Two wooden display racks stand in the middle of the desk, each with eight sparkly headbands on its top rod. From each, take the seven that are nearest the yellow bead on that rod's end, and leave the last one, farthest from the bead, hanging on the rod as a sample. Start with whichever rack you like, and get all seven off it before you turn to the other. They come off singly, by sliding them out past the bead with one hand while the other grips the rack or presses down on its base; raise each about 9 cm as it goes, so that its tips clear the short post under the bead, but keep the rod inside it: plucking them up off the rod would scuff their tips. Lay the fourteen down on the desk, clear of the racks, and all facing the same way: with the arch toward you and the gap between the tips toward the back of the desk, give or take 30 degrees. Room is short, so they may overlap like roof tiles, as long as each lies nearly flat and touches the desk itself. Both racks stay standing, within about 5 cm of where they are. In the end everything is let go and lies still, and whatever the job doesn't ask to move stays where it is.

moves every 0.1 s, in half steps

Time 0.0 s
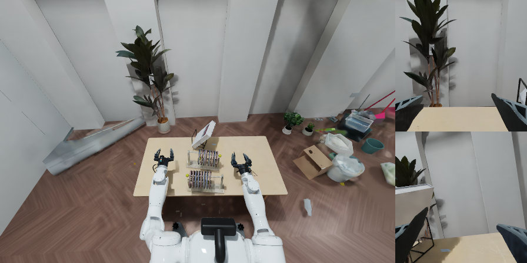C547 R574761435483491598595524518080e589765290 L431763446500500600600502500080e436756302

R493504479497492494475 L511500475490510496460
R486510458493484490475 L523500449483520491460
R487514448490480487486 L520492435483524491460
R487512448492480486500 L521496434480524491478
R489510446493482487500 L520496435480524491491
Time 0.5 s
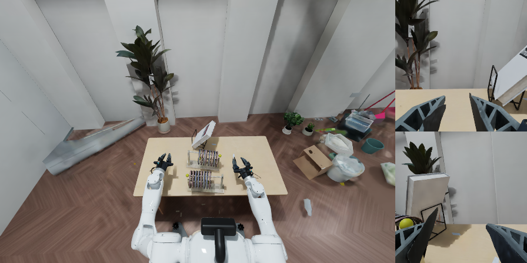C547 R570763425468499595593517531056e598763282 L438764433519515597598491482027e427754291

R486514446492482489500 L523494435482524493500
R486514446490480487500 L521496436482522493500
R486512446492480486500 L524496436480524491500
R487512448493482487500 L523498435480524491500
R485514448492482486500 L521496436480522491500
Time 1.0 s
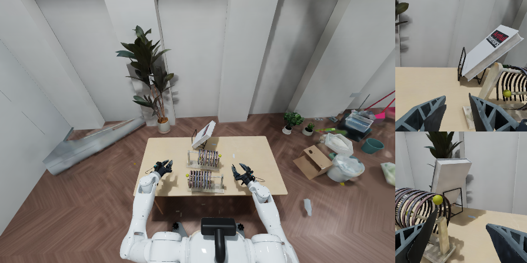C547 R566766411453510588588509546056e607759274 L445763416542529586590477464026e418749282

R485514448492480486500 L523498438480524491500
R485512448493480487500 L523496438480524491500
R485514448490482487500 L521498439479522493500
R483514446490480487500 L526498438480524491500
R483512449493480487500 L526498438480524491500
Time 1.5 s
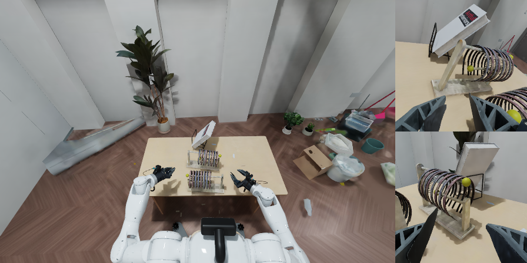C547 R561769398440522577579504561056e616753269 L453763400563539567578461450026e411742278

R485514450492482486500 L524500439480524491500
R482514448490480487500 L527498439480524491500
R482514448493480487500 L526502441479522493500
R490510470496490493500 L516504465489512497500e477464497
R492510475496490493500 L514504469490512496500e477462500
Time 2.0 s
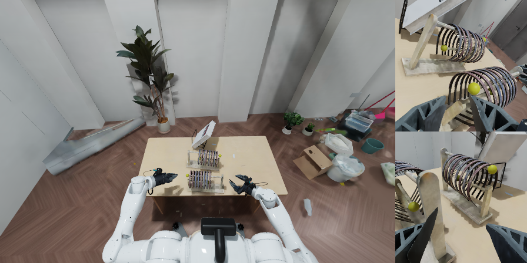C547 R557772387432532566570501572056e621747267 L459762387576542549565448444026e406735276

R487510470494488491500 L517508460487516496500
R487510470494488491500 L516506465487514496500
R489508480496492496500 L511502480492508497500
R490508487497494494500 L511502486493506499500e489474508
R487510487497494494500 L514502486494508497500e487472510
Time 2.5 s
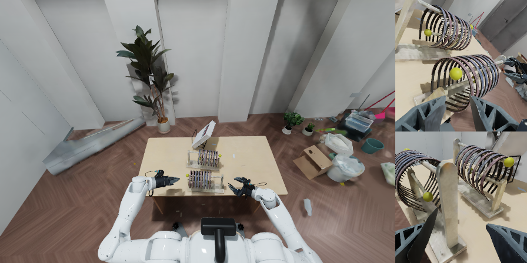C547 R554774382429538559564500577056e624744267 L464763380582543538557441443026e403729277

R487506487497494497500 L510506487494508500500
R490506490497494497500 L510504490494506497500
R490504493499494496500 L509502492496504499500
R490504493499494496500 L510504490496504499500e493482507
R492504491497494497500 L511504489496506499500e491480508
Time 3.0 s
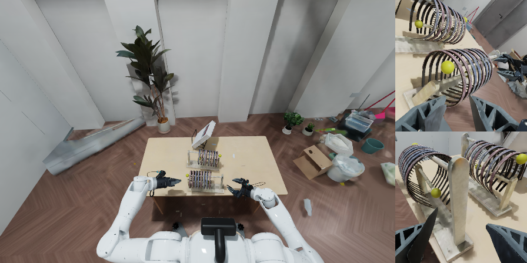C547 R552775380427541555560500580056e624743268 L466764377585542531552437443026e402727279

R493504493 L506504492496506501500
R497502497
hold
hold
hold
R483514514501498499500 L521514501500498500500
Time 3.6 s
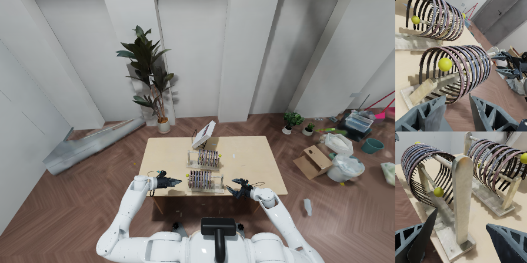C547 R551776379427542553559500581056e624744269 L467764377585543530552437443026e402726280

R466524528500496500500 L545524503
R459522535499496501500 L557524503501500499500
R465514532501496501500 L548518506e510516510
R470510524 L538514507e506508511
R483506514 L523508503503500500500
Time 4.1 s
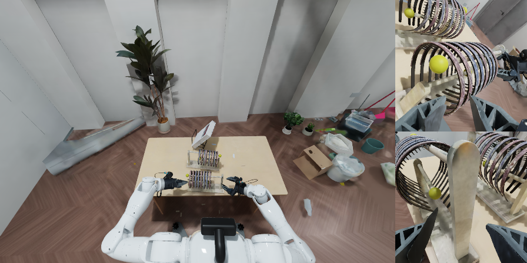C547 R543781385425542551557500582056e619749277 L477770378585544531553437443026e405731282

R486504511 L518504504
R487506513 L518506504
R486506511 L520506506
R489506511 L517506506
R490506510 L516506504e500496511
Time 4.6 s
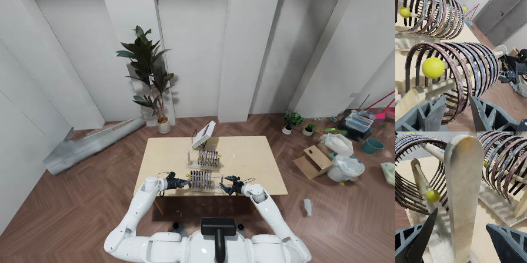C547 R540783387425542551556500583056e617751279 L481771379585543531553438442026e406733283

R490506510 L514506506e499494510
R490506510 L511506506
R491504508 L508502506
R496502504 L507502501
hold
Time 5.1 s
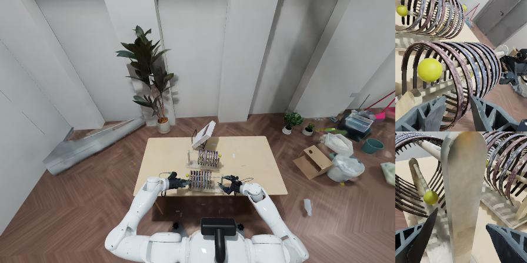C547 R537784389425542551556500583056e615752281 L483773380585543531553438442026e406733285

hold
hold
R501500501500498500460
R501500501500498500460
R501500501500500500460
R500500500500500500472
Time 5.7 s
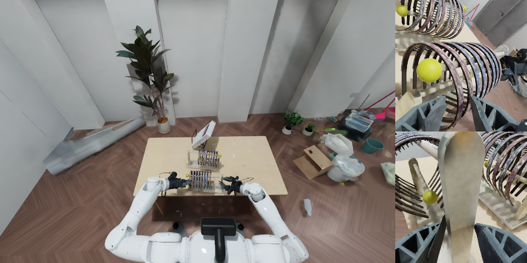C547 R538784389425542551556500583030e615752281 L483773380585543532553438442026e406733285

R500500500500500500472
R500500500500500500472
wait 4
L500500500500500500474
L500500500500500500474
L500500500500500500488
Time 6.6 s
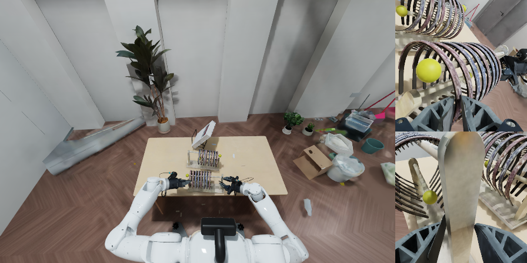C547 R538784389425542551556500583030e615752281 L484773380585543531553438442006e406733285

L499500501500500500495
L499500501500500500495
L500500500500500500495
L496470496
L493440493
L490406496
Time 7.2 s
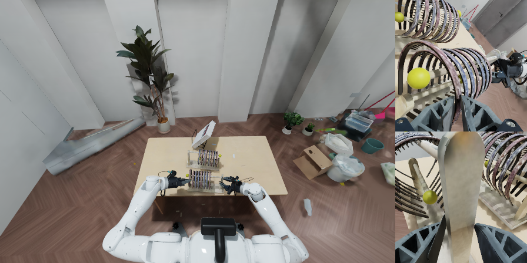C547 R538784389425542551556500583030e615752281 L483765379585543531553437443006e405730284

L490390499
L467412504e473434499
L445446507e473428496
L426482505
L426494505
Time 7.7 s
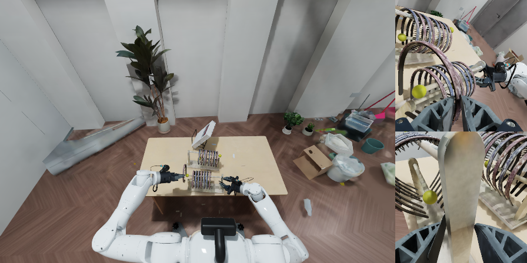C547 R538784389425542551556500583030e615752281 L474749379585542531552438442006e400718283

L426504517507506513495
L429510525514516523495
L443504542520518523495
L455506554523520523495
L463510559523520523495
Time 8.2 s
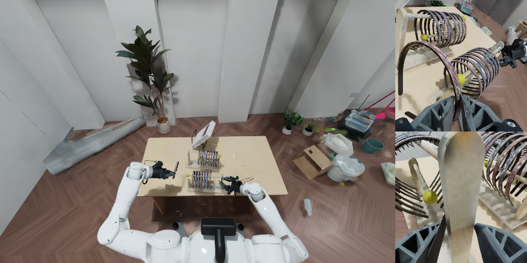C547 R538784389425542551556500583030e615752281 L456754387579556525553459425006e403719293

L469512562521520521495
L474516562520522523495
L476520564520520523495
L480522562520520523495
L480528559521522524495e532480561
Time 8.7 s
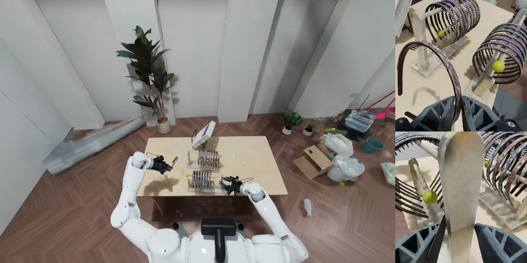C547 R538784389425542551556500583030e615752281 L449762402569569522542486410006e411720310

L484532558521522524495e532478558
L480536557520520526495
L486540554518520524495
L487542552518520524495
L490546549521520524495
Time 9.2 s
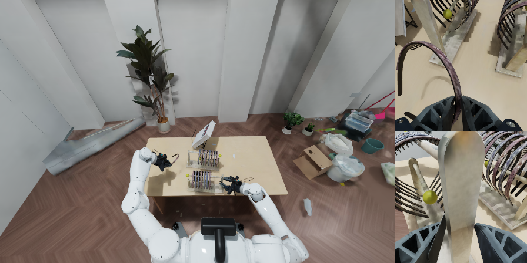C547 R538784389425542551556500583030e615752281 L444773415556580523523512403006e420717322

L490548547521520524495
L491554540518522524495
L493556538518522524495
L494560534520520526495
L494562528520520526495
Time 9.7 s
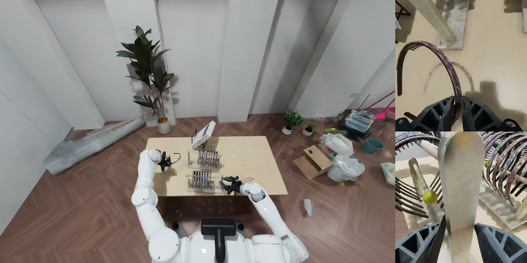C547 R538784389425542551556500583030e615752281 L441787426541586530498534406006e430718330

L496566521517522526495
L496568518517520526495
L500542508508512514495
L500538500507510513495
L497540508513512516495
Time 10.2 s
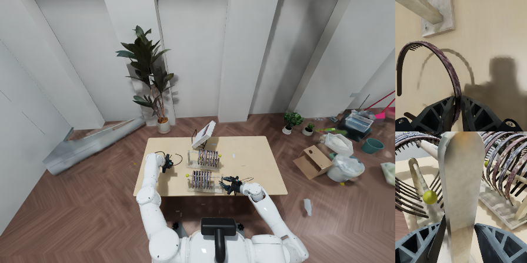C547 R538784389425542551556500583030e615752281 L440799430531588536480543412006e433721331

L499544501511514514495
L499528499506508509495
L501522499504506507495
L499520501506506509495
L499522499504506507495
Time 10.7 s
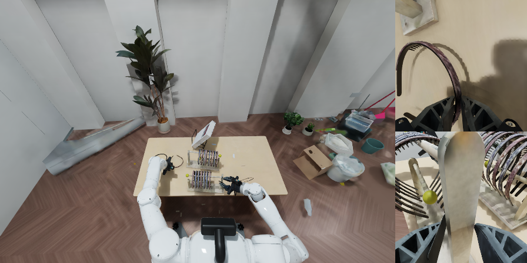C547 R538784389425542551556500583030e615752281 L440806431526588540468546417006e433724330

L497518500503504506495
L499516499503504506495
L501516499504504504495
L499516499504504504495
L494514500503504506495
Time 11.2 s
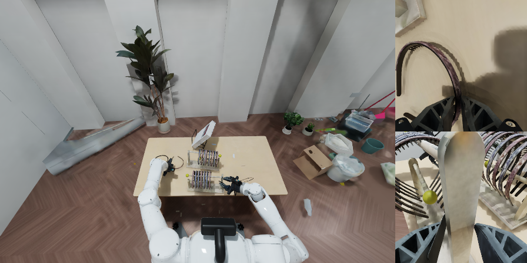C547 R538784389425542551556500583030e615752281 L440810431523588542463548421006e434726329

L496506499
hold
hold
L494500500
L496500501
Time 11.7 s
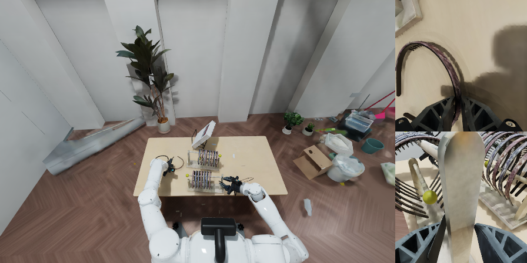C547 R538784389425542551556500583030e615752281 L440811431522588542461548421006e434726329

hold
hold
hold
L503496500500500500521
L501496501500500500521
L496478493494492491515
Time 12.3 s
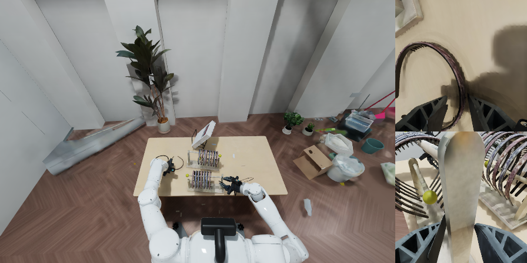C547 R538784389425542551556500583030e615752281 L441811430523588541462547420024e433725329

L493462484490486484500
L492444480486482480500
L494438472483480477500
L500436469485480476500
L502442462483480474500
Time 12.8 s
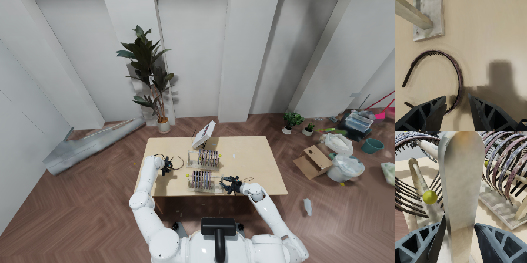C547 R538784389425542551556500583030e615752281 L441799424533588533483540410025e425722325

L507448456482478476500
L509452455482478476500
L513456451482480476500
L511460449482480476500
L514462446483480477500
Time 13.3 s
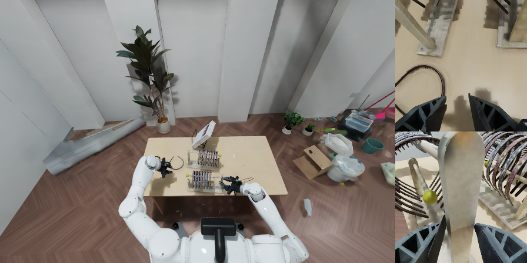C547 R538784389425542551556500583030e615752281 L445787412548584526509525403025e416720316

L514464446482480479500
L519468445480482477500
L520468446482480476500
L521472445483480477500
L521472445482480479500
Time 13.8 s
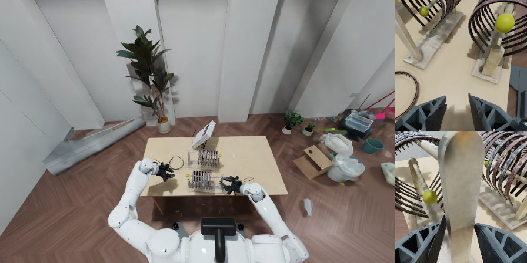C547 R538784389425542551556500583030e615752281 L451778398561576522530504405025e408719305

L524474445480480477500
L524474445483480477500
L527478445482480479500
L528478446482482479500
L534478449482482479500
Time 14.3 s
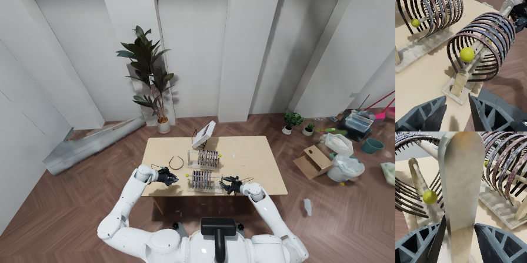C547 R538784389425542551556500583030e615752281 L461769384574563523546477414025e401715292

L536480451480480477500
L545486458480480477500
L550492465480482480500
L558500476480482477500
L561508490480482477500
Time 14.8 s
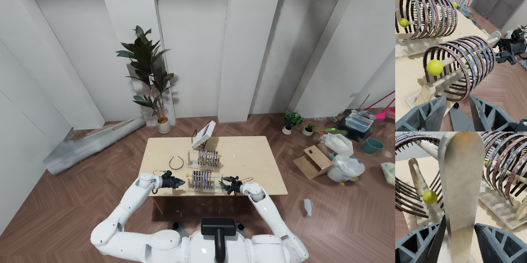C547 R538784389425542551556500583030e615752281 L472766376581552527553455428025e399712286

L537512494489490489500
L534512500490492490500
L535514510489488486500
L538516507487490484500
L523512503493494490500
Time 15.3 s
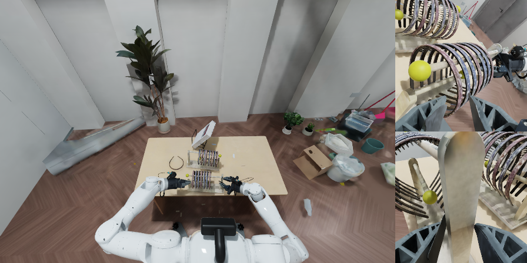C547 R538784389425542551556500583030e615752281 L483769377585544531553440440025e400717287

L516512504
L516512507
L517510506
L514508506
L511508506
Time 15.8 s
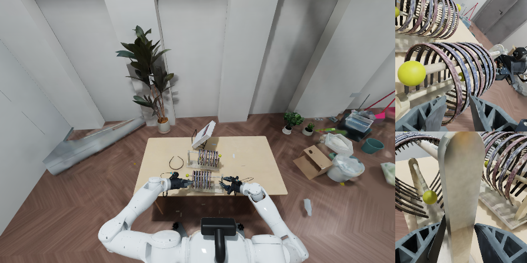C547 R538784389425542551556500583030e615752281 L487771379585543531553439441025e402720289

L511508506
L511508506
L508506503
L504504501
hold
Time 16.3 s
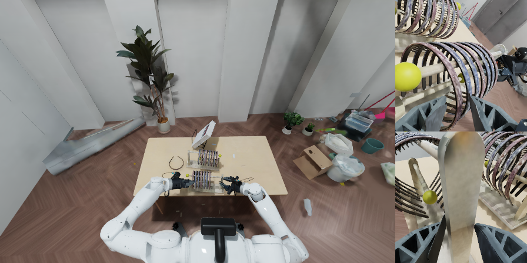C547 R538784389425542551556500583030e615752281 L489772379585543531553439441025e403722290

hold
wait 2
L499500501499500501475
L499500501500500500475
L499498501500500500488
hold
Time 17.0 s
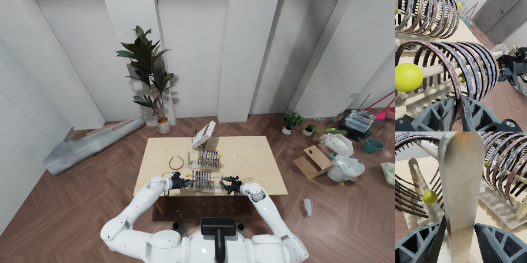C547 R538784389425542551556500583030e615752281 L489772379585544531553439441005e403722290

hold
hold
L494470497
L490442496
L487406501
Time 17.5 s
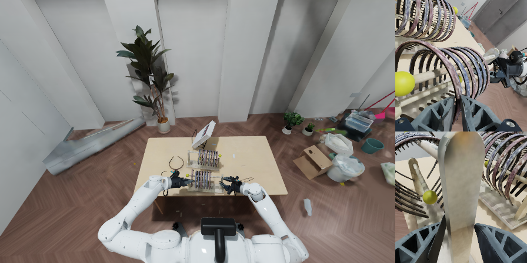C547 R538784389425542551556500583030e615752281 L488765379585544530553438442005e401719289

L490388501
L469412506
L446448505
L431480507
L426492508
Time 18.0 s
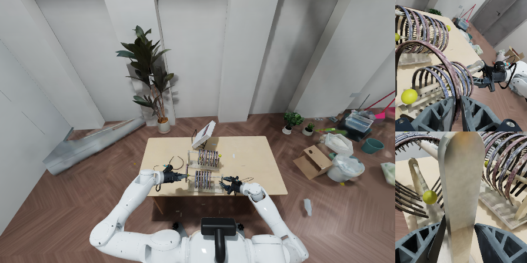C547 R538784389425542551556500583030e615752281 L477750379585543530552439441005e399711286

L424500508503500503496
L425502510504500504496
L432506517511508514496
L436508521518518524496
L450508532521520524496
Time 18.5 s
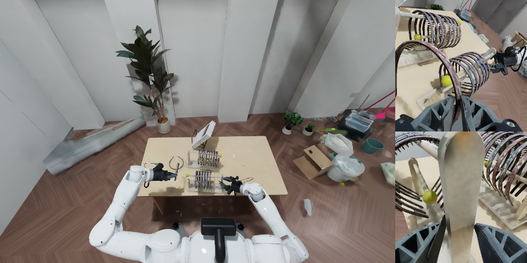C547 R538784389425542551556500583030e615752281 L460752382581552526553452430005e399710288

L456514541520520523496
L465518544520520523496
L467522547523520523496
L472526545520522523496
L474532545520522523496
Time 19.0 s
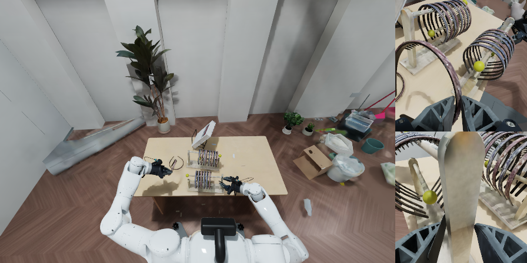C547 R538784389425542551556500583030e615752281 L450759392573565522545479413005e404715300

L480534545520520523496
L480538540518520524496
L484542538521522524496
L486544537521522524496
L487548532518522524496
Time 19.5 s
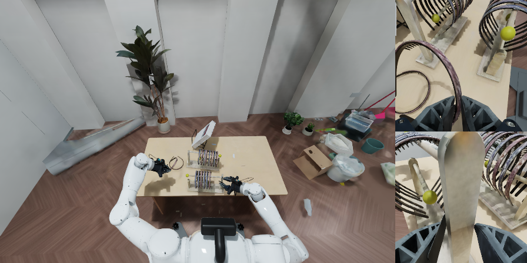C547 R538784389425542551556500583030e615752281 L444770402560577522528505404005e409717309

L489550531518522524496
L490552530518520524496
L491554525518520524496
L494556523520522526496
L494558520520522526496e508502509
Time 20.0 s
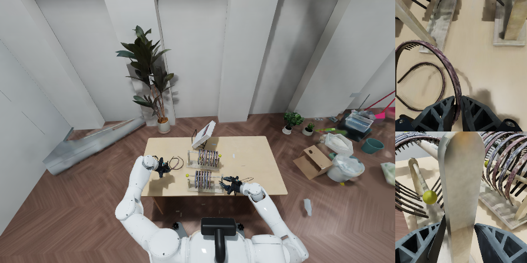C547 R538784389425542551556500583030e615752281 L441782409547584526508525404005e413719314

L497562514518522524496
L496562510518524524496
L500562508518524524496
L500564506517522526496
L504538499508512514496
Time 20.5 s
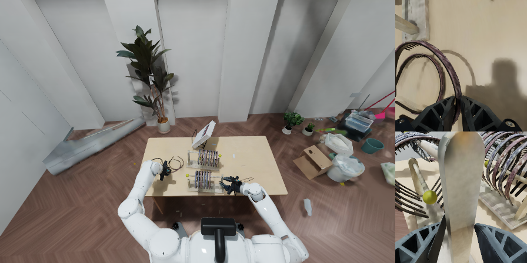C547 R538784389425542551556500583030e615752281 L440799413532588534480541411005e414722314

L504534496508512511496
L499534504513514516496
L499540496508512514496
L503526497506508509496
L504522496504508507496
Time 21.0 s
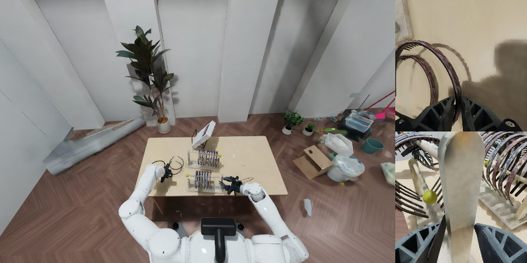C547 R538784389425542551556500583030e615752281 L439806414526588539468546417005e415723313

L504520499504508507496
L503520497504506507496
L503518497506506506496
L500518497504506504496
L497518497503506506496
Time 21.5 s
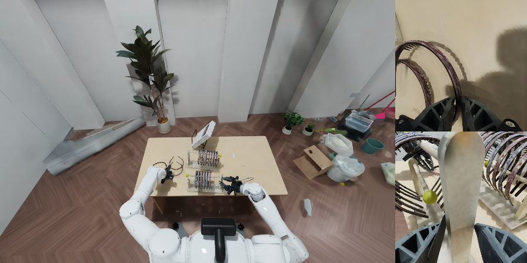C547 R538784389425542551556500583030e615752281 L440810414524588542461548421005e415725313

L499514499503504506496
L503508497
L503504497
hold
hold
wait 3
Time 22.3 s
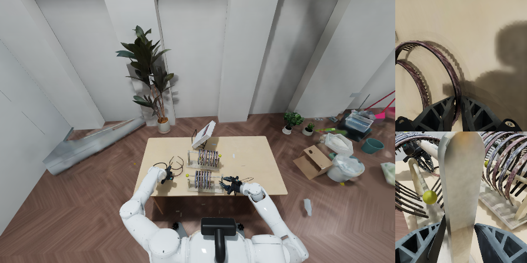C547 R538784389425542551556500583030e615752281 L440811414523588542459548422005e415725313

L500500497500500500522
L500498500500500500522
L496478493493494493515
L493460487487486484500
L493440487487482479500
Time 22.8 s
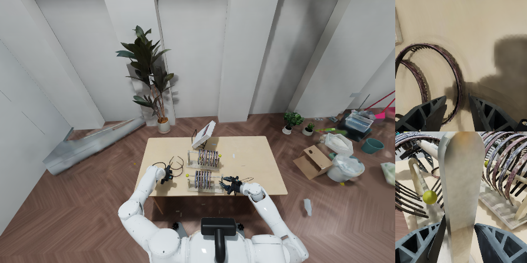C547 R538784389425542551556500583030e615752281 L440807411527589537468545417025e414723312

L496436482483480477500
L499436479483478477500
L504438479483478477500
L509442472482478476500
L510442470485478476500
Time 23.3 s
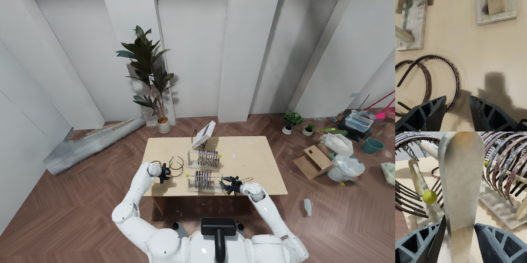C547 R538784389425542551556500583030e615752281 L442793404540587528494533406025e409719308

L513446468483480477500
L517452463480480477500
L523454463482480476500
L523456460482480476500
L524460459482480476500
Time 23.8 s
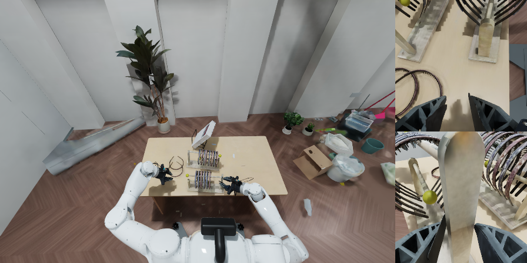C547 R538784389425542551556500583030e615752281 L448781394555581522518514403025e405716302

L527462462483480477500
L528464460482480479500
L531464460480480477500
L535466462482480476500
L537470463483480477500
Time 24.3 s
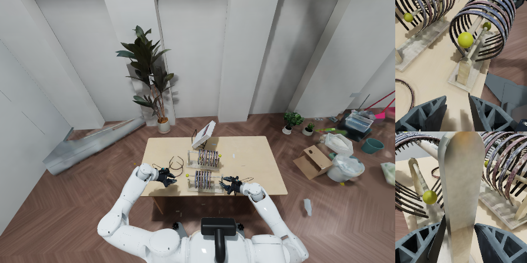C547 R538784389425542551556500583030e615752281 L457773385567572520536493407025e402713295

L540472463480480477500
L543474466480480477500
L548478472482480479500
L551482472480480477500
L555486479480480477500
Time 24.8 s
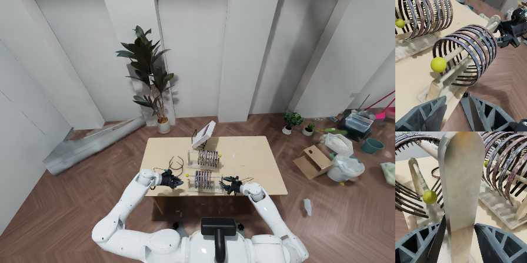C547 R538784389425542551556500583030e615752281 L469766377577559522548467419025e399711289

L557494486480480477500
L561502493480482477500
L559510500480482477500
L540506500489490486500
L531510503492492489500
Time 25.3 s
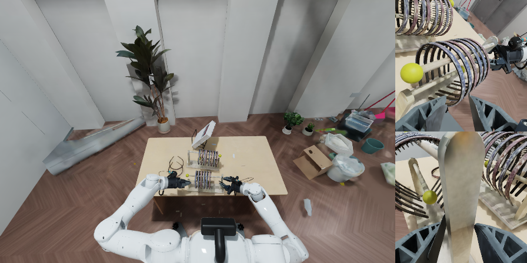C547 R538784389425542551556500583030e615752281 L483767376584548527552445435025e400714289

L534510511489486486500
L535512507489488486500
L530512504494496491500e508528506
L524510504e510526507
L517506509
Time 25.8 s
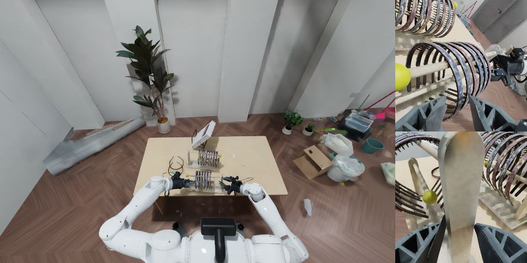C547 R538784389425542551556500583030e615752281 L490770378586543529551437442025e402720291

L513504507
L513504507
L513504507
L511504506
L510502504
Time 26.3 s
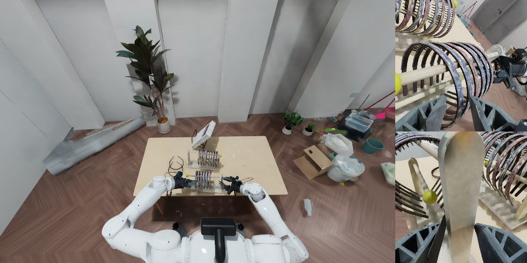C547 R538784389425542551556500583030e615752281 L493772379586543529551437442025e403722293

L504500504
L500500503
hold
hold
hold
L500498500500500500475
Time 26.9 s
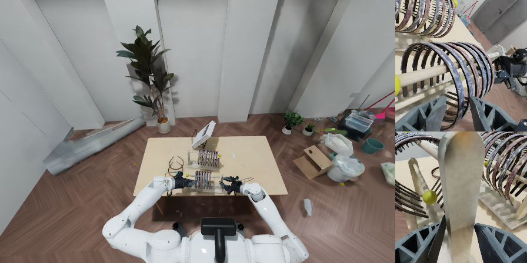C547 R538784389425542551556500583030e615752281 L493772379585543529552437442019e404723293

L500498500500500500475
L500498500500500500488
L500498500500500500495
L500498500500500500495
L500498500500500500495
L496470499
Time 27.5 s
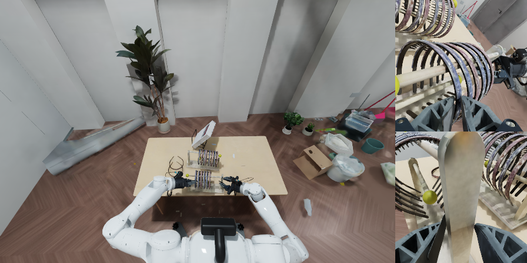C547 R538784389425542551556500583030e615752281 L494771379586543529551436442006e403722293

L489442497
L484406501
L486388503
L465414507
L441454508
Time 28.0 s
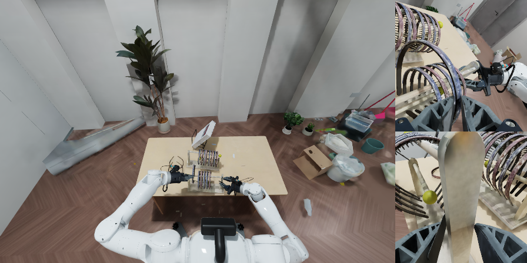C547 R538784389425542551556500583030e615752281 L488751379586542528550436442006e400714290

L425486510
L424494511
L424500508
L424500508
L424504511508506511496
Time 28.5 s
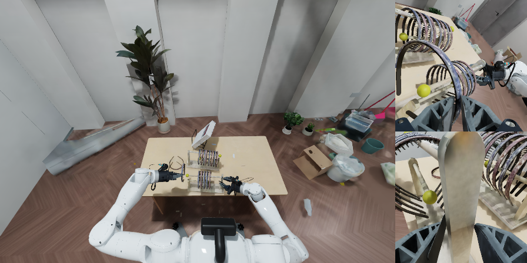C547 R538784389425542551556500583030e615752281 L470749380585544528551439440006e399709286

L424508511515514521496
L436510518520518523496
L446514522523520523496
L456522524521520524496
L459528527521520524496
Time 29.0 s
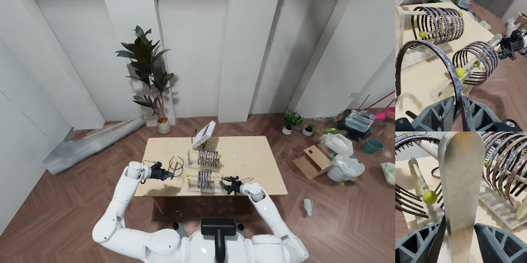C547 R538784389425542551556500583030e615752281 L454755384578559522550463422006e400711291

L466534525521522524496
L469538525521522524496
L476542524520522523496
L479546521520520523496
L483550520520522526496
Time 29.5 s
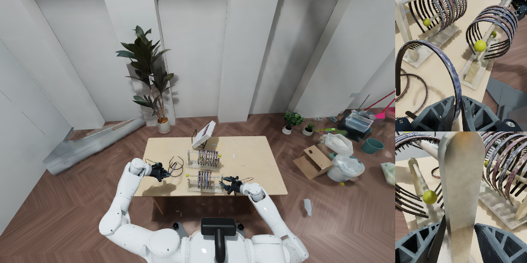C547 R538784389425542551556500583030e615752281 L447764389568570520539488409005e403714298

L483552517520522526496
L489552517521522524496
L489556514520522526496
L491556511520522526496
L494558508518522524496
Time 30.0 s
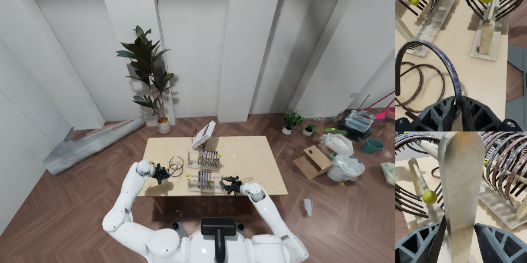C547 R538784389425542551556500583030e615752281 L442778394554581523520514403005e404716301

L496560504518522524496
L499560504520524526496
L499560501520524526496
L501560501518522524496
L501562499517522526496
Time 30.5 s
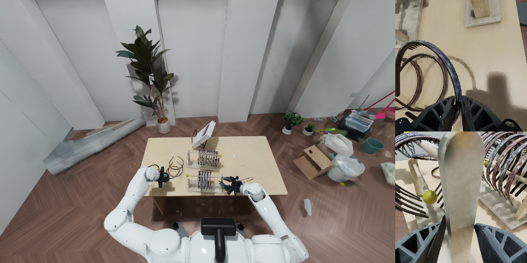C547 R538784389425542551556500583030e615752281 L440794397537588531492536407005e405718300

L501560499518524524496
L506538494510516513496
L504534493507512513496
L501534501513514516496
L506538494510514513496
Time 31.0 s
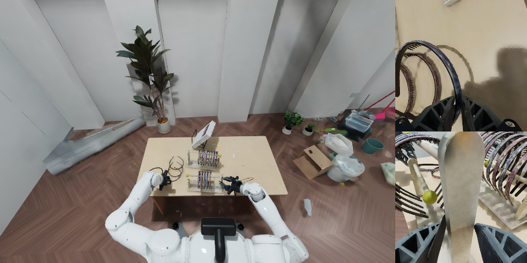C547 R538784389425542551556500583030e615752281 L439804397527589538473544414005e405720300

L506526494506508509496
L504522496504508507496
L504520499504508507496
L503520497504506507496
L503518497504506507496
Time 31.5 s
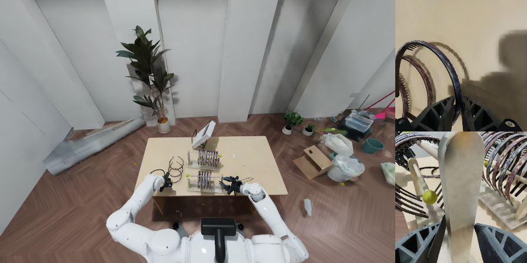C547 R538784389425542551556500583030e615752281 L440808397524588540466546418005e405721299

L501520496504506507496
L503520497504506507496
L503518494503506506496
L504510496
L504506496
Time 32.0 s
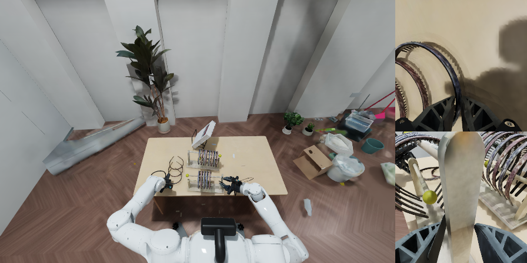C547 R538784389425542551556500583030e615752281 L439811397521588543460548422005e406722299

L503504497
L503504497
L503504497
L501504496
hold
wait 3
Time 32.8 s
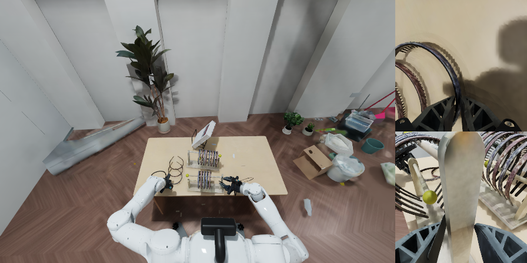C547 R538784389425542551556500583030e615752281 L440811397521588542460547422005e406722299

L500498500500500500522
L500494500500500500522
L497476494493492490515
L494458489487484482500
L490442493486480480500
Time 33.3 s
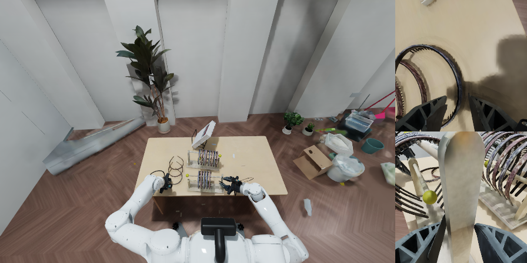C547 R538784389425542551556500583030e615752281 L440808394526589538467545417025e405720298

L494438489485480479500
L500436489485480479500
L503438486483478477500
L509438486483478477500
L510440484483478477500
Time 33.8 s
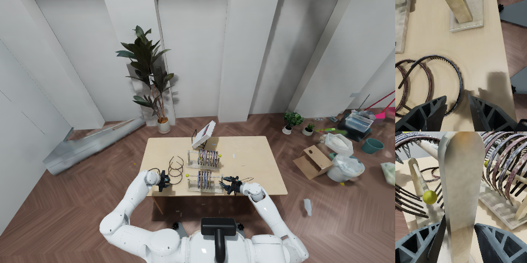C547 R538784389425542551556500583030e615752281 L443793388540588528495532405025e402715295

L517442483485480476500
L518444482483480477500
L526448480483478477500
L530450482483478477500
L533454479482480476500
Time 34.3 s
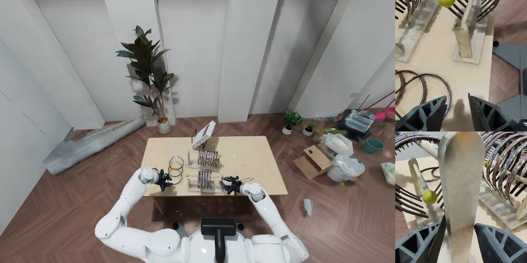C547 R538784389425542551556500583030e615752281 L449781383552582523517516403025e400712292

L535458479482480476500
L538462479480480477500
L542464480480480477500
L545466483483480477500
L545470483483480477500
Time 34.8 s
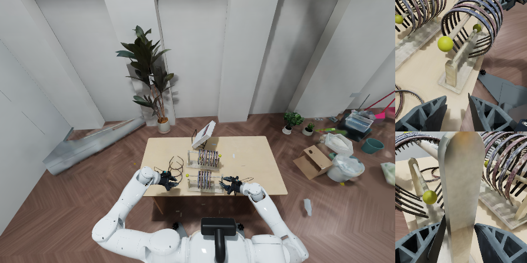C547 R538784389425542551556500583030e615752281 L462770378567571520538490408025e399710289

L548476483480480477500
L551478486480480477500
L555482487482480476500
L555486490483480477500
L557494492480480477500
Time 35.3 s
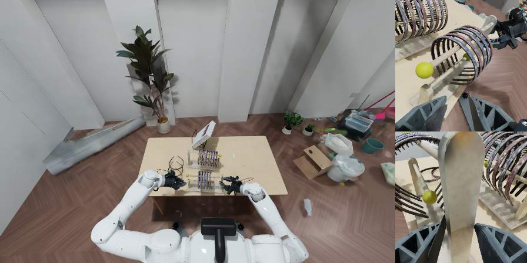C547 R538784389425542551556500583030e615752281 L475766375577560523549468419025e399710288

L558498496480482477500
L561506502480482477500
L561510504482482476500
L537506500489490486500
L531508503490492487500
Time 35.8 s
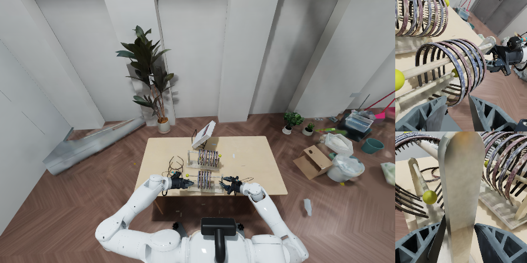C547 R538784389425542551556500583030e615752281 L488767375583549527553447434025e400715289

L532510510487488484500
L533514507489488486500
L524512507496494493500e510530504
L523510506e510528507
L518506507
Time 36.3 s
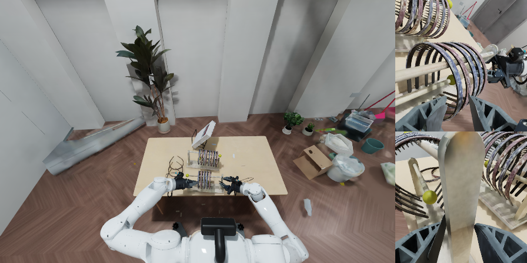C547 R538784389425542551556500583030e615752281 L495770377585543530552438441025e403722291

L514506506
L511506506
L513506507
L513506507
L510504504
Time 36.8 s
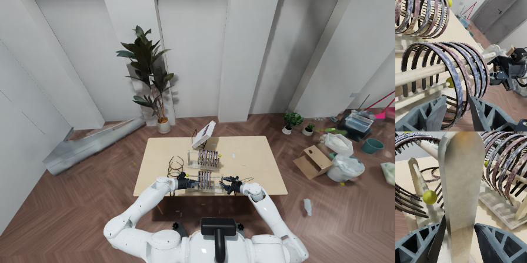C547 R538784389425542551556500583030e615752281 L498771378585543530552438441025e404724293

L503500503
hold
hold
hold
L500500503499500501475
L501500501500500500475
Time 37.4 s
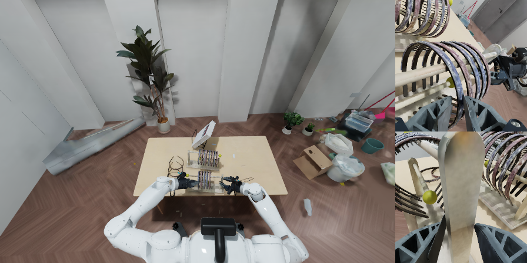C547 R538784389425542551556500583030e615752281 L499772379585544530552438441012e405724294

L501498501500500500489
L500500500500500500495
hold
hold
L492470500
L480442500
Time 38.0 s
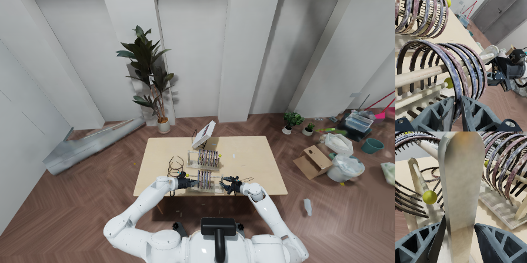C547 R538784389425542551556500583030e615752281 L498768378585543529552437442006e404723293

L463412506
L453400504
L445420507
L442446507
L434476507
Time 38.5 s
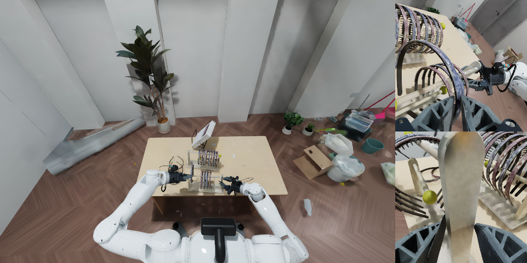C547 R538784389425542551556500583030e615752281 L488751379586543529551438441006e400714289

L428488510
L426498508
L426498508
L425500507504502507496
L425504507508508511496
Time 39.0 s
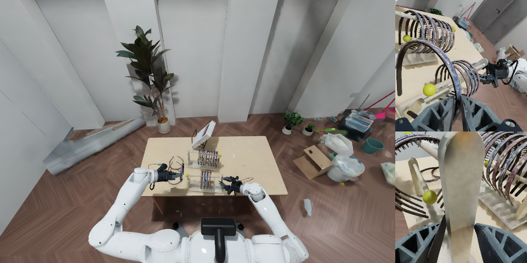C547 R538784389425542551556500583030e615752281 L468749380585545528552441438006e398709286

L435506505513514518496
L445510507517516523496
L453514504520520523496
L453522501520520523496
L459528501520520523496
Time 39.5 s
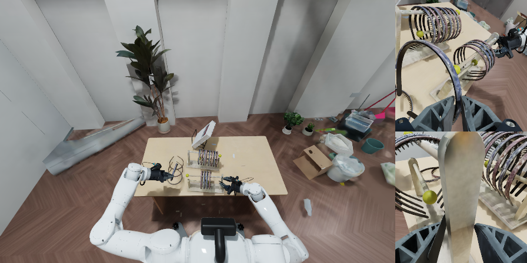C547 R538784389425542551556500583030e615752281 L454754381578558522550464421006e399709288

L463534500520522523496
L470540498520522523496
L473544499518520524496
L479546496518520524496
L482548496518522524496
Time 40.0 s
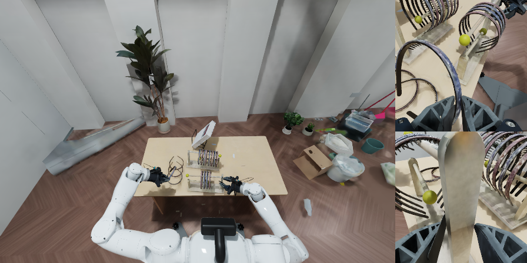C547 R538784389425542551556500583030e615752281 L447764380569570520539487409005e399710289

L483552494518522524496
L489552494518522524496
L490554493518522524496
L492552494518522524496
L490554493518520524496
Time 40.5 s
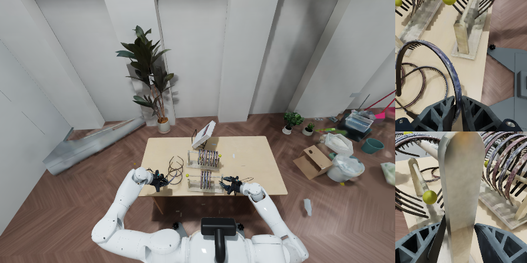C547 R538784389425542551556500583030e615752281 L442779380554581522518514403005e399711289

L493554493518522524496
L493556493518522524496
L496554493518522524496
L497554492518522524496
L499554493518522524496
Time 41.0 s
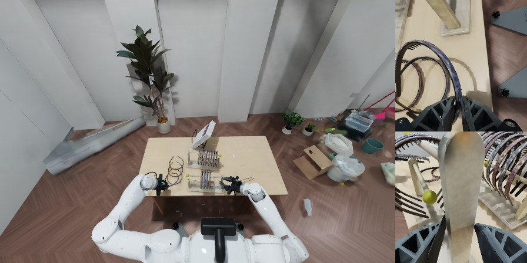C547 R538784389425542551556500583030e615752281 L440792380539587529493534406005e399711287

L497556492518522524496
L500554492517522523496
L503534492507512513496
L506528494507510510496
L501532499513512516496
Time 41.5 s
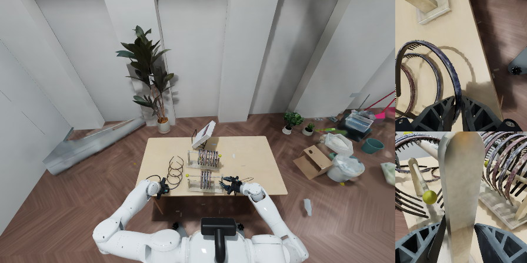C547 R538784389425542551556500583030e615752281 L439802380529589536473543414005e399713287

L504536493508512514496
L506522494504508507496
L503516497506508506496
L503518497507508507496
L506520494504506507496
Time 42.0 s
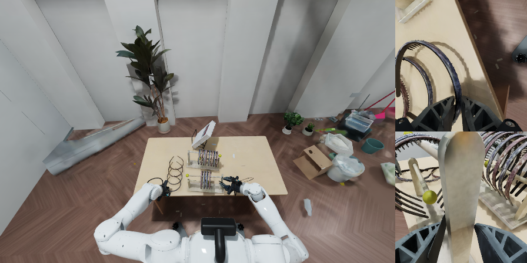C547 R538784389425542551556500583030e615752281 L439807380524589540463546419005e400714287

L504518496504506507496
L503516497504506507496
L501518496504506507496
L503514497503504503496
L503508494
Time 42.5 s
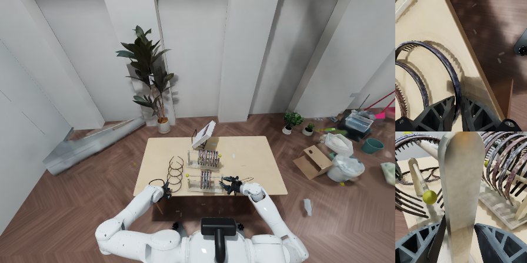C547 R538784389425542551556500583030e615752281 L439810380522588542458547423005e400715287

L501504496
L501504496
L500502497
L500502497
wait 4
L501498499500500500522
L501496499500500500522
L497478494493494493515
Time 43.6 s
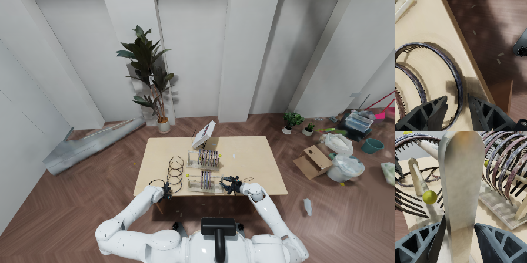C547 R538784389425542551556500583030e615752281 L440811378523589540459546421024e400715287

L494460491487486484500
L493440499486480480500
L496434496485480479500
L501432499485480479500
L504432499483478477500
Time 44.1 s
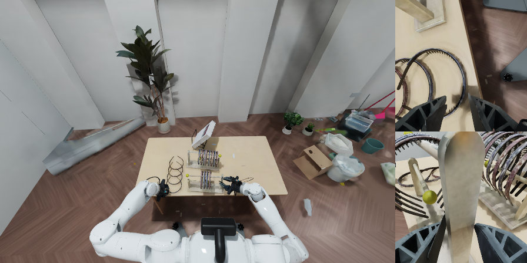C547 R538784389425542551556500583030e615752281 L441797375534589530482537409025e398710285

L511434500483478477500
L514436503485478479500
L521440504485478479500
L524440504483478477500
L531444506485478476500
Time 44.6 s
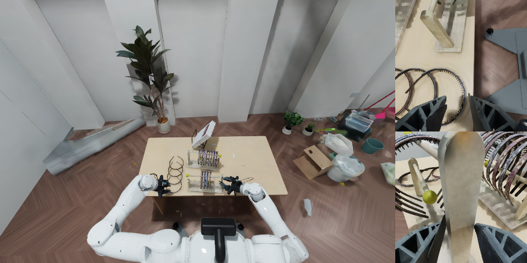C547 R538784389425542551556500583030e615752281 L447783373548585522508521403025e398707284

L535448507486478477500
L542454506483480477500
L548456506482480476500
L552460507482480476500
L551462506483480477500
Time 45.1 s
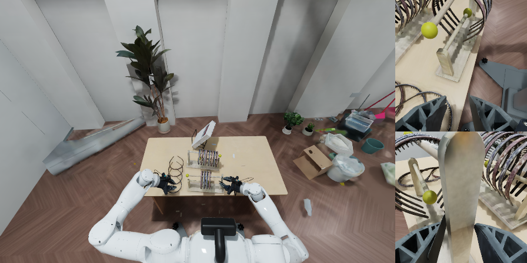C547 R538784389425542551556500583030e615752281 L457773373560577519528502404025e398708286

L555466504483480477500
L557470503483478477500
L561476502482480476500
L559482500482480476500
L561486502482480476500
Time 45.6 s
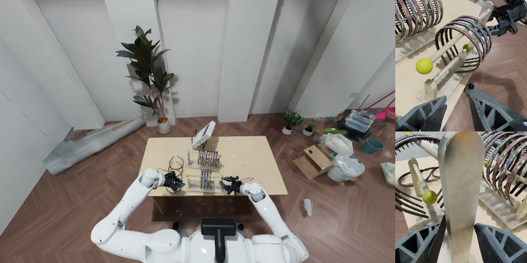C547 R538784389425542551556500583030e615752281 L472766374573566520544478413025e399711288

L561490499480480477500
L562496500482480476500
L564498502482480476500
L562506503480480477500
L561508504482482476500
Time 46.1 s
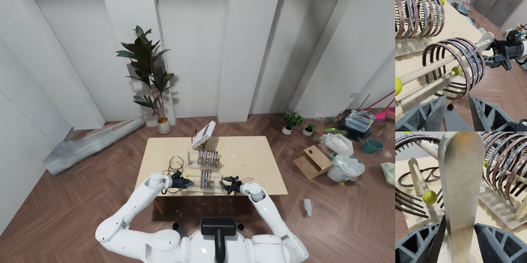C547 R538784389425542551556500583030e615752281 L489766375582551526553451431025e401717290

L538506502489490486500
L531508506492492489500e510532504
L534508511489488486500e513536504
L533512507487488484500
L524510507494494491500
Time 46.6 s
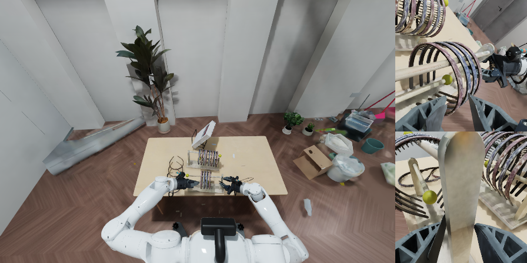C547 R538784389425542551556500583030e615752281 L497768376585544529552438441025e403723291

L520508509
L517506509
L516506507
L513506507
L513504507
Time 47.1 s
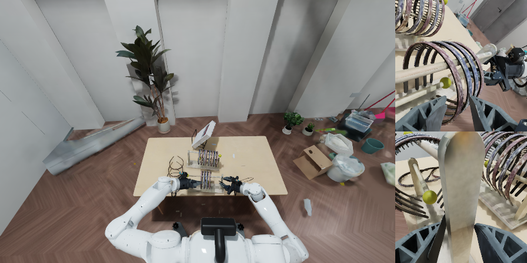C547 R538784389425542551556500583030e615752281 L502771378585543529552437441025e405727293

L513504507
L511504506
L504502504
hold
hold
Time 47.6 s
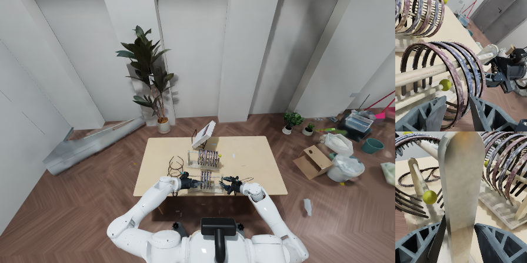C547 R538784389425542551556500583030e615752281 L503771378585543529552438441025e406728294

hold
hold
L500498500501500501475
L500500500501500501475
L500498500500500500488
L499498501500500500495
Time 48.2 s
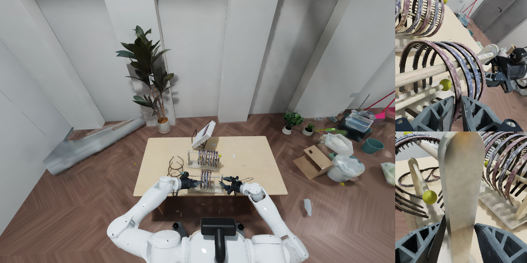C547 R538784389425542551556500583030e615752281 L503771378585544529552438441006e406728294

L499500501500500500495
L500500500500500500495
L489472500
L477444497
L456418504
L441408505
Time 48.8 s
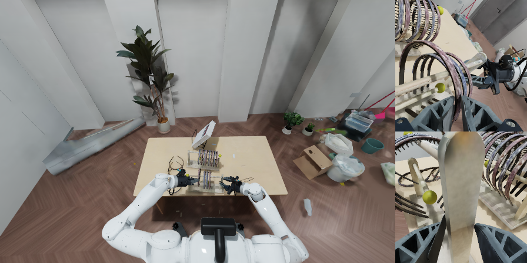C547 R538784389425542551556500583030e615752281 L497759378585544528551437442006e403722292

L435424508
L438448508
L434476507
L429486508
L426496508
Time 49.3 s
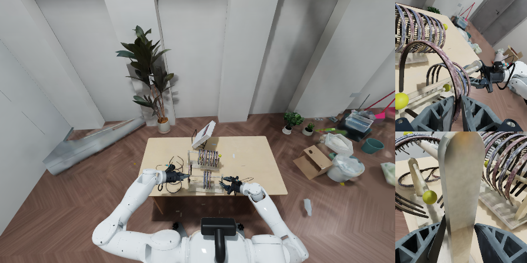C547 R538784389425542551556500583030e615752281 L481749379586543528551438441006e399713287

L426498508
L426500508
L426502508500500503495
L428506513510508513495
L428508518515514521495
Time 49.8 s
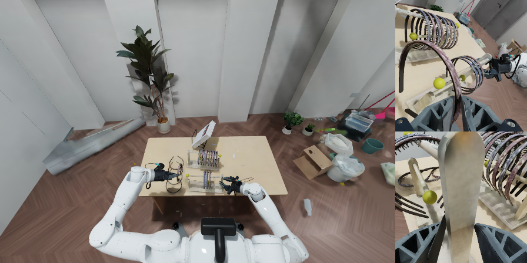C547 R538784389425542551556500583030e615752281 L464750380584547527552442437006e399710286

L435506525518518521495
L439508530520518520495
L442512532518518521495
L443516534518518521495
L446516537520520520495
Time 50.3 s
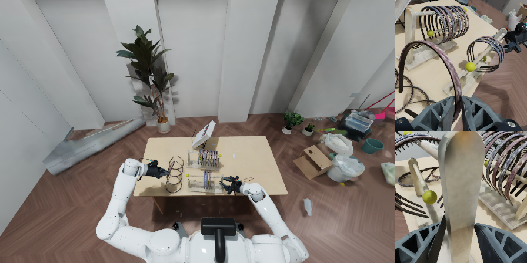C547 R538784389425542551556500583030e615752281 L446755387576561521548468419006e402713296

L446520534518520521495
L448524535518518521495
L448526535518518521495
L452530534518520521495
L453530535518520521495e518486541
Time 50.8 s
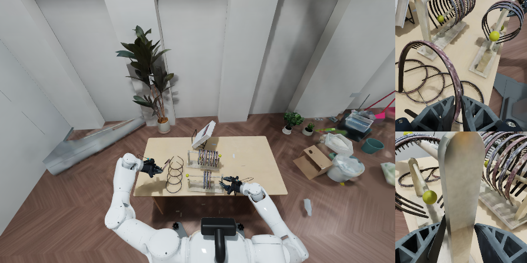C547 R538784389425542551556500583030e615752281 L432762396566573520536492407006e407714306

L453536532517520523495e520484540
L450538532518518524495
L456540532518518524495
L459544530517520523495
L463548528517520523495
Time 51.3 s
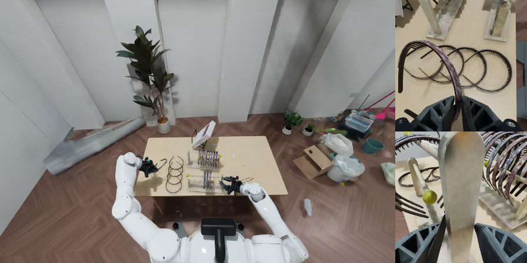C547 R538784389425542551556500583030e615752281 L420771403554582521519513403006e412712314

L463552528517518523495
L465554524517520523495
L469558523517520523495
L474560520517520523495
L476566515517520523495
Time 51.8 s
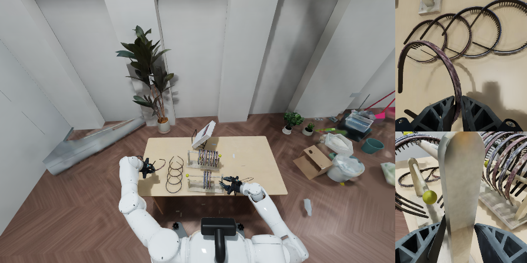C547 R538784389425542551556500583030e615752281 L410786410538588529494534406006e417715320

L479568510517520523495
L482572507515520524495
L489568503514520523495
L494558500511516517495
L497546497510514513495
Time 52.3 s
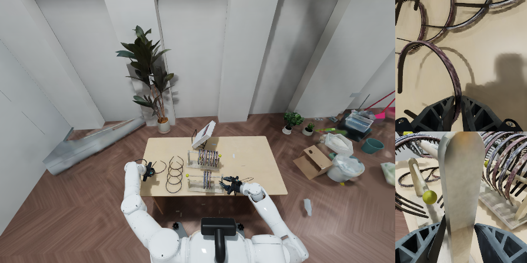C547 R538784389425542551556500583030e615752281 L406801413527589537472544415006e417720318

L496528496504508507495
L500524494503506506495
L499524499506506509495
L500526494503506508495
L499522496503504506495
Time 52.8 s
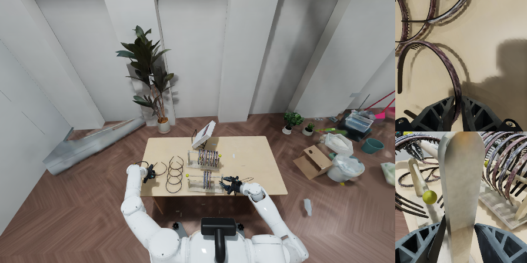C547 R538784389425542551556500583030e615752281 L406807413523589540465546418006e417721317

L499518499503504506495
L499518496503506506495
L500518497504506504495
L499518496501504504495
L499512496
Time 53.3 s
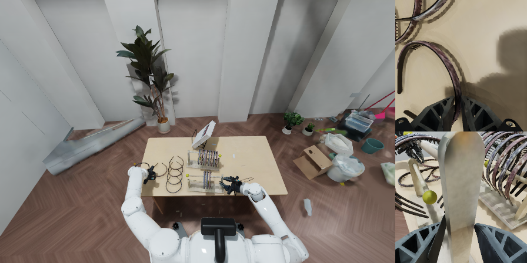C547 R538784389425542551556500583030e615752281 L405810413521588542460547421006e417723316

L501506499
hold
hold
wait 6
L500498500500500500521
L500496500500500500521
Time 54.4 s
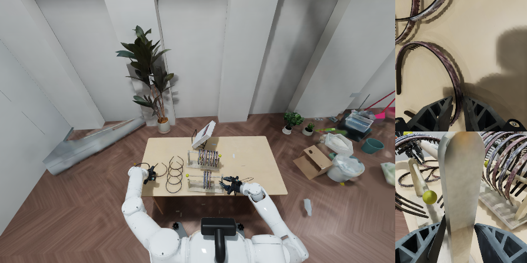C547 R538784389425542551556500583030e615752281 L406811413521589541459546421017e417722316

L499476493497496494515
L497458486492490489500
L503434480487484482500
L517422475485480479500
L530420468485478476500
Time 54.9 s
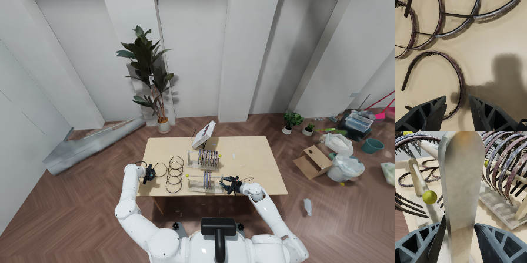C547 R538784389425542551556500583030e615752281 L409799407529590534477541411025e411718312

L543424463483480474500
L551434461482480476500
L557438463483480477500
L555450465485484479500
L551460466486486480500
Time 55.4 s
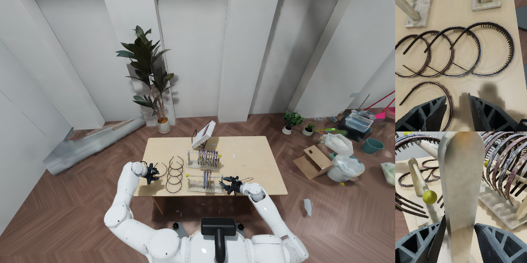C547 R538784389425542551556500583030e615752281 L421785398541587526500529404025e405713304

L552466468487484482500
L554466469487484482500
L554468469486486480500
L554470469485486482500
L555472470485484482500
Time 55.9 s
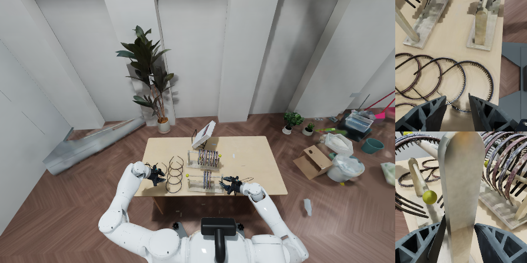C547 R538784389425542551556500583030e615752281 L437777389554581521521512403025e402711298

L558472470486486480500
L558476470487486482500
L558476473486484483500
L561478473485484482500
L561478473487486482500
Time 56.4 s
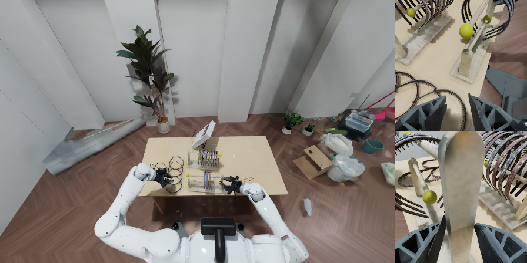C547 R538784389425542551556500583030e615752281 L453771383565574520536493407025e400710293

L561480473487486482500
L561480476485484482500
L562482478485484482500
L564482479487486482500
L564486479487486482500
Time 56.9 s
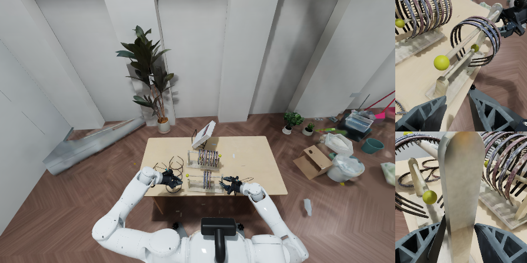C547 R538784389425542551556500583030e615752281 L468767378573565521546476415025e399709290

L565486480485484482500
L567490482485486482500
L568490486486486480500
L571496489486486480500
L572498490485486482500
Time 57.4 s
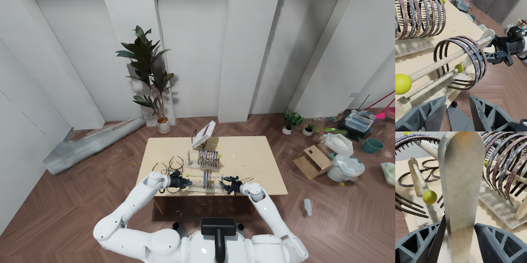C547 R538784389425542551556500583030e615752281 L486765375581554525553454429025e400712290

L572502496485486482500
L571504500486486480500
L544502499493492487500e508530506
L537508500493494490500e511530506
L537510509492490489500
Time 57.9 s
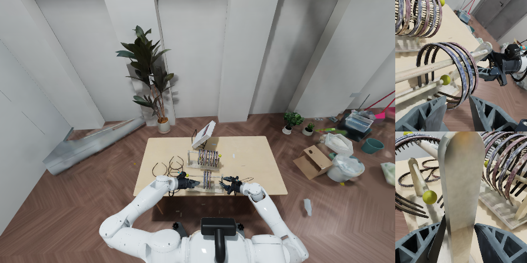C547 R538784389425542551556500583030e615752281 L498767375584547528553442439025e402718293

L538510507493492487500
L521506504496496493500
L518506504
L518506507
L518506504
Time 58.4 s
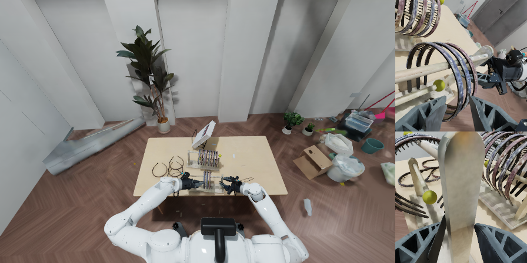C547 R538784389425542551556500583030e615752281 L505769377585544530552437443025e405723296

L514504506
L513504507
L513502507
L514504506
L510502504
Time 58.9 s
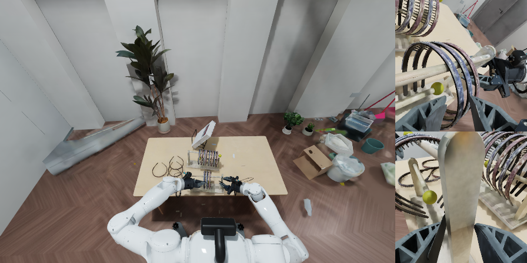C547 R538784389425542551556500583030e615752281 L508771378585544530552437443025e406725298

L506500503
hold
hold
hold
hold
L499498501500500500475
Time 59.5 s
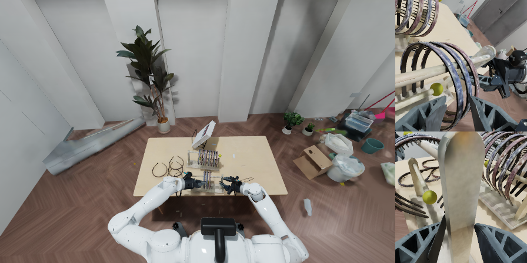C547 R538784389425542551556500583030e615752281 L509771378585544530552437443019e407725298

L499498501500500500475
L500498500500500500488
hold
hold
hold
L484474499
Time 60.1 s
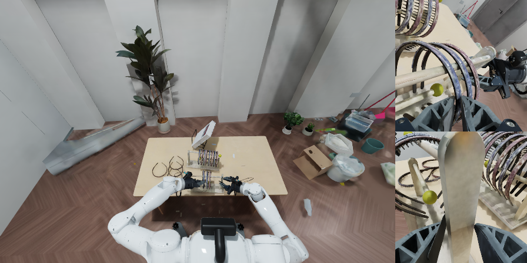C547 R538784389425542551556500583030e615752281 L508770378585544529552436443005e406724297

L470448498
L443424505
L428416507
L424430511
L431446510
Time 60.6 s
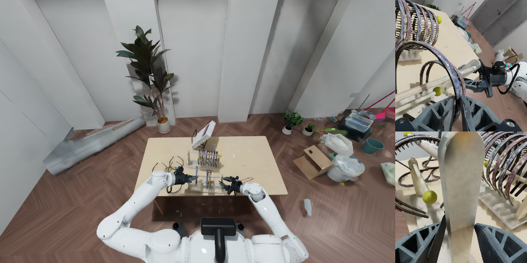C547 R538784389425542551556500583030e615752281 L496755378585543529552436443005e401715292

L431466510
L429476511
L428490510
L426496508
L426498508
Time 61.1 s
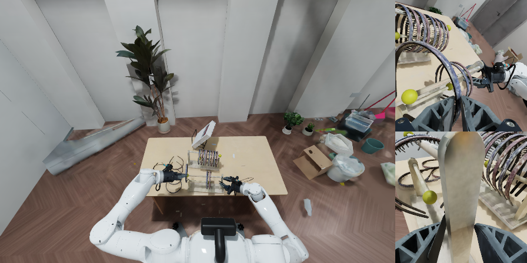C547 R538784389425542551556500583030e615752281 L479749379586543529551437442005e399709287

L426500508
L428502510507504507496
L428504510511510514496
L429506514515514518496
L432508517518518521496
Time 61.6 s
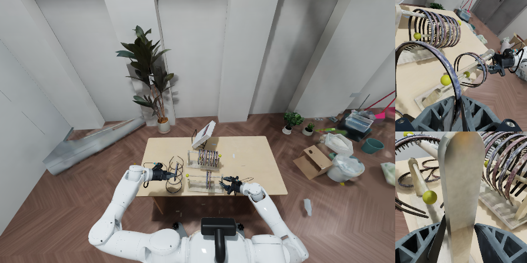C547 R538784389425542551556500583030e615752281 L459751381582551525552449432005e399708288

L436512518520520523496
L438512520520518523496
L439516518520520523496
L439520518520520523496
L441524520520520523496
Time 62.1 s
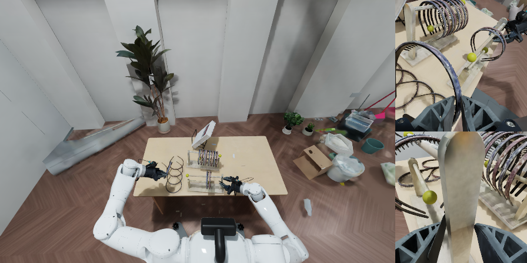C547 R538784389425542551556500583030e615752281 L442756385574565521546474415005e401710294

L442528518520520523496
L445532518520520523496
L446534517520520523496
L449538517518520521496
L449540517517520523496
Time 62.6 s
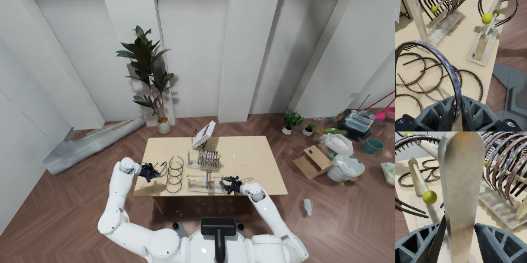C547 R538784389425542551556500583030e615752281 L427765389562576521532500405005e403711299

L452544514518520524496
L455546514518520524496
L458552511518520524496
L462556513517520523496
L463560508517520523496
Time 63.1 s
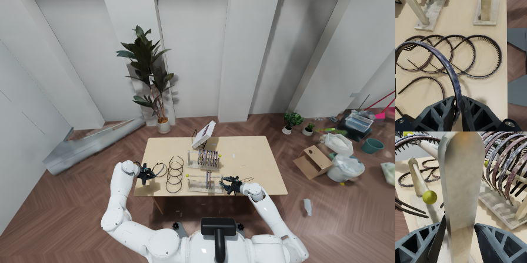C547 R538784389425542551556500583030e615752281 L415778394548584525511522403005e404713301

L467562507518520524496
L470564504517522526496
L473566501515522524496
L479568501517520523496
L483572500517520523496
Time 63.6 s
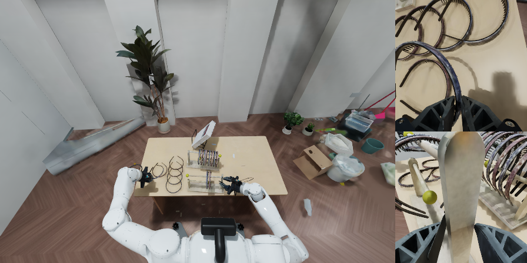C547 R538784389425542551556500583030e615752281 L408794397533588533486540409005e404715300

L494544494508514514496
L496538493506512511496
L493540501511514514496
L494548494508512514496
L501530493504508507496
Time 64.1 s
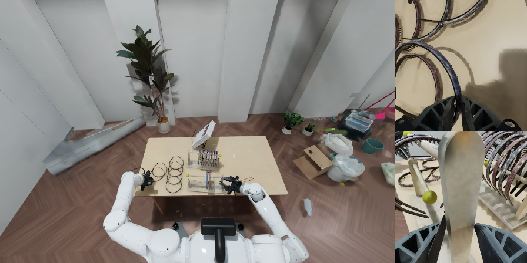C547 R538784389425542551556500583030e615752281 L406803397526589538472545415005e404717299

L503524494503506506496
L501522499506508509496
L501524496504508507496
L501522496503506506496
L501520496503504506496
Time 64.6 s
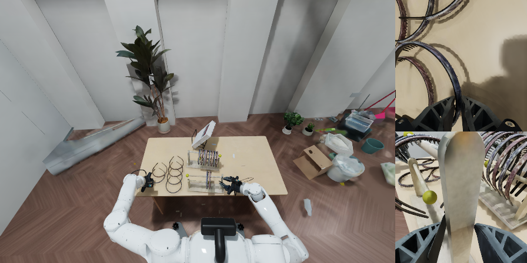C547 R538784389425542551556500583030e615752281 L405808397523588541464547419005e404718298

L503518497503504506496
L503518497503506506496
L500516497504504504496
L501512496
L500508494
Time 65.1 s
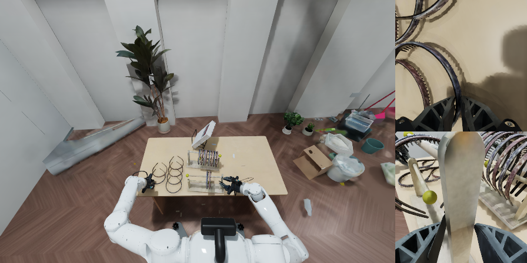C547 R538784389425542551556500583030e615752281 L406811397521588543461548422005e404719298

L499504496
L499502496
L499502496
L497502497
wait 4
L500500500499502501522
L500498500499502501522
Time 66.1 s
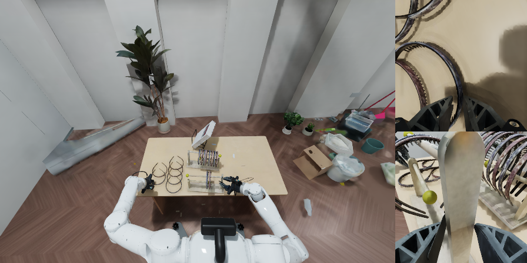C547 R538784389425542551556500583030e615752281 L405811396521588542460547421010e404719298

L503476497496496493515
L503458489492490486500
L507432484489484483500
L518420479485482479500
L535418479485480476500
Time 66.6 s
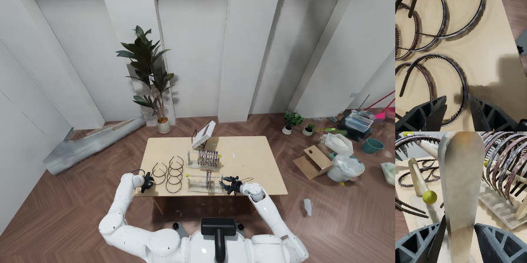C547 R538784389425542551556500583030e615752281 L409799391530589535478542412025e402714294

L544422479483480477500
L557432478482482476500
L564436479483480474500
L562450480485482479500
L557458483487486482500
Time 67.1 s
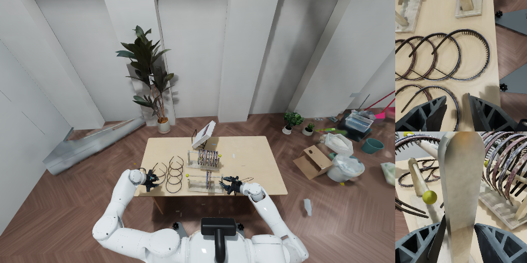C547 R538784389425542551556500583030e615752281 L425784385544586527503528404025e400709290

L558464485487486482500
L557464486486486483500
L559466486487486482500
L559468486487486482500
L561474485486486483500
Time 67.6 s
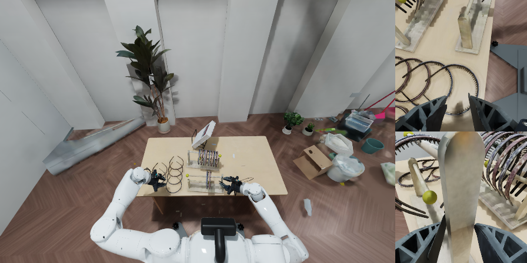C547 R538784389425542551556500583030e615752281 L438777381554581523520515403025e399708289

L564474485486486480500
L562476486486484480500
L559478486486484483500
L565478486487486482500
L565480486487486482500
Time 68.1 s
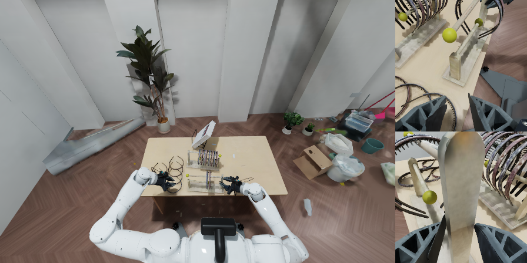C547 R538784389425542551556500583030e615752281 L455771378565573522535497406025e399708288

L564482487486486483500
L564482487486486483500
L568484489486486480500
L569486487486486480500
L571488489487486482500
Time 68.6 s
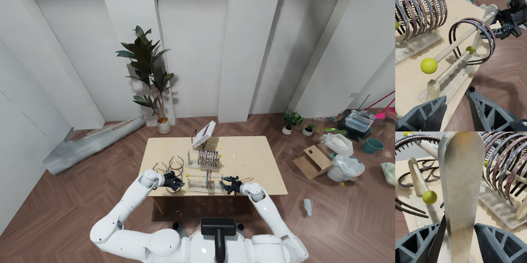C547 R538784389425542551556500583030e615752281 L473767375574563523548475416025e399709288

L571490489487486482500
L571492489486488480500
L571494492485488482500e508528509
L572496496485486482500e510534510
L574498495486486480500
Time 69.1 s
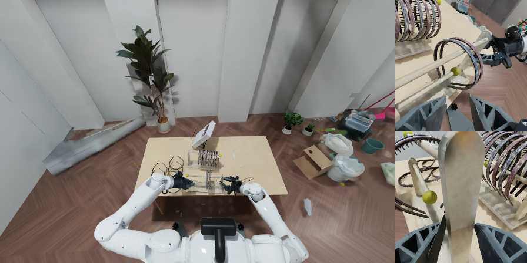C547 R538784389425542551556500583030e615752281 L489765374580554526553458426025e400714290

L572504496486486480500
L572504502487486479500
L545502500493494487500
L538506502493494490500
L538510510492490489500
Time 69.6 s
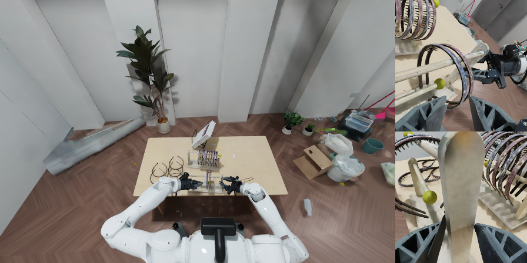C547 R538784389425542551556500583030e615752281 L504767375584545531554442438025e403721293

L541512507493492487500
L524508504494496491500
L520506503
L518508507
L520506506
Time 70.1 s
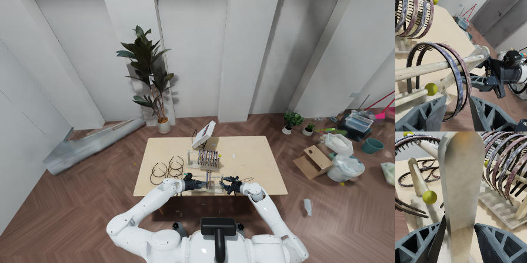C547 R538784389425542551556500583030e615752281 L510769376585542531552438442025e406726296

L516506507
L514504506
L514504506
L514504506
L510504504
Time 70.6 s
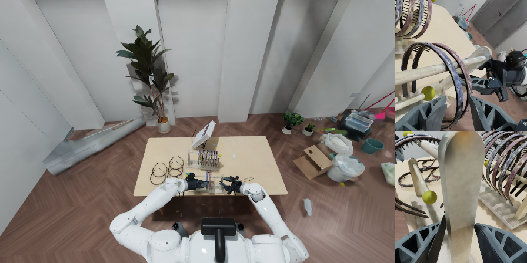C547 R538784389425542551556500583030e615752281 L513771377585542531552437442025e408728298

L506502503
hold
hold
hold
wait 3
L500500500500500500475
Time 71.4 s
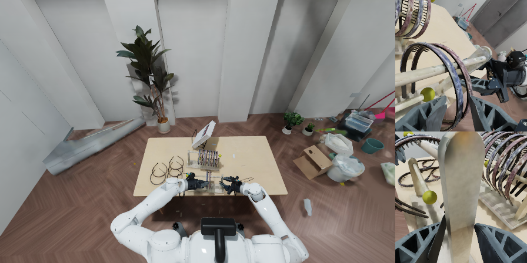C547 R538784389425542551556500583030e615752281 L514771378585542531552438442019e408729298

L500500500500500500475
L500500500500500500488
hold
hold
hold
L480476500
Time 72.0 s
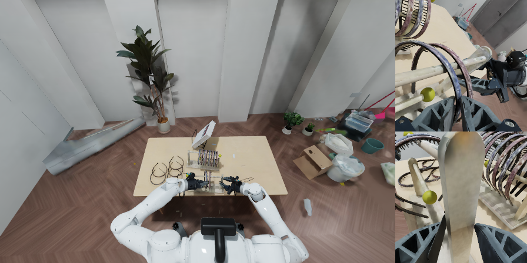C547 R538784389425542551556500583030e615752281 L513770377585542531552437442005e408728298

L462452498
L435428505
L419420507
L421432511
L434448510
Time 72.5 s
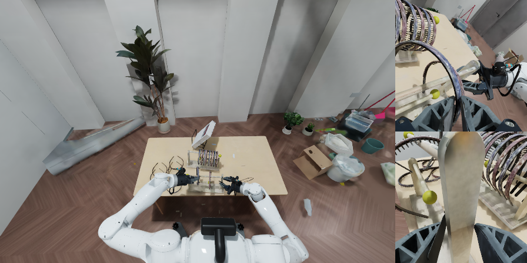C547 R538784389425542551556500583030e615752281 L498755378586542531552437442005e401717292

L435464508
L431470510
L426482508
L425488510
L425494510
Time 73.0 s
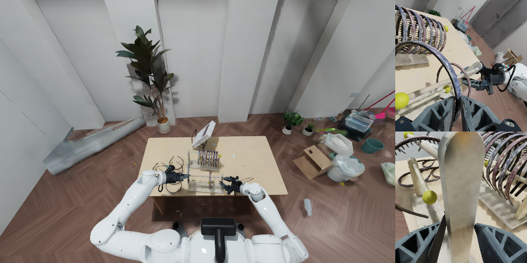C547 R538784389425542551556500583030e615752281 L483750379586542530551437441005e399710287

L425496510
L425498507503500503496
L425498507503502506496
L426502508511510514496
L426506508520516523496
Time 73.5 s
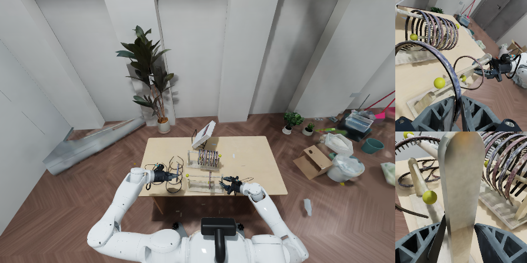C547 R538784389425542551556500583030e615752281 L462751380584547528553446435005e398708285

L431506507521518524496
L434508504520520523496
L434514504520520523496
L435518503521520524496
L436522501521520524496
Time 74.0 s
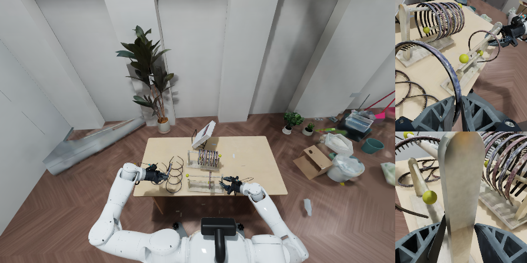C547 R538784389425542551556500583030e615752281 L444756380576561523548472417005e399708287

L439526501520520523496
L441530500520522523496
L441532500520522523496
L443536500518520524496
L445540498518520524496
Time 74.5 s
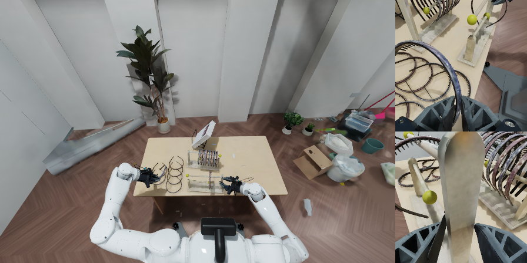C547 R538784389425542551556500583030e615752281 L430764380565573521535495407005e399708289

L449544497518522524496
L449548497518520524496
L455552497518520524496
L456554496518520524496
L460558494518522524496
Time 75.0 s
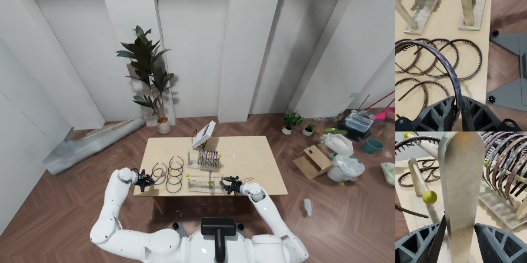C547 R538784389425542551556500583030e615752281 L418776380552582524514519403005e399709288

L460562491518522524496
L466564491518520524496
L470564493517520526496
L477566491517522526496
L483568491518522524496
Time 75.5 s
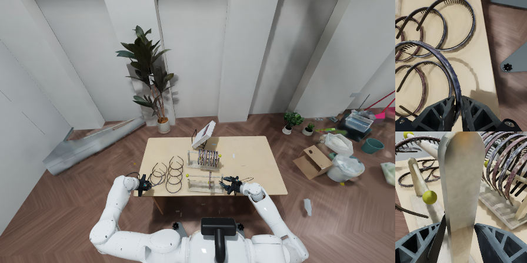C547 R538784389425542551556500583030e615752281 L408794381535588533486539409005e399710286

L487566490515520521496
L493556490511516517496
L497544492508514514496
L504526493504508507496
L504522496504506504496
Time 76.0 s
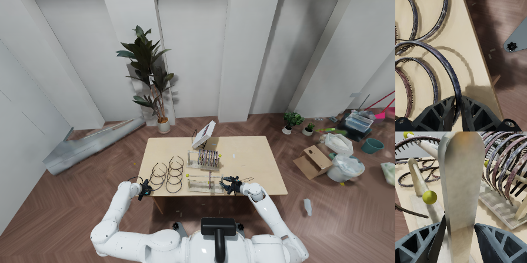C547 R538784389425542551556500583030e615752281 L406804380527588538470545416005e399711285

L501522499507508507496
L503524494504508507496
L501520496503506506496
L503518497503504506496
L503516497503504506496
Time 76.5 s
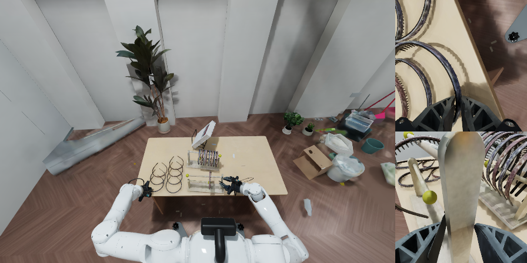C547 R538784389425542551556500583030e615752281 L405809380524588540463547420005e399712285

L503516497504506504496
L503516497504504504496
L501512496
L503504497
L503502497
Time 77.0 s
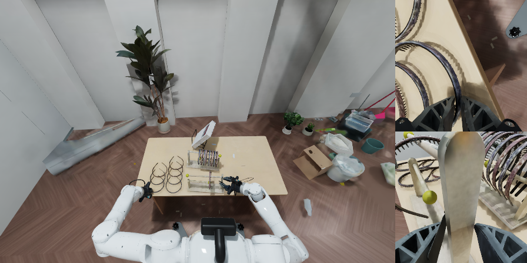C547 R538784389425542551556500583030e615752281 L405811380522588542460548422005e399712285

L503502497
L503502497
L503502497
L503502497
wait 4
R500500500500500500514 L500498500500500500540
R500500500500500500514 L500496500500500500540
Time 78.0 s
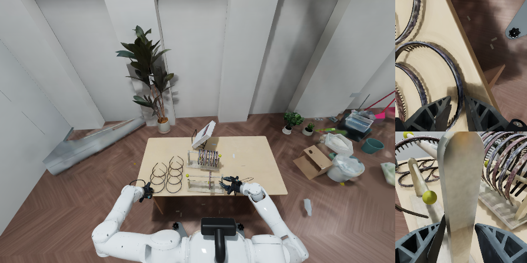C547 R538784389425542551556500583036e616752281 L406811379523588542460547422024e399712285

R513492493500500500511 L500476500499496493538
R524486485 L503458500496492487518
R531484486 L514442517496488482506
R528484486 L530438530496486476500
R521488490 L525450531499488482500
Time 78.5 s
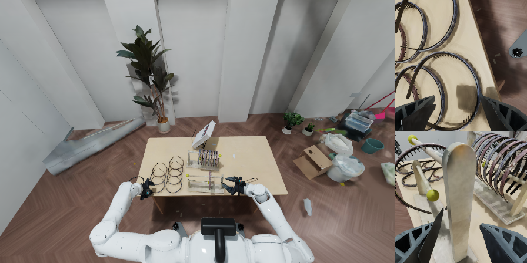C547 R543781386425542551556500583042e619749278 L410801381532586539474548416052e398710285

R533478490497502500500 L530458535497488483500
R545468489494502503500 L539460540494486477500
R548462503489506506500 L548458551496486476500
R544466513483508508500 L547462550496484476500
R532466527484508510500 L551466551496484476500
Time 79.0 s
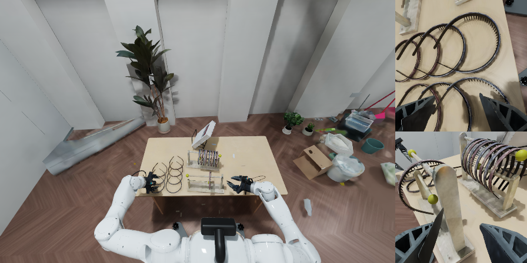C547 R552773386424543549559513580042e623745277 L422793390544581539496545411052e400714290

R527468538486508508500 L548468551494486477500
R515470541487508510500 L551470551496486476500
R507474541487508510500 L551470554496484476500
R503480540487508510500 L551474551494484475500
R498480541487506510500 L552472552494486475500
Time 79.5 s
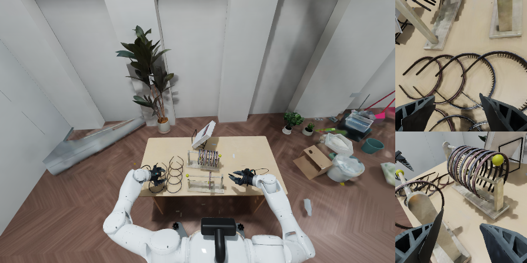C547 R555768395424544548562529573042e621746285 L435787402556572541517538409052e405720299

R497482542487506510500 L549476550494486477500
R494482542487508510500 L552474552496484476500
R491484542487508510500 L554478551494484475500
R491486542487506510500 L552478550494484475500
R489488542487506510500 L552480550494486475500
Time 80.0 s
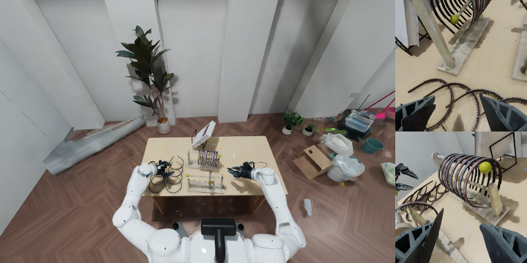C547 R554766403423543547563542565042e616747294 L447783413564563544535527411052e410724306

R486488542486508508500 L551480551494484475500
R483490540486508508500e489488540 L552482552493484476500
R483490540487506510500e490484538 L552482552494486477500
R487500535489506506500 L549482550494486477500
R484500530490506507500 L541486541496488479500
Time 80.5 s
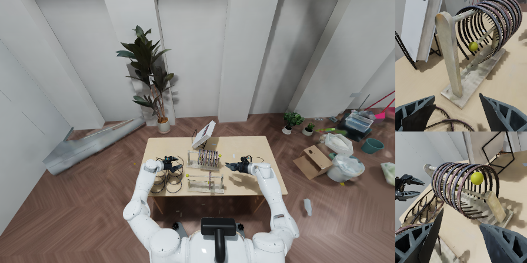C547 R550765413422543546563556554042e611746304 L461779425570551550552511415052e419729316

R483500523491504506500 L531488534497490483500
R491500514e504486513 L515492521499492493500
R493498510497502503500e511482509 L514492517499494493500
R499506510496502501500 L517494517499496490500
R496504510496502501500 L517496517499496493500
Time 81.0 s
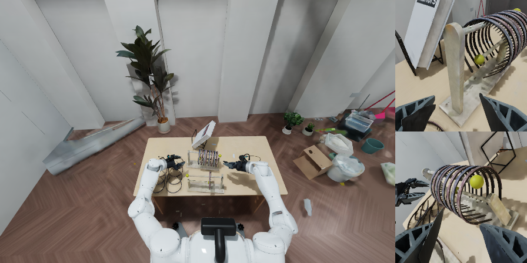C547 R547765416422543545562560550042e610744308 L466779430572546552557505418052e424731319

R494502508 L513494516500496494500
R493500507499502501500e508488506 L510494516500494494500e514510506
R494502508497504503500e511484506 L508496514499494493500
R499506507 L511496511499496493500
R499502507497502500500 L510498513497496494500
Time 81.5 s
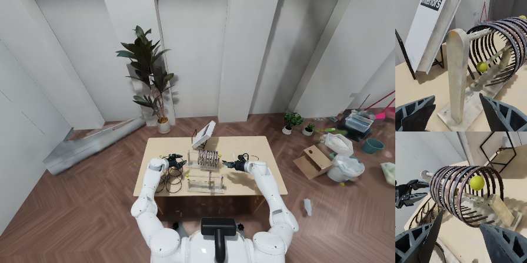C547 R545766417422542545562563547042e611742309 L469779433572543554560501420052e427732320

R500500506 L506496509
R500498503e504492504 L500494506
R500500503e506492503 L499494504
R503502503 L499494504
R503498503 L497494503
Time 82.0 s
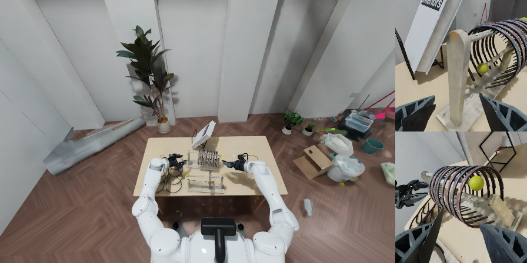C547 R545766418422543545562564547042e611742310 L470779433572543554560500420052e428733321

L497494503
L497496503
hold
hold
hold
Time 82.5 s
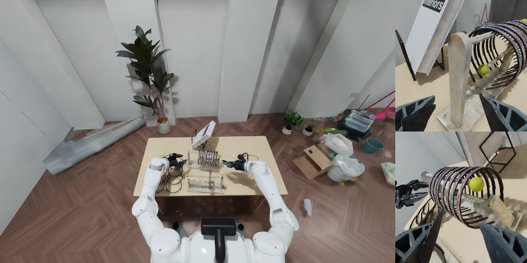C547 R545766418422543545562564547042e611742310 L470778434572543555561500420052e428732321

hold
R483504511500498500484 L511510511
R466506523499498499484 L525520523
R470502515500498500491 L527516516
R475502514 L525512511
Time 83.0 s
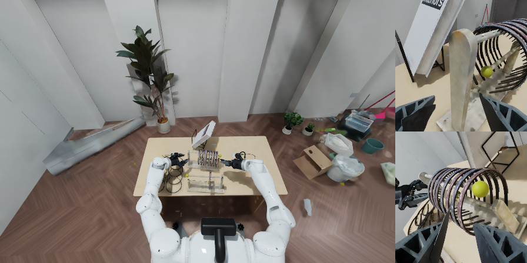C547 R541767421422543545562563547027e608741313 L473780437572542555561500421052e433732325

R475510514e494484520 L521514516
R470508513e496482521 L528516514
R487506507 L518508507
R490504507 L514506506
R484506507 L513508507
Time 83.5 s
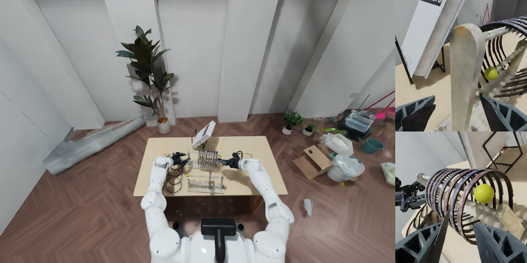C547 R537768424422543545562563547027e607739316 L476782440572542555561500421052e438731329

R484508507 L518510507
R486504506e497488514 L517508506
R486504506e499486513 L514508506e517500509
R490508507500498497500 L514508506
R491504506 L514502506e511500506
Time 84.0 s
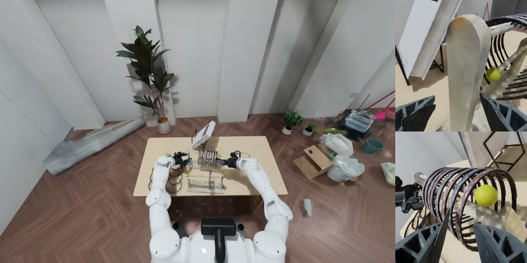C547 R533770425422543544562563547027e605738319 L479784442572543555561500421052e444730332

R493500501 L510500501e501502499
L506502500e494504494
L504502499
L504502499e490508493
L504500499e490508493
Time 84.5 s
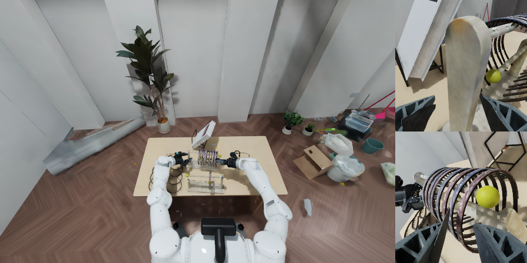C547 R533770426422543544562563547027e605738319 L479784442572543555561500421052e446729333

Le489508491
Le489508491
L499504499e489508491
Le489508491
Le489508491
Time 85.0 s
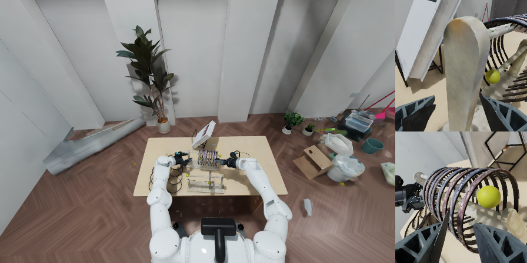C547 R533770425421543544561563547027e605738319 L479784442572543555561500421052e446729333

Le489508491
Le489508491
Le489508491
L501500499501498499495e490508493
L501500499501498499495e490508493
L497502497500500500490
L497498503500500500490
L503496503500500500490
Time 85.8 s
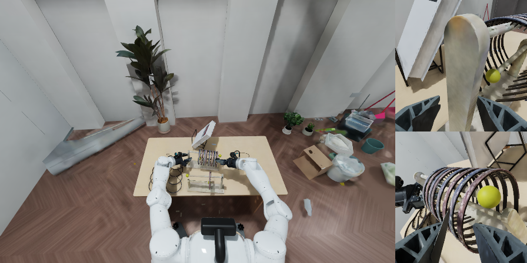C547 R533770425421543544561563547027e605738319 L479785442572542555561500421039e445730333

L503498500500500500490
L499502499500500500490
L496504499500498500490
L499500501500500500490
L499500499500500500490
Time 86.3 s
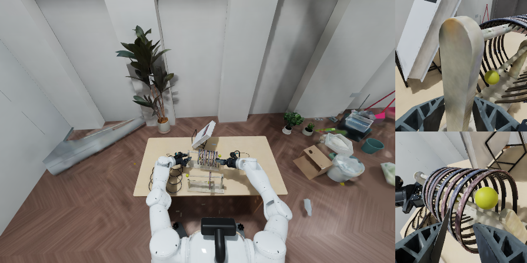C547 R533770425421543544561563547027e605738319 L479784442572542555561500421028e445730332

L500500500499500501495e499502499
L501500499500500500495
L501500501500500500495
L500500500500500500505
L500500500
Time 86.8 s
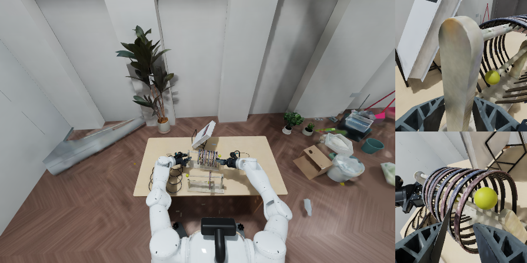C547 R533770425421543544561563547027e605738319 L479784442572542556561500421027e444730332

hold
hold
hold
R500500500500500500474
R500500500500500500474
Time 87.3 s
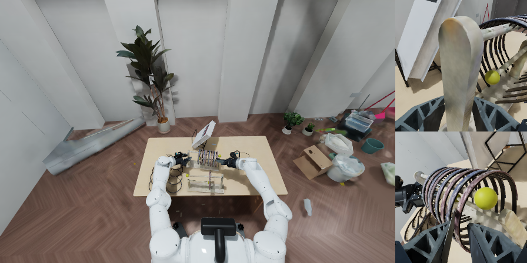C547 R533770425421543544561563547010e605738319 L479784442572542556561500421027e444730332

R500500500500500500488
R500500500500500500495
hold
hold
R503470500
R506440497
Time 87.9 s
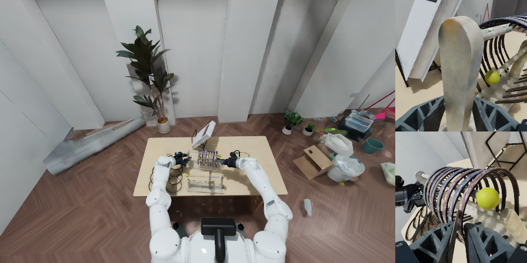C547 R533768425421544544561564547006e606737319 L479784442572542556561500421027e444730332

R507402501
R507386501
R528408500e534456503
R548438497e544452493
R571478495
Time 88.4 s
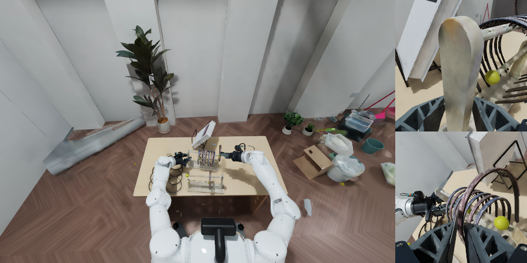C547 R539748424421543544561564547006e612728319 L479784442572542556561500421027e444730332

R571490492
R571504495506492486496
R568508497513482476496e524440507
R559504506516480473496e514436517
R562510512516482470496
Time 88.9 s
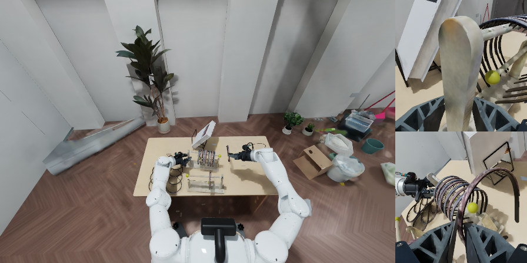C547 R555750423423552538563549561006e617718320 L479784442572542556561500421027e444730332

R552514516517480472496
R547522516517478475496
R538528516517478475496
R537534520516480473496
R530536518514480475496
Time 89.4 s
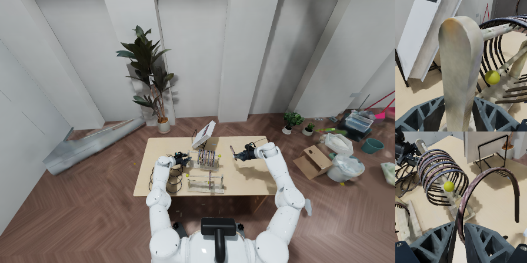C547 R566758426431565532557523579006e612711327 L479784442572542556561500421027e444730332

R527538518516480473496
R524542516516478473496
R520544514514478475496
R517546514514480475496
R514546511516480473496
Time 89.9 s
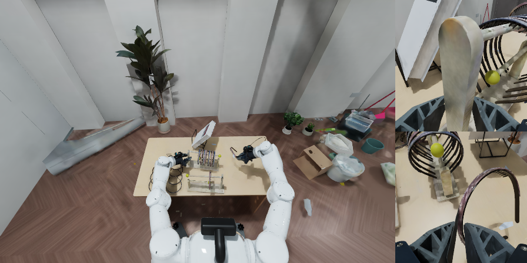C547 R572770430442576529542497591006e602710333 L479784442572542556561500421027e444730332

R513548510516478473496
R513550510516478473496
R510552510514478475496
R507554507514478475496
R507554507516480473496
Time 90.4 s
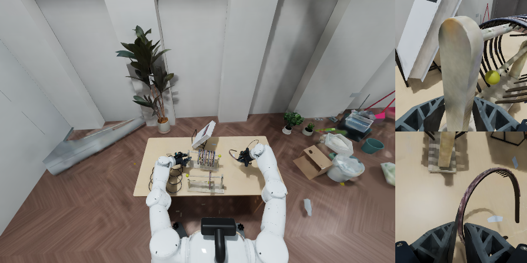C547 R575783433456584531519476595006e596712336 L479784442572542556561500421027e444730332

R506554503516478473496
R504556501514476475496
R504556501514478475496
R501556501514478475496
R500556497514476475496
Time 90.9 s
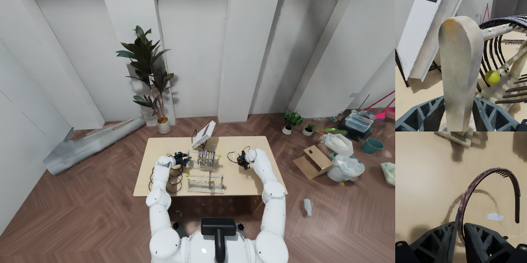C547 R577796434471589536492460591006e597715335 L479784442572542556561500421027e444730332

R500534497507488484496
R497530494506488489496
R503532500510486484496
R500536497507486484496
R499522496504492490496
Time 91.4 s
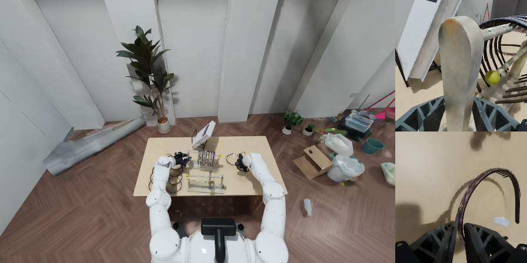C547 R578804434479589539476456586006e597717334 L479784442572542556561500421027e444730332

R496516499504494493496
R499516499504494493496
R501518499504494493496
R499518499504494493496
R497518497504494493496
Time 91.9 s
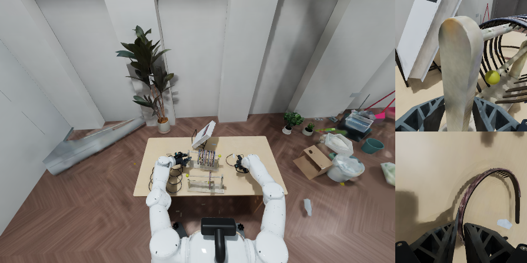C547 R578808434483589542468454583006e597717334 L479784442572542556561500421027e444730332

R496518499504492493496
R497514497503494494496
R499508499
hold
hold
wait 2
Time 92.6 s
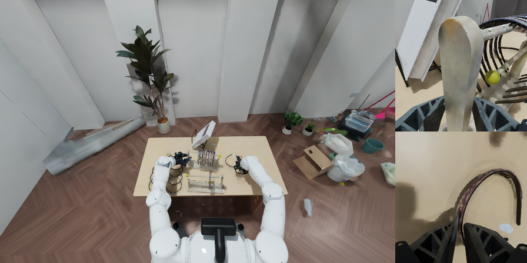C547 R577810434484589543464454581006e597718334 L479784442572542556561500421027e444730332

R500500500500500500522 L500500500500500500508
R500496500500500500522
R501478493494508511515
R501460487487518521500
R503444489487524527500
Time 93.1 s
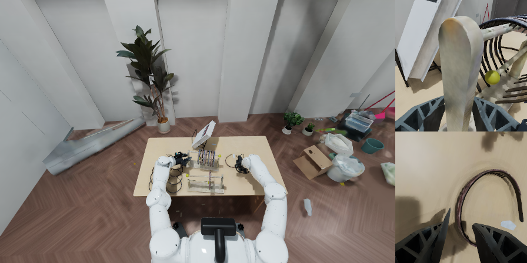C547 R577805432479590539476456587026e600716333 L479784442572542556561500421027e444730332

R497442489486524528500
R496442487486522528500
R493442487486522528500
R489444486486524528500
R486446486486524528500
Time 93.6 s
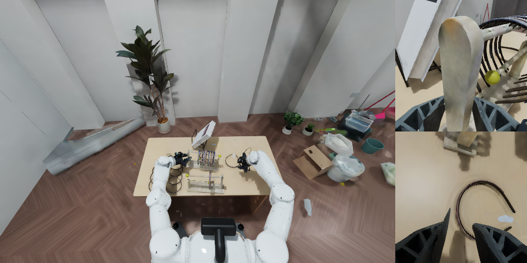C547 R575794428465588533503466594026e606713331 L479784442572542556561500421027e444730332

R480448483486522528500
R479448484486522528500
R475450483486522528500
R472452483486522528500
R468456482483522528500
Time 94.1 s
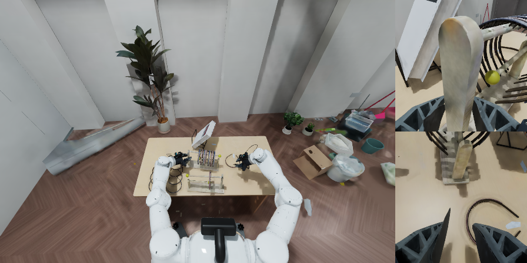C547 R569781423450581530530483594026e612712327 L479784442572542556561500421027e444730332

R466460483483522528500
R463462483486522528500
R463464483486522528500
R460466483483522528500
R458468486484522527500
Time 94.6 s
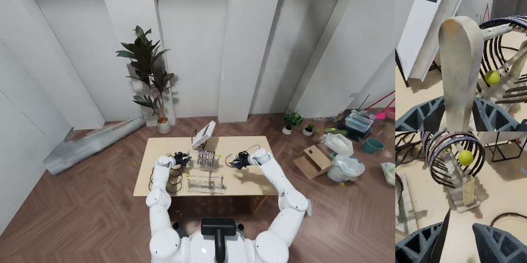C547 R558771419435570531552511585026e617714322 L479784442572542556561500421027e444730332

R455470486486522528500
R453472487484522530500
R452480491483522528500
R449484494484522527500e499540484
R446492500484520527500e492546489
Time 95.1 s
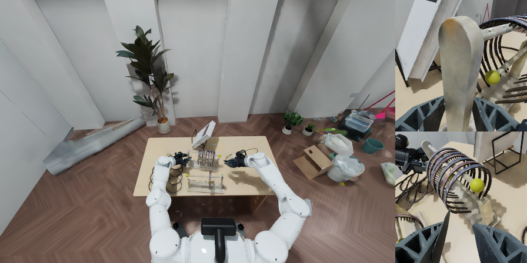C547 R548765418427558536562534571026e618720318 L479784442572542556561500421027e444730332

R441498503484520530500
R443508508484522530500
R446512511483522528500
R452516514484520527500
R459514513487516524500
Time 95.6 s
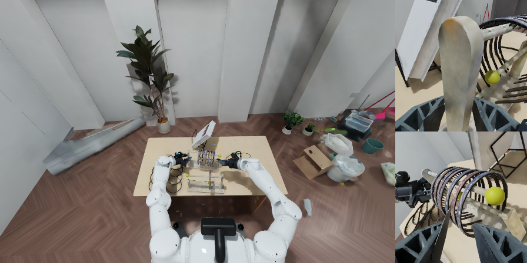C547 R534766422422543545562560550026e613731317 L479784442572542556561500421027e444730332

R476512510490510516500
R482510510497504506500
R483506511
R483506508
R486504508
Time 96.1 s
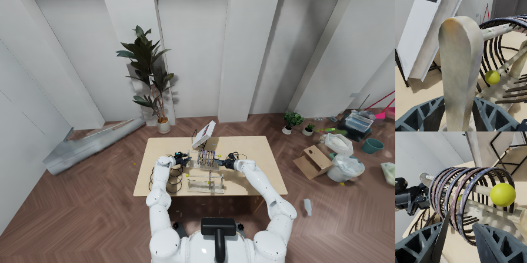C547 R529769424422541547561564546026e609734318 L479784442572542556561500421027e444730332

R489502508
R489502508
R489504508
R490502507
R496498504
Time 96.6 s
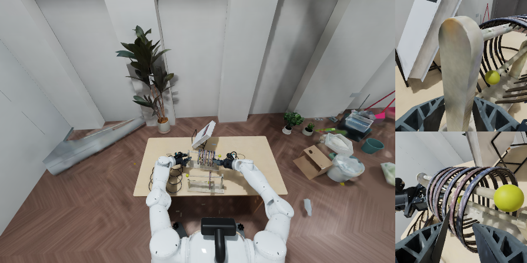C547 R526771425422541547561564546026e607735320 L479784442572542556561500421027e444730332

R499496501
hold
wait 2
R500498500500500500475
R500498500500500500475
R500498500500500500488
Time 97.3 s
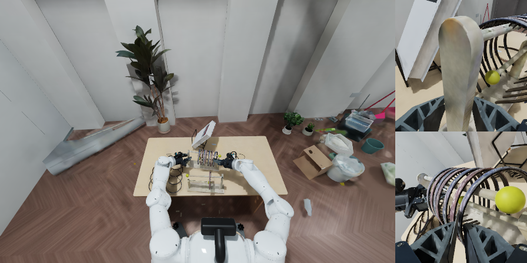C547 R526770425422541547561564546005e606734320 L479784442572542556561500421027e444730332

hold
hold
hold
R507472507
R513442513
R511404514
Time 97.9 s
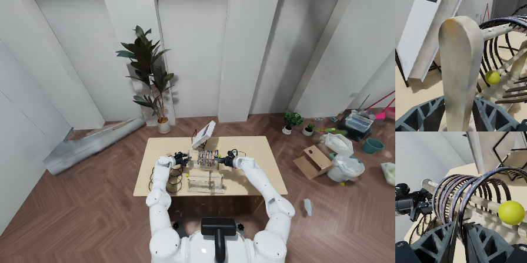C547 R528763426422542546561565545005e608732321 L479784442572542556561500421027e444730332

R507386507
R527410501
R550444496
R568480495
R571490495e537470480
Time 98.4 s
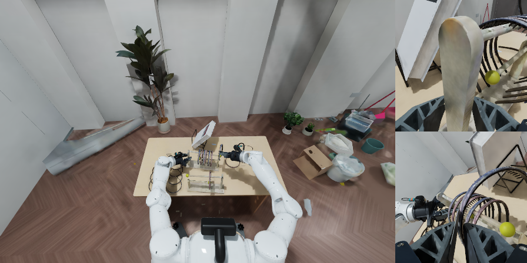C547 R537747425421541546560565547005e614726319 L479784442572542556561500421027e444730332

R574500495500498497497e535468482
R576504495503498494497
R568506495509490486497
R559512492513482476497
R554512495516480473497
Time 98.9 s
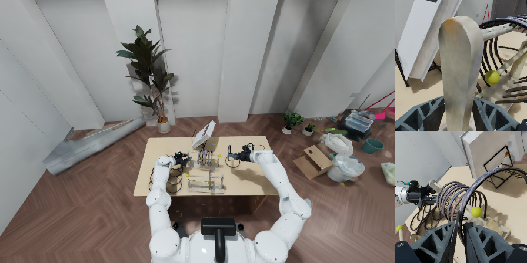C547 R553749423422547541562553558005e619719318 L479784442572542556561500421027e444730332

R554514495518478473497
R550524493517478475497
R547528493516480473497
R542536492516480473497
R538538490517478475497
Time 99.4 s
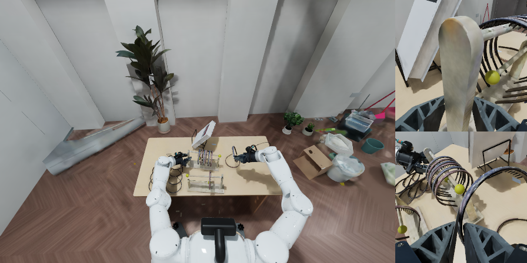C547 R563755421426558534559530575005e619713319 L479784442572542556561500421027e444730332

R534544492516478473497
R528544492516478473497
R523546492516478473497
R523550492516478473497
R517552492516476473497
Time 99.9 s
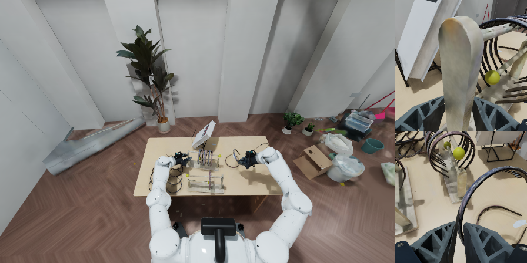C547 R572768418437572530544501590005e619711320 L479784442572542556561500421027e444730332

R516552493516476473497
R513552493516478473497
R513554493516478473497
R509554492514476475497
R510556493514478475497
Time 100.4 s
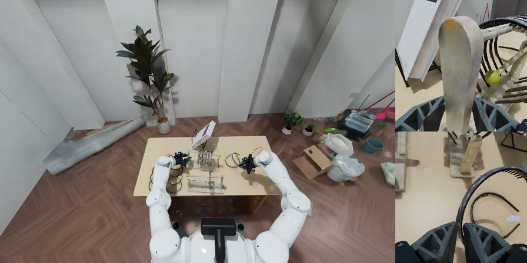C547 R576781417450581530522478595005e618712321 L479784442572542556561500421027e444730332

R504556493516476473497
R506558492516476473497
R503558492514476475497
R503558492514476475497
R500558494516476473497
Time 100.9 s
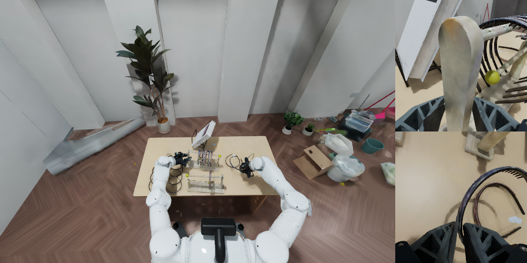C547 R578795417464587534494461592005e618713321 L479784442572542556561500421027e444730332

R499556493514478475497
R494536491507486484497
R496532493504488487497
R501532499510486484497
R499536496509486486497
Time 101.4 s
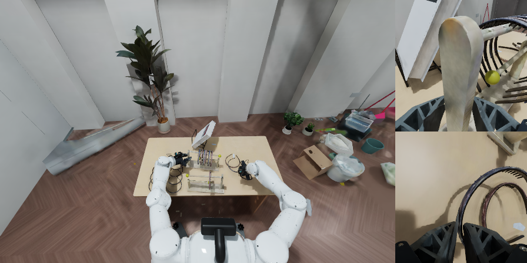C547 R578803417473588539475455586005e617715321 L479784442572542556561500421027e444730332

R499528493504490490497
R497522494503492492497
R497518497503492492497
R497520497504492493497
R499518496504494493497
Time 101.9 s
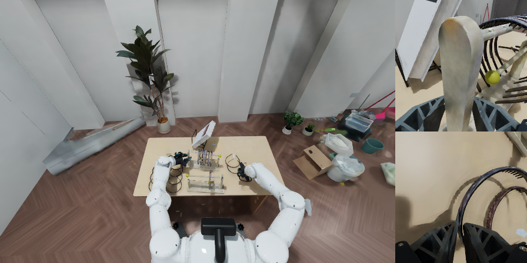C547 R578807417476588541467453582005e616716322 L479784442572542556561500421027e444730332

R499520493503494492497
R499518496503494492497
R497512497
R497506497
R499504499
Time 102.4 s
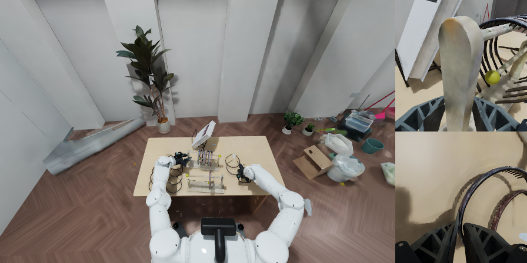C547 R578810416479588542462453580005e616716322 L479784442572542556561500421027e444730332

R500504497
R501504499
hold
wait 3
R500498500500500500523
R500496500500500500523
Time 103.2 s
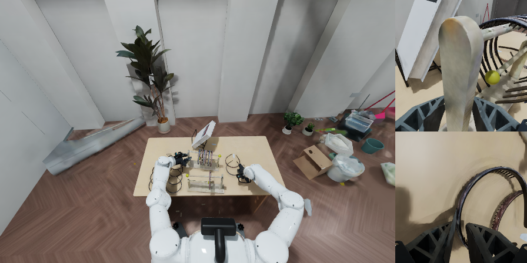C547 R578810416479588542462453580011e616716322 L479784442572542556561500421027e444730332

R500478494494508511515
R503458489489516520500
R504444493487522524500
R501440493486524525500
R496438493484524527500
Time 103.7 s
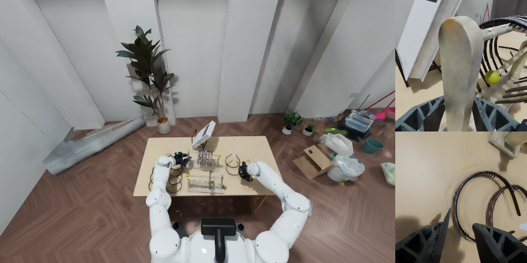C547 R577800413469588535485459590026e619714319 L479784442572542556561500421027e444730332

R493438496484524527500
R486440500484522527500
R483442500484522527500
R480444503486524525500
R476446504484524524500
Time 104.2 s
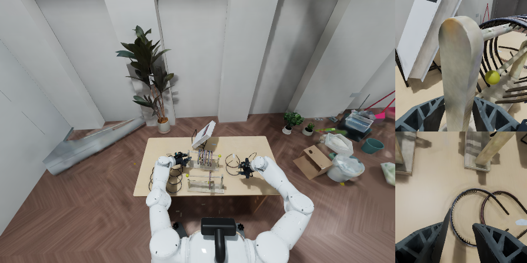C547 R573786412455584530513473595026e621712318 L479784442572542556561500421027e444730332

R469448503483522525500
R465448507484524527500
R463452508484524527500
R459458507484522527500
R456462507484522527500
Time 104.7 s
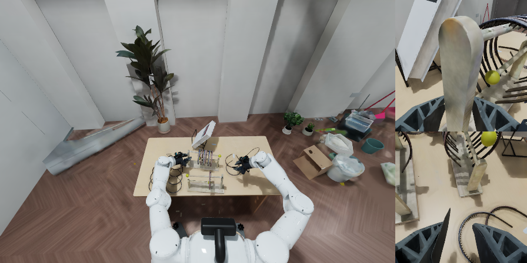C547 R564775413443577529536492593026e621712318 L479784442572542556561500421027e444730332

R455464508484522527500
R450468507484522527500
R449470506484522527500
R446474505483522528500
R446476505483522528500e490534499
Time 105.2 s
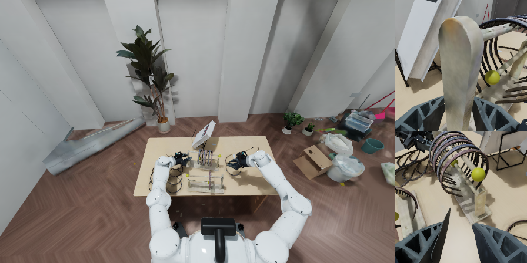C547 R551766416431564533556519581026e619716319 L479784442572542556561500421027e444730332

R443482505483522525500e487538499
R441484505483522528500
R439492507483520528500
R442500510483520528500
R442506513483522528500
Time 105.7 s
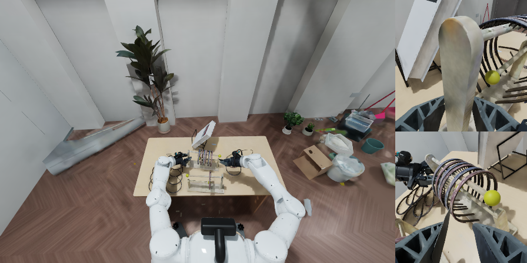C547 R539763419424553539563543565026e616724319 L479784442572542556561500421027e444730332

R443512514482522527500
R448516513483518525500
R456516513487516521500
R470514513490514516500
R476510510494506508500
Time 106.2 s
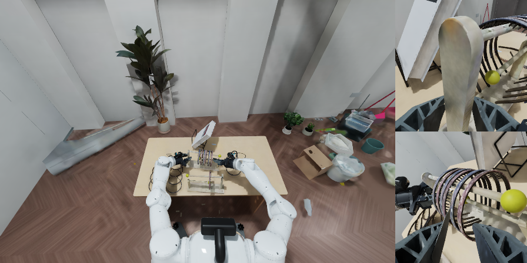C547 R527767423422543546562563547026e609734319 L479784442572542556561500421027e444730332

R482508510
R484506510
R484502507
R487502507
R487502507
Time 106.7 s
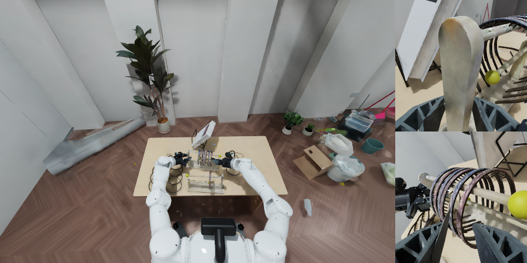C547 R524769425422543546562564546026e605735321 L479784442572542556561500421027e444730332

R487504507
R489502506
R494498503
R499496501
hold
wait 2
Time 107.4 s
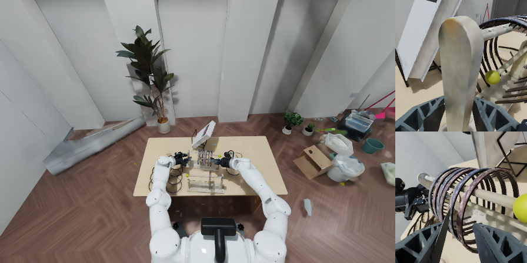C547 R522770426422543546562564546026e604735322 L479784442572542556561500421027e444730332

hold
hold
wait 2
R500500500500500500475
R500500500500500500475
R500500500500500500488
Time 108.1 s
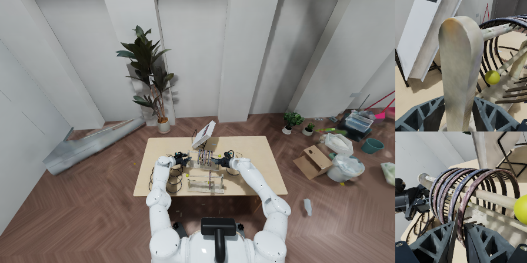C547 R522770426422543546562564546006e604735322 L479784442572542556561500421027e444730332

R500500500500500500495
R500500500500500500496
hold
R506470506
R511442511
R514402511
R513382507
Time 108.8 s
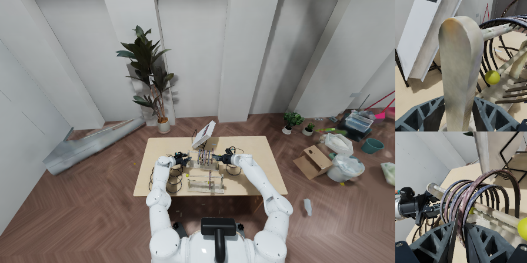C547 R524757427422543545562564545006e606731323 L479784442572542556561500421027e444730332

R533408502
R555444496
R572482493e545470480
R574490492e544468479
R576500492
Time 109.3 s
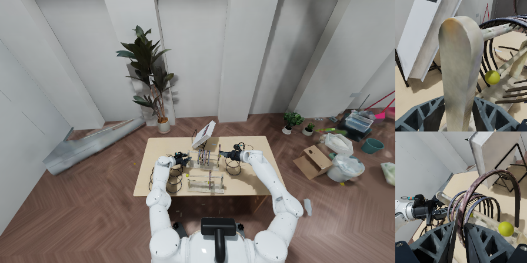C547 R536747426421542545561564547006e614725320 L479784442572542556561500421027e444730332

R575500493
R575504490506492489496
R575506488511484480496
R567506485516482476496
R559510480517480475496
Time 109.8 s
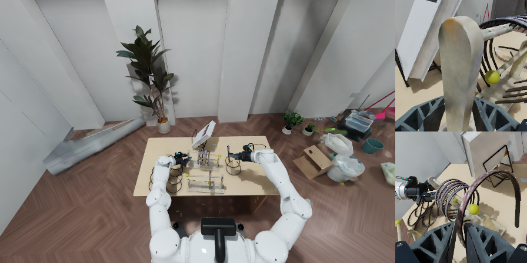C547 R554749422422548541563552558006e620718317 L479784442572542556561500421027e444730332

R550516473517478475496e520462492
R547520473518478473496e520466489
R543528469517478472496
R535528468516478473496
R531534466516476473496
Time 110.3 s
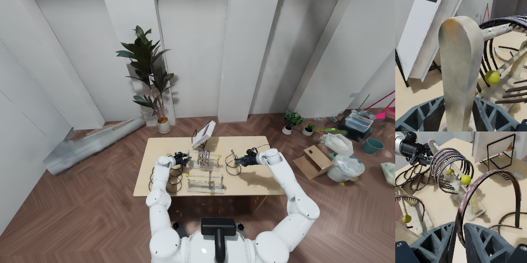C547 R566756414429562533557524579006e624711314 L479784442572542556561500421027e444730332

R528536469517476475496
R526540469517476475496
R523542469516476473496
R518546470516476473496
R517546472517476475496
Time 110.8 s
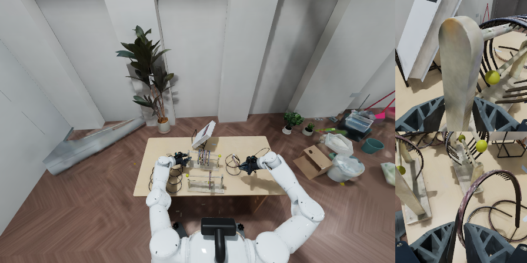C547 R572768406439574529540498592006e627710311 L479784442572542556561500421027e444730332

R517550475517476475496
R516552476517476475496
R510554476516476473496
R509556477516478473496
R506556480516476476496
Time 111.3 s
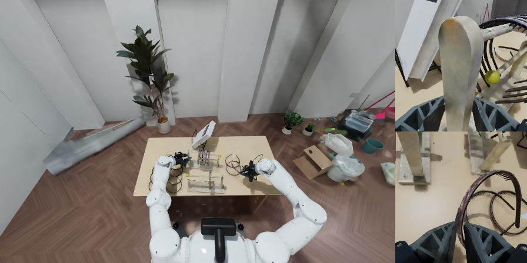C547 R576780402451582530519477595006e629710308 L479784442572542556561500421027e444730332

R506556480516476476496
R506558483516476473496
R503558483516476473496
R500558486516476476496
R499558487516476476496
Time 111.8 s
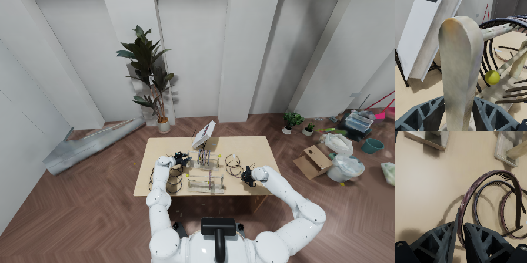C547 R579795399467588535487459590006e629711307 L479784442572542556561500421027e444730332

R496536490509486486496
R493532490506488489496
R499534499510484484496
R494538491509484486496e496518501
R493522493504492493496e497516497
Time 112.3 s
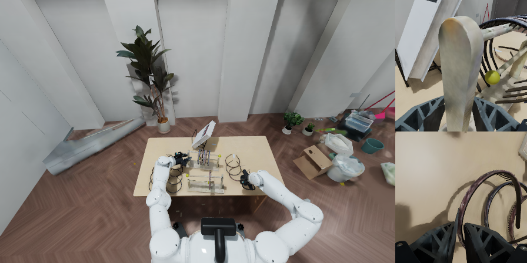C547 R579803398474589538471455585006e628713307 L479784442572542556561500421027e444730332

R492518494503494494496
R496518499506492492496
R494518497504492493496
R496518496503494494496
R496516499504494496496
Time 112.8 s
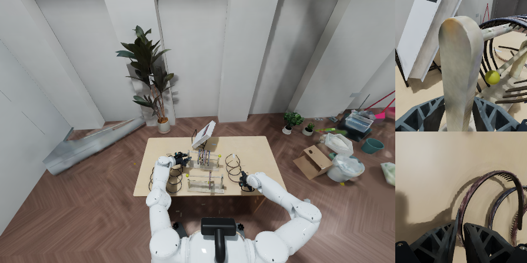C547 R579807398478589540464454581006e628715308 L479784442572542556561500421027e444730332

R496518496504494493496
R496516496503494494496
R493510496
R497504497
hold
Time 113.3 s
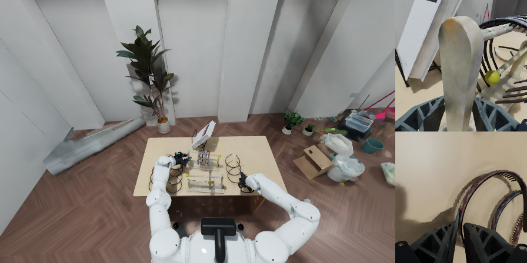C547 R578810398479589542459454579005e627716308 L479784442572542556561500421027e444730332

hold
R499500499500500500522
R499498499500500500522
R500480494494508508515
R501460490489514517500
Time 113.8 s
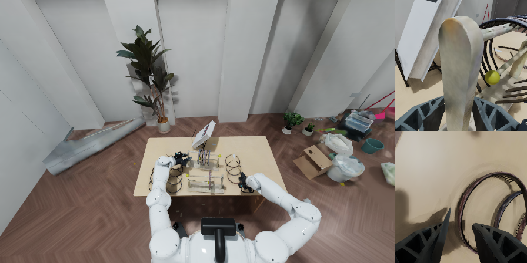C547 R578808396477589539464455582025e628715307 L479784442572542556561500421027e444730332

R503440497489520523500
R500432500486524525500
R493432504484524527500
R487432513486524525500
R484436518486524525500
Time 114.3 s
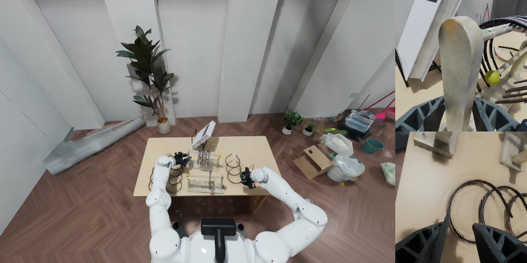C547 R576792396463588532493463593025e630712305 L479784442572542556561500421027e444730332

R477438523487524527500
R473444527484524527500
R467448527484524527500
R463450531486524525500
R460454531484522527500
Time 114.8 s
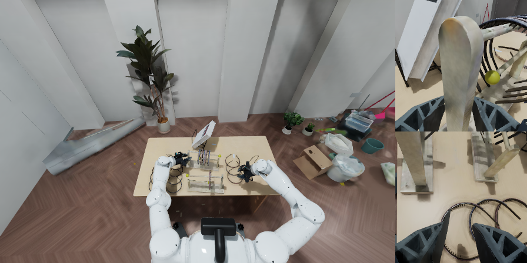C547 R568779402449581529521480596025e627712309 L479784442572542556561500421027e444730332

R456458532484522527500
R455462534484524527500
R450464532484524527500
R452468531484524527500
R449472528484522527500
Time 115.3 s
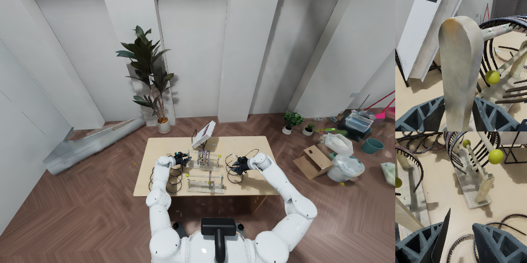C547 R556770410437572530545502590025e623715315 L479784442572542556561500421027e444730332

R448476527484522527500
R442478524483524528500e476534515
R441480522482524527500e476538513
R438486520483522528500
R438488520483522528500
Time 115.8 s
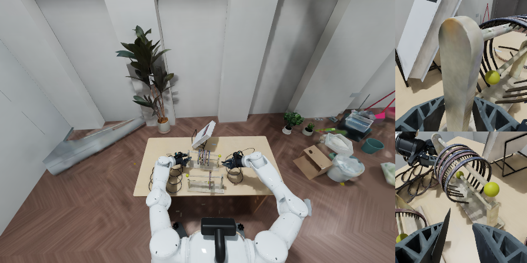C547 R543765416428561534558525577025e617721318 L479784442572542556561500421027e444730332

R438494517483522528500
R436498515483522528500
R436506515482522527500
R435510517482522527500
R460508508489512517500
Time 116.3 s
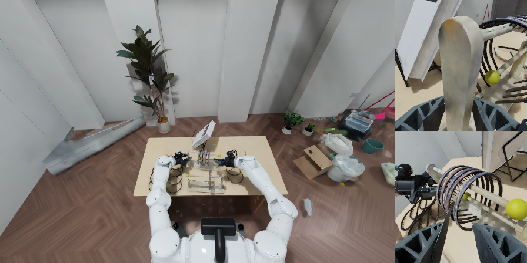C547 R527765421423548542563552557025e609732320 L479784442572542556561500421027e444730332

R467512507491510514500
R469510517490516518500
R463514511490514518500
R480510506493508510500e490504504
R484508507e493494510
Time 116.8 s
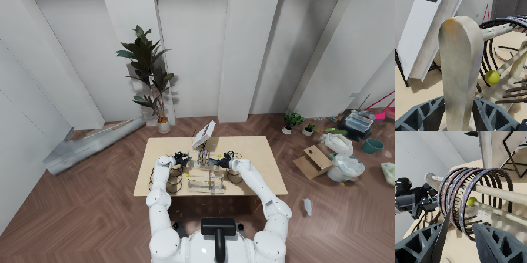C547 R521767424422542546562563547025e604737320 L479784442572542556561500421027e444730332

R489508511
R484504510
R484504507
R486502508
R487504507
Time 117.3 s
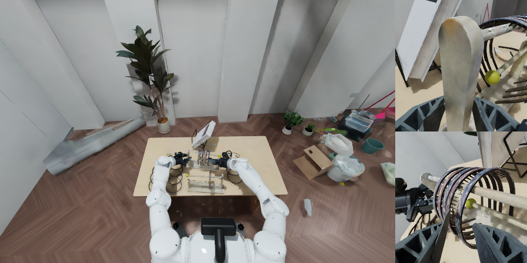C547 R518769426422542547562563546025e602737322 L479784442572542556561500421027e444730332

R487502507
R489502506
R492498503
hold
hold
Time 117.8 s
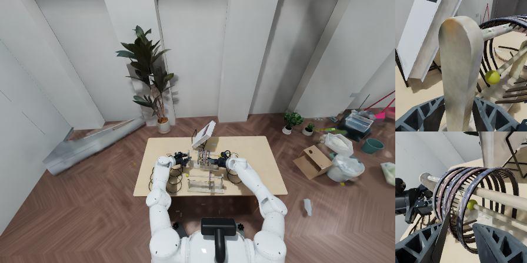C547 R516770427422542546562563547025e600737323 L479784442572542556561500421027e444730332

hold
R501496499500498500475
R504496499500498500475
R506498500500500500488
R504500499
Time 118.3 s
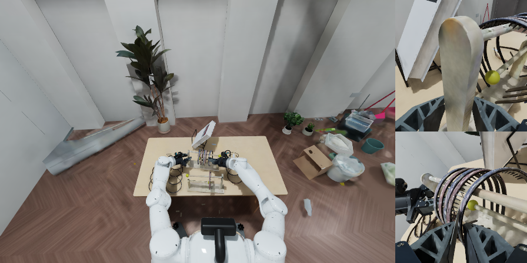C547 R516769427422542546562563547005e600736323 L479784442572542556561500421027e444730332

hold
hold
R511472506
R521444510
R537408509
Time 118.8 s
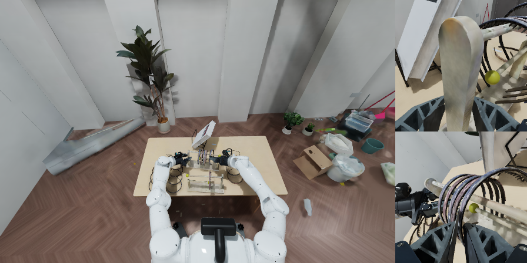C547 R518765427422543545562564546005e601735324 L479784442572542556561500421027e444730332

R547392502
R558414499
R562442497
R568474495e545466483
R571484492e547466479
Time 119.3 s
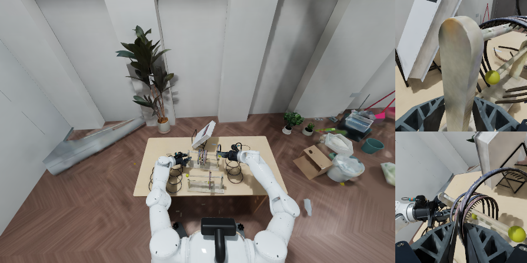C547 R534748426421542546561564547005e612727321 L479784442572542556561500421027e444730332

R578498493
R576498492
R576504489506494492497
R575506485511488483497
R567508476514484477497
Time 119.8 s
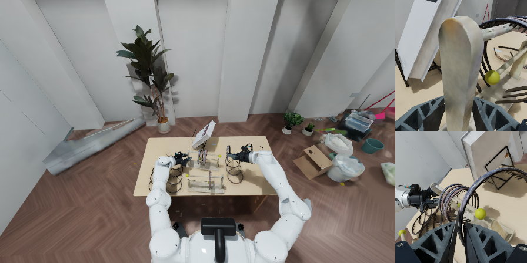C547 R551749422422546543562555555005e620721316 L479784442572542556561500421027e444730332

R558510468516480473497e531456483
R550516459517478472497e530460479
R544516456518478473497
R537522452517476475497
R536528451516476473497
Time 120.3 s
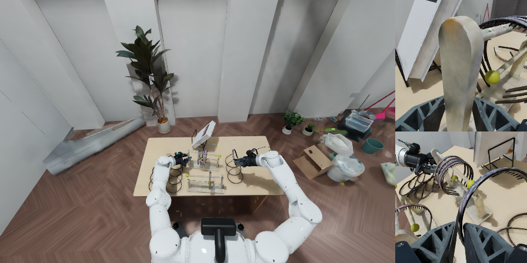C547 R562753412426557536560532573005e626714311 L479784442572542556561500421027e444730332

R531528452517478472497
R527530451518478473497
R524534448517476475497
R526540449516476473497
R523542452516476473497
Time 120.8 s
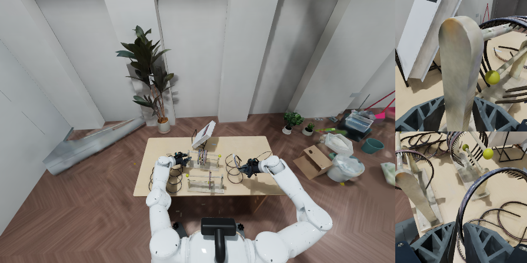C547 R570763399436570531546502589005e632710302 L479784442572542556561500421027e444730332

R519542453516476473497
R517546455516476473497
R516550456516476473497
R514554458516478473497
R511556460516476473497
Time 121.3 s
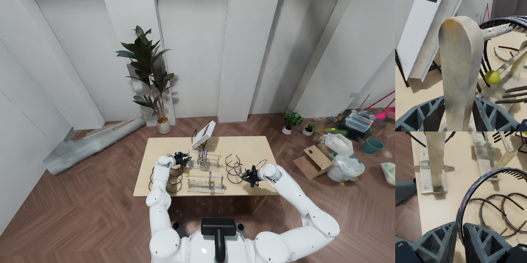C547 R574774390448579531526480595005e635709296 L479784442572542556561500421027e444730332

R510558465514476475497
R509558466516476476497
R509560469516476473497
R507564470516476473497
R501564476516476476497
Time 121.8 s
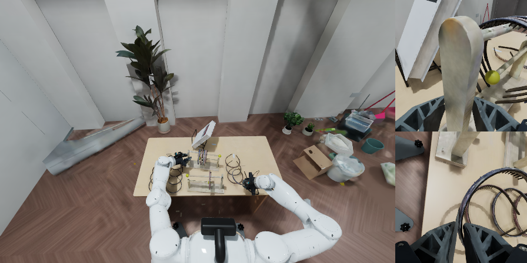C547 R578791383463586535494461592005e636709293 L479784442572542556561500421027e444730332

R501566476514478475497
R497540483507486484497
R494534486506488489497
R500538494510486484497
R496542487507486484497
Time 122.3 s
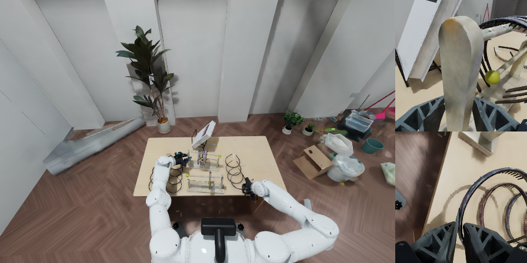C547 R579802380472588539475455585005e635711293 L479784442572542556561500421027e444730332

R494526491506490492497
R494520494504492493497
R499520496504492493497
R496520496503492494497
R499518496503494494497
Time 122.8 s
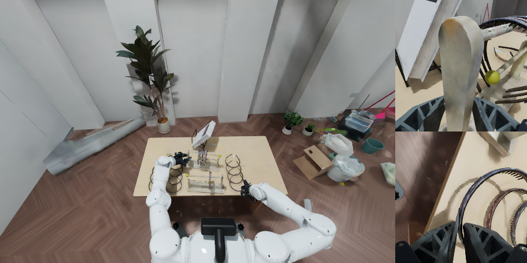C547 R578807380475588541466453581005e635713294 L479784442572542556561500421027e444730332

R499518499504496493497
R500518497504496493497
R496516496503494494497
R497512497
R497506497
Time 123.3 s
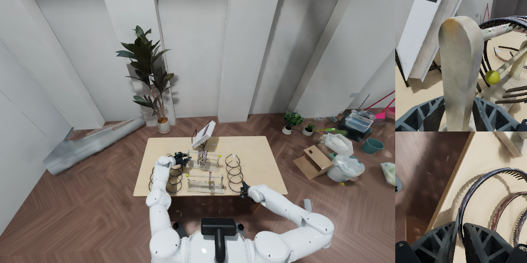C547 R578810379478588542461452579005e634714295 L479784442572542556561500421027e444730332

hold
hold
hold
R500498500500498500523
R500496500500498500523
R503478497494506511516
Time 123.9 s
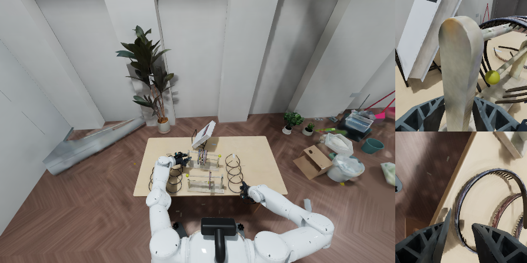C547 R578809379476588541462453579025e634714295 L479784442572542556561500421027e444730332

R504458493487512521500
R507444501486516525500
R503440508483516528500
R499440518483518528500
R494440525484518530500
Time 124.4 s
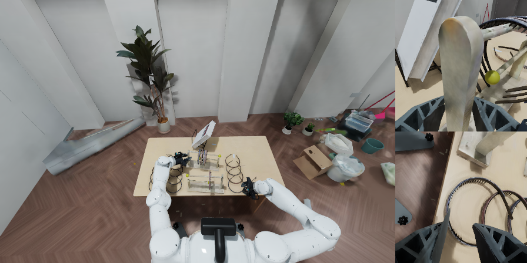C547 R576796379459586531485460590026e636710292 L479784442572542556561500421027e444730332

R486448531484516530500
R483452537483516528500
R476456541483516528500
R476460544484516530500
R473466544483516531500
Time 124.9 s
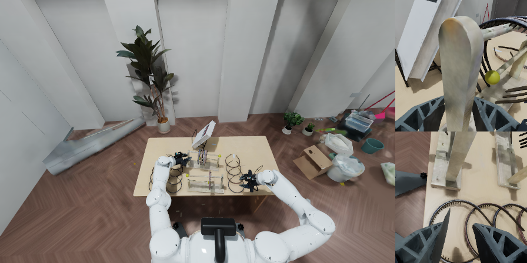C547 R571785387440576525509475596026e633712299 L479784442572542556561500421027e444730332

R470470544482516530500
R466474545482516530500
R466476545482516530500
R466478542482516530500
R463480542482516530500
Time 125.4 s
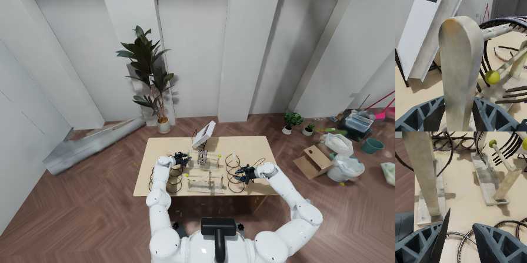C547 R562778398425561523527497596026e627717308 L479784442572542556561500421027e444730332

R462482541482516530500
R459484541480516531500
R457486537480516531500
R456486535482516530500e466536523
R455488534482516530500
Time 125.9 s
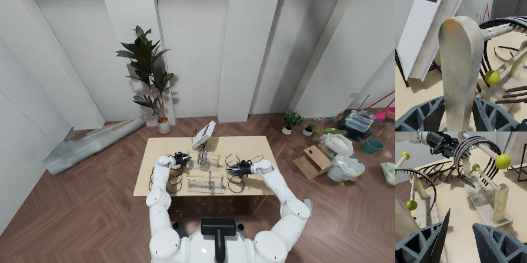C547 R553774407415546526538520590026e620723315 L479784442572542556561500421027e444730332

R450486532482516532500
R450490530482516532500
R449490528482516532500
R448494524480516531500
R446494522480516531500
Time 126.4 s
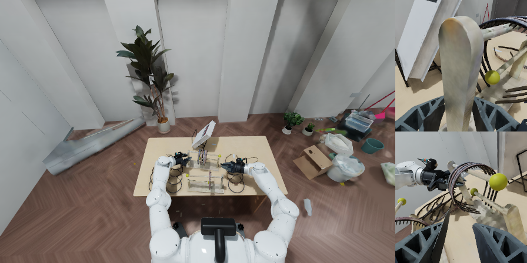C547 R539770416409522534541549577026e611732318 L479784442572542556561500421027e444730332

R445494521480516531500
R445494521480516531500
R445494518480516531500
R445496518480516531500
R442496518482514532500
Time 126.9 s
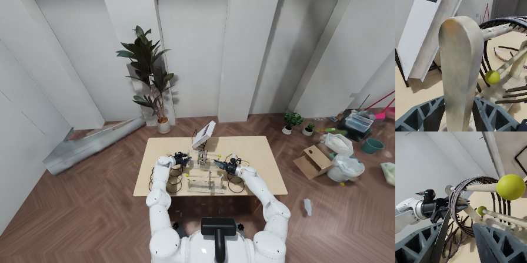C547 R526768422411504546535572560026e603740318 L479784442572542556561500421027e444730332

R441496520482514532500
R466500511489510517500
R473498510490508516500
R473492518489510520500
R470496515490508518500
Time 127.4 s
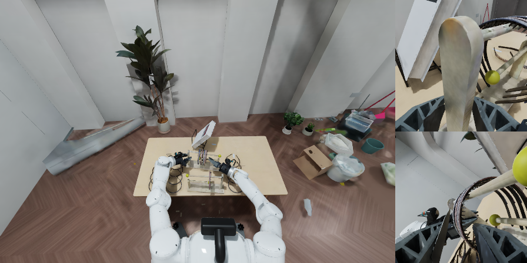C547 R517767426416494554525584548026e595746319 L479784442572542556561500421027e444730332

R476498513496504510500
R482500513
R484496513
R486494511
R487494510
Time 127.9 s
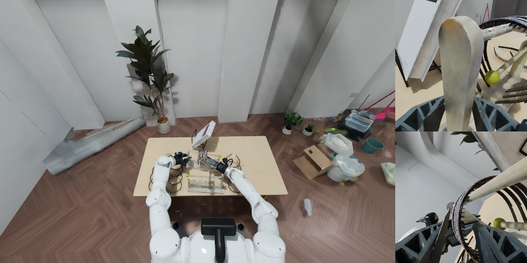C547 R513768429417493556523585546026e590746321 L479784442572542556561500421027e444730332

R486496508
R486496508
R490496507
R496496504
hold
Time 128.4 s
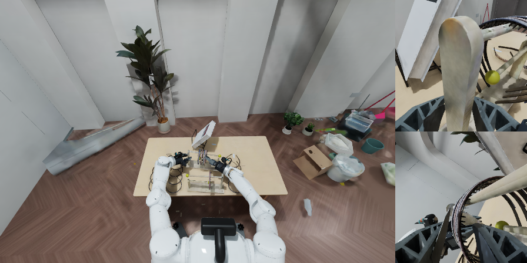C547 R511767430417492556523585546026e588746322 L479784442572542556561500421027e444730332

hold
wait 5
R501500499500500500495
R503500497500500500495
R503500497500500500490
R503502497500500500490
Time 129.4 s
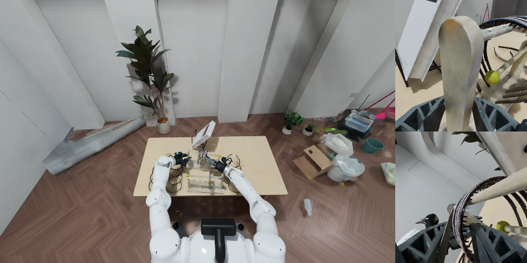C547 R511767430417492555523585547019e588746322 L479784442572542556561500421027e444730332

R503500500500500500491
R500500500500500500493
R500500500500500500495
R500500500500500500495
R500500500500500500495
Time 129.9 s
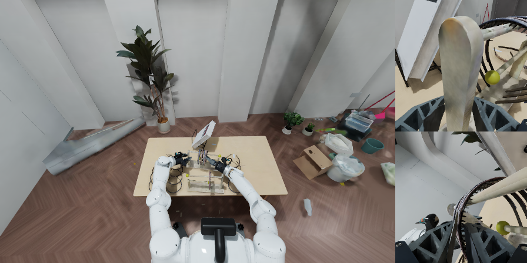C547 R511767430417492555523585547007e588746322 L479784442572542556561500421027e444730332

R500502500499500499495
R500502500499500499505
hold
hold
hold
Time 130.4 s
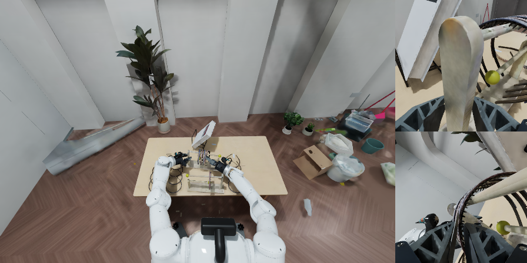C547 R511767430417492555523585547005e589745322 L479784442572542556561500421027e444730332

R513478507
R521454513
R532416510
R537394500
R552408490
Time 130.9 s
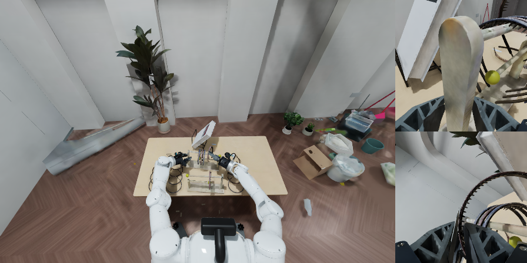C547 R518752431417493555524586546005e598742320 L479784442572542556561500421027e444730332

R564432485
R568468486
R568484489
R568494489
R569494490e524498479
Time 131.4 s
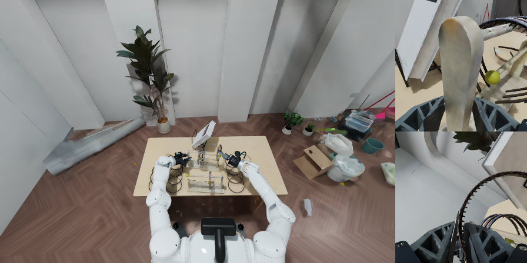C547 R534745428417493555524585547005e609739315 L479784442572542556561500421027e444730332

R568498492e523498480
R569498493
R551508472507492490500
R530514451513482479500
R517520443514476475500
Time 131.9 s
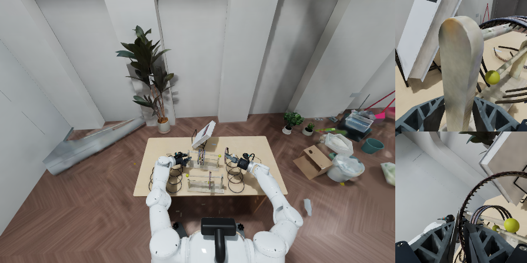C547 R546748419412498547527580554005e615736311 L479784442572542556561500421027e444730332

R511516443514476475500
R511520446514478475500
R510522445514476475500
R511526446514476475500
R514526446516476476500
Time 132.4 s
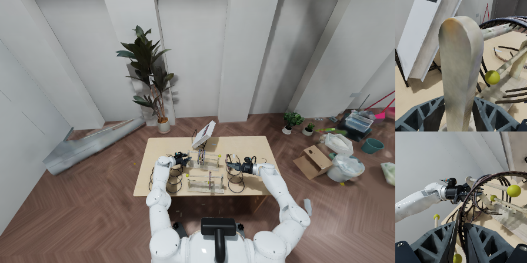C547 R549754406405514529531567568005e620730310 L479784442572542556561500421027e444730332

R517528446516476476500
R519530448514476475500
R521532451514476475500
R526532452514476477500
R528534455514476477500
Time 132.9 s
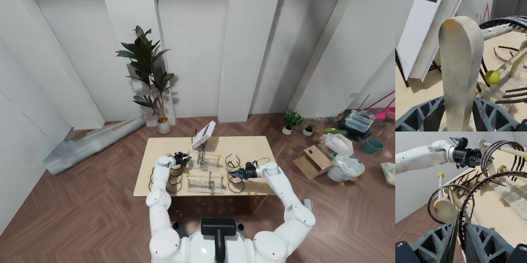C547 R555765391407535510527548584005e624725308 L479784442572542556561500421027e444730332

R531536458514476475500
R534536461513478476500
R535534462514478477500
R540536463514476477500
R543536466513476476500
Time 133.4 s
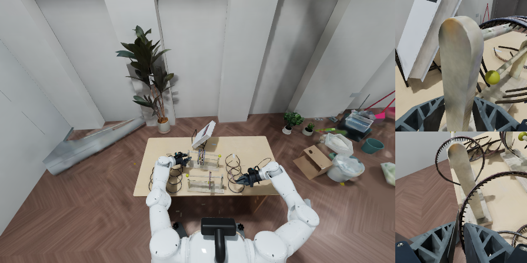C547 R564774382415553497518533593005e626721307 L479784442572542556561500421027e444730332

R545536472513478476500
R545536475514478477500
R547536476513478479500
R548536478511478477500
R552536485511478477500e504478504
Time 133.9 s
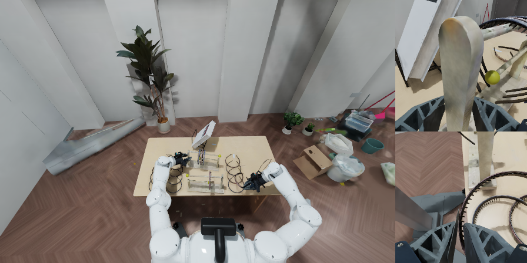C547 R578786374432572488502518598005e627718307 L479784442572542556561500421027e444730332

R552534487513478479500e503476506
R558534493513478476500
R557532495513478476500
R555532499513480479500
R555532502513480479500
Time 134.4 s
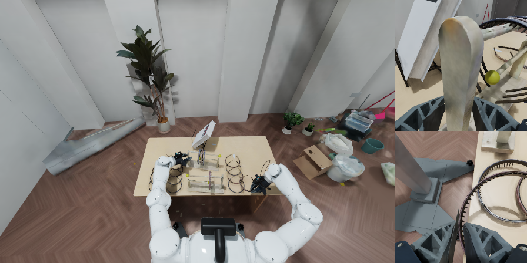C547 R591795373449585486487509599005e628715308 L479784442572542556561500421027e444730332

R555534504513480479500
R554534509511480480500
R531520506506488489500e497488511
R523518509504490490500e496486513
R532520513507488487500
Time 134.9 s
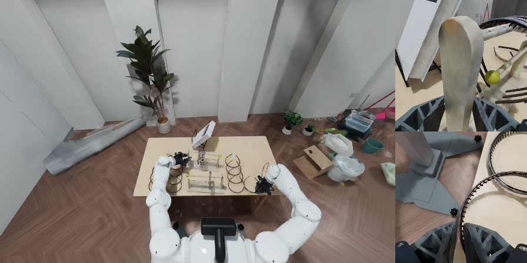C547 R603803374465593487474504596005e627714310 L479784442572542556561500421027e444730332

R531520511507488487500
R516512504504494493500
R506512506503496497500
R506516509
R506518506500496497500
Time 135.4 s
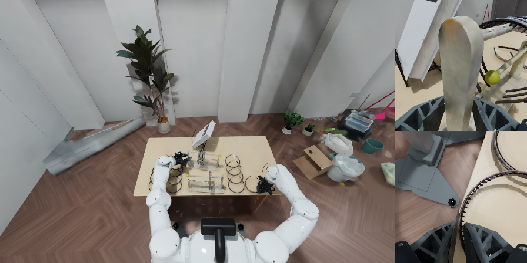C547 R608807376472595489468502595005e626714311 L479784442572542556561500421027e444730332

R506516506
R503514506501498499500
R504514504e493494510
R503514503500496497500e494494511
R506510506
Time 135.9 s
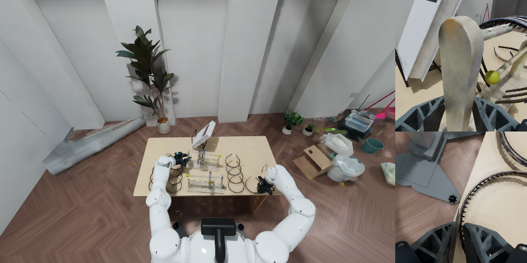C547 R610811377474596489467502594005e624715313 L479784442572542556561500421027e444730332

R499504507
hold
hold
hold
R499498499500500500522
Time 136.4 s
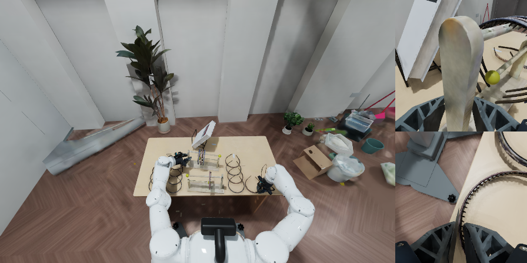C547 R610811378474596489466502594005e623715314 L479784442572542556561500421027e444730332

R500496500500500500522
R500478503499506504513
R500458506497512508500
R494434520496522513500
R484420527493526516500
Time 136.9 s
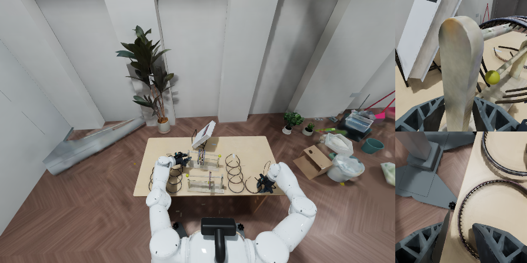C547 R608802379466593488477504597026e624713314 L479784442572542556561500421028e444730332

R465418538493528518500
R449422545493530518500
R436430549491532520500
R431436549491532520500
R436450541493526518500e484482521
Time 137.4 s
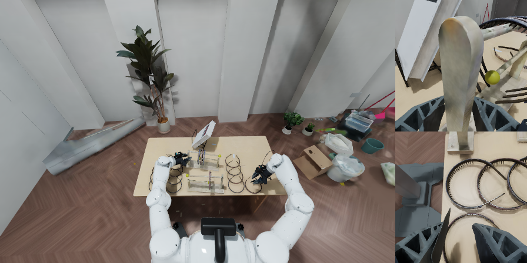C547 R594784389447585493504511599026e621710319 L479784442572542556561500421027e444730332

R442460535494520514500e487482518
R452468534493520510500
R443466534494520514500
R442470532494520514500
R441472531494520514500
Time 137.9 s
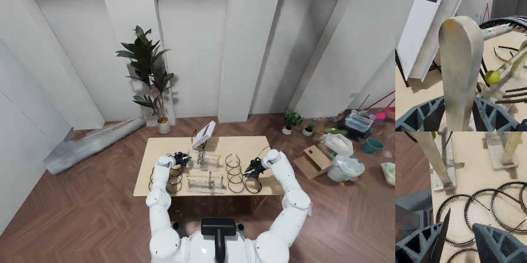C547 R581777397438578499520518596026e618709322 L479784442572542556561500421027e444730332

R439474530494520514500
R439474527494520514500
R436476527493520516500
R436478527493520516500
R435480525494520514500e497498503
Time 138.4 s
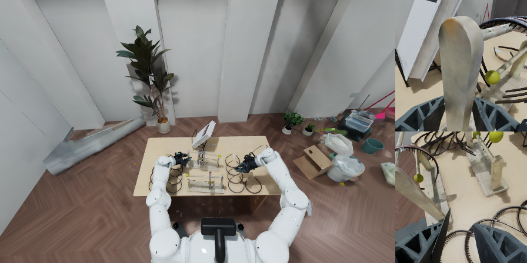C547 R564770406428568509538528588026e616710323 L479784442572542556561500421027e444730332

R435478522494520514500e499500501
R438482520493518513500
R436480521493520516500
R432484520491520514500
R432484517491518514500
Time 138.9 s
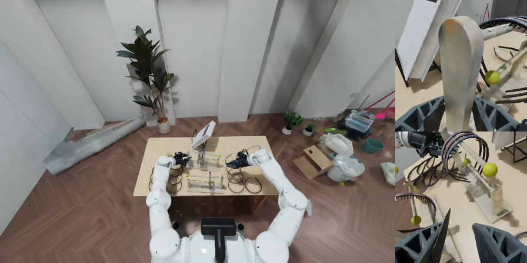C547 R549766413423560520551539577026e616712323 L479784442572542556561500421027e444730332

R429484517494518514500
R431488515494520514500
R428490513493518516500
R428494513493518516500
R428496513493518516500
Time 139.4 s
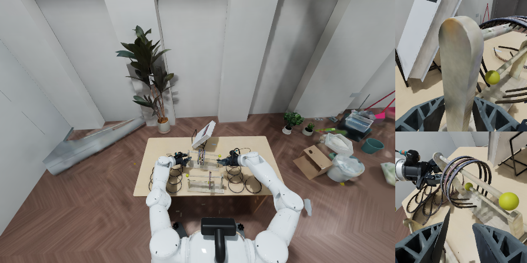C547 R534763418421553532558548565026e613718323 L479784442572542556561500421027e444730332

R428498513491518514500
R429504514491520514500
R429506514493518516500
R453506504496510510500
R462508507497508508500e477530503
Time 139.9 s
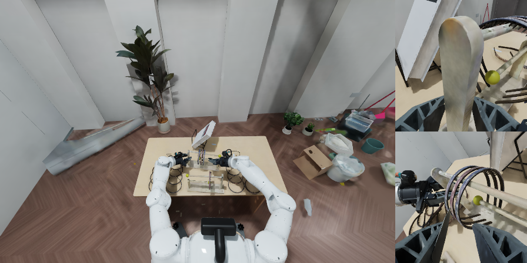C547 R518764423422546542562559552026e607726325 L479784442572542556561500421027e444730332

R465508515496512510500
R460514511493512510500
R475508506497506506500
R480506506
R484506510
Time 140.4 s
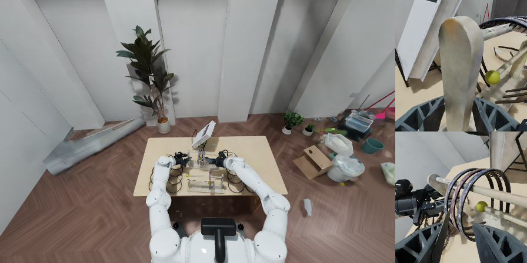C547 R512767425423543546563563546026e603731326 L479784442572542556561500421027e444730332

R483506508
R484504507
R486504508
R487504507
R487502507
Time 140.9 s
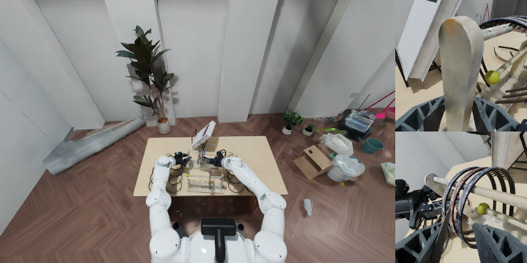C547 R508769428422543546562563546026e599731328 L479784442572542556561500421027e444730332

R489500506
R493498501
hold
hold
hold
R500498500500500500475
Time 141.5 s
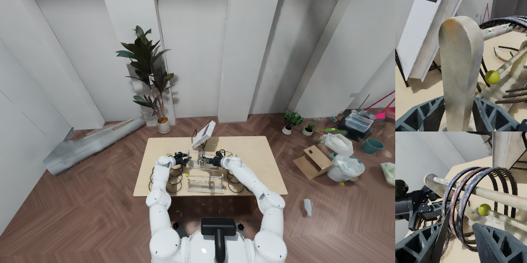C547 R507769428422543546562563546019e597731328 L479784442572542556561500421027e444730332

R500498500500500500475
R500498500500500500488
R500498500500500500495
R500500500500500500495
hold
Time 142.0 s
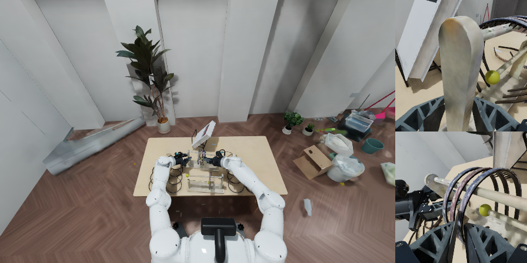C547 R507769428422543546562563546006e598731328 L479784442572542556561500421027e444730332

R516474504
R531448506
R557420506
R572410499
R575426499
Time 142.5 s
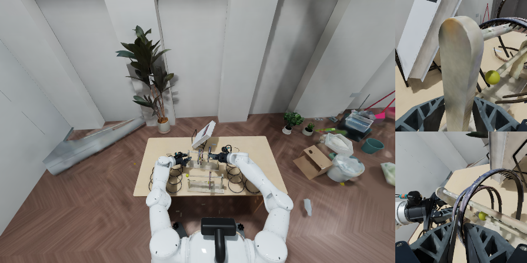C547 R518754428422543546562564546006e606726326 L479784442572542556561500421027e444730332

R566444499
R564468493
R566476493
R572488493
R574492492
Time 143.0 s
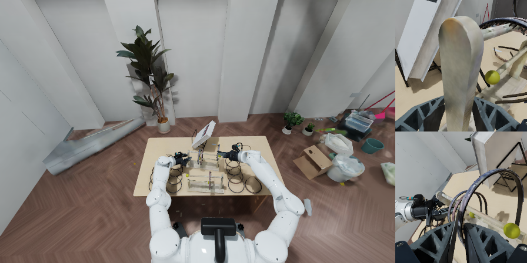C547 R535748426422543546562563546006e615721321 L479784442572542556561500421027e444730332

R575498493
R575500493
R575504493504494490496
R575506493511486480496
R574506497516482476496
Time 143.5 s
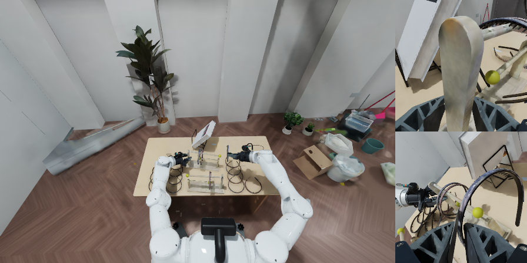C547 R553749423423548542563555555006e620716317 L479784442572542556561500421027e444730332

R574508500517480475496
R571512500517478475496
R571514500517478475496
R568520500517480472496
R566522499517480472496
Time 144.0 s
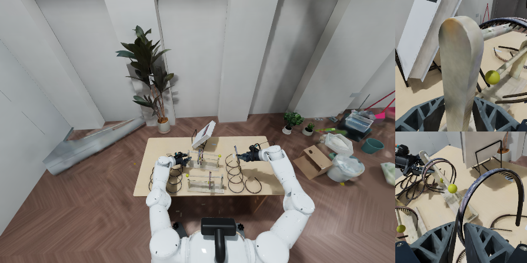C547 R569753422427559536561531573006e620710319 L479784442572542556561500421027e444730332

R562524497516478473496
R564528499516478473496
R561532499517478475496
R558534499517478475496
R557540497516478473496
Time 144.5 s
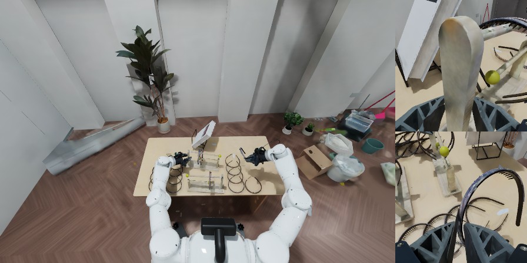C547 R587762421437571531546502589006e617707323 L479784442572542556561500421027e444730332

R555542499516478473496
R554546497516478473496
R550548496516478473496
R545552497516478473496
R544556496516478473496
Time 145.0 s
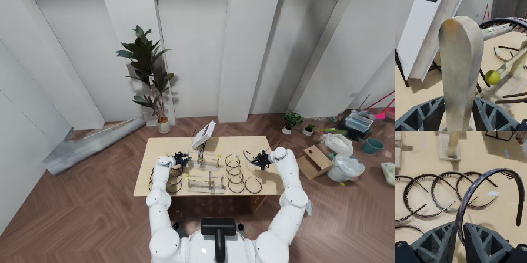C547 R600774420449580531524478595006e615708324 L479784442572542556561500421027e444730332

R541560496516478473496
R540564494516478473496
R535566493514478472496
R530568493514478472496
R521570493516476473496
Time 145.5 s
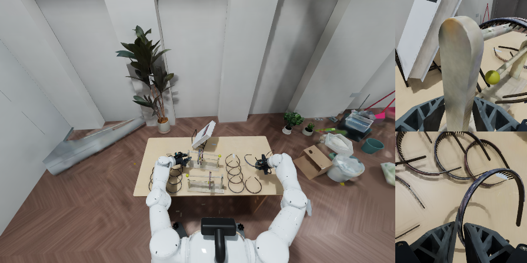C547 R609789421464586536496460591006e616710323 L479784442572542556561500421027e444730332

R520572492514476475496
R510544490506486486496
R504540493506488486496
R506542500511486483496
R504546493507486484496
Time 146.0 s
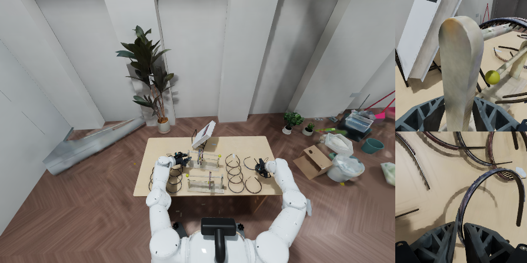C547 R612801420473587541477453585006e617713322 L479784442572542556561500421027e444730332

R503530492503492492496
R499524496503492492496
R500524497504492490496
R499524496504492493496
R499522496503494494496
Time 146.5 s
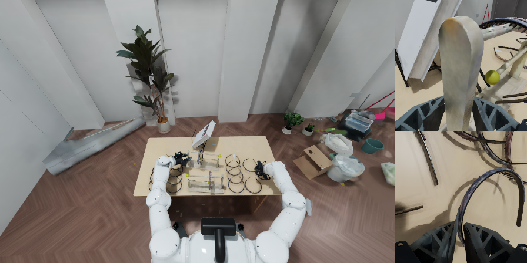C547 R612806420477587543468451581006e617714321 L479784442572542556561500421027e444730332

R501520496501496493496
R500518497503494494496
R497518497503494494496
R499518496501496496496
R497510497
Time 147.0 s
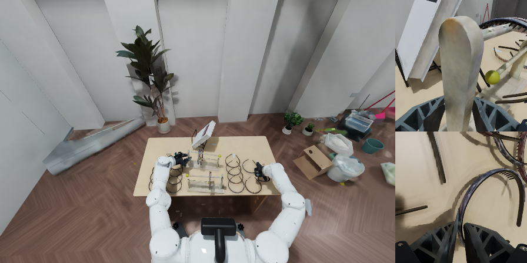C547 R613809420479587545463451579006e617715321 L479784442572542556561500421027e444730332

R499506499
hold
hold
hold
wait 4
R500498500501500499522
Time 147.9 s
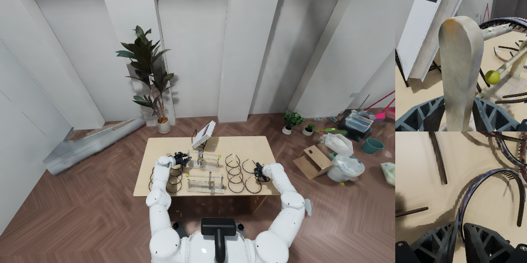C547 R613810420479587544462451579008e617715321 L479784442572542556561500421027e444730332

R500496500500500500522
R499476493496504507515
R503458489491510511500
R492434489490518518500
R477420489487522524500
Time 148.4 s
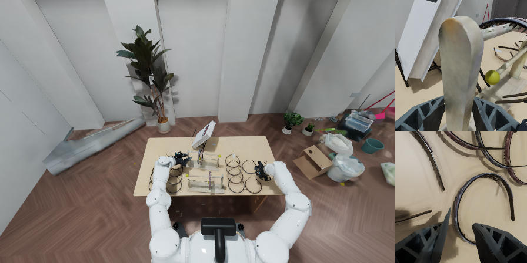C547 R611802416474588539475455585026e620712319 L479784442572542556561500421027e444730332

R459416490484522527500
R449422494486522525500
R436430498486522525500
R432438500484522527500
R434448501487520524500
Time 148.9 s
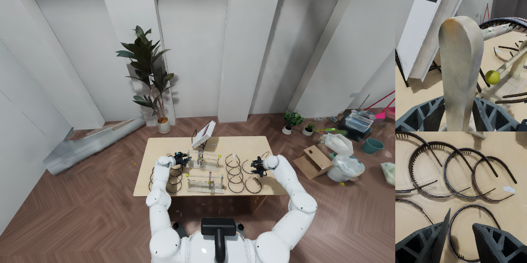C547 R597785415461586533504466594026e623707317 L479784442572542556561500421027e444730332

R436456501487518521500
R435462500487516521500
R435464503487516521500
R431468501487516521500
R432468503487518521500e494512503
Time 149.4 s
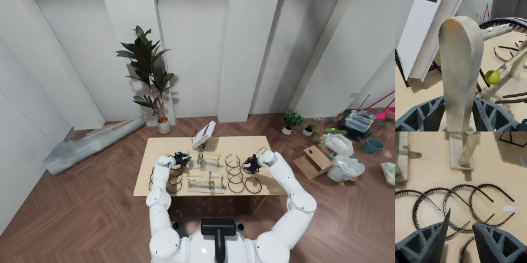C547 R582777415451582531524479595026e622706318 L479784442572542556561500421027e444730332

R431470501487516521500e494516503
R428474501487516524500
R428478501487516521500
R431478501486516520500
R428478501487516521500
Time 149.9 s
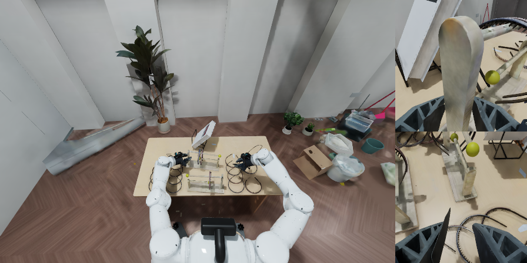C547 R564769416440574530544499590026e620710320 L479784442572542556561500421027e444730332

R429480503487518521500
R428484501487516521500
R428482501487516521500
R428484501484516521500
R428486501484516521500
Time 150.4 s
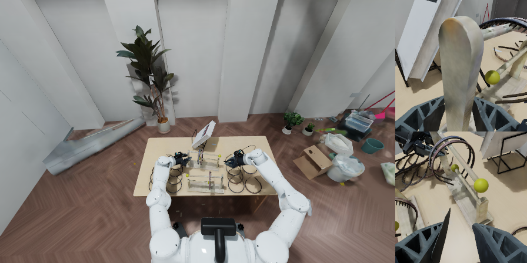C547 R546765418432565533557519580026e617714322 L479784442572542556561500421027e444730332

R426488503487516521500
R425490501487516521500
R426494503486516523500
R426494503486516523500
R426498505486516520500
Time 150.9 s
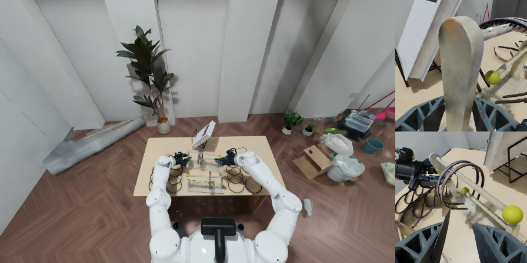C547 R530762420426556538563538567026e612721323 L479784442572542556561500421027e444730332

R425500507486516520500
R424506508486516523500
R428510510486516523500
R456508504490508513500
R465510507493506510500
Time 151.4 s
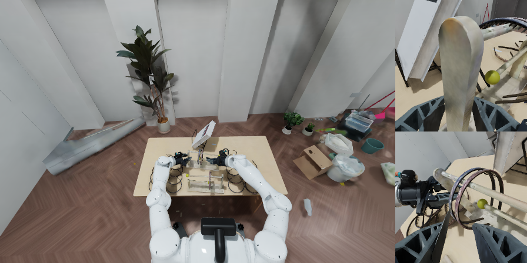C547 R514764424423547542564556553026e603730326 L479784442572542556561500421027e444730332

R466510517493510513500
R462514510491510514500
R475510506494506508500
R480508506
R483506508
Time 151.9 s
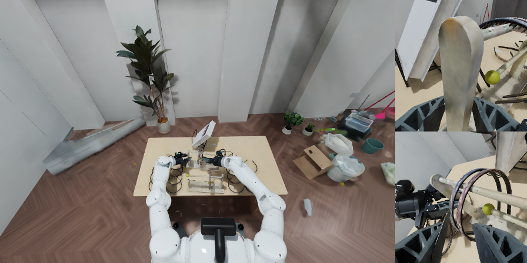C547 R507767427422544545562563546026e598733327 L479784442572542556561500421027e444730332

R484506507
R486504506
R487504507
R486504506
R486504506
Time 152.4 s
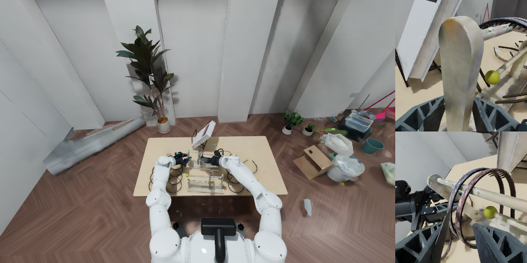C547 R504768428422544545562563546026e594733329 L479784442572542556561500421027e444730332

R489502503
R496498501
hold
hold
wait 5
R500500500500500500475
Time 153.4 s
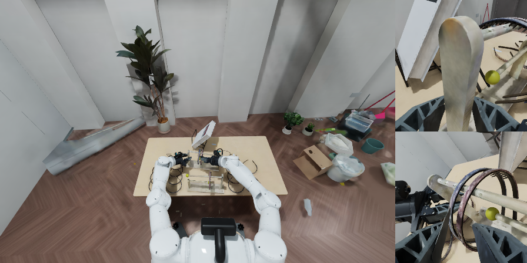C547 R503768429422544545562563546019e593733329 L479784442572542556561500421027e444730332

R500500500500500500475
R500500500500500500488
hold
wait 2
R517476503
R537454506
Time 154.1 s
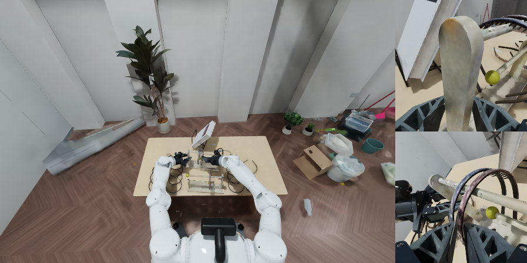C547 R504768428422544544562563546006e594732329 L479784442572542556561500421028e444730332

R564428507
R579418500
R592424496
R595434493
R588458495
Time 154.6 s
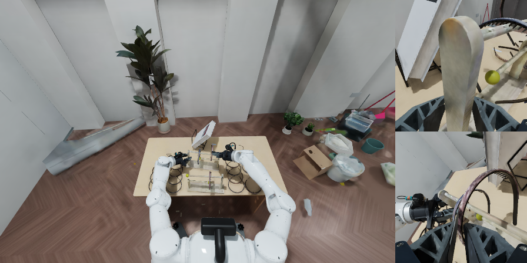C547 R525750427422544544562563546006e608725325 L479784442572542556561500421028e444730332

R579476495
R572488493
R572492493
R574496495e535472479
R575500496e534470480
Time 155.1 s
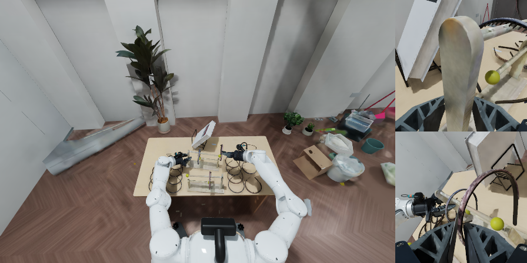C547 R541747425421543544561564547006e616721320 L479784442572542556561500421028e444730332

R578502493504496490496
R575502490510490484496
R574504489511486483496
R574506486511484480496
R574508486513484479496
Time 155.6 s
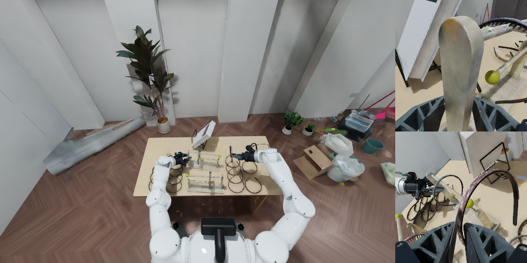C547 R561749421423551538563549560006e622713317 L479784442572542556561500421028e444730332

R571506486514484480496
R571510483514484480496
R569510482514484480496
R569512482513484479496
R568512480513484479496
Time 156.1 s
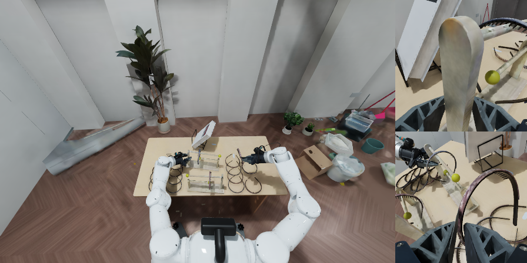C547 R578753415428561532559529576006e624708315 L479784442572542556561500421028e444730332

R568514480514484480496
R568516480513484482496
R568520480511484480496
R567520479514484480496
R567520479514484480496
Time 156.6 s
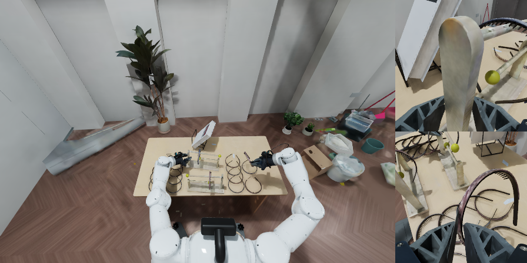C547 R594758409435570529548508587006e626706313 L479784442572542556561500421027e444730332

R567522479513484479496
R564524479513484479496
R562524478513482482496
R562528478513482482496
R564530479513484479496
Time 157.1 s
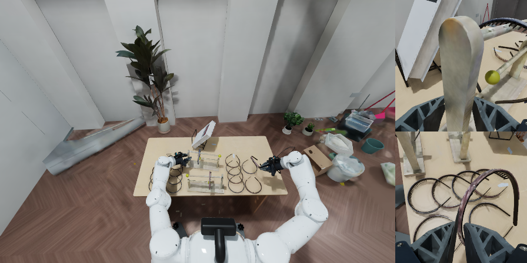C547 R609764404443577528534491594006e628705310 L479784442572542556561500421027e444730332

R562534478513484479496
R559534478511484480496
R557538478511484480496
R558540479514484480496
R557544478513482482496
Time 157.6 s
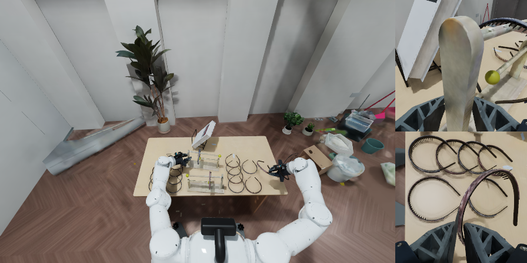C547 R626774398455584530513473595005e631706305 L479784442572542556561500421027e444730332

R552546476511482480496
R550550479511484480496
R547552479511482480496
R542556480511482480496
R540558480511482480496
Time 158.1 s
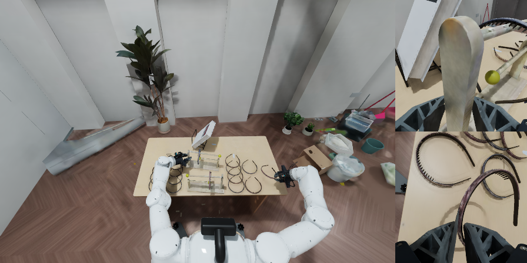C547 R638786394466588534490461592005e633707302 L479784442572542556561500421027e444730332

R534564480511482480496
R528566483511482480496
R514542486506490489496
R506536489504492493496
R510540496509488489496
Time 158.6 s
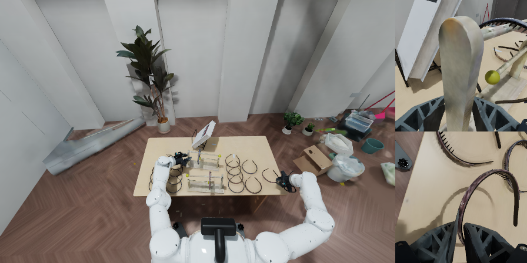C547 R644798392474589538473455586005e633710299 L479784442572542556561500421027e444730332

R507546490506488489496
R501528493503494494496
R497524497501494496496
R499522499504494496496
R499524499504494496496
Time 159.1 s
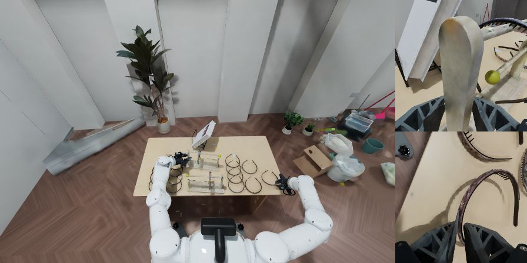C547 R645805391478589540465454582005e633711299 L479784442572542556561500421027e444730332

R500520497503496494496
R499518499501496496496
R496516499503496497496
R499516499503496497496
R499514496
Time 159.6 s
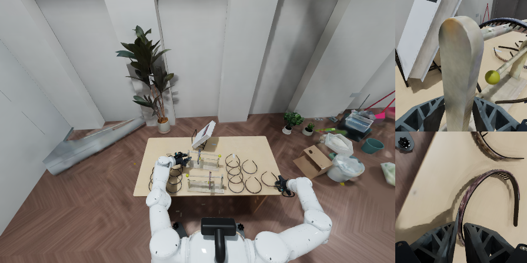C547 R646809391480589542460453579005e633712299 L479784442572542556561500421027e444730332

R499510499
R499504499
hold
hold
R499500501501500499522 L500500500500500500514
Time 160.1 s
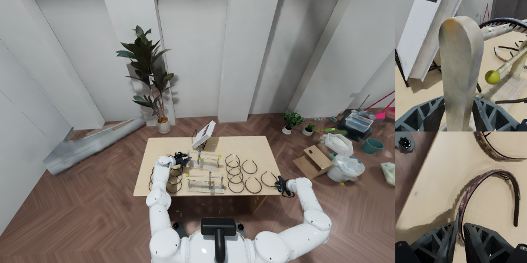C547 R646809390480589542460454579008e633712298 L479784442572542556561500421030e444731332

R499498501501500499522 L500500500500500500513
R501478493500498500515 L486494489500500500508
R506460486 L469488477
R510440487 L456484473
R509434489 L460484474
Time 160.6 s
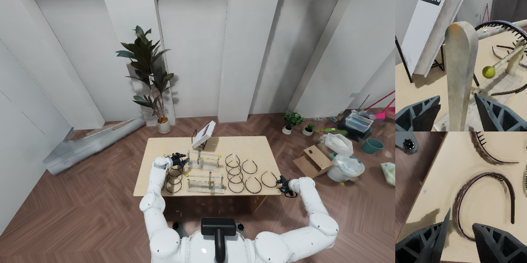C547 R647802387480589541459455579025e635709294 L474782438572542555561500421040e436733326

R507436490 L470484479
R504462496 L483492489
R503470497 L486492491
R503470494 L487490490
R504466496 L482490490
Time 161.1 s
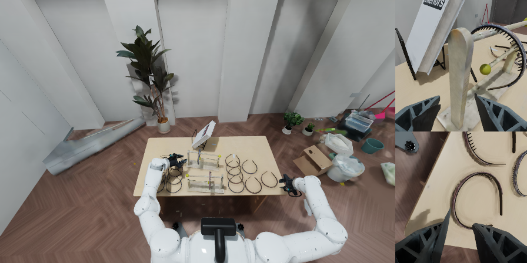C547 R648793385480589541459454579025e638705288 L470779435572542555561500421040e430733322

R503472497 L486492491
R501476499 L489492494
R501480499 L492494494
R500482500 L492494494
R500482500 L492494494
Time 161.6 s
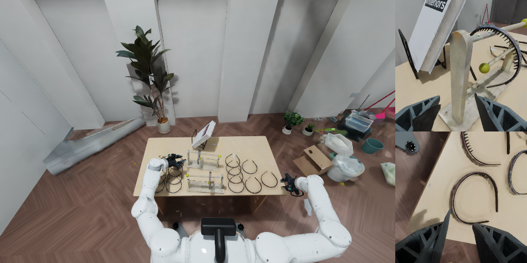C547 R649788384480589541459454579025e638704286 L468778433572542555561500421040e427733320

R501482499 L492494494
R501486499 L493496496
R500492500 L496498499
R497496503
R499496504
R500496503
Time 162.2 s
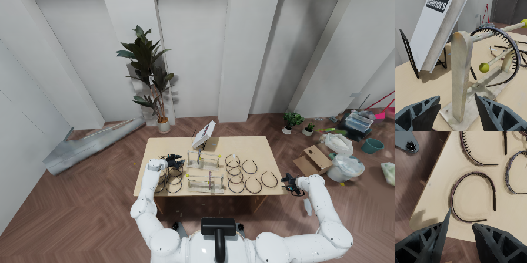C547 R649786383480589542459454579025e638703285 L467777432572542556561500421040e426733319

hold
hold
hold
hold
hold
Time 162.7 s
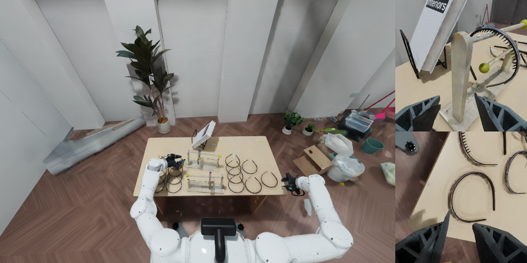C547 R649786383480589542459454579025e638703285 L467777432572542556561500421040e426733319

hold
hold
hold
hold
hold
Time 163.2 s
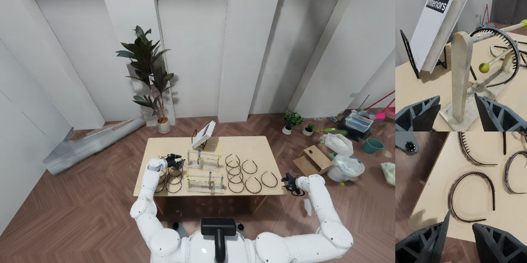C547 R649786383480589542459454579025e638703285 L467777432572542556561500421040e426733319

hold
hold
hold
hold
hold
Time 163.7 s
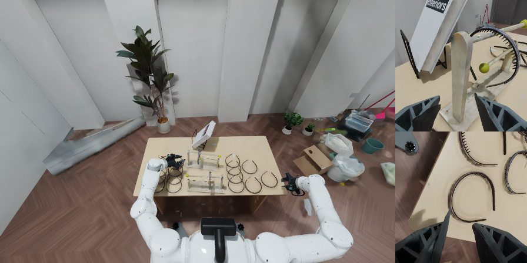C547 R649786383480589542459454579025e638703285 L467777432572542556561500421040e426733319

done
